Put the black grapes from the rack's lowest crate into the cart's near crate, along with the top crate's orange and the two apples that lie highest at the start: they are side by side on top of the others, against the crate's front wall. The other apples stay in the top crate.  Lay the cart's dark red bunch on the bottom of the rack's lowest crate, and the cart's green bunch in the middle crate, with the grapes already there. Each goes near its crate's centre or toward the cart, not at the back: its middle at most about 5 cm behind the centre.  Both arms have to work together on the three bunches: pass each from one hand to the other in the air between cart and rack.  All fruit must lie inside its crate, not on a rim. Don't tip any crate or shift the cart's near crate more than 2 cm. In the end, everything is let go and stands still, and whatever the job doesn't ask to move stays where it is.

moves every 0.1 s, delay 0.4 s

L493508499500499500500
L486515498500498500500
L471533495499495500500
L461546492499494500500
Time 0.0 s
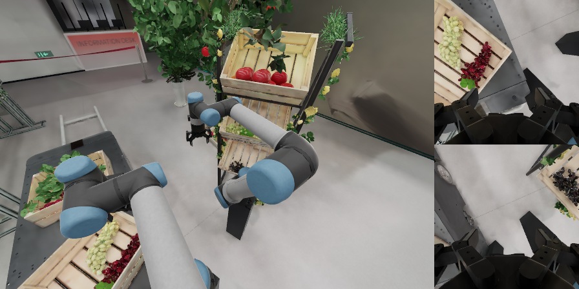C542 R476649415499600500596501526085 L412648310502600500596498528085

L453556489499493500500
L453556488499493500500
L453557487500493500500
L454557486500493500500
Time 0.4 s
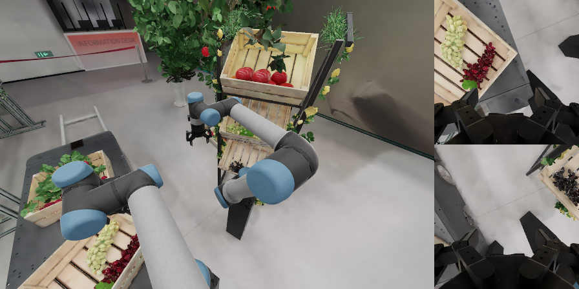C542 R476649415499600500596501526085 L405655309501600500595499532085

L455558485501494501500
L455558485501494502500
L456558484502494502500
L456558483502494502500
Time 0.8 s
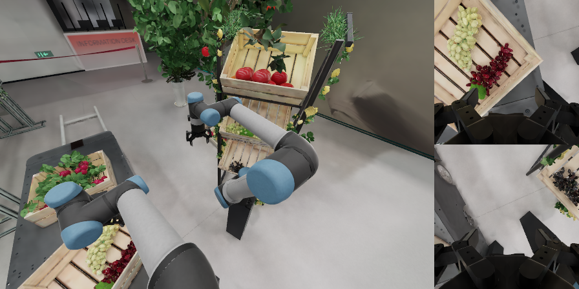C542 R476649415499600500596501526085 L387675305500600500592499540085

L457558482502494503500
L457559482503495504500
L458557483503495504500
L458557483504495504500
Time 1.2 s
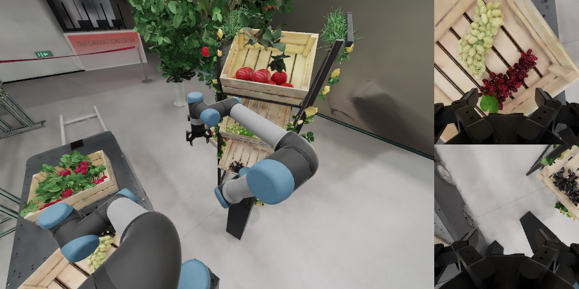C542 R476649415499600500596501526085 L371693301498600502589501546085

L468544487503496504500
L478532490502498503500
L491515495
L497507497
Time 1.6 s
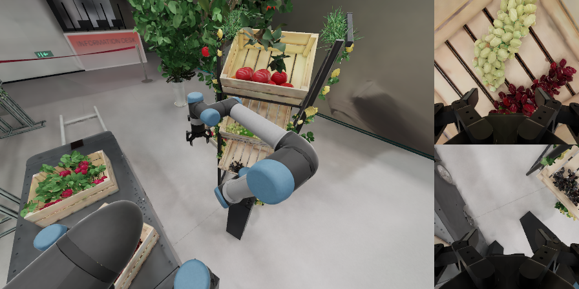C542 R476649415499600500596501526085 L353716295492599507585504553085

L501501499
L501501499
L501501499
L501501499
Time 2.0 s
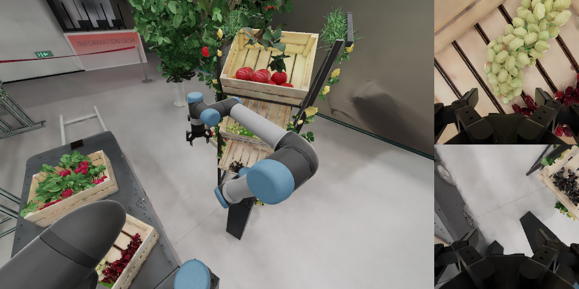C542 R476649415499600500596501526085 L345727292488599509583505555085

L501501499
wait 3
L500509499
L498517499
L496533500
L494544501
L495543502
L495534503
L497521502
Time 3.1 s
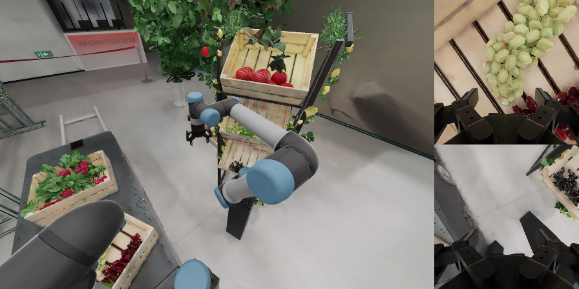C542 R476649415499600500596501526085 L345729291488599509583505555085

L497514502
L498505502
L498502502
hold
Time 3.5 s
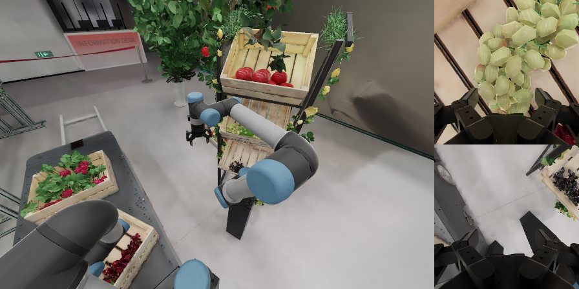C542 R476649415499600500596501526085 L343745292488599508583505555085

hold
hold
hold
hold
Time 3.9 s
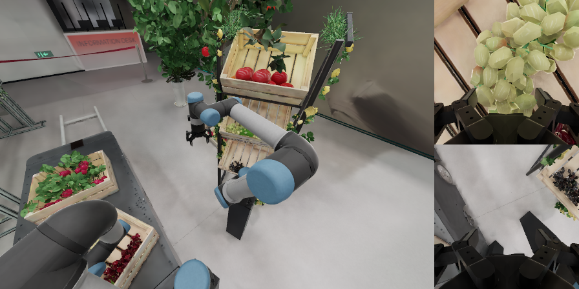C542 R476649415499600500596501526085 L343747292488599508583505555085

L500499500500499500465
L501497500500499500465
L501497500500500500467
L501496500500500500476
L501497500500500500477
L501497500500500500477
hold
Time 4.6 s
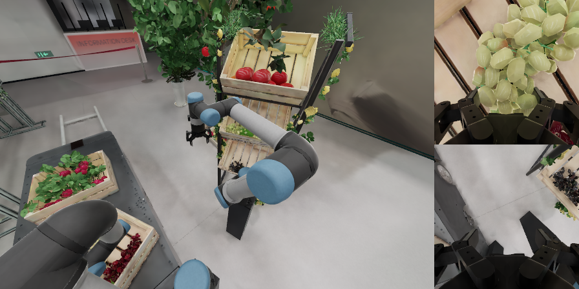C542 R476649415499600500596501526085 L343747292488599509583505556074

hold
L500498500
L500498500
hold
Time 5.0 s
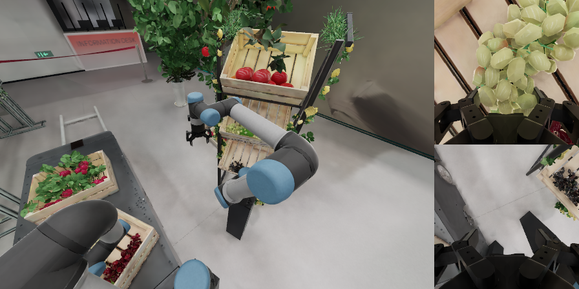C542 R476649415499600500596501526085 L343746292488599509583505556074

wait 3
R503495508501504501500 L500492500
R506490516501508502500 L500484500
R496477509502518507500 L500466500
R484469495502524512500 L500454500
R474469471500530518500 L502443497501500499490
R474475457498531520500 L504441495
R472485442493529520500 L515440501503501497490
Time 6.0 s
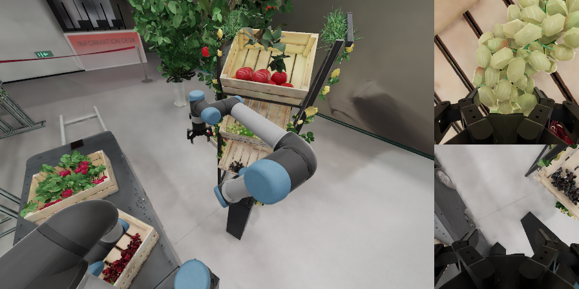C542 R477646419497600501598503519085 L343742292488599509583505556074

R472492438490526520500 L524441509503503496490
R468498440485523520500 L535453527501506492490
R465498445482522519500 L539465541498508491490
R471498461484515514500 L542470549497509490490
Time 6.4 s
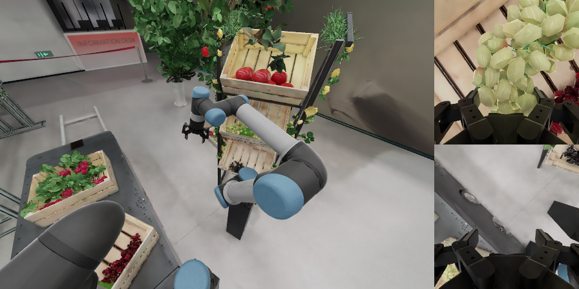C542 R468637408477597505596523483085 L345722291490599509583503556074

R481498474489509509500 L542468547497510491490
R492498490496503504500 L543463543497510491490
R497499495 L544461541498510492490
L545460540498509492490
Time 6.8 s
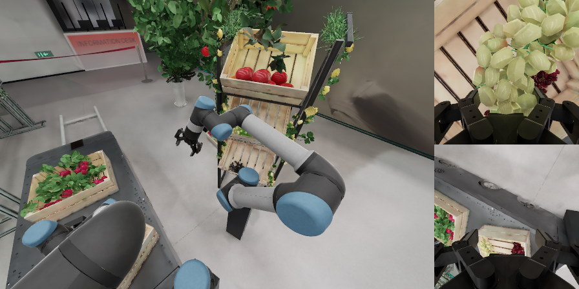C542 R457636387455589497578538450085 L358706302501600510587495549074

L545462540497509492490
L546463541496510493490
L547464541497511493490
L548463540497511493490
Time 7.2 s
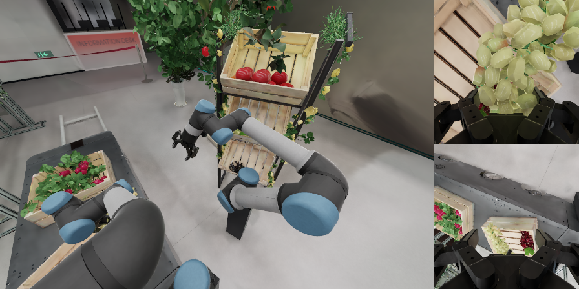C542 R453636382450586494573539443085 L374693317513599505591486538074

L547463539497510493490
L547462538497510495490
L548463538497511495490
L550463537497511495490
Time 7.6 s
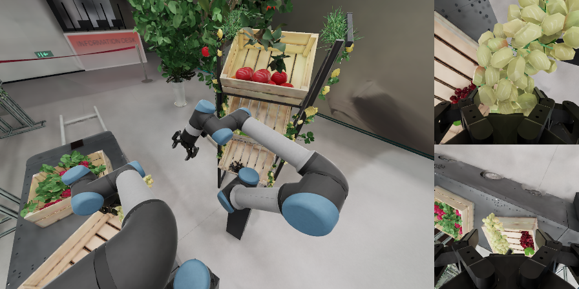C542 R453635382450586494573539444085 L390681330522598499594479528074

L550464537497511495490
L550466536497510496490
L549467536498510496490
L538475527498508497490
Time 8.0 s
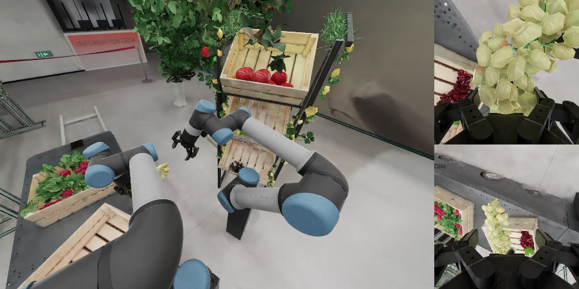C542 R453635382450586494573539444085 L410666345529595490595472514074

L527482519499506498490
L512492509
L505497505
L499501502
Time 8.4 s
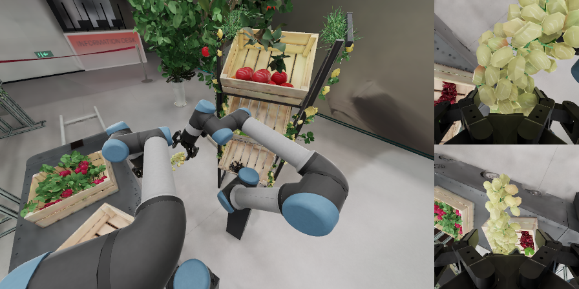C542 R453635382450586494573539444085 L428654358533593483594467503073

L499501502
L499501502
hold
hold
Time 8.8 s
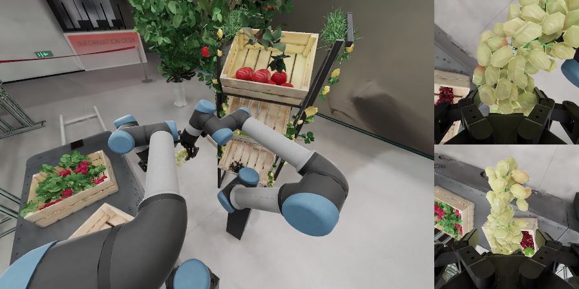C542 R453635382449586494573539444085 L433650361533592481594466499073

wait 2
R497505500
R494510500
R487522499
R482531499
R482532498
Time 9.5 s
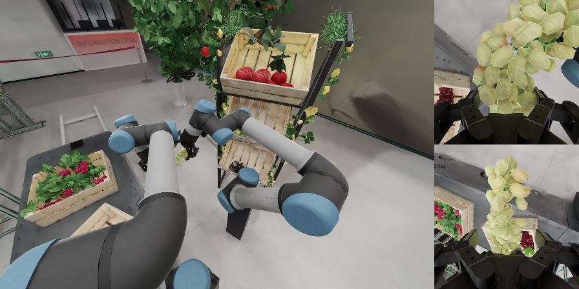C542 R453635382449586494573539444085 L433650362533592481594466499073

R486527499
R492518499
R495513500
R498507500
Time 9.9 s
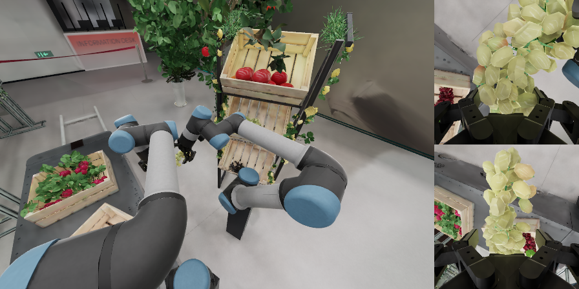C542 R449641382449586494573540444085 L433650362533592481594466499073

R499504500
R500503500
R501503500
R501503500
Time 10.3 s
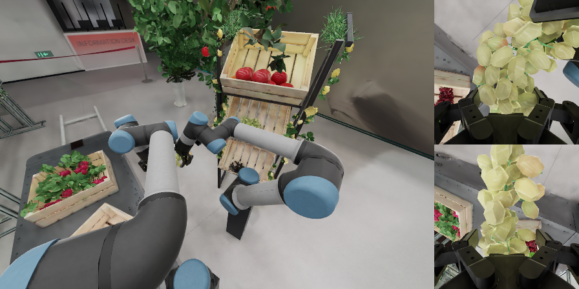C542 R445648382449586494573540444085 L433650362533592481594466499073

R501503500
hold
hold
R500501500499500500465
R500500500499500500465
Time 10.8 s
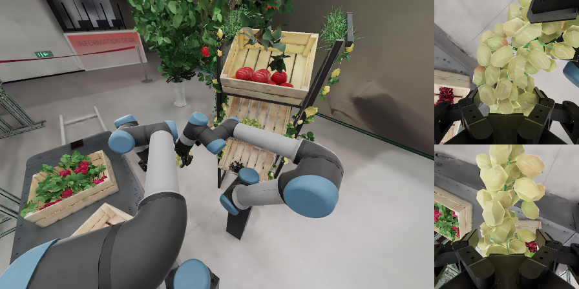C542 R445649381449586494573539444085 L433650362533592481594466499073

R500500500500500500467
R500500500500500500475
R500500500500500500475
R500500500500500500475
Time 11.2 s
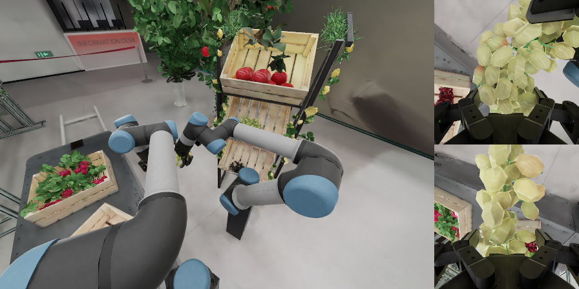C542 R445649382449586494573539444079 L433650361533592481594466499073

hold
hold
hold
hold
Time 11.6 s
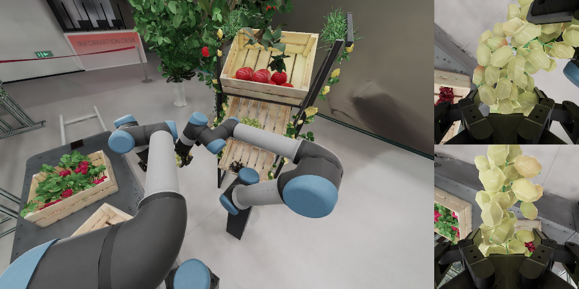C542 R445649382449586494573539443074 L433650361533592481594466500073

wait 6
L501500500500500500514
L501499500500500500512
L501499500500500499512
R500500499500500500477 L501500500500500499505
R500500499500500500478
R500500499500500500479
R500500500500500500479
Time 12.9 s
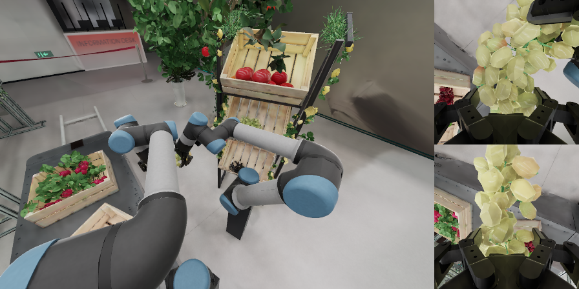C542 R445649382449586494573539443072 L433650362533592481594466500082

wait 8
L498494499
L496489499
L491476499
L487467499
L482452493505498503500
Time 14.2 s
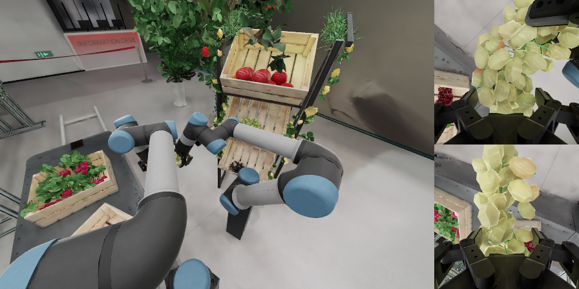C542 R445649381449586494573539443071 L433650362534592481594465500085

L479444487510495504500
R506501509500505499490 L471449472513490506500
R513502519501510499490 L465459462513487506500
R530500537503522498490 L461494454507485506500
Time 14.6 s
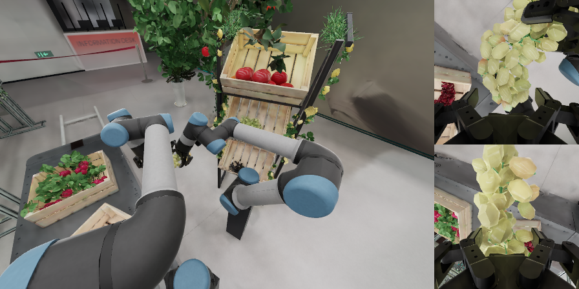C542 R445649381449586494573539443071 L430641361534592481594466500085

R542498548504530498490 L461521454503484504500
R553494554506537498490 L461530447502482504500
R555492553506537498490 L461517441506481506500
R558490551506538498490 L464510435506480507500
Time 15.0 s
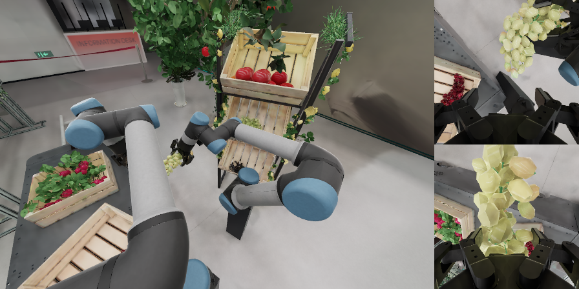C542 R448650386450587499568538438071 L419626350529596498596472508085

R558490550505538498490 L467512434505480507500
R562488545505539497490 L473513432505479507500
R564486541505538496484 L477513431505479508500
R568481532505537494484 L482511429505478509500
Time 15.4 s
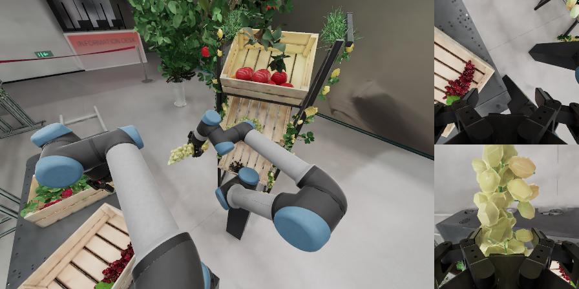C542 R467648405458587526536542417071 L404634330522597508593476528085

R570478525505536493484 L485509427504478510500
R573475516505535491490 L490506432503479510500
R573474511505535491490 L494506437503481510500
R574478508505537492490 L497503460502488507500
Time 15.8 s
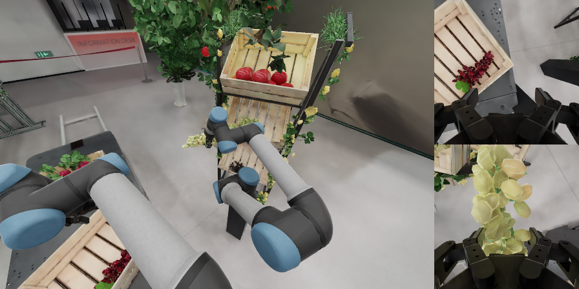C542 R490643421481586547495547412065 L394639305510598518584482551085

R574483508506539494490 L499501478501494504500
R571493511507539497490 L500498495
R567498513509539499490 L500499498
R560497518514537503490
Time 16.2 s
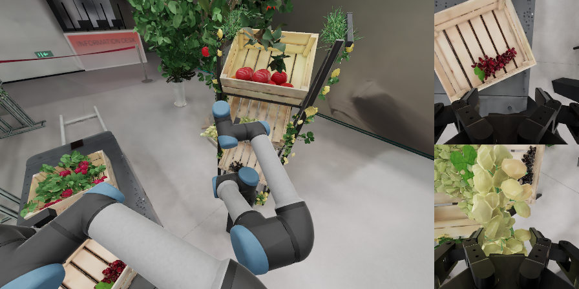C542 R516635428513583554462554425065 L391643281493597522571489570085

R556492522519535504490
R550482526526530506490
R546475527529527505490
R544477530532523509490
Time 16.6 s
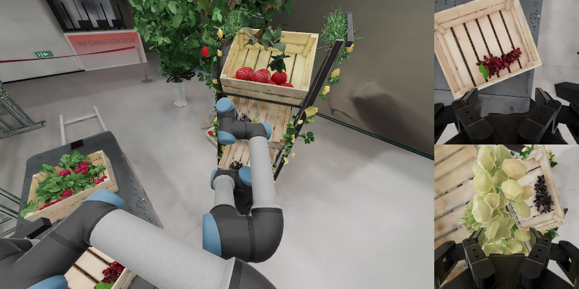C542 R539633431539578548437561452065 L391643278491597522569490572085

R543486533532521512490
R545509534528517516490
R545525533522513518490
R543537526514508515490
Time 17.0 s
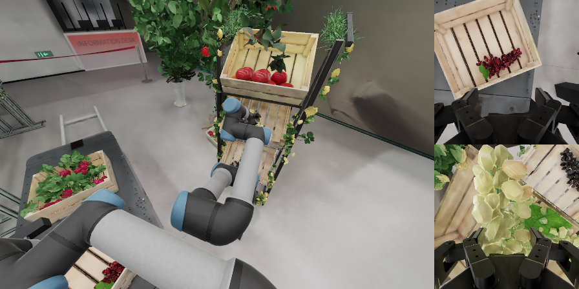C542 R560626442556565552422562507065 L391643278491597522569490572085

R539536521510505512490
R533534515505503507490
R531530513504502505490
R527526511
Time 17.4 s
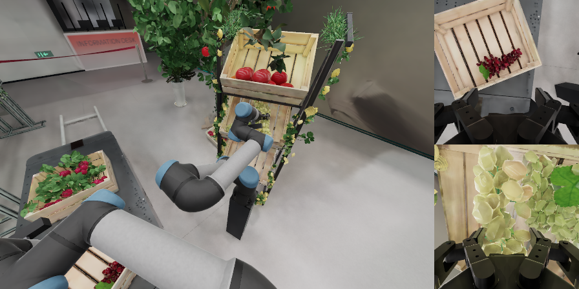C542 R576630454555557561417538541066 L391643278491597522569490572085

R525524510
R518518508
R513513506
R507506503
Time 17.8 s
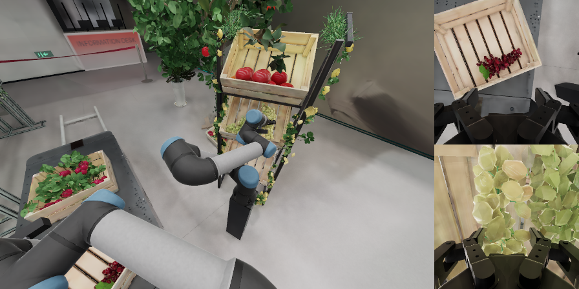C542 R589642460552557563415526546066 L391643278491597522569490572085

R503503501
hold
hold
hold
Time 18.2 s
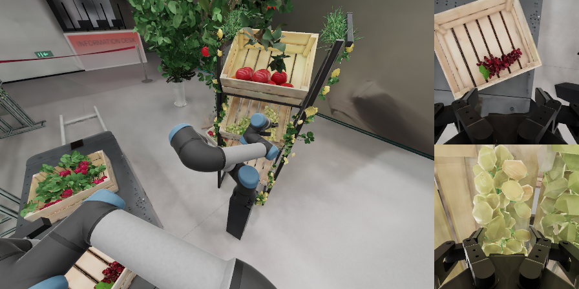C542 R595648463552557563415526547066 L391643278491597522569490572085

R501500500500500499519
R501500500500500499519
R500500500500500500519
R499500500500500500511
hold
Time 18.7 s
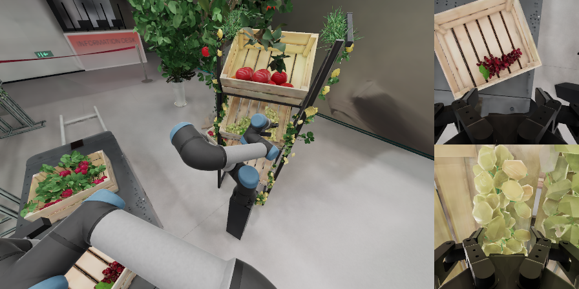C542 R595648463552557563415526547066 L391643278491597522569490572085

hold
hold
hold
hold
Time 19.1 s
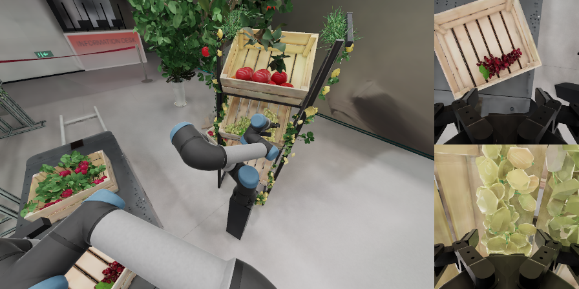C542 R595648463553557563416526547084 L391643278491597522569490572085

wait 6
R494493492
R488486484
R468471478494494499500
R453462477489488497500
R429468486482475492500
R418483496479465489500
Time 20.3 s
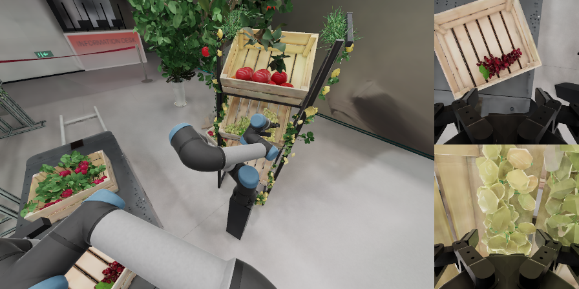C542 R594647461552557563415526547084 L391643278491597522569490572085

R409495499479457486500
R409496494482456485500
R412493486486455485500
R415488481486455485500
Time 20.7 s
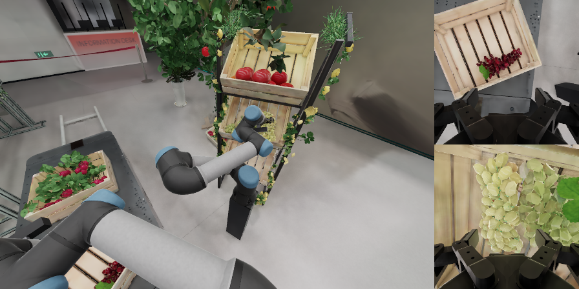C542 R575637455543565563410537523084 L391643278491597522569490572085

R421484475488454485500
R422483471489454485500
R427483467492453485500
R429484465492453486500
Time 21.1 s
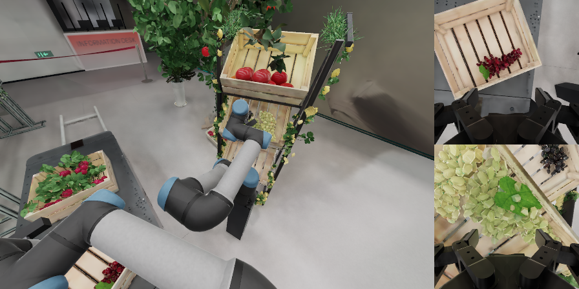C542 R541635452519574565423552463084 L391643278491597522569490572085

R433485463493453486500
R435486462493453487500
R438487460493452486500
R440489460493452486500
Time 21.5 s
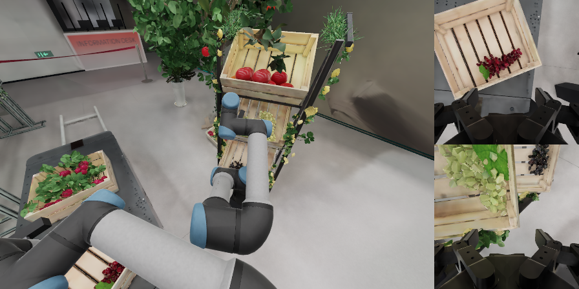C542 R513629441496581559469555422084 L391643278491597522569490572085

R442490460494453485500 L503497494509496504500
R444491460495453486500 L505495488518493508500
R444492459496453485500 L510490484531489515500
R443493459497453485500 L513486484537488520500
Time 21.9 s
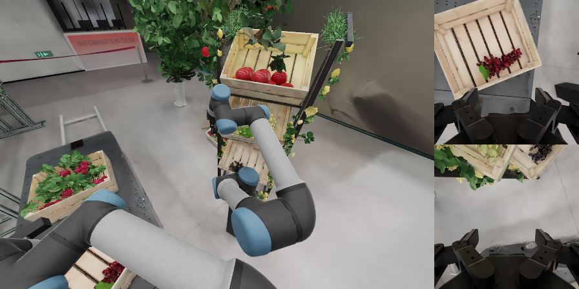C542 R492624428481587545521549415084 L391643278491597522569490572085

R443494459498455486500 L522482482541488525500
R445494460499457487500 L527480481540489527500
R463496473500471492500 L541479474539488528500
R480498485500485496500 L551478467538488527500
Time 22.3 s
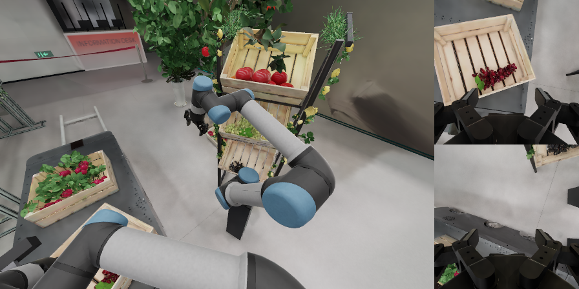C542 R468620411477594523580532449084 L393640274476586545563479574085

R495500497500497499500 L564477458535485525500
R497500499 L570477453533484522500
L578475459529482520500
L581471467525483520500
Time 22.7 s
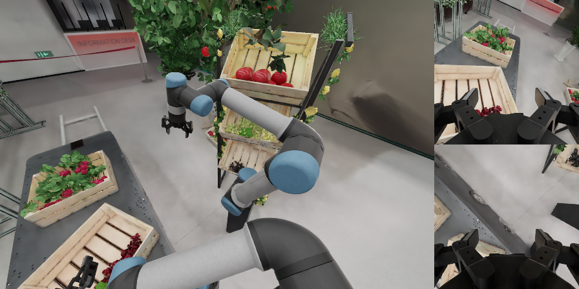C542 R451618399482598512598519491084 L404633266444539573563463569085

L582467491518484519500
L580465508514486517500
L566467541506490512500
L552470561500494507500
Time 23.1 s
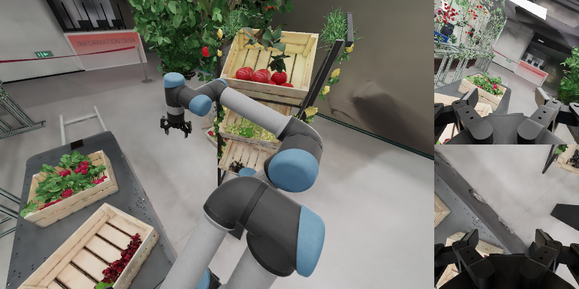C542 R450618398483598512598518492084 L431623250425491565561454565085

L530480582493499501500
L518488588491501497500
L504500593489504493500
L499507592489505491500
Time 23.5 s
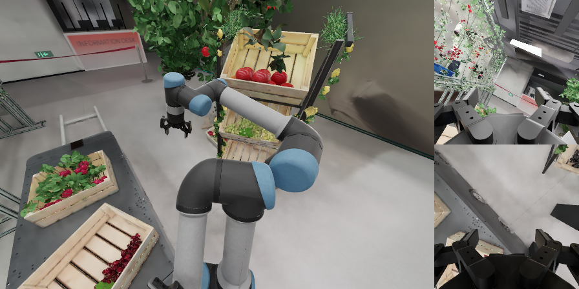C542 R450618398483598512598518492084 L458611257420467549560457568085

L494516591487508491500
L493520590487508490500
L494527590485511490500
L494529588486512489500
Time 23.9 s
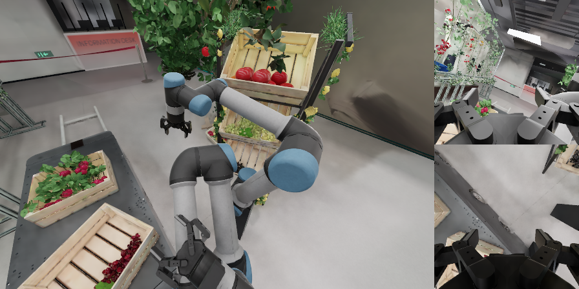C542 R450618398483598512598518492084 L464607289420477555559463571085

L497534587485516487500
L499535586485517485500
L505537585485518483500
L510538586485518482500
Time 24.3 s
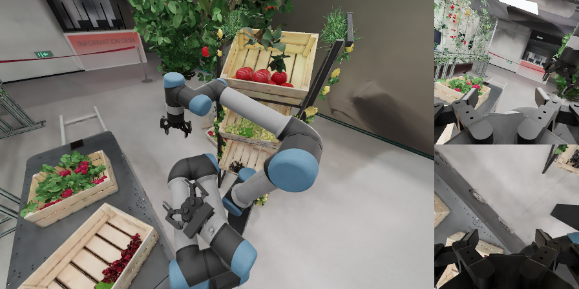C542 R450618398483598512598518492084 L462616323425498566563467570085

L513531568487514485500
L513524551490510489500
L508512525495505495500
L503505511498502498500
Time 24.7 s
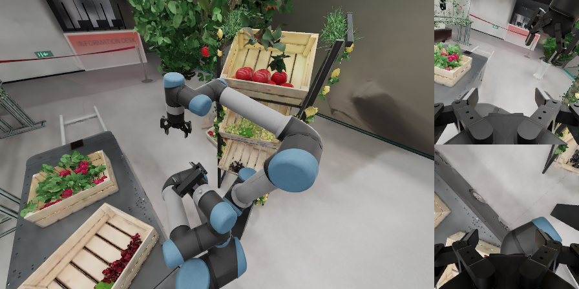C542 R450618398483598512598518492084 L463629355444525579572467561085

hold
hold
hold
hold
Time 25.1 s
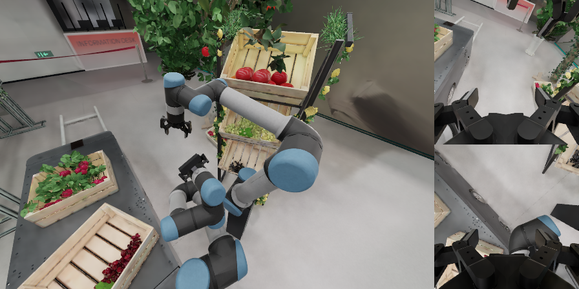C542 R450618398483598512598518492084 L467637372457540581574465557085

L504507508499502499500
L508514515497504497500
L519531531492509494500
L527541540489512493500
L535551547487514492500
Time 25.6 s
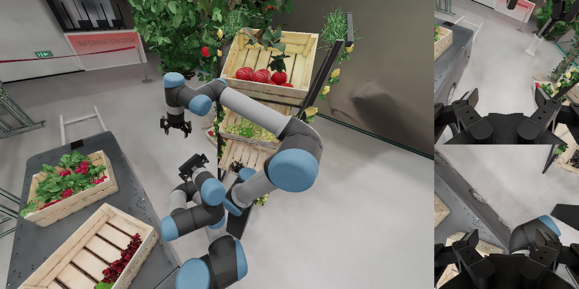C542 R450618398483598512598518492084 L467637372457540581574465557085

L536551547487513492500
L536552547487512492500
L534552546487512493500
L534553545488512494500
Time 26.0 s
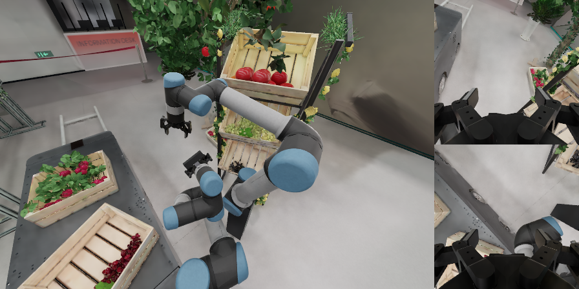C542 R450618398483598512598518492084 L473646381468549581577465553085

L534553545488513494500
L536552545489513494500
L537551544489513495500
L540550543489512496500
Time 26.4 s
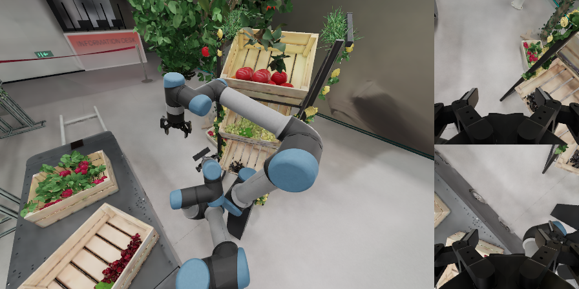C542 R450618398483598512598518492084 L487668401488566574582465545085

L542550541489512497500
L544550539489511498500
L544551538489511498500
L544553536489511498500
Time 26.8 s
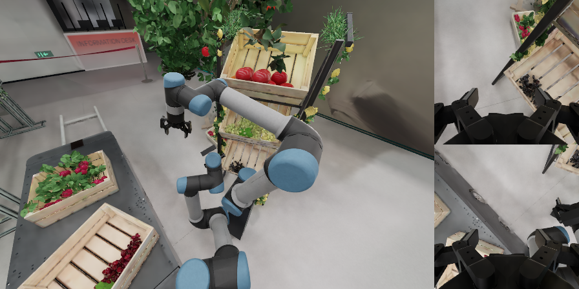C542 R450618398483598512598518492084 L498684415503575566586465537085

L543554534490511498500
L544554532491510499500
L545554531492509500500
L549551530493509501500
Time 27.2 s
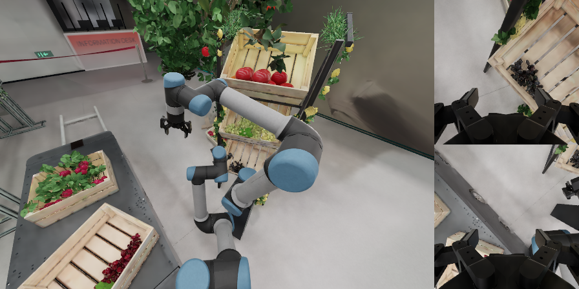C542 R450618398483598512598518492084 L514702430514584553590467529085

L552548530494510503500
L552549524495509504500
L550550519496508504500
L536542509497505503500
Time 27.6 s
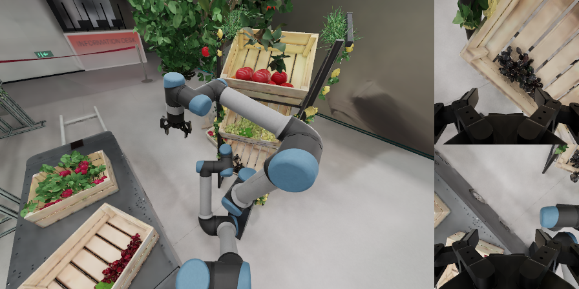C542 R450618398483598512598518492084 L532724444522589539593469521085

L524533503497503502500
L509516499
L504508499
hold
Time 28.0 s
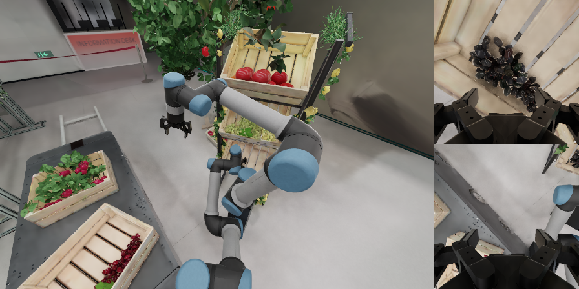C542 R450618398483598512598518492084 L550743453521593531596474512085

hold
hold
hold
hold
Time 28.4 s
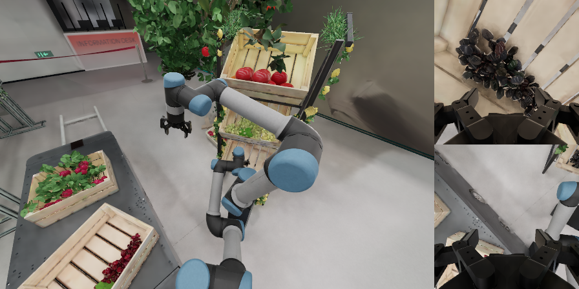C542 R450618398483598512598518492084 L554749453521594528596475511085

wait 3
L502504501
L504508502
L507519506500499501500
L509528508
L508528508
L506522506
L503513504
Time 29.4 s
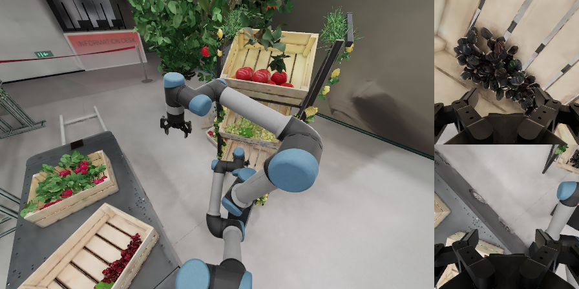C542 R450618398483598512598518492084 L555751453521594529596475511085

L502509502
L500504500
L500503500
L500502500
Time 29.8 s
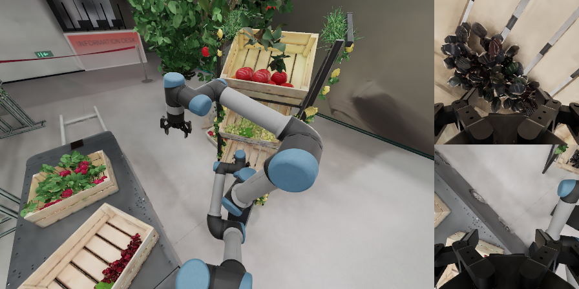C542 R450618398483598512598518492084 L558759456520594529596476512085

hold
hold
L500501500500500500460
L500501500500500500460
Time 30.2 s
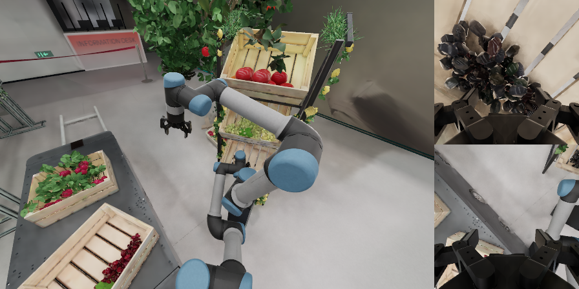C542 R450618398483598512598518492084 L558761456520594529596476512085

L500501500500500500460
L500500500500500500474
L500500500500500500482
L500500500500500500482
L500500500500500500482
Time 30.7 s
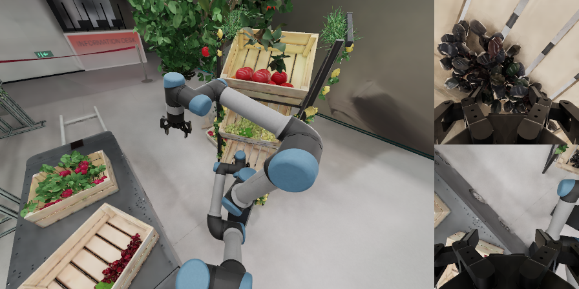C542 R450618398483598512598518492084 L558761456520594529596476512064

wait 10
R503503509500500499500 L497495499
R505506519500501497500 L495490499
R510515539499502494500 L493474500501499498490
R513522553497504491500 L492460503503499495485
R508529563497503491500 L492441502506494487490
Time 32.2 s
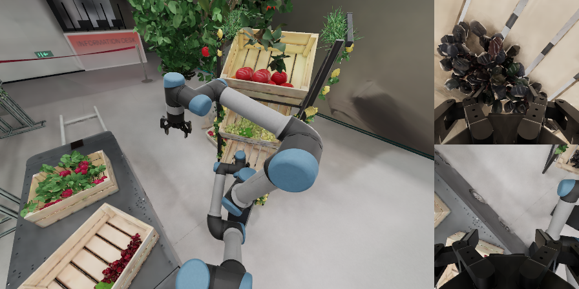C542 R450618399483598512598518492084 L558761456520594529596476512060

R499532563496501491500 L494432499509490481500
R488536559496498493500 L480435485503483482500
R482539557495497493500 L464447473496480486500
R476544551495495495500 L447459469490476490500
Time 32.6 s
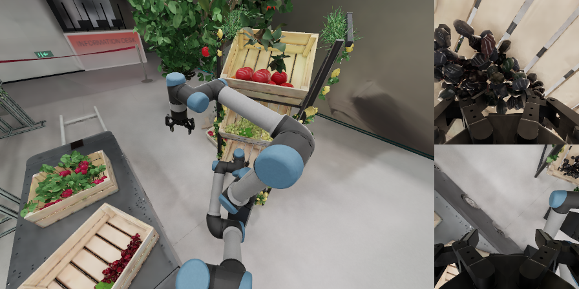C542 R453624414491599510599510489084 L556752456523592531595472513043

R474546548494494496500 L441464473490474492500
R472548545492492499500 L436469484492473494500
R471547545491492500500 L434468492494474495500
R471550543492491502500 L432468498495474496500
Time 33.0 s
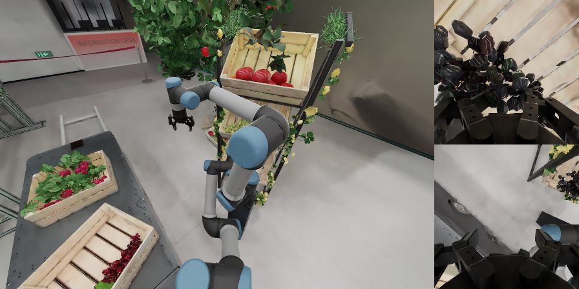C542 R449638435500600505600500491084 L547731450534586537583454532042

R471551541492490502500 L430468498495474496500
R474549530494490501500 L430470495495474496500
R475545520495491500500 L430472492495474496500
R484529508497495500500 L430473490494474496500
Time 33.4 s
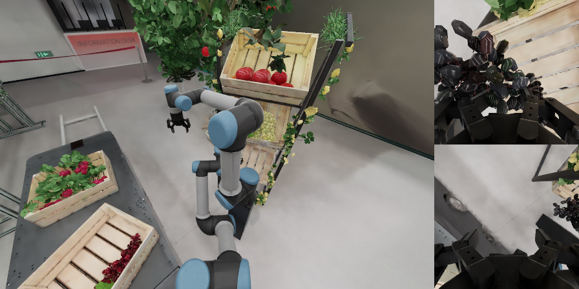C542 R439655452502600495600498501084 L524721444528588538563453562042

R491515503498497500500 L430473491494473495500
R497503500 L429474494494472494500
R498501500 L429474497495471493500
L429475501496471492500
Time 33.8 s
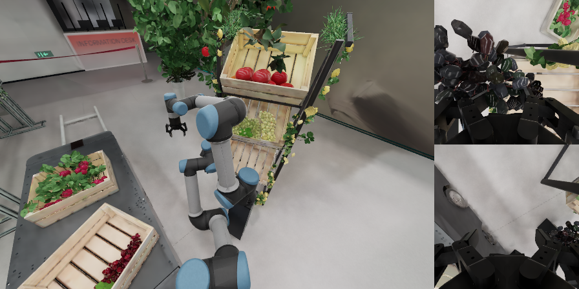C542 R429673463502599487599500512084 L499713441520590538536457583042

L429475503497470491500
L429475504498470490500
L429474505498469489500
L431475505499470488500
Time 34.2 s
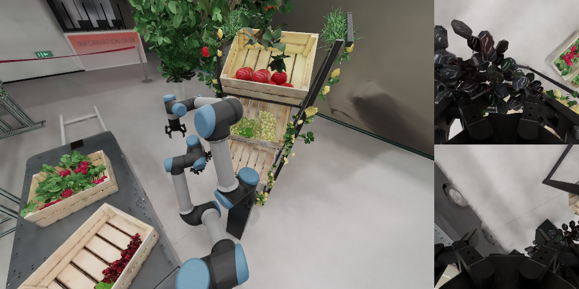C542 R428675463502599486599500514084 L473705439514592536501463593042

L432475506499470488500
L448480505500477490500
L462483504500483493500
L483489502501492497500
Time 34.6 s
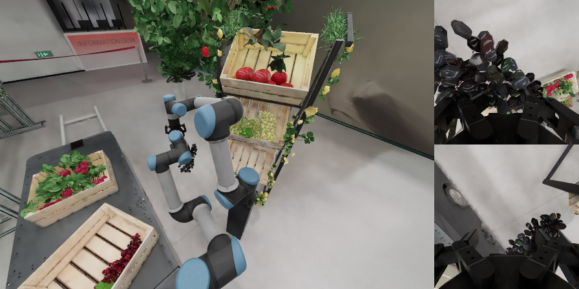C542 R428675463502599486599500514084 L447698441511592537460470587042

L492492501501497499500
L499494501
L499495501
L499494501
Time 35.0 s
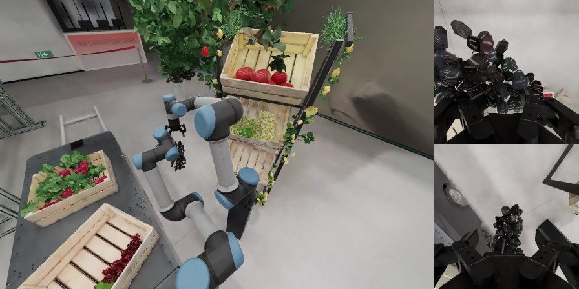C542 R428675463502599486599500514084 L429693442512591539435478573042

L499494500
L499496500
L500498500
hold
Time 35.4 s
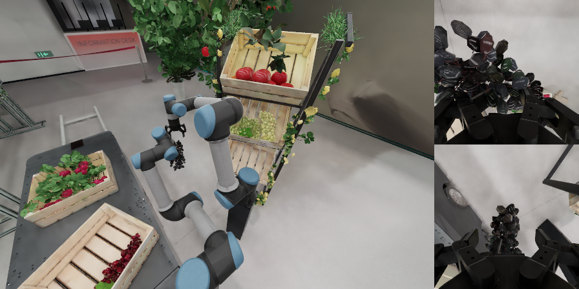C542 R428675463502599486599500514084 L428692442512591539434478572042

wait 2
R499506499497499499500
R497512499495498498500
R495526497489496495500
R494536496486495493500
R497541493489496495500
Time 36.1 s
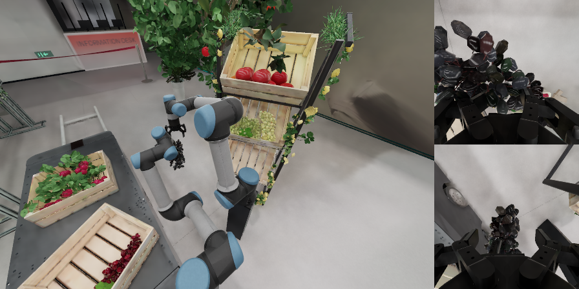C542 R428675463502599486599500514084 L428691442512591540434477572042

R501539491495498498500
R503530491
R502524492
R501515495
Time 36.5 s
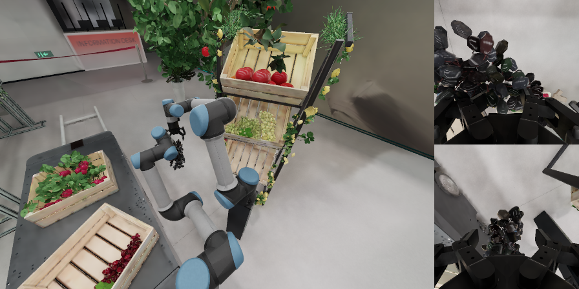C542 R426685462509596473598496519084 L428691442512591540434477572042

R501511496
R501506498
R501504498
R500502498
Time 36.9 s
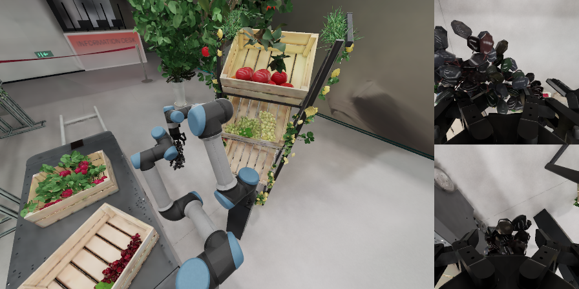C542 R427695459511595471598495520084 L428691442512591540434477572042

R500502498
R500502498
hold
hold
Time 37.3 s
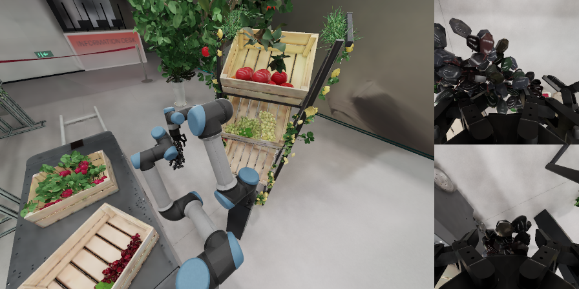C542 R427697459510595471598495520084 L428691442512591540434477572042

hold
R500500500500500500460
R500500500500500500460
R500500500500500500460
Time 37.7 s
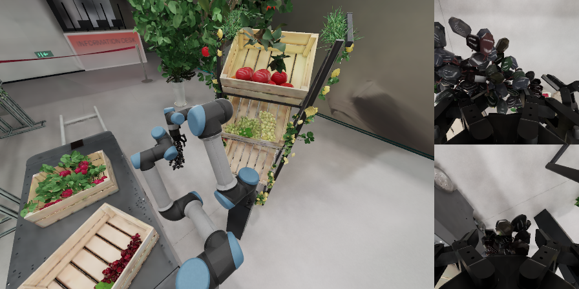C542 R427697458510595471598495520084 L428691442512591540434477572042

R500500500500500500474
R501500500500500500482
R501500500500500500482
R501500500500500500482
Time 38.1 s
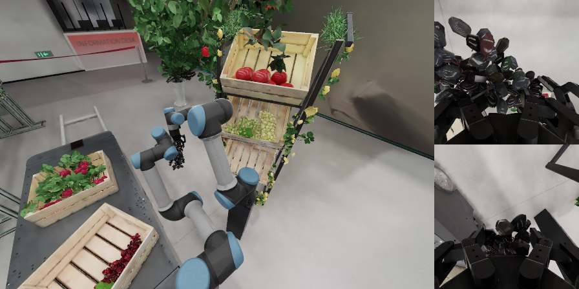C542 R427697458510595471598496520063 L428691442512591540434477572042

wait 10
L499500500500500500540
L499500500500500500540
L499500500500500500540
L500501500500500500530
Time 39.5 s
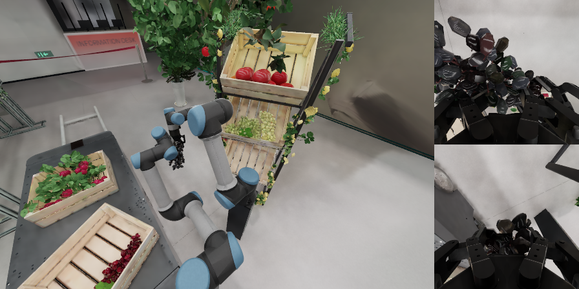C542 R427698458510595471598496520060 L428691442512591540434477572042

R499499501 L500501500500500500518
R499498502 L500501499500500500507
R499498502 L500502499
R499498502 L500502499
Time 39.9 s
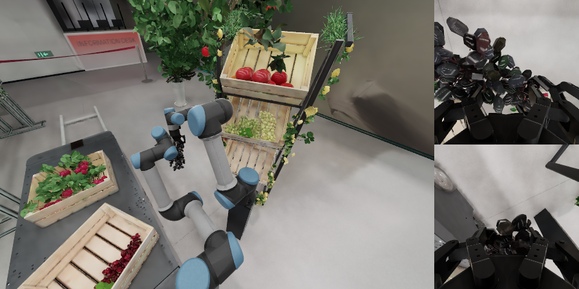C542 R427698458511595471598495520059 L428691443512591540434477572073

R500499502 L500502500
R500499501 L500502500
L500502500
hold
hold
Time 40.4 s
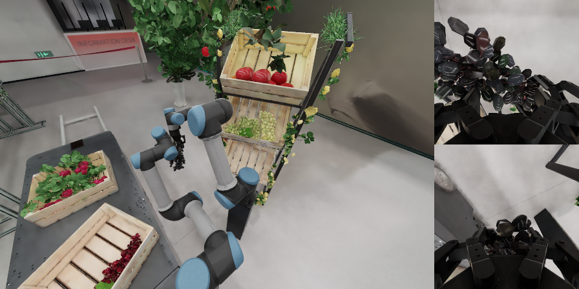C542 R427698458511595471598495520059 L428691443511591541434476571085

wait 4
L499496498
L499492496
L497473489
L496455483
L517451486501503502500
L539460494502507503500
L557493503501510504500
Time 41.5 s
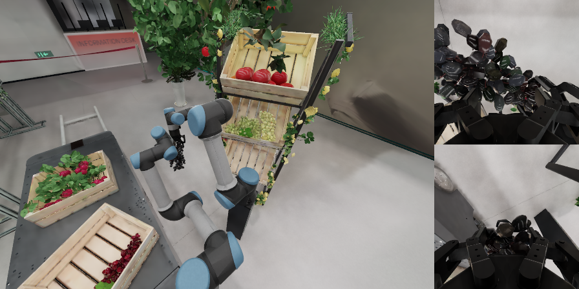C542 R427697458510595471598496520059 L428690441512591540434477572085

L559519507499511504500
R494500493500501500490 L557543509496511505500
R487500486500502500490 L553548509494512505500
R473501466500504499490 L548554507492511505500
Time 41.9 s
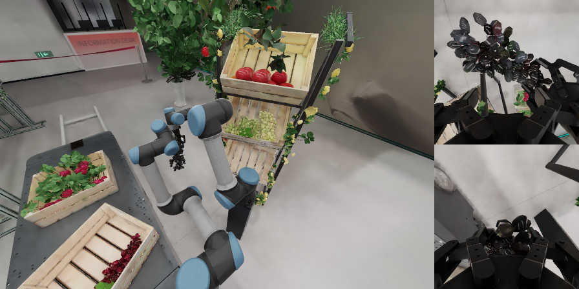C542 R427697458510595471598496520059 L436676438512591540438475575085

R463502452499506498490 L546556505491511505500
R456503440499507498490 L543560504490510504500
R457504438499507498490 L541561503490511504500
R458506436500507498490 L537561503490511503500
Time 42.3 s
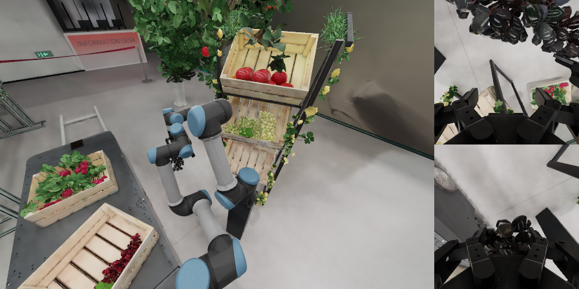C542 R424697455510595471598495518059 L457691441512594533451477584085

R459507436500507497490 L534559502490511504500
R459507436500507498490 L513548500493507499500
R458506436499507498490 L493539498495504495500
R459507436499508499490 L486521498498501495500
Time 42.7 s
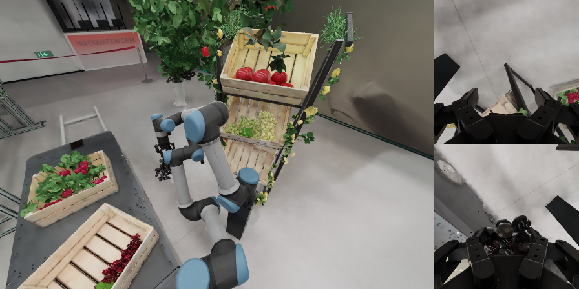C542 R409697434510595470599493510059 L473713442511598519464486592085

R460507436499508499490 L493509500
R462507434499508499490
R463506433499507499490
R464507432499507500490
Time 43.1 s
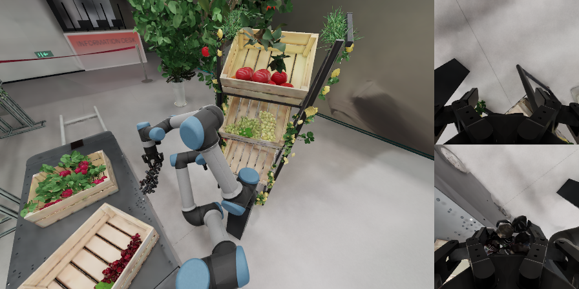C542 R394699411509595469600491500059 L476730441514599509472495596085

R465507432499508501490
R465508432498508501490
R465509432498508500490
R465511433498508501490
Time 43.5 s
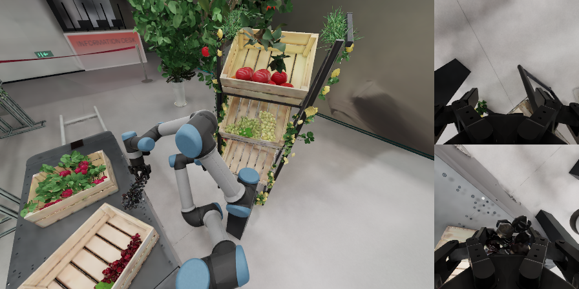C542 R380700387507594467599490490059 L476731441515598509472496596085

R465513433499508501490
R466515433499508502490
R467516432499507502490
R469518431498507502490
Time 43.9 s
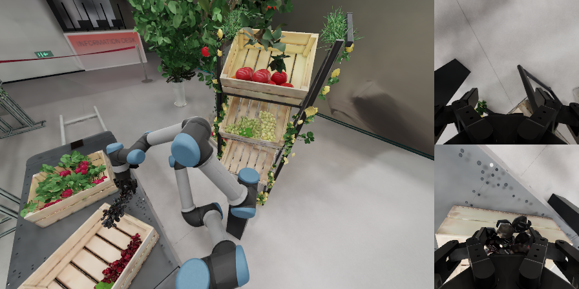C542 R368702363502594465598491480059 L476731442515598509472496596085

R470519431498507502490
R471522431497508502490
R471524432497508503490
R470530439498509502490
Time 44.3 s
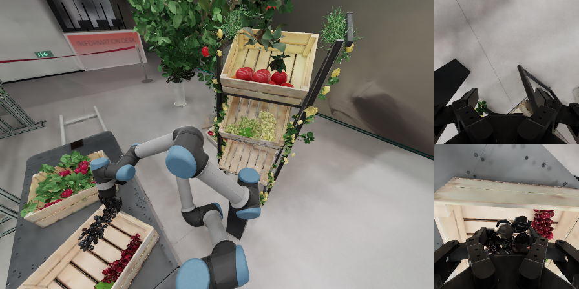C542 R357705342496593464596493471059 L476731442515599509472496596085

R470535447498510502490
R476543463499509501490
R483548475499507501490
R491549487500503501490
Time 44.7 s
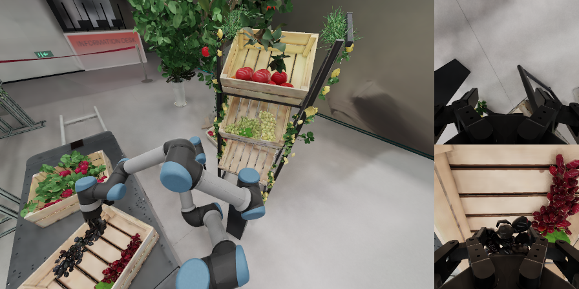C542 R344713314489592462592495461059 L476731442515599509472496596085

R496548493
R500545497
R501544497
R501535498
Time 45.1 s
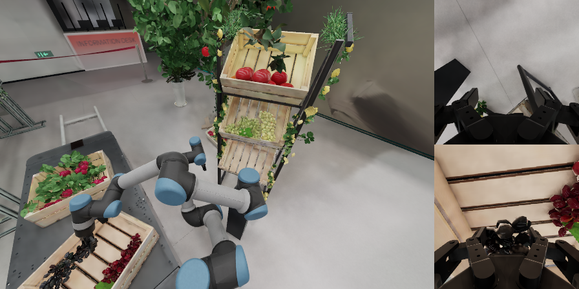C542 R336725303483591462588496452059 L476731442515599509472496596085

R501527498
R501514498
R501509498
R501505498
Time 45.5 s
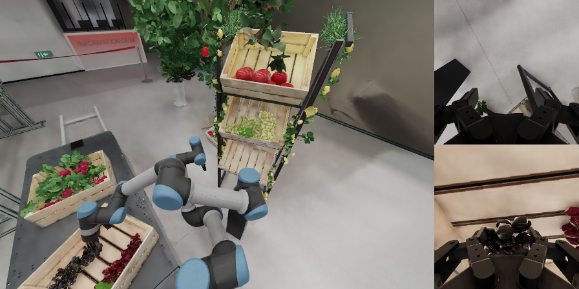C542 R335741301482591462587497451059 L476731442515599509472496596085

R501505498
R501503498
R501502499
R501502499
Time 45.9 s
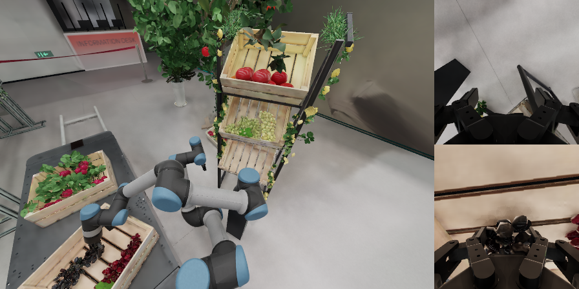C542 R335745301482591462587497451059 L476731442515599509472496596085

hold
R501501499500501500525
R501500500500501500525
R500500500500500500525
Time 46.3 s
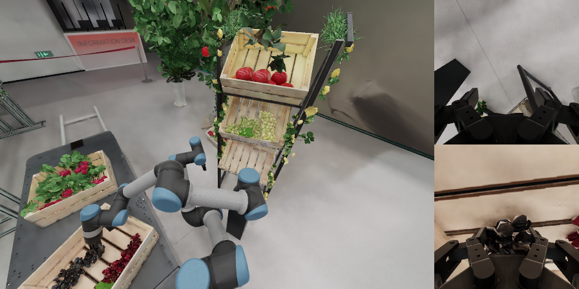C542 R335746301482591462587497451059 L476731442515599509472496596085

R499499501500500500516
R499499501
hold
hold
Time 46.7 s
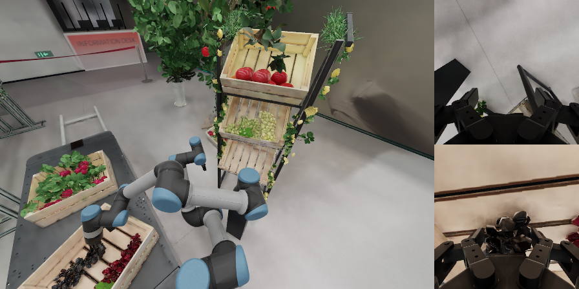C542 R335747301482591463587497451068 L476731442515599509472496596085

hold
hold
hold
hold
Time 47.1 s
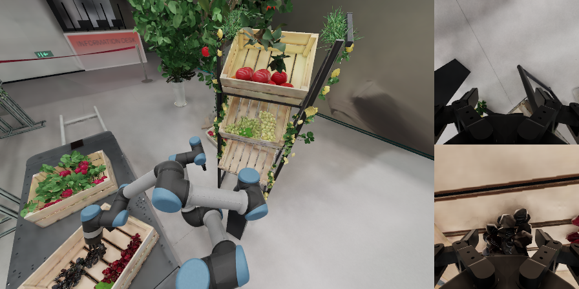C542 R335747301482591462587497451084 L476731442515599509472496596085

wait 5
R502492503
R503485505
R508469511501494502500
R512458515502487504500
R518463512505474508500
R520477505507465510500
R521492499508458512500
R521496497508458512500
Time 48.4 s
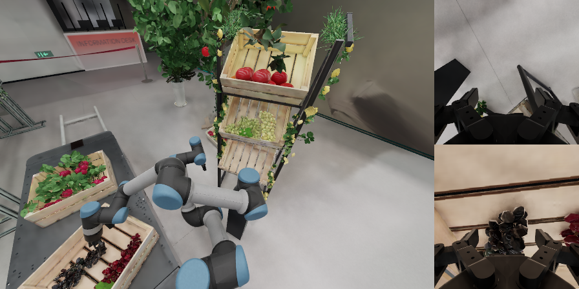C542 R336742303482591463588498452084 L476731442515599509472496596085

R521498497507458512500
R521498497506458511500
R521498499506457511500
R521498499505457511500
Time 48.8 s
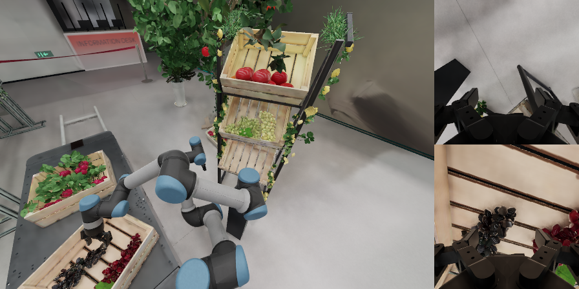C542 R344732306487592463599513497084 L476731442515599509472496596085

R521498500505457511500
R521498501504457510500
R520499503504458510500
R520499503503458510500
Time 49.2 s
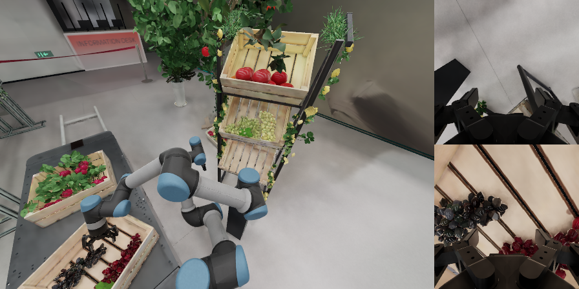C542 R351731306492593465583525550084 L476731442515599509472496596085

R520498504502458510500
R521497504502457510500
R520496505501457509500
R520495506501457509500
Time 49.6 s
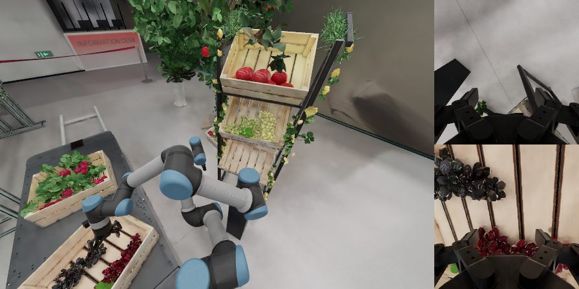C542 R358731307498595468541530586084 L476731442515599509472496596085

R520494506500457509500
R520494507499457509500
R520494508499458509500
R520494509498458509500
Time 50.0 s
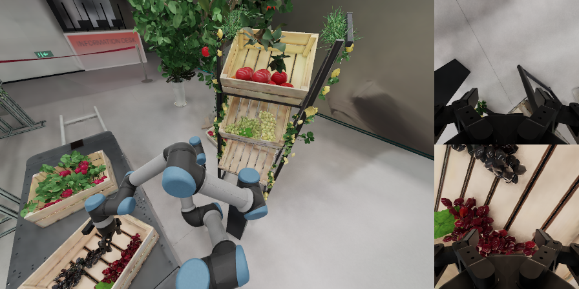C542 R365729309503595470486530594084 L476731442515599509472496596085

R520495509498458508500
R520496509498458508500
R516498507499468506500
R512499505499477504500
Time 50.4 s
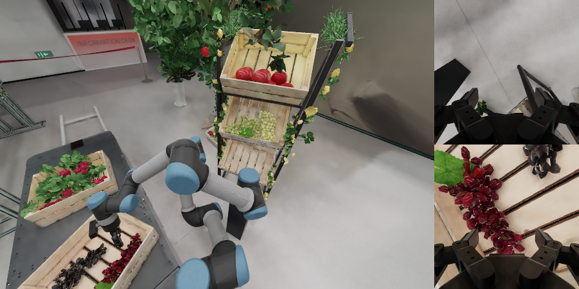C542 R373727312508596472435526572084 L476731442515599509472496596085

R506500502499489501500
R503500501499495500500
hold
hold
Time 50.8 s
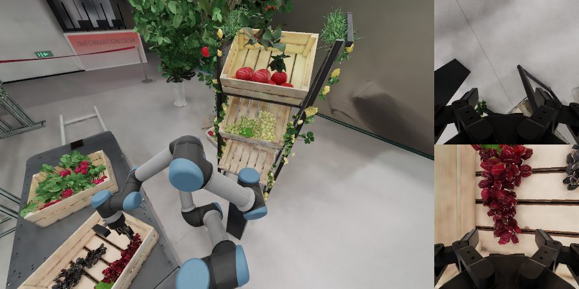C542 R379726315511596475408520533084 L476731442515599509472496596085

hold
hold
R501505498
R501510496
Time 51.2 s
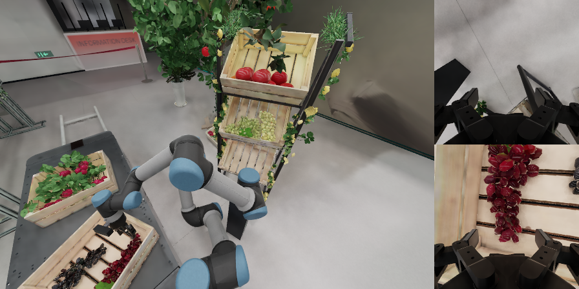C542 R380726315513596475406519526084 L476731442515599509472496596085

R503524491500501500500
R505534488
R506540487
R506539488
R506533491
R506527492
R504518495
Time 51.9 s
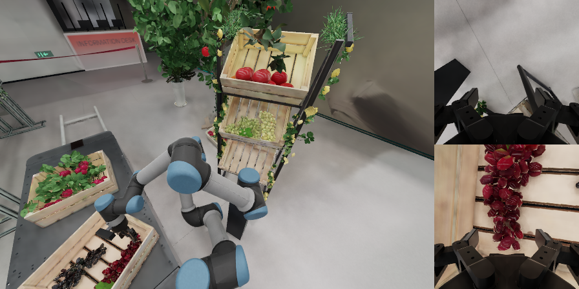C542 R381734313512596475406519527084 L476731442515599509472496596085

R503514495
R503508497
R502506497
R502504498
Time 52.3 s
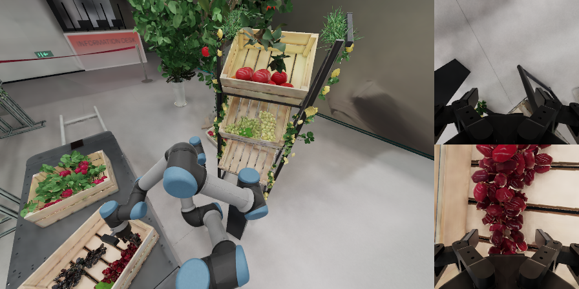C542 R382744310512596475406519527084 L476731442515599509472496596085

R502503498
R502503498
R501503498
R501502499
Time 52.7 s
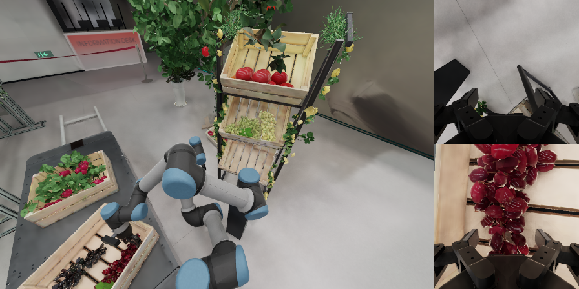C542 R383746310512596475406519527084 L476731442515599509472495596085

hold
hold
R500500499500500500460
R500500500500500500460
R500500500500500500460
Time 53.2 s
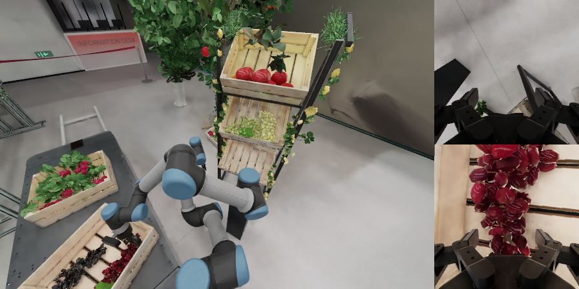C542 R383747309512596475406519527084 L476731442515599509472495596085

R500500500500500500469
R500500500500501500484
R500500500500501500488
R500501500501500500488
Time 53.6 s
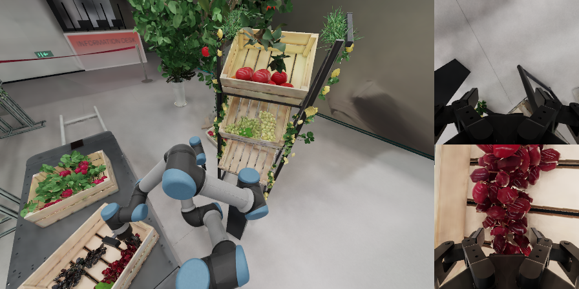C542 R383747309512596475406519527060 L476731442515599509472495596085

R500500501501500500488
hold
hold
hold
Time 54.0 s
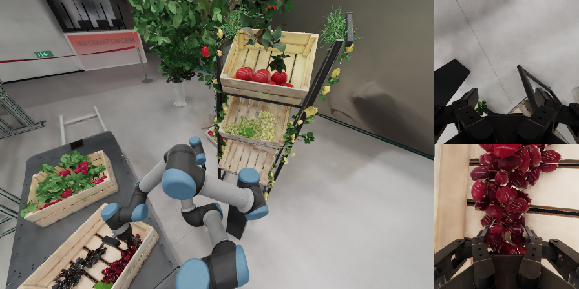C542 R383747309512596475406519528048 L476731442515599509472495596085

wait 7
R500492501
R500483501
R500464501
R500449501
R498437501
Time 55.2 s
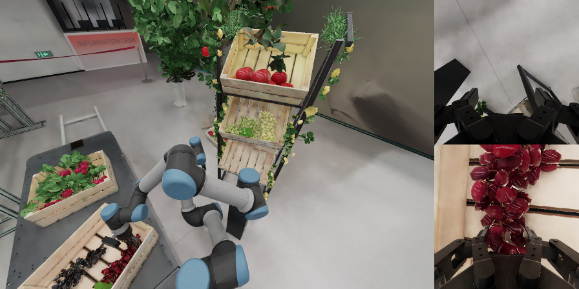C542 R383746309512596475406519528048 L476731442515599509472495596085

R496435501499500502490
R494432508499500503490
R494430515499500504490
R500445539
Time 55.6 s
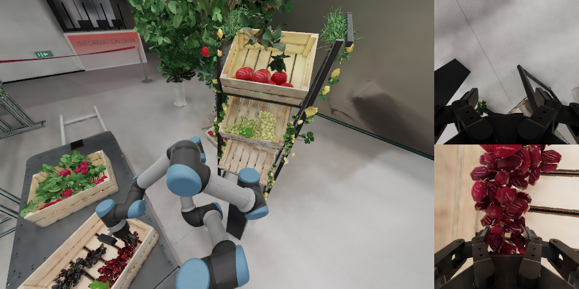C542 R383734309513596475406520528048 L476731442515599509472495596085

R507461558499501500490
R514482573499502498490
R516490573499503497490
R517497574499503497490
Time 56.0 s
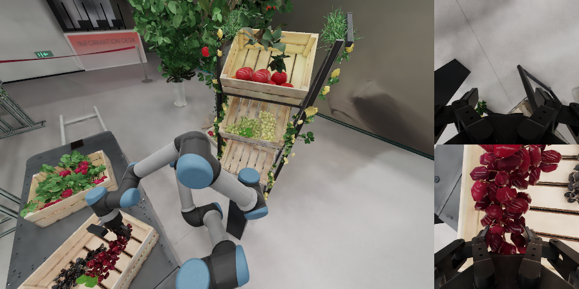C542 R382711313510596474405517528048 L476731442515599509472495596085

R516497575499503497490
R515500575499503498490
R515501575499504499490
R517503574499504499490
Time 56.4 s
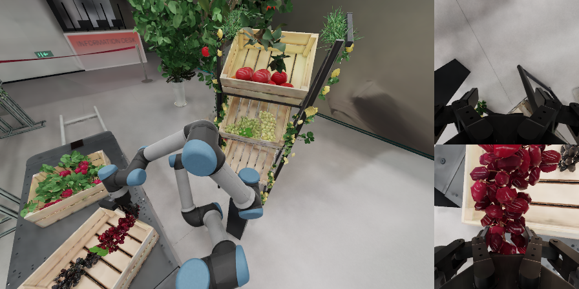C542 R386705334512596473406520529048 L476731442515599509472495596085

R519503574500504498490
R522505573500504498490
R523505572500504498490
R524505572500504499490
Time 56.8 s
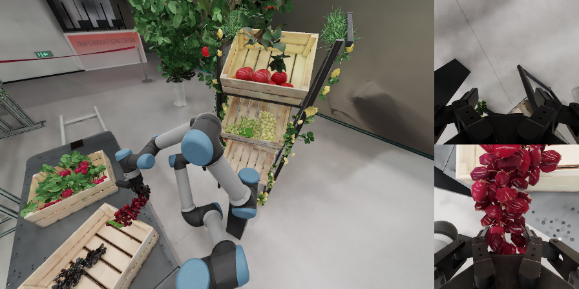C542 R392705361514595471408523533048 L476731442515599509472495596085

R523504572500504499490
R523503572500504500490
R523502572500504501490
R523502573501504502490
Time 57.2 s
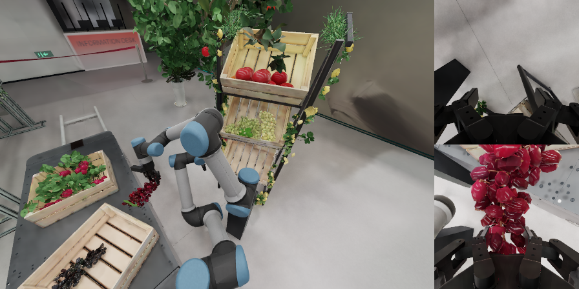C542 R400708391515594470411526538048 L476731442515599509472495596085

R524502573501504502490
R524502573502504503490 L494493497501497499500
R524501572502503503490 L488486495502494499500
R522502564502503503490 L474468490504487498500
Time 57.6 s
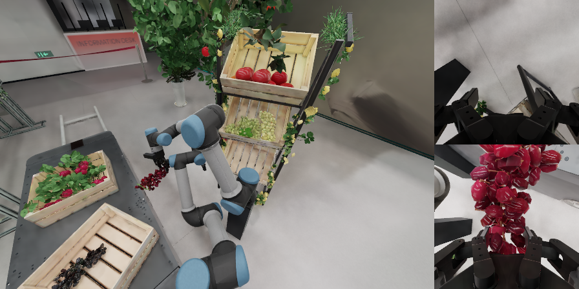C542 R409710418513594469413526542048 L476731442515599509472495596085

R519502556501502503490 L464455486505481498500
R512502534 L454446482507477498500
R506500518 L451446481507477498500
R501500504 L448448483508478499500
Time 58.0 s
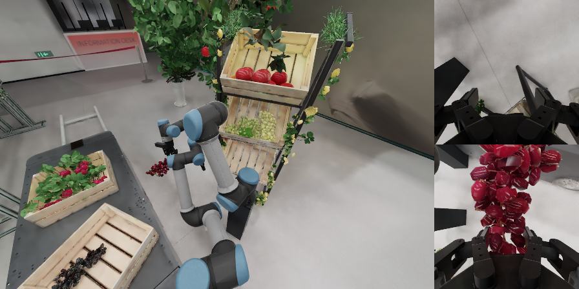C542 R417711444508595471414521547048 L472728440515598511467494594085

R501500503 L447448484508478500500
L441457490507478501500
L436464494506478501500
L431480505504480499500
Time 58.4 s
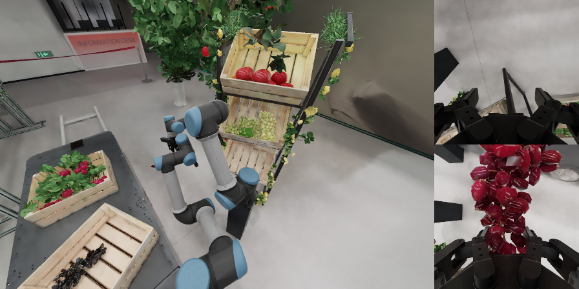C542 R421711455505596471414519548048 L458712435513597522445489583085

L430490512503483498500
L449499520501489498500
L469499522500494500500
L490499516
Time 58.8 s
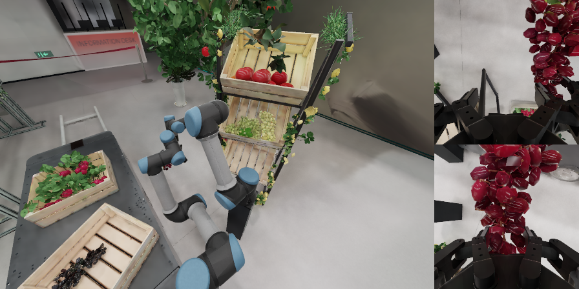C542 R421711455505596471414519548048 L433694431504594533422482560085

L496499507
hold
hold
L501505503
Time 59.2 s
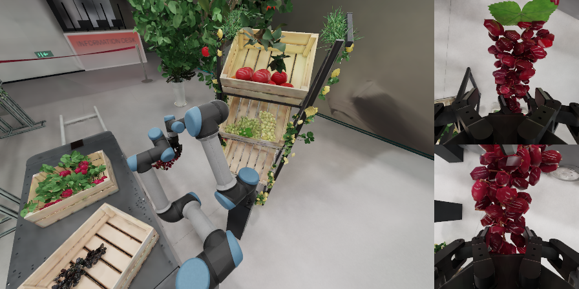C542 R421711455505596471414519548048 L416693437501594535415483549085

L500511506
L500526511
L500537514
L501538513
L501531511
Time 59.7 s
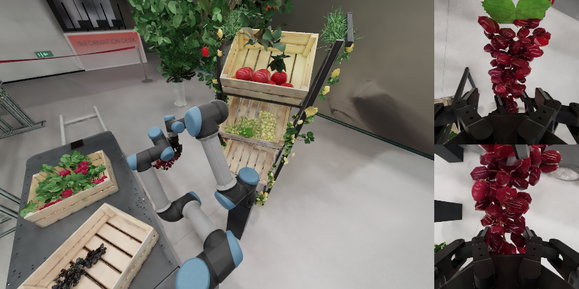C542 R421711455505596471414519548048 L416694439500594535415482549085

L501521507
L501516505
L501510502
L501507501
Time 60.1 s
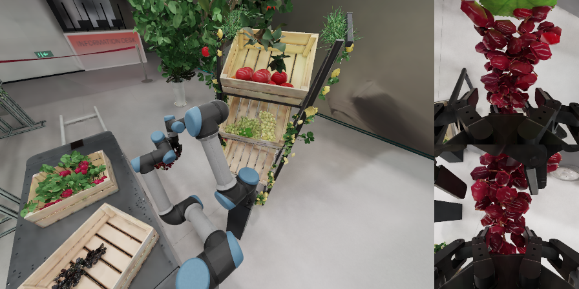C542 R421711455505596471414519548048 L415704443500594535415482549085

L502505500
L502505500
L501503500
hold
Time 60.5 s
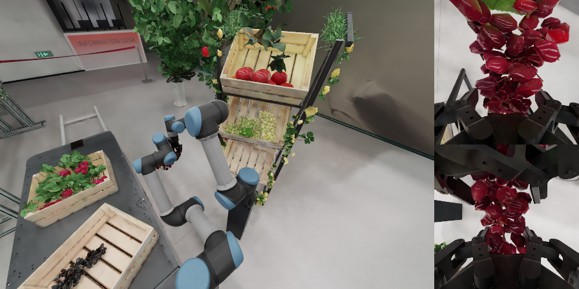C542 R421711455505596471414519548048 L415708444500594535415482549085

hold
L500501500500500500460
L500500500500500500460
L500500500500500500463
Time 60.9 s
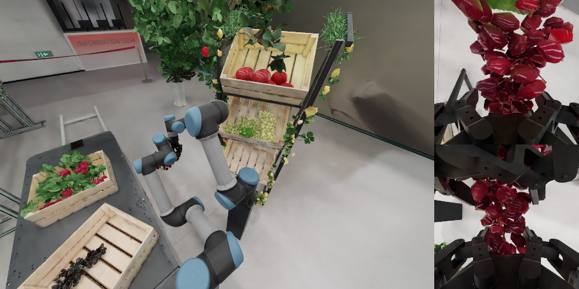C542 R421711455505596471414519548048 L416709444501594535415482549085

L501500500499500500477
L501500500499500500479
L501500500500500499478
L501500499500500499478
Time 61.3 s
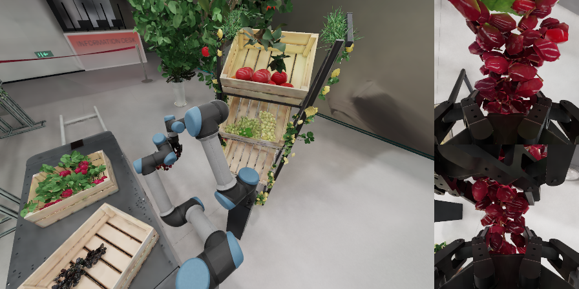C542 R422711455506596471414520548048 L415709444500594535415482549068

hold
hold
hold
hold
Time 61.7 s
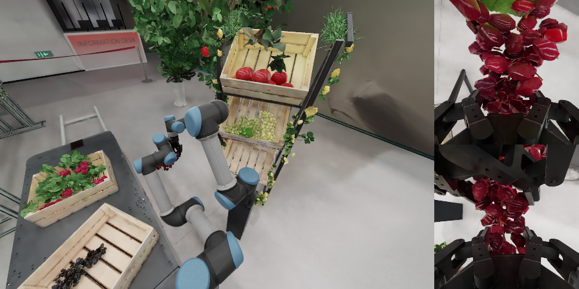C542 R422711455506596471414520548048 L415709445500594535415482549067

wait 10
R499499500501501500537
R499498500501501500537
R499498500501500500537
R499499500500500500525
R500499500500500500513
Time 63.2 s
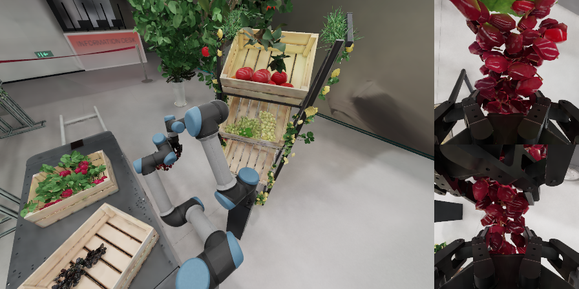C542 R422711455506595471415520548048 L415709444501594535414482549067

hold
hold
hold
hold
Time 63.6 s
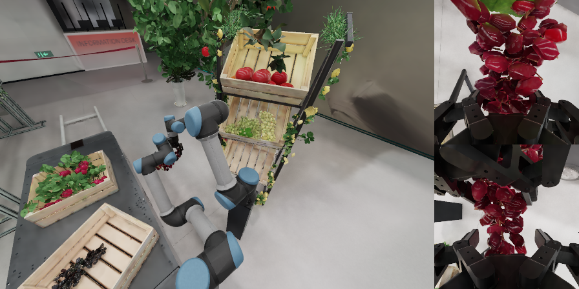C542 R421711456505596471415519548084 L415710444501594534414483549067

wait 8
R500493502
R499485504
R499467509501501500500
R499454512
R504439510504507500500
R509434506507511500500
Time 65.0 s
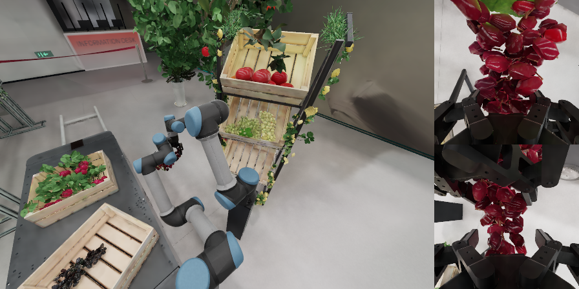C542 R421710456506596471415520549084 L416709444501594534414483549066

R517429500511519498500
R521430496512523497500
R527431491515531494500
R529434488517535493500
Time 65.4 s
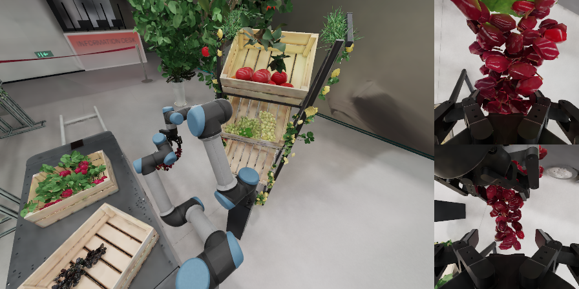C542 R422693459505596473417519553084 L416709444501594534414483549066

R531435486519538493500 L509501501501503500490
R531436484519538495500 L518502502501506500490
R532436483518536498500 L542506501501513499490
R532436482518534500500 L559510500501518499490
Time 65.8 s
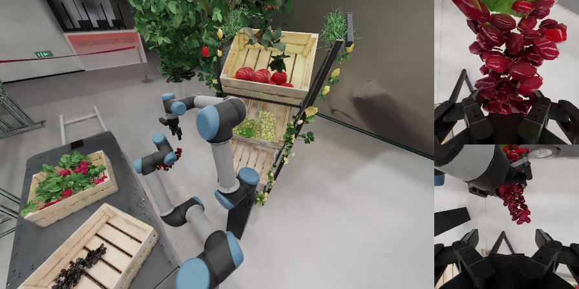C542 R429670458503599486435513575084 L416709444501594534414483549066

R535437483518533502500 L573512499502522499490
R537437485518533504500 L574512499503522499490
R541439489518535507500 L575513499503521498490
R543440491518535509500 L575514500502521498490
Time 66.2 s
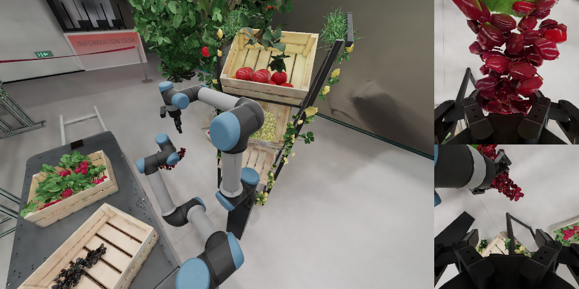C542 R443643451509599510484492598084 L425709445505593536420482557066

R546442493518537511500 L575514501502520498490
R548443494518537512500 L574514501503520498490
R549444493518537513500 L574513499504519498490
R550444492519536513500 L574511497505518499490
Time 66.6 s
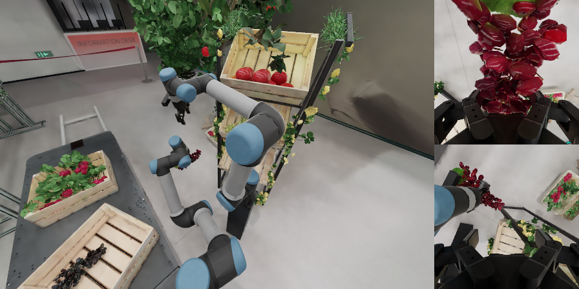C542 R457621447512595527528470591084 L452712445516591537438479576066

R551445490519535513500 L575509495505518500490
R552446490519534513500 L574508494506518501490
R552446490520533514500 L574509493506518501490
R552446491521533514500 L574510493506518502490
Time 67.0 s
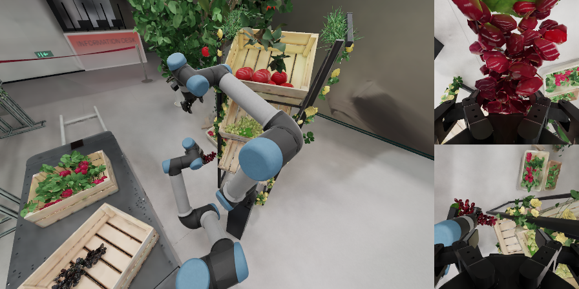C542 R475600444515589543570460559084 L480714445527589537459476588066

R553446495522533514500 L574514494504519502490
R554446498522534513500 L573518495503519502490
R556449504524536512500 L571525498501518501490
R558452508525537512500 L570530501501518501490
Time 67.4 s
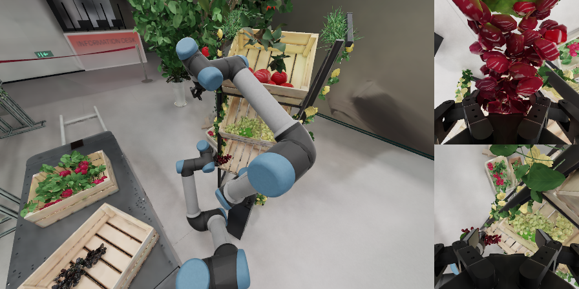C542 R492583441521581554591464519084 L504715444534586537477469592066

R551465513521533509500 L566537506501517500490
R542475514517528506500 L564541508501517499490
R522489510509516502500 L560546513501515498490
R509495505504507501500 L558548516502515498490
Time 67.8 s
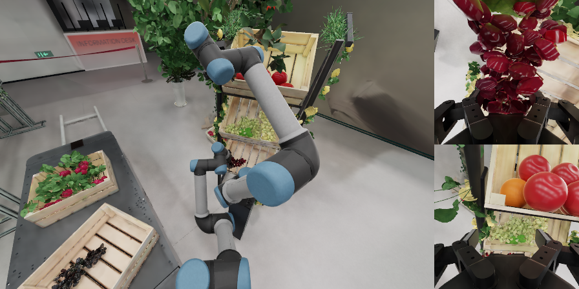C542 R514562440538566564591484462084 L535721442541585532503463593066

R500499502 L552546517501513499490
L547542516499512500490
L536536511498508500490
L529531507498506500490
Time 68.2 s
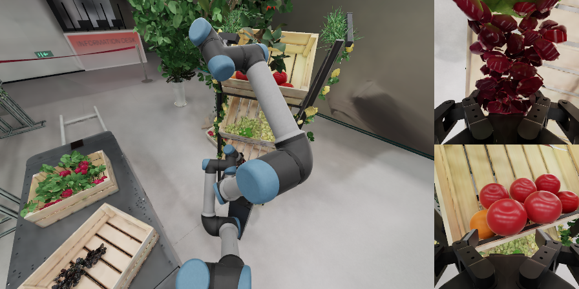C542 R528554444554557562576500435084 L558734446548584525522460589066

L516523502
L509518500
L502509499
L501508499
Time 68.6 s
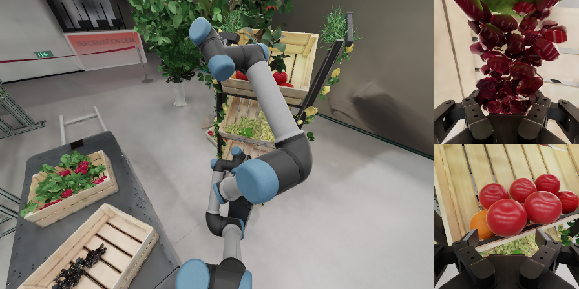C542 R528554444554558562576500434084 L574747452552583519533460586066

L500507499
L500506499
L499506499
L499506499
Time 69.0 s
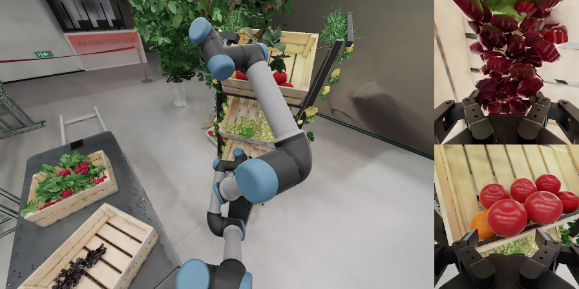C542 R528553444553558562576500434084 L578751452552583517535460585066

L499505499
L499504499
L499503499
L499502500
hold
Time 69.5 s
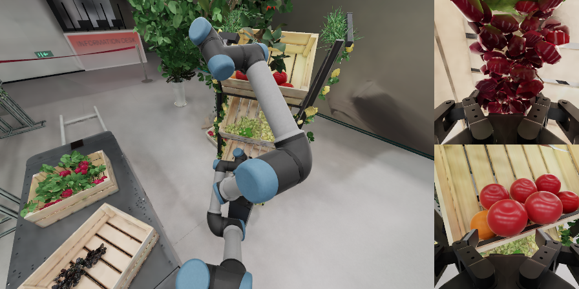C542 R528553444553558562576500435084 L578752452552584517535461585066

hold
L500500500500500500519
L500500500500500500519
L500500500500500500519
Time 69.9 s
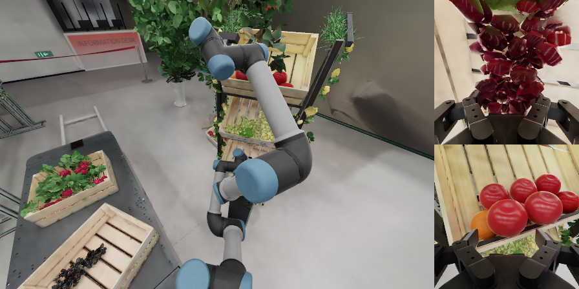C542 R528553444553558562576500435084 L578753452552584517535461585066

L500500500500500500512
hold
hold
hold
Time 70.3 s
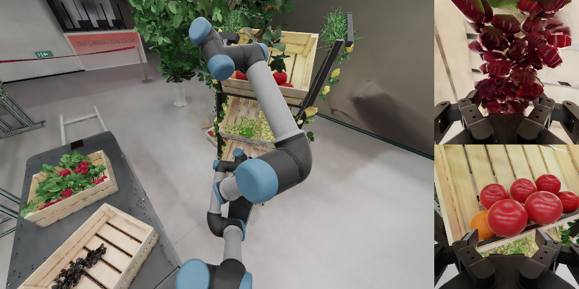C542 R528553444553558562576500435084 L578753452552584517535461585079

hold
hold
hold
hold
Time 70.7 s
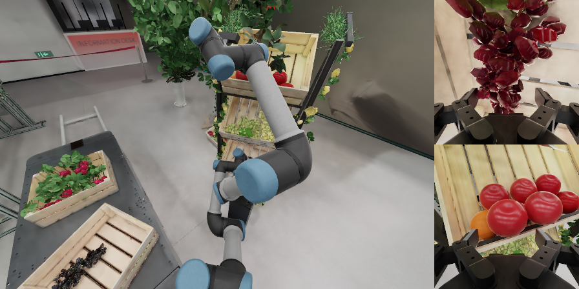C542 R528553444553558562576500435084 L578753452552584517535461585085

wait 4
R504502504
R508505508
R516512517
R521518523
R520518521
R515514515
R509509508
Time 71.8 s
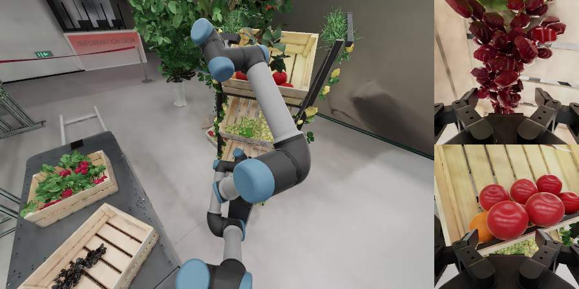C542 R530555447553558562576500435084 L578753452552584517535461585085

R506506505
R502503501
hold
hold
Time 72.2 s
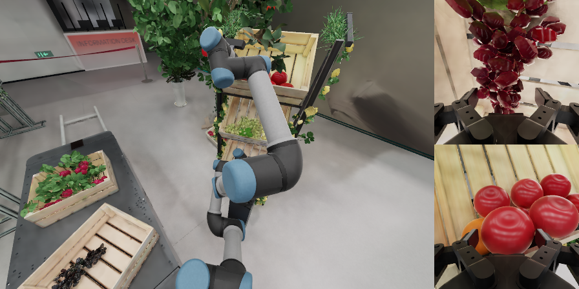C542 R536560454553558562576500435084 L578753452552584517535461585085

hold
hold
hold
R500501499500500500475
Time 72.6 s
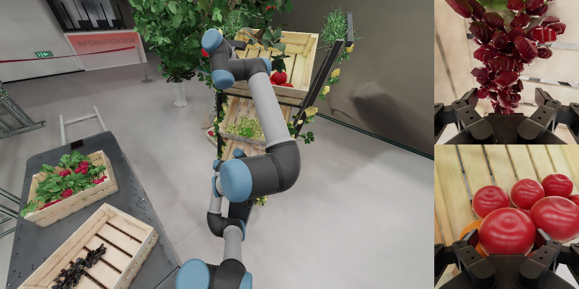C542 R537561455553558562576500434084 L578753452552584517535461585085

R500500499500500500475
R500500500500500500477
R500500500500500500482
R500500500500500500482
R500500500500500500482
hold
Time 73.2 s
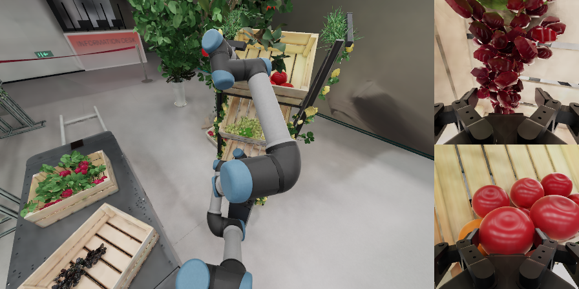C542 R537561454553558562576500434077 L578753452552584517535461585085

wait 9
R497491498 L496491499
R494482495 L492483499501499500500
R484465485501497500490 L475466499503495499500
R477454476502494499490 L461455499504492497500
R460458458502482500490 L437459498500487499500
R449470447502473500490 L423472497495484502500
R438502445498467500490 L411486493490482506500
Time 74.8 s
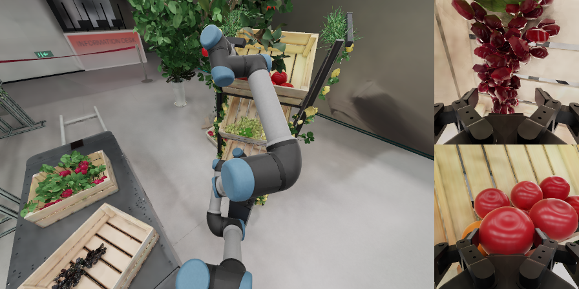C542 R535557453553558562576500435077 L576749452552584518534461585085

R436524451495467499490 L410493490489482507500
R436548460491470498490 L410494488488482508500
R439554464490473497490 L410492488488481508500
R440559466490476496490 L410490487488481509500
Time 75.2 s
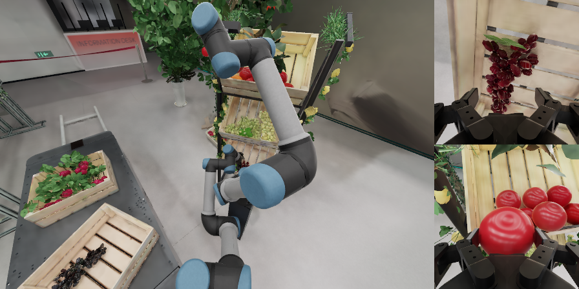C542 R523544440540556572587501450077 L557737451549583524522461589085

R441558463490477496490 L410489488489482509500
R440555459491477496490 L410488489490482509500
R440551456492476496490 L410488491490482508500
R439547451493476496490 L427489492492485507500
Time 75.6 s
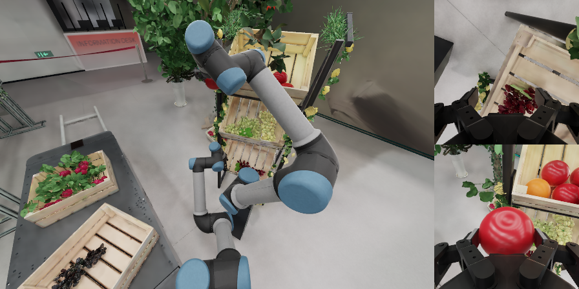C542 R496561423509564576600496492077 L519735447534592520500479598085

R439544448494476496490 L443491494494488505500
R439542445494478496490 L472494497497494503500
R441542444494478496490 L488495499499497501500
R443543443495480496490 L500496500
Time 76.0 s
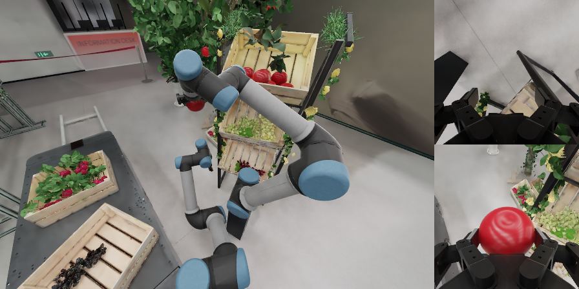C542 R474580408491572569597491523077 L486733442520597513479491597085

R444545443495480495490 L500496500
R445547443496482495490 L500497500
R447549443496483495490 L500497500
R449551444496484495490 L500498500
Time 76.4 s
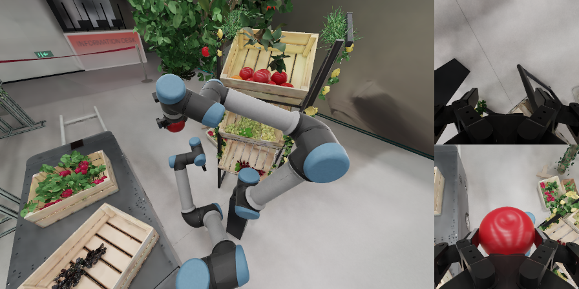C542 R452596388476578558586490550078 L476731441515598510472495596085

R450551444496484495490
R450552444497484495490
R451552443497485496490
R451552443497485497490
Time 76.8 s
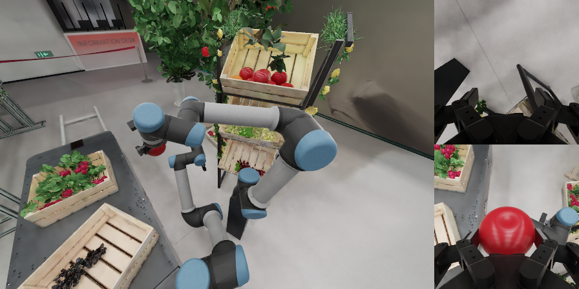C542 R434611369469582548573488567078 L476731441515598510472495596085

R452551442497486498490
R452550441498486498490
R452549441499486499490
R452549441499486500490
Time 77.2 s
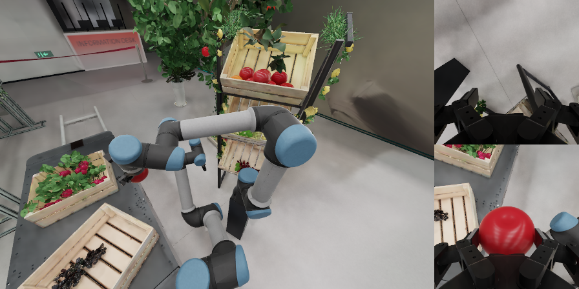C542 R413632346465586537556488582078 L476731441515598510472495596085

R453550440498486500490
R454551440498486501490
R455551440498486502490
R456552440498486503490
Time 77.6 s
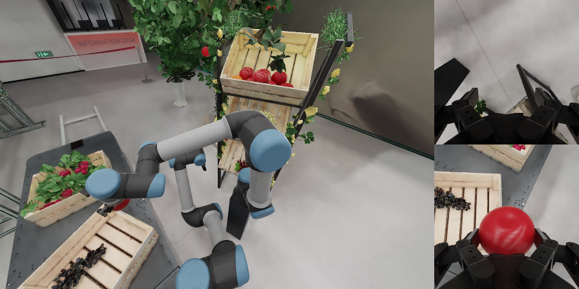C542 R395651324461588528540489591078 L476731441515598510472494596085

R457553440498487503490
R458555440498487504490
R458555441497487504490
R458556440497486505490
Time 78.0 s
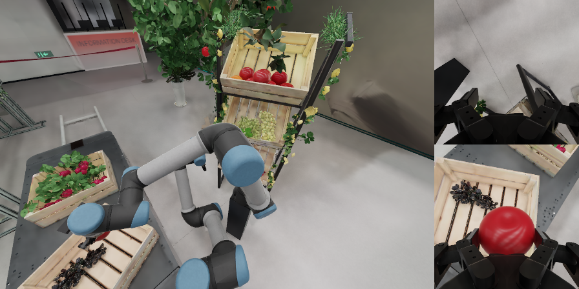C542 R378670302455587518523492597078 L476731441515598510472494596085

R459556440497486506490
R464558445497488507490
R468560452497489507490
R478562467498492505490
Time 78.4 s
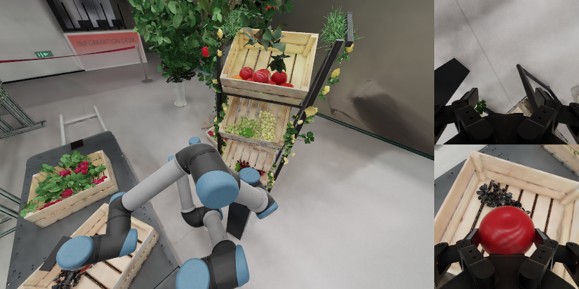C542 R365687283449586509509495600078 L476731441515598510472494596085

R486563478499495503490
R495560491
R498557496
R500545499
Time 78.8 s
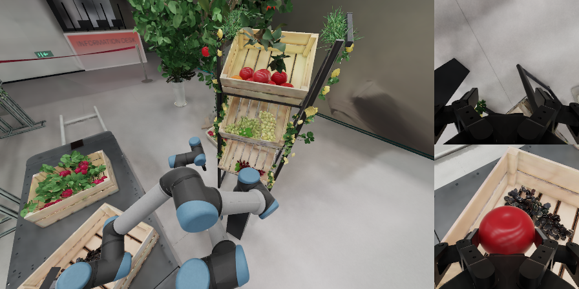C542 R349711261441581495491499600078 L476731441515598510472494596085

R500534499
R500517500
R500507500
hold
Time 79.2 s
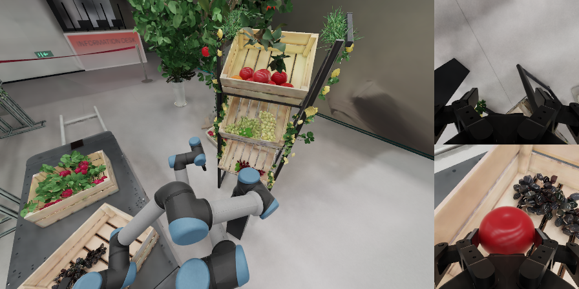C542 R347732258440580493489500599078 L476731441515598510472494596085

hold
R500501500500500500514
R500501500500500500507
R500501500500500500507
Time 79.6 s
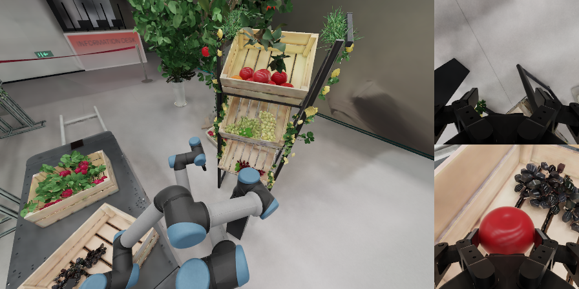C542 R347738257440580493489500599078 L476731441515598510472494596085

hold
hold
hold
hold
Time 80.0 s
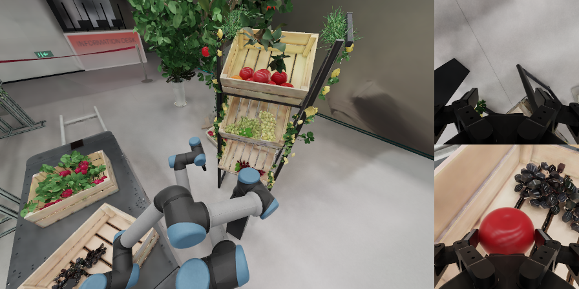C542 R347738257440580493489500599084 L476731441515598510472494596085

hold
hold
hold
hold
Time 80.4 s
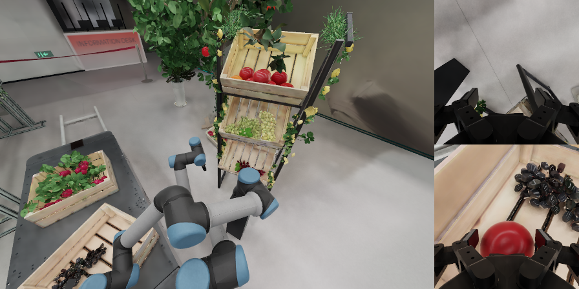C542 R347739257440580493489500599084 L476731441515598510472494596085

R502490500
R505480501
R512460504
R516446507500501499500
R525437523501506497500
R531438536502511494500
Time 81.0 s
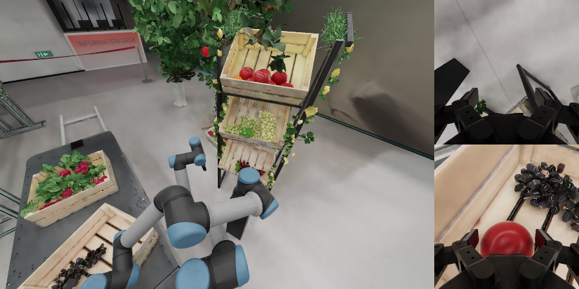C542 R348737257440580493489500599084 L476731441515598510472494596085

R537440550503515493500
R538442554503516493500
R539445558503516494500
R540446558503516494500
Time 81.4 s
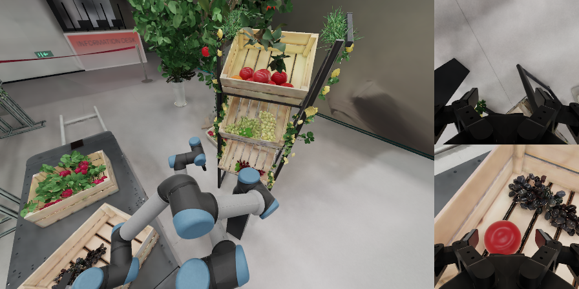C542 R355720262442581496493499600084 L476731441515598510472494596085

R540447558503516495500
R541447558503517495500
R541448559503517497500
R542448559502517497500
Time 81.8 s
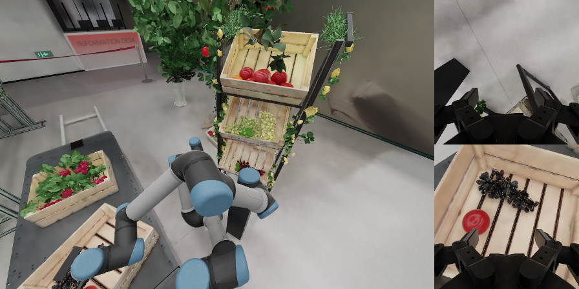C542 R367702279449586509510496599084 L476731441515598510472494596085

R543449559502516498500
R544450559502516498500
R546451559502516499500
R546451558502517500500
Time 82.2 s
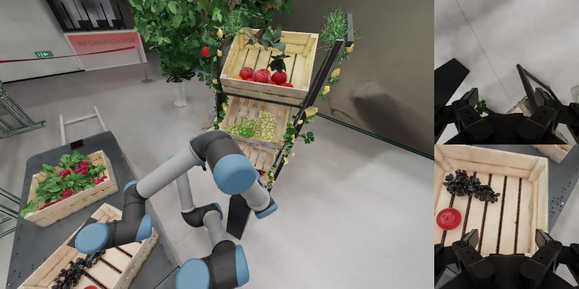C542 R382684300458588522530490595084 L476731441515598510472494596085

R547452557502517501500
R547453557503517501500
R548453557503517501500
R548453557503517502500
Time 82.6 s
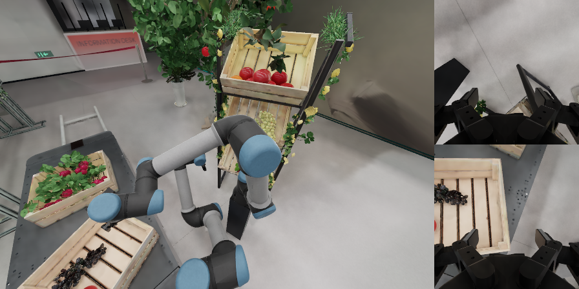C542 R400664324467589533550487585084 L476731441515598510472494596085

R549453556502518503500
R550453556503518504500
R551453555503518504500
R552454554504518504500
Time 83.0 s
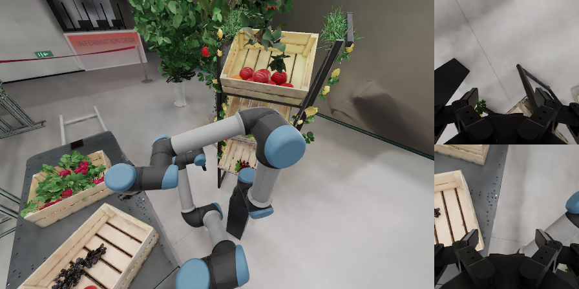C542 R417647344474587542568485572084 L476731441515598510472494596085

R553456554504519504500
R553456554504519504500
R554456554504520504500
R555456553505520505500
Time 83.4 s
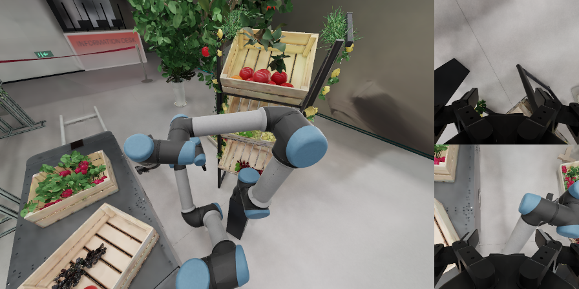C542 R432632362480585550581486557084 L476731441515598510472494596085

R557458552506522504500
R558458551507522504500
R559458549507523503500
R561457548508523504500
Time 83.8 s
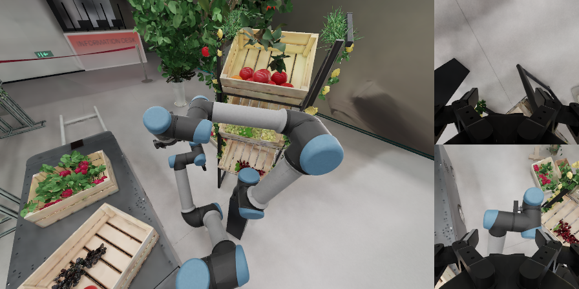C542 R454614384490581558594488532084 L476731441515598510472494596085

R562456545508525504500
R562455543508525504500
R562452540509526503500
R562450538510527503500
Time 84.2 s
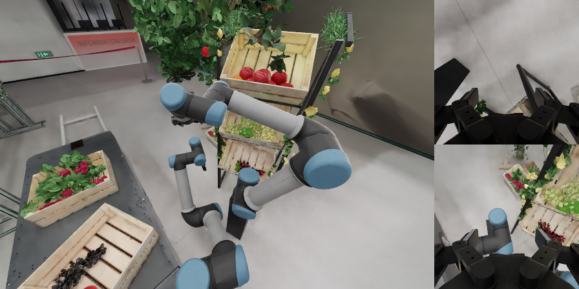C542 R474599402505575566600491503084 L476731441515598510472494596085

R562448534511528503500
R562447532511528504500
R564449530511530502500
R566452531511532501500
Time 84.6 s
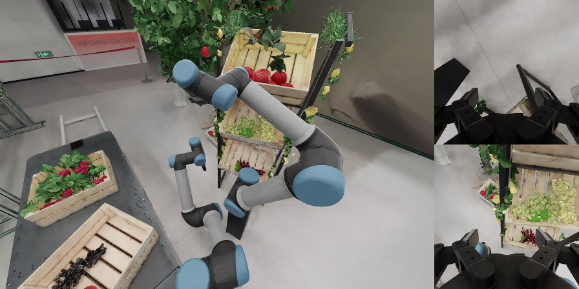C542 R494584417521570569597496475084 L476731441515598510472494596085

R570464532509535497500
R574474533507536495500
R561490526503530495500
R546499518500522496500
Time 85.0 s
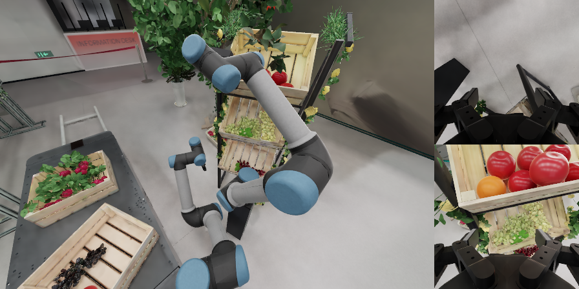C542 R519563431546560565578506438084 L476731441515598510472494596085

R522503508499511498500
R510501502499505498500
hold
hold
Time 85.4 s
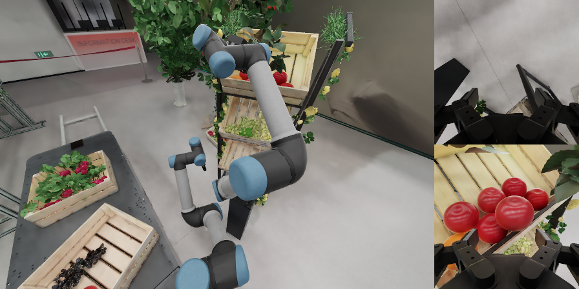C542 R543555442572553544548509412084 L476731441515598510472494596085

hold
hold
R506501500
R510503500501500500500
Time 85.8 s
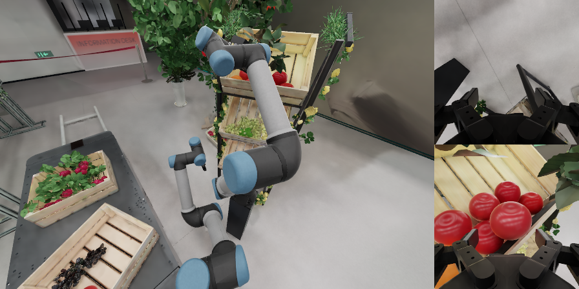C542 R547555443576552539542507409084 L476731441515598510472494596085

R521509503
R527514506
R526515507
R519512506
R511507504
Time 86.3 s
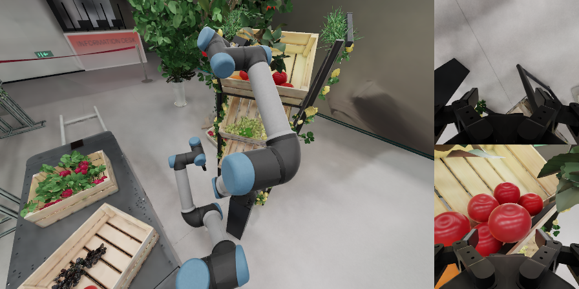C542 R549556443576551539541507409084 L476731441515598510472494596085

R507505503
R502502501
R501502499
hold
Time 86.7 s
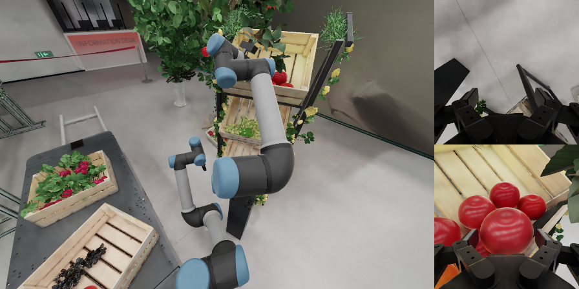C542 R557561446576551539542508409084 L476731441515598510472494596085

hold
hold
hold
R500500500500500501475
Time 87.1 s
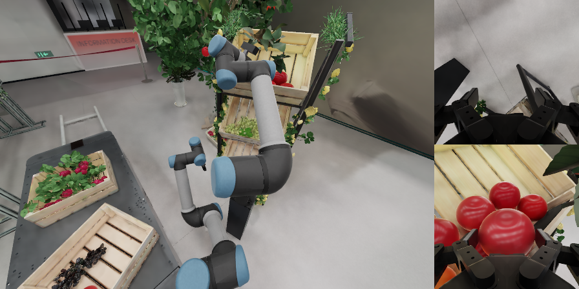C542 R559561447576551539542507409084 L476731441515598510472494596085

R500500500500500501475
R500500500500500500477
R500500500500500500483
R500500500500500500483
R500500500500500500483
hold
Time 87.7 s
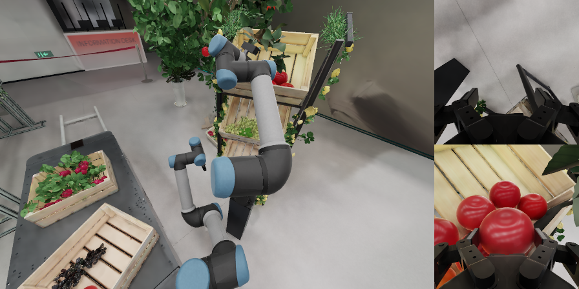C542 R559562447576552539542508409077 L476731441515598510472494596085

hold
hold
hold
hold
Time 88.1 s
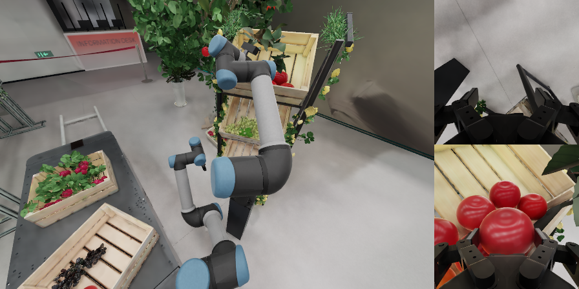C542 R559562447576552539541508409077 L476731441515598510472494596085

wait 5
R495492499
R490485497
R478470494501498500490
R469461492501496500490
R450459485502485501490
R437464479502475501490
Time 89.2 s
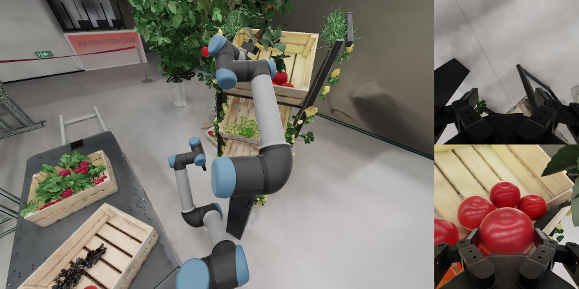C542 R558560446576551539541508409077 L476731441515598510472494596085

R426483469500464502490
R425497464497461502490
R430525463492462501490
R436542466489466499490
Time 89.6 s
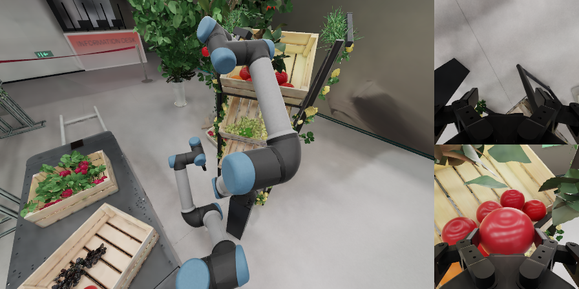C542 R544547442571551549552509415077 L476731441515598510472494596085

R443559470487470498490
R446562472487472497490
R446562472488474496490
R444559469489473496490
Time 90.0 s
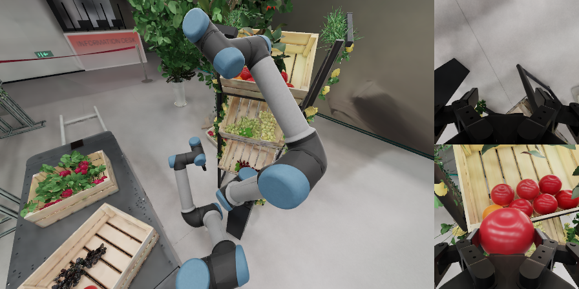C542 R517549430540556573585507448077 L476731441515598510472494596085

R440554465490473496490
R439550462491472496490
R438546458492473495490
R438545455493473495490
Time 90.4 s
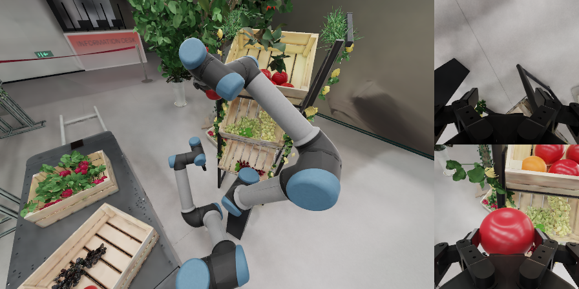C542 R496571419516566573598497481077 L476731441515598510472494596085

R439544453493475495490
R440544452494476495490
R442546453494478495490
R442548453495478494490
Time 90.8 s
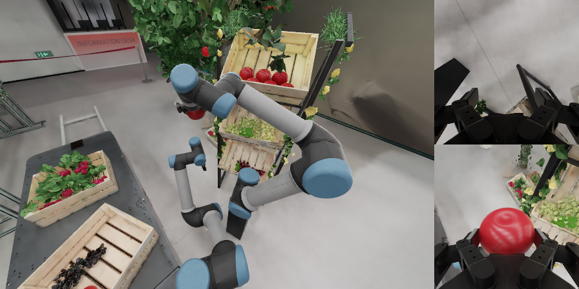C542 R474590405495574567598491517077 L476731441515598510472494596085

R444550453495480494490
R445552453496481494490
R447553453496482495490
R448554453496482495490
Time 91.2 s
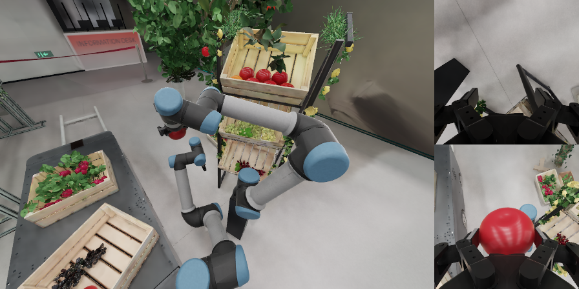C542 R452606387481580557588488546077 L476731441515598510472494596085

R450554452496483495490
R451555451496483495490
R452555450497483497490
R452554449497483497490
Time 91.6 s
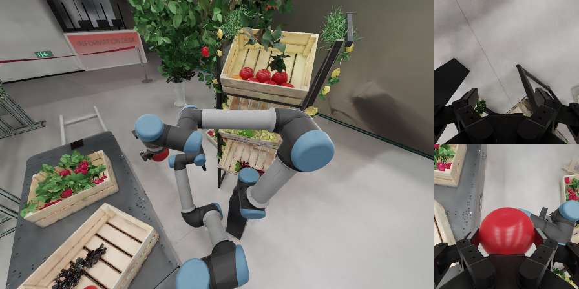C542 R432625370473584547573486567077 L476731441515598510472494596085

R453554448497483498490
R453553447497483498490
R455553446497484500490
R455553445497484500490
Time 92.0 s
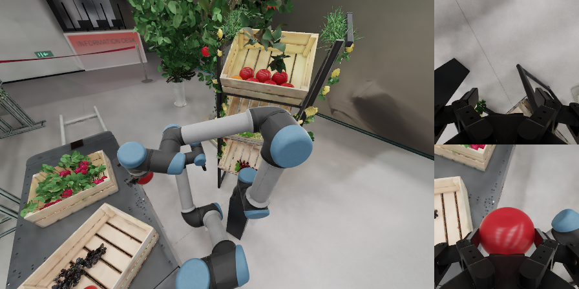C542 R413644352468587537556486582077 L476731441515598510472494596085

R456554446496484501490
R456555446496484502490
R458556447496484503490
R458557446497484503490
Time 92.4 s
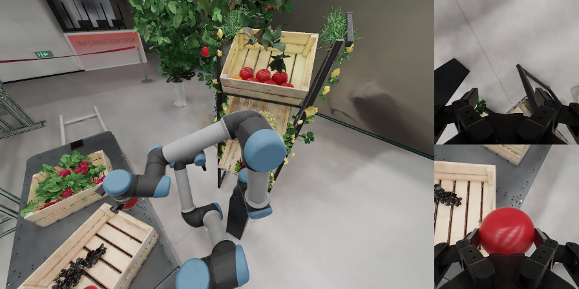C542 R396664332463589526537488592077 L476731441515598510472494596085

R460557446497484504490
R460558446497484505490
R467560452497486505490
R472561458497488504490
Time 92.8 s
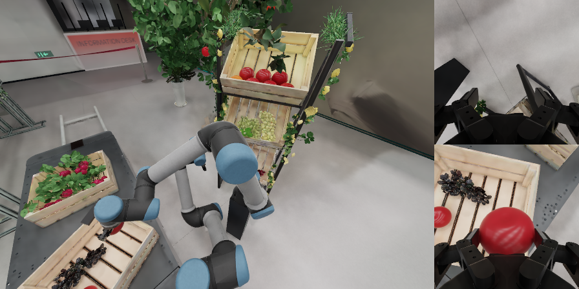C542 R381684313456589514518494598077 L476731441515598510472494596085

R483561472498492502490
R489561482499495502490
R496558493
R498556497
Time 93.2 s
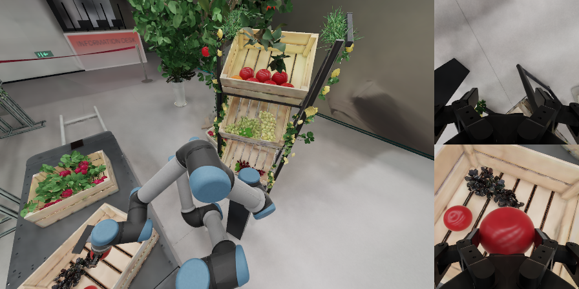C542 R368703296450586502500498600077 L476731441515598510472494596085

R499543500
R499533500
R499516500
R500508500
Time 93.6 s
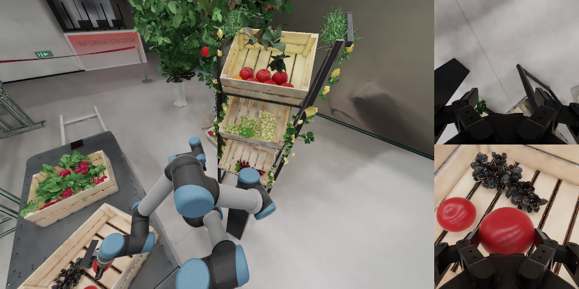C542 R363727288447585497493499600077 L476731441515598510472494596085

hold
hold
R499501500500499499514
R499501500500499499507
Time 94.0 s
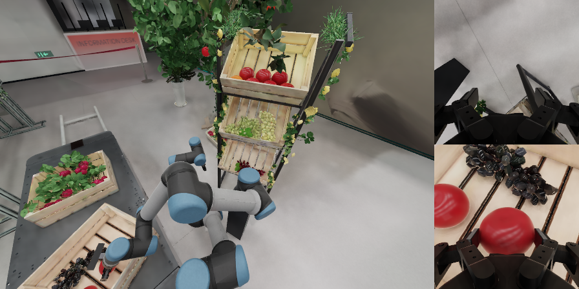C542 R363737288447585497493499600077 L476731441515598510472494596085

R500501500500500500507
hold
hold
hold
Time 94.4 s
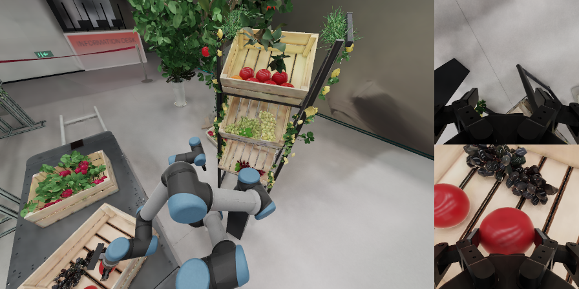C542 R363737288447585497492499600080 L476731441515598510472494596085

hold
hold
hold
hold
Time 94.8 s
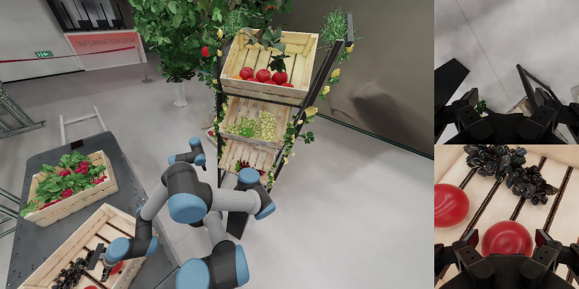C542 R363737288447585497493499600084 L476731441515598510472494596085

hold
R502491501
R504482501
R508462503499501500500
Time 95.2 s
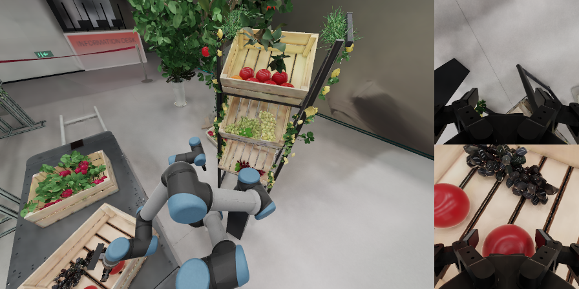C542 R363737288447585497492499600084 L476731441515598510472494596085

R511448505498503499500
R518437519494511498500
R522437531491519497500
R527438544488528497500
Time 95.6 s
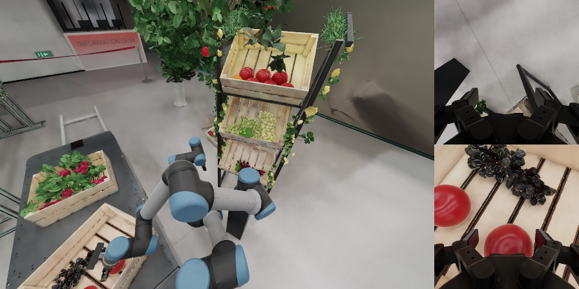C542 R364734288447585497493499600084 L476731441515598510472494596085

R528439548487531497500
R530440552485533498500
R530441552485533499500
R531442552485533500500
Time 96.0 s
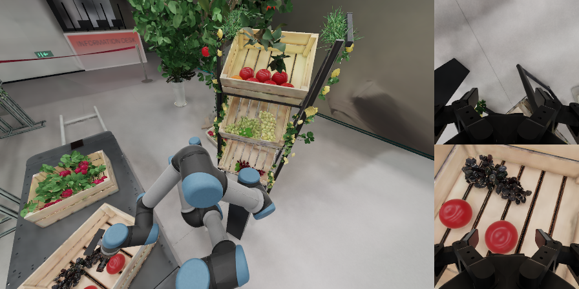C542 R371713296450587499509507599084 L476731441515598510472494596085

R532442552486533500500
R533443552486533501500
R534444552486534501500
R535445552485534503500
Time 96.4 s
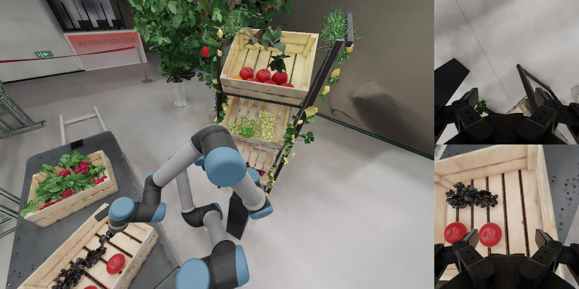C542 R382693314453588503549523584084 L476731441515598510472494596085

R536445552485533503500
R537446552486533504500
R538447552486534504500
R539448552486534505500
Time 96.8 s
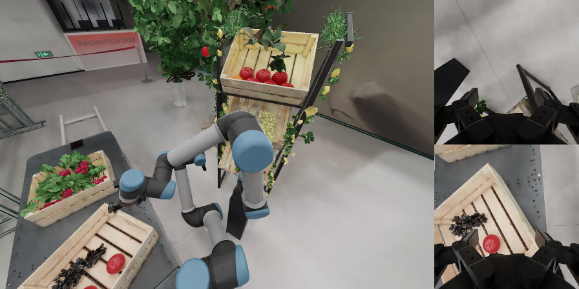C542 R394673334454589507578536551084 L476731441515598510472494596085

R539448552486534506500
R539447551487534507500
R539447550487534508500
R540447549487534509500
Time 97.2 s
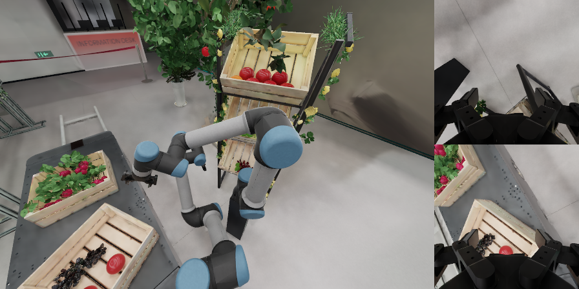C542 R408653353454588511589546506084 L476731441515598510472494596085

R540446549488534510500
R542446548488535510500
R543447547489535511500
R546448547489536511500
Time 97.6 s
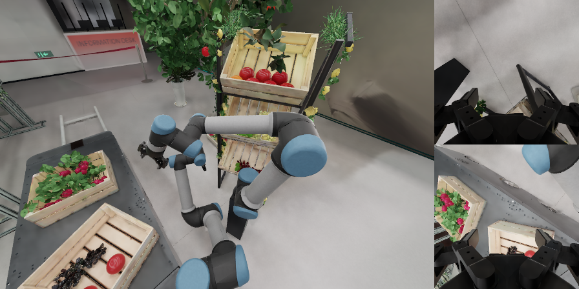C542 R422635372452586516577550461084 L476731441515598510472494596085

R548449546489536512500
R550452546489538512500
R551455546489539512500
R552457545489541511500
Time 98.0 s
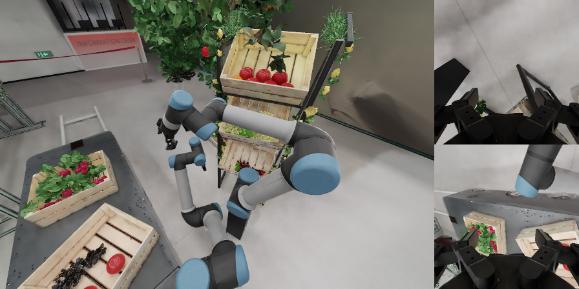C542 R437616389451583525545549425084 L476731441515598510472494596085

R552458544490541512500
R551458541491541512500
R551457541492541513500
R551452539494540514500
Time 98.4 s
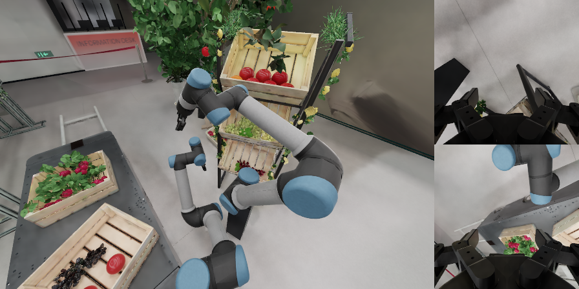C542 R455599407454581537496540408084 L476731441515598510472494596085

R551449538496540514500
R550445535499538514500
R549443533501537514500
R550443533502537514500
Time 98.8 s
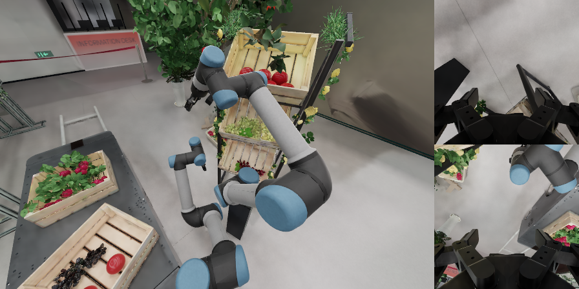C542 R474584423465580549444524421084 L476731441515598510472494596085

R551445534502537515500
R555461536498538516500
R557475537496538518500
R557501537490537519500
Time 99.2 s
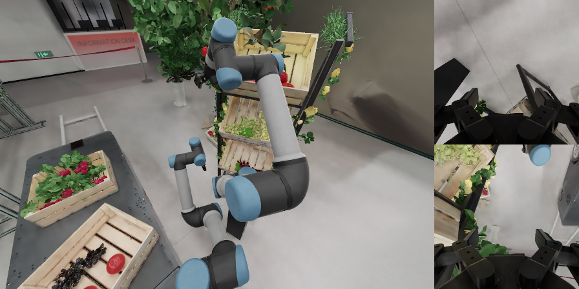C542 R493564436478575562410510457084 L476731441515598510472494596085

R556518536488536520500
R543527526488527517500
R531524516491519513500
R513514506495508506500
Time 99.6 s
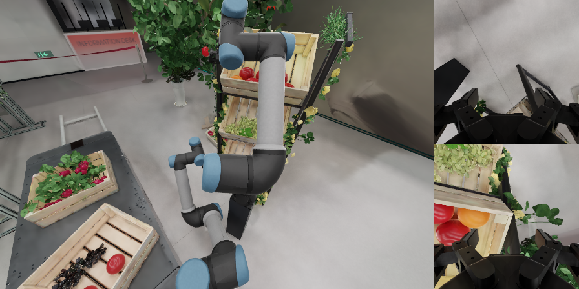C542 R513551450495575566401489505084 L476731441515598510472494596085

R506506502498504503500
hold
hold
hold
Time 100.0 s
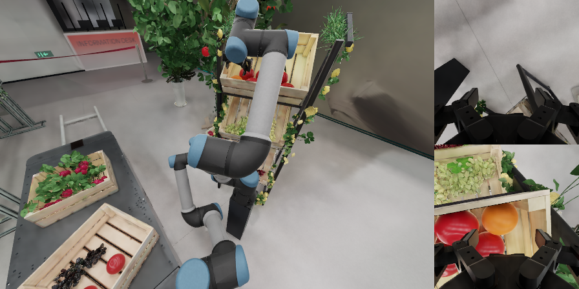C542 R528559459499582557412473538084 L476731441515598510472494596085

hold
R500506501
R501512503
R502525509
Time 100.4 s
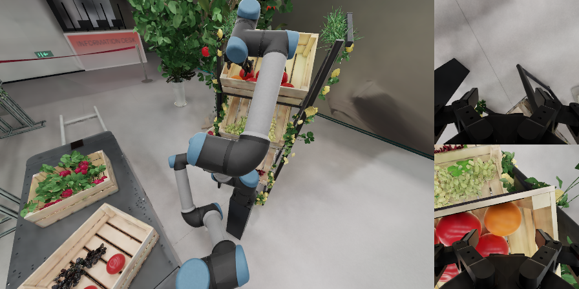C542 R529560459499583556413472540084 L476731441515598510472494596085

R503533513
R502530514
R500521512
R499512509
R499510507
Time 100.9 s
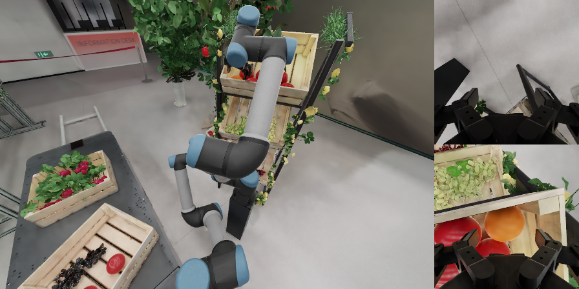C542 R529566462499583556413472540084 L476731441515598510472494596085

R500506505
R500505503
R500500500
R500500500
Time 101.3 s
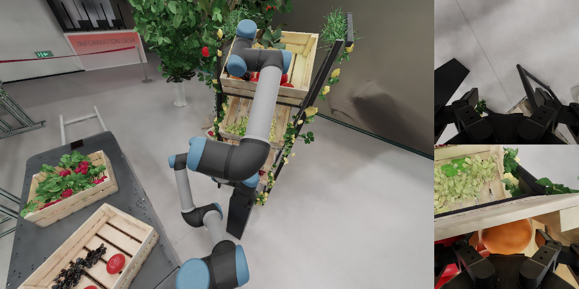C542 R529573466499583556413472540084 L476731441515598510472494596085

R501497498
hold
hold
hold
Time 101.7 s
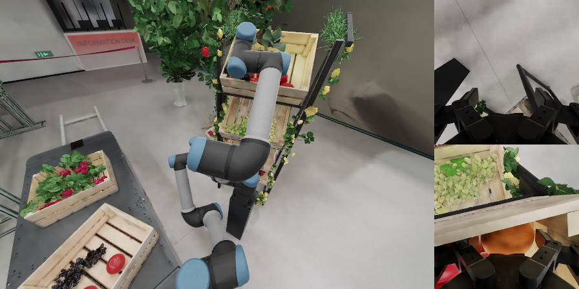C542 R529575466499583556413472540084 L476731441515598510472494596085

R500499500
R501500501
hold
R501501502
R501502502
R501502502
R501502501
hold
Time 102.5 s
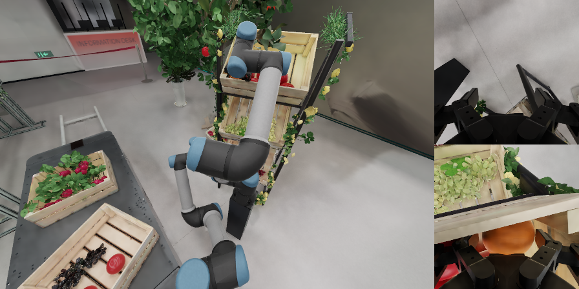C542 R530574466499583556413472540084 L476731441515598510472494596085

hold
hold
R500499500500500500475
R500497499500500500475
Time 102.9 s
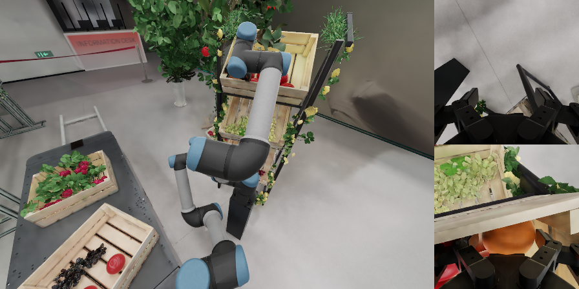C542 R530575467499583556413472540084 L476731441515598510472494596085

R500496498500500500477
R500498498500500500485
R500498499500500500485
R500498499500500500485
hold
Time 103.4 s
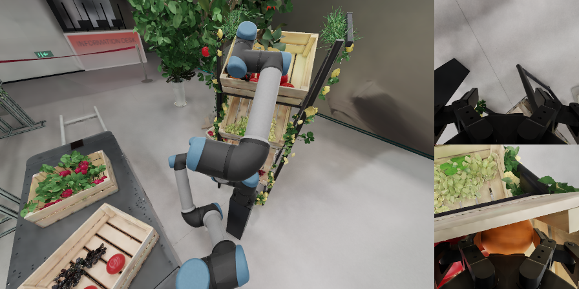C542 R530574467499583556413472540074 L476731441515598510472494596085

hold
hold
hold
R501494497
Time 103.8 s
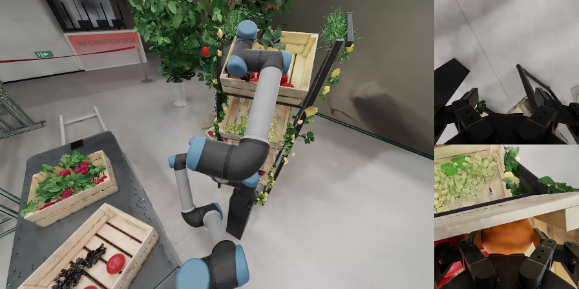C542 R530574466499583556413472540074 L476731441515598510472494596085

R501489493
R501477487
R501470483
R501457474
R501451469
R486446461500495498490
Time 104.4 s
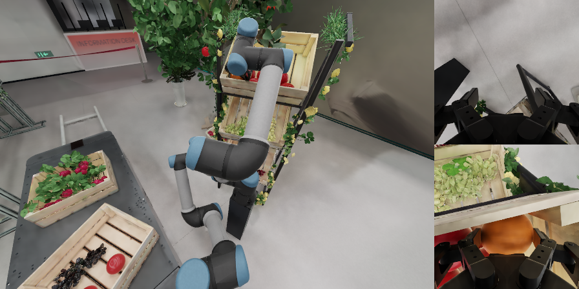C542 R530572465499583556413472540074 L476731441515598510472494596085

R471446458501490497490
R448469457499479495490
R435491459497472494490
R431525464492465492490
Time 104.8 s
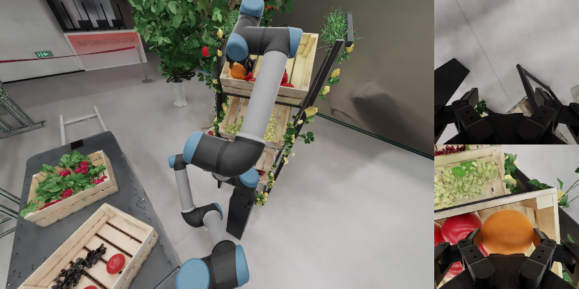C542 R530555454499583556412472539075 L476731441515598510472494596085

R436542468490464492490
R443559472488465491490
R446562473488466491490
R447562470490466490490
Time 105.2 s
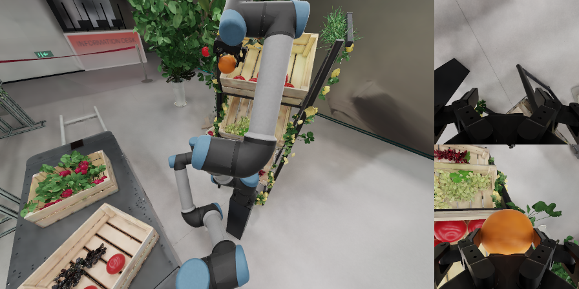C542 R514545441491584554405477519075 L476731441515598510472494596085

R446558468492466491490
R443553463494466491490
R441551462496467492490
R440549459497467493490
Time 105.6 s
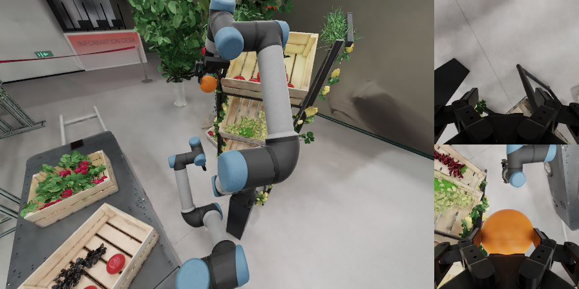C542 R490566428480592532404489473074 L476731441515598510472494596085

R441548459498468493490
R442549459498470493490
R443551459498471493490
R446554459498473493490
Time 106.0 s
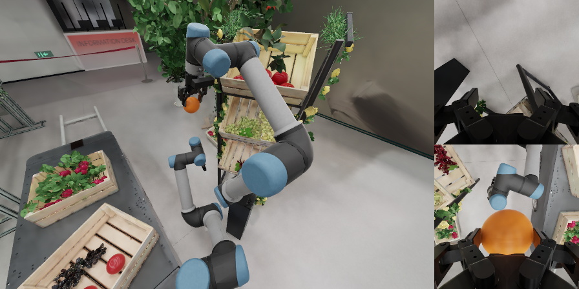C542 R469585414480597516424495436074 L476731441515598510472494596085

R448556459498474493490
R450558459499476493490
R451558458499476493490
R452559457500477494490
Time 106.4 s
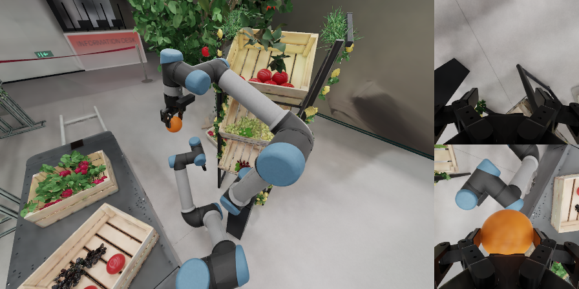C542 R447603399484598507453498412074 L476731441515598510472494596085

R453559457500477495490
R453559457501477496490
R453558456501477496490
R452558455502478498490
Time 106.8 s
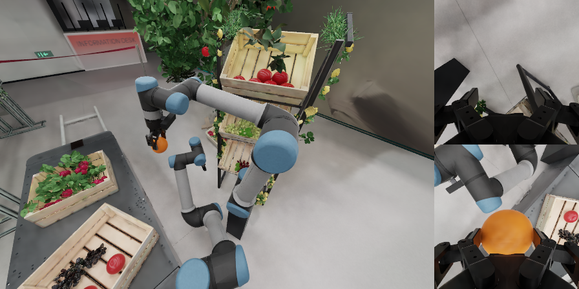C542 R429624384491600501483499401074 L476731441515598510472494596085

R452558455501479499490
R452556454502479500490
R453555452501480501490
R454554449501480502490
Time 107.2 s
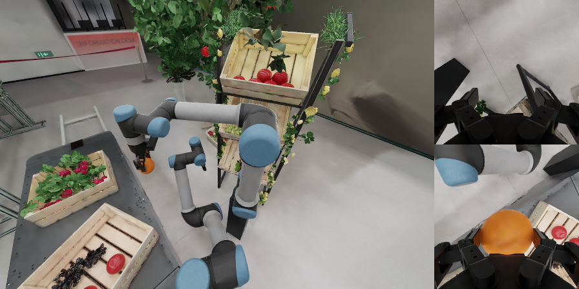C542 R413642371495600500508500400074 L476731441515598510472494596085

R456554448501480503490
R458555447501480503490
R459556447501481503490
R462561451501482503490
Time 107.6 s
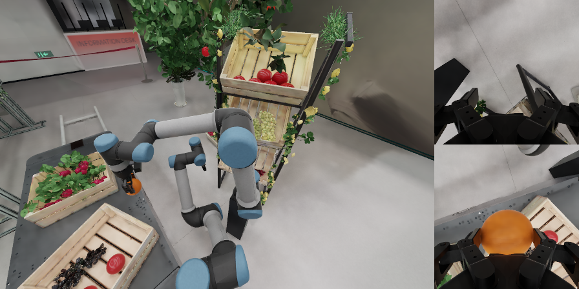C542 R393665352495600501537502407075 L476731441515598510472494596085

R464565455502483503490
R472568468502486503490
R478569478502489502490
R488566489501493501490
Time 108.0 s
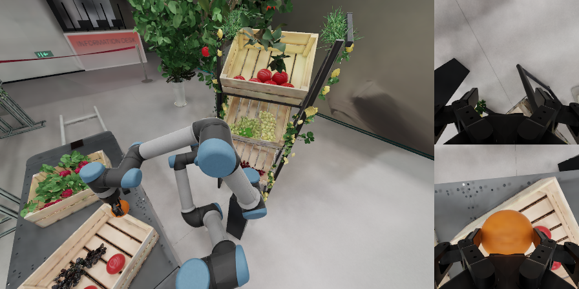C542 R378686333491600500559505419075 L476731441515598510472494596085

R493563493501496500490
R498558496
R500556497
R502544498
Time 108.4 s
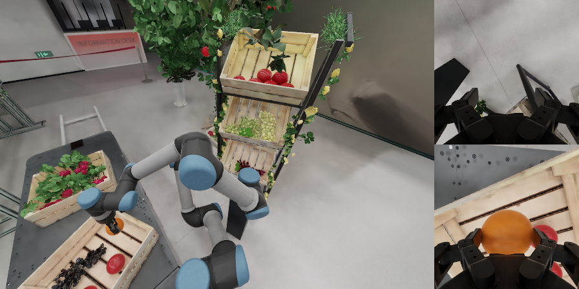C542 R368707323488599500570509430075 L476731441515598510472494596085

R502533499
R502517499
R502509499
R502503499
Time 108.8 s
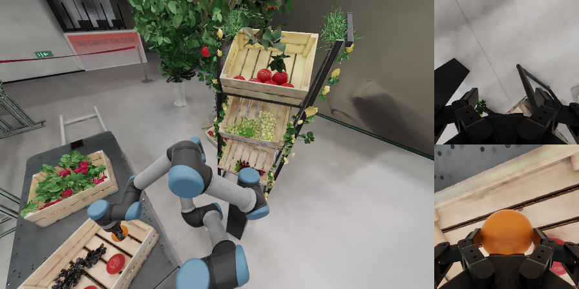C542 R366730321487599500573510432075 L476731441515598510472494596085

R502503499
R501502499
hold
hold
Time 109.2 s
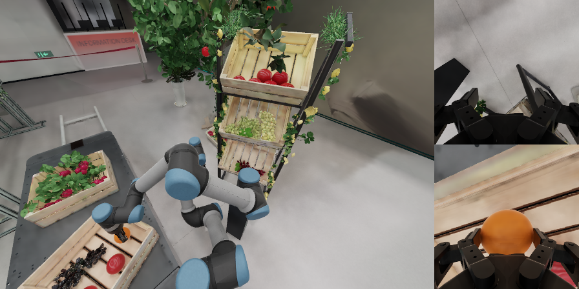C542 R366736321487599501573510432075 L476731441515598510472494596085

R500500500500500500514
R500500500500500500510
R500500500500500500510
hold
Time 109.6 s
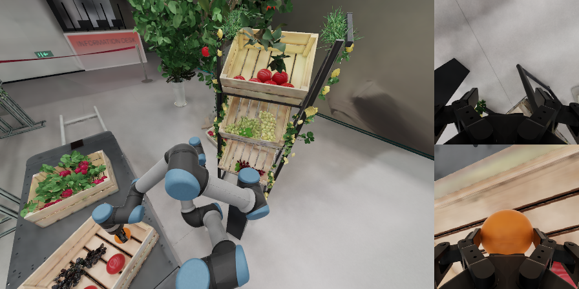C542 R366737321488599501573509432075 L476731441515598510472494596085

hold
hold
hold
hold
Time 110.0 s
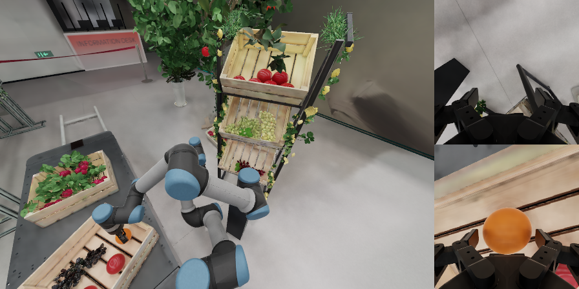C542 R366737321488599501573509432084 L476731441515598510472494596085

hold
hold
hold
R500490500
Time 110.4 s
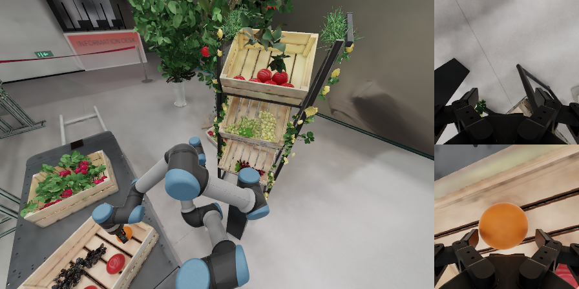C542 R366737321488599501573509432084 L476731441515598510472494596085

R500481500
R500457500
R499440500
R498427500
R498427500
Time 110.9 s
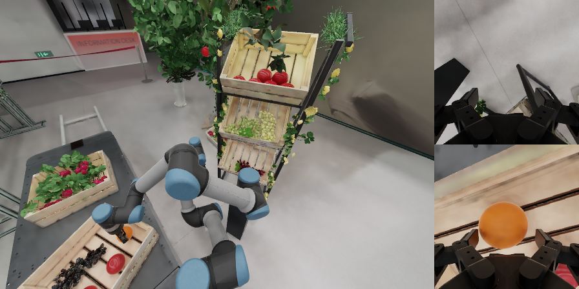C542 R367735321488599501573509432084 L476731441515598510472494596085

R498442500
R498457500
R498478500
R498487500
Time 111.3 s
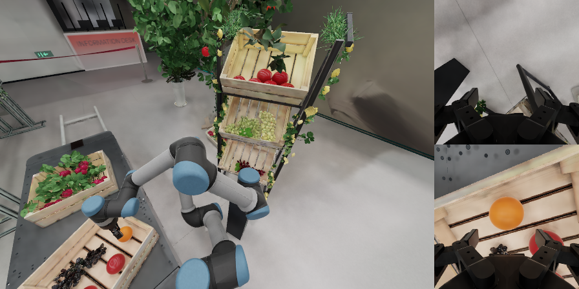C542 R367716321489599501573509432084 L476731441515598510472494596085

R499494500
R499494500
R499495500
R499495500
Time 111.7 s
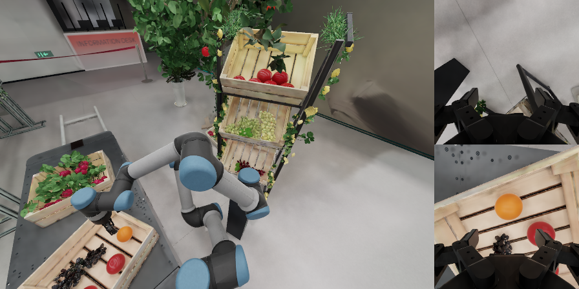C542 R367703321488599501573509432084 L476731441515598510472494596085

R499496500
R500497500
hold
hold
hold
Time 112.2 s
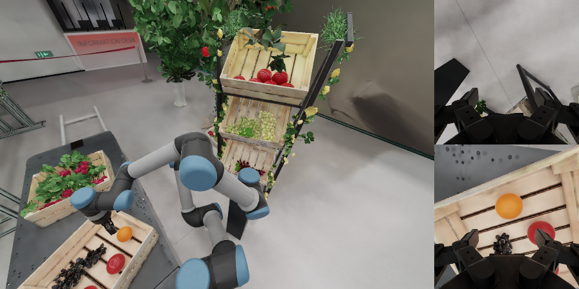C542 R366702321488599501573509432084 L476731441515598510472494596085

hold
hold
hold
hold
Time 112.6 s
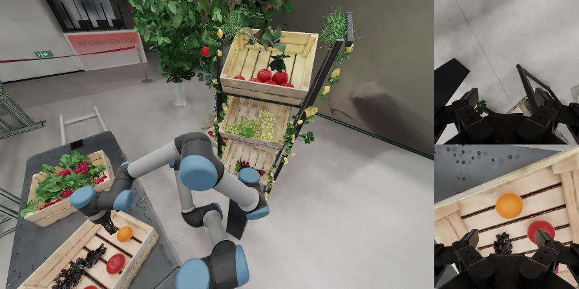C542 R366702321488599501573509432084 L476731441515598510472494596085

hold
hold
hold
hold
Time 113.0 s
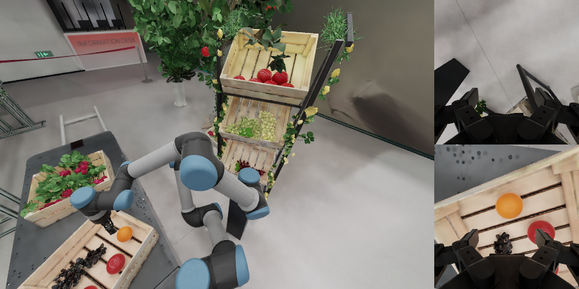C542 R366702321488599501573509432084 L476731441515598510472494596085

hold
hold
hold
hold
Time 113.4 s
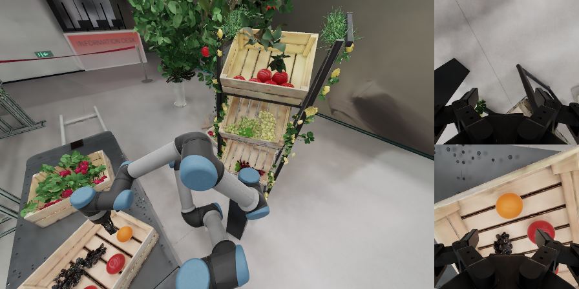C542 R366702321488599501573509432084 L476731441515598510472494596085

done
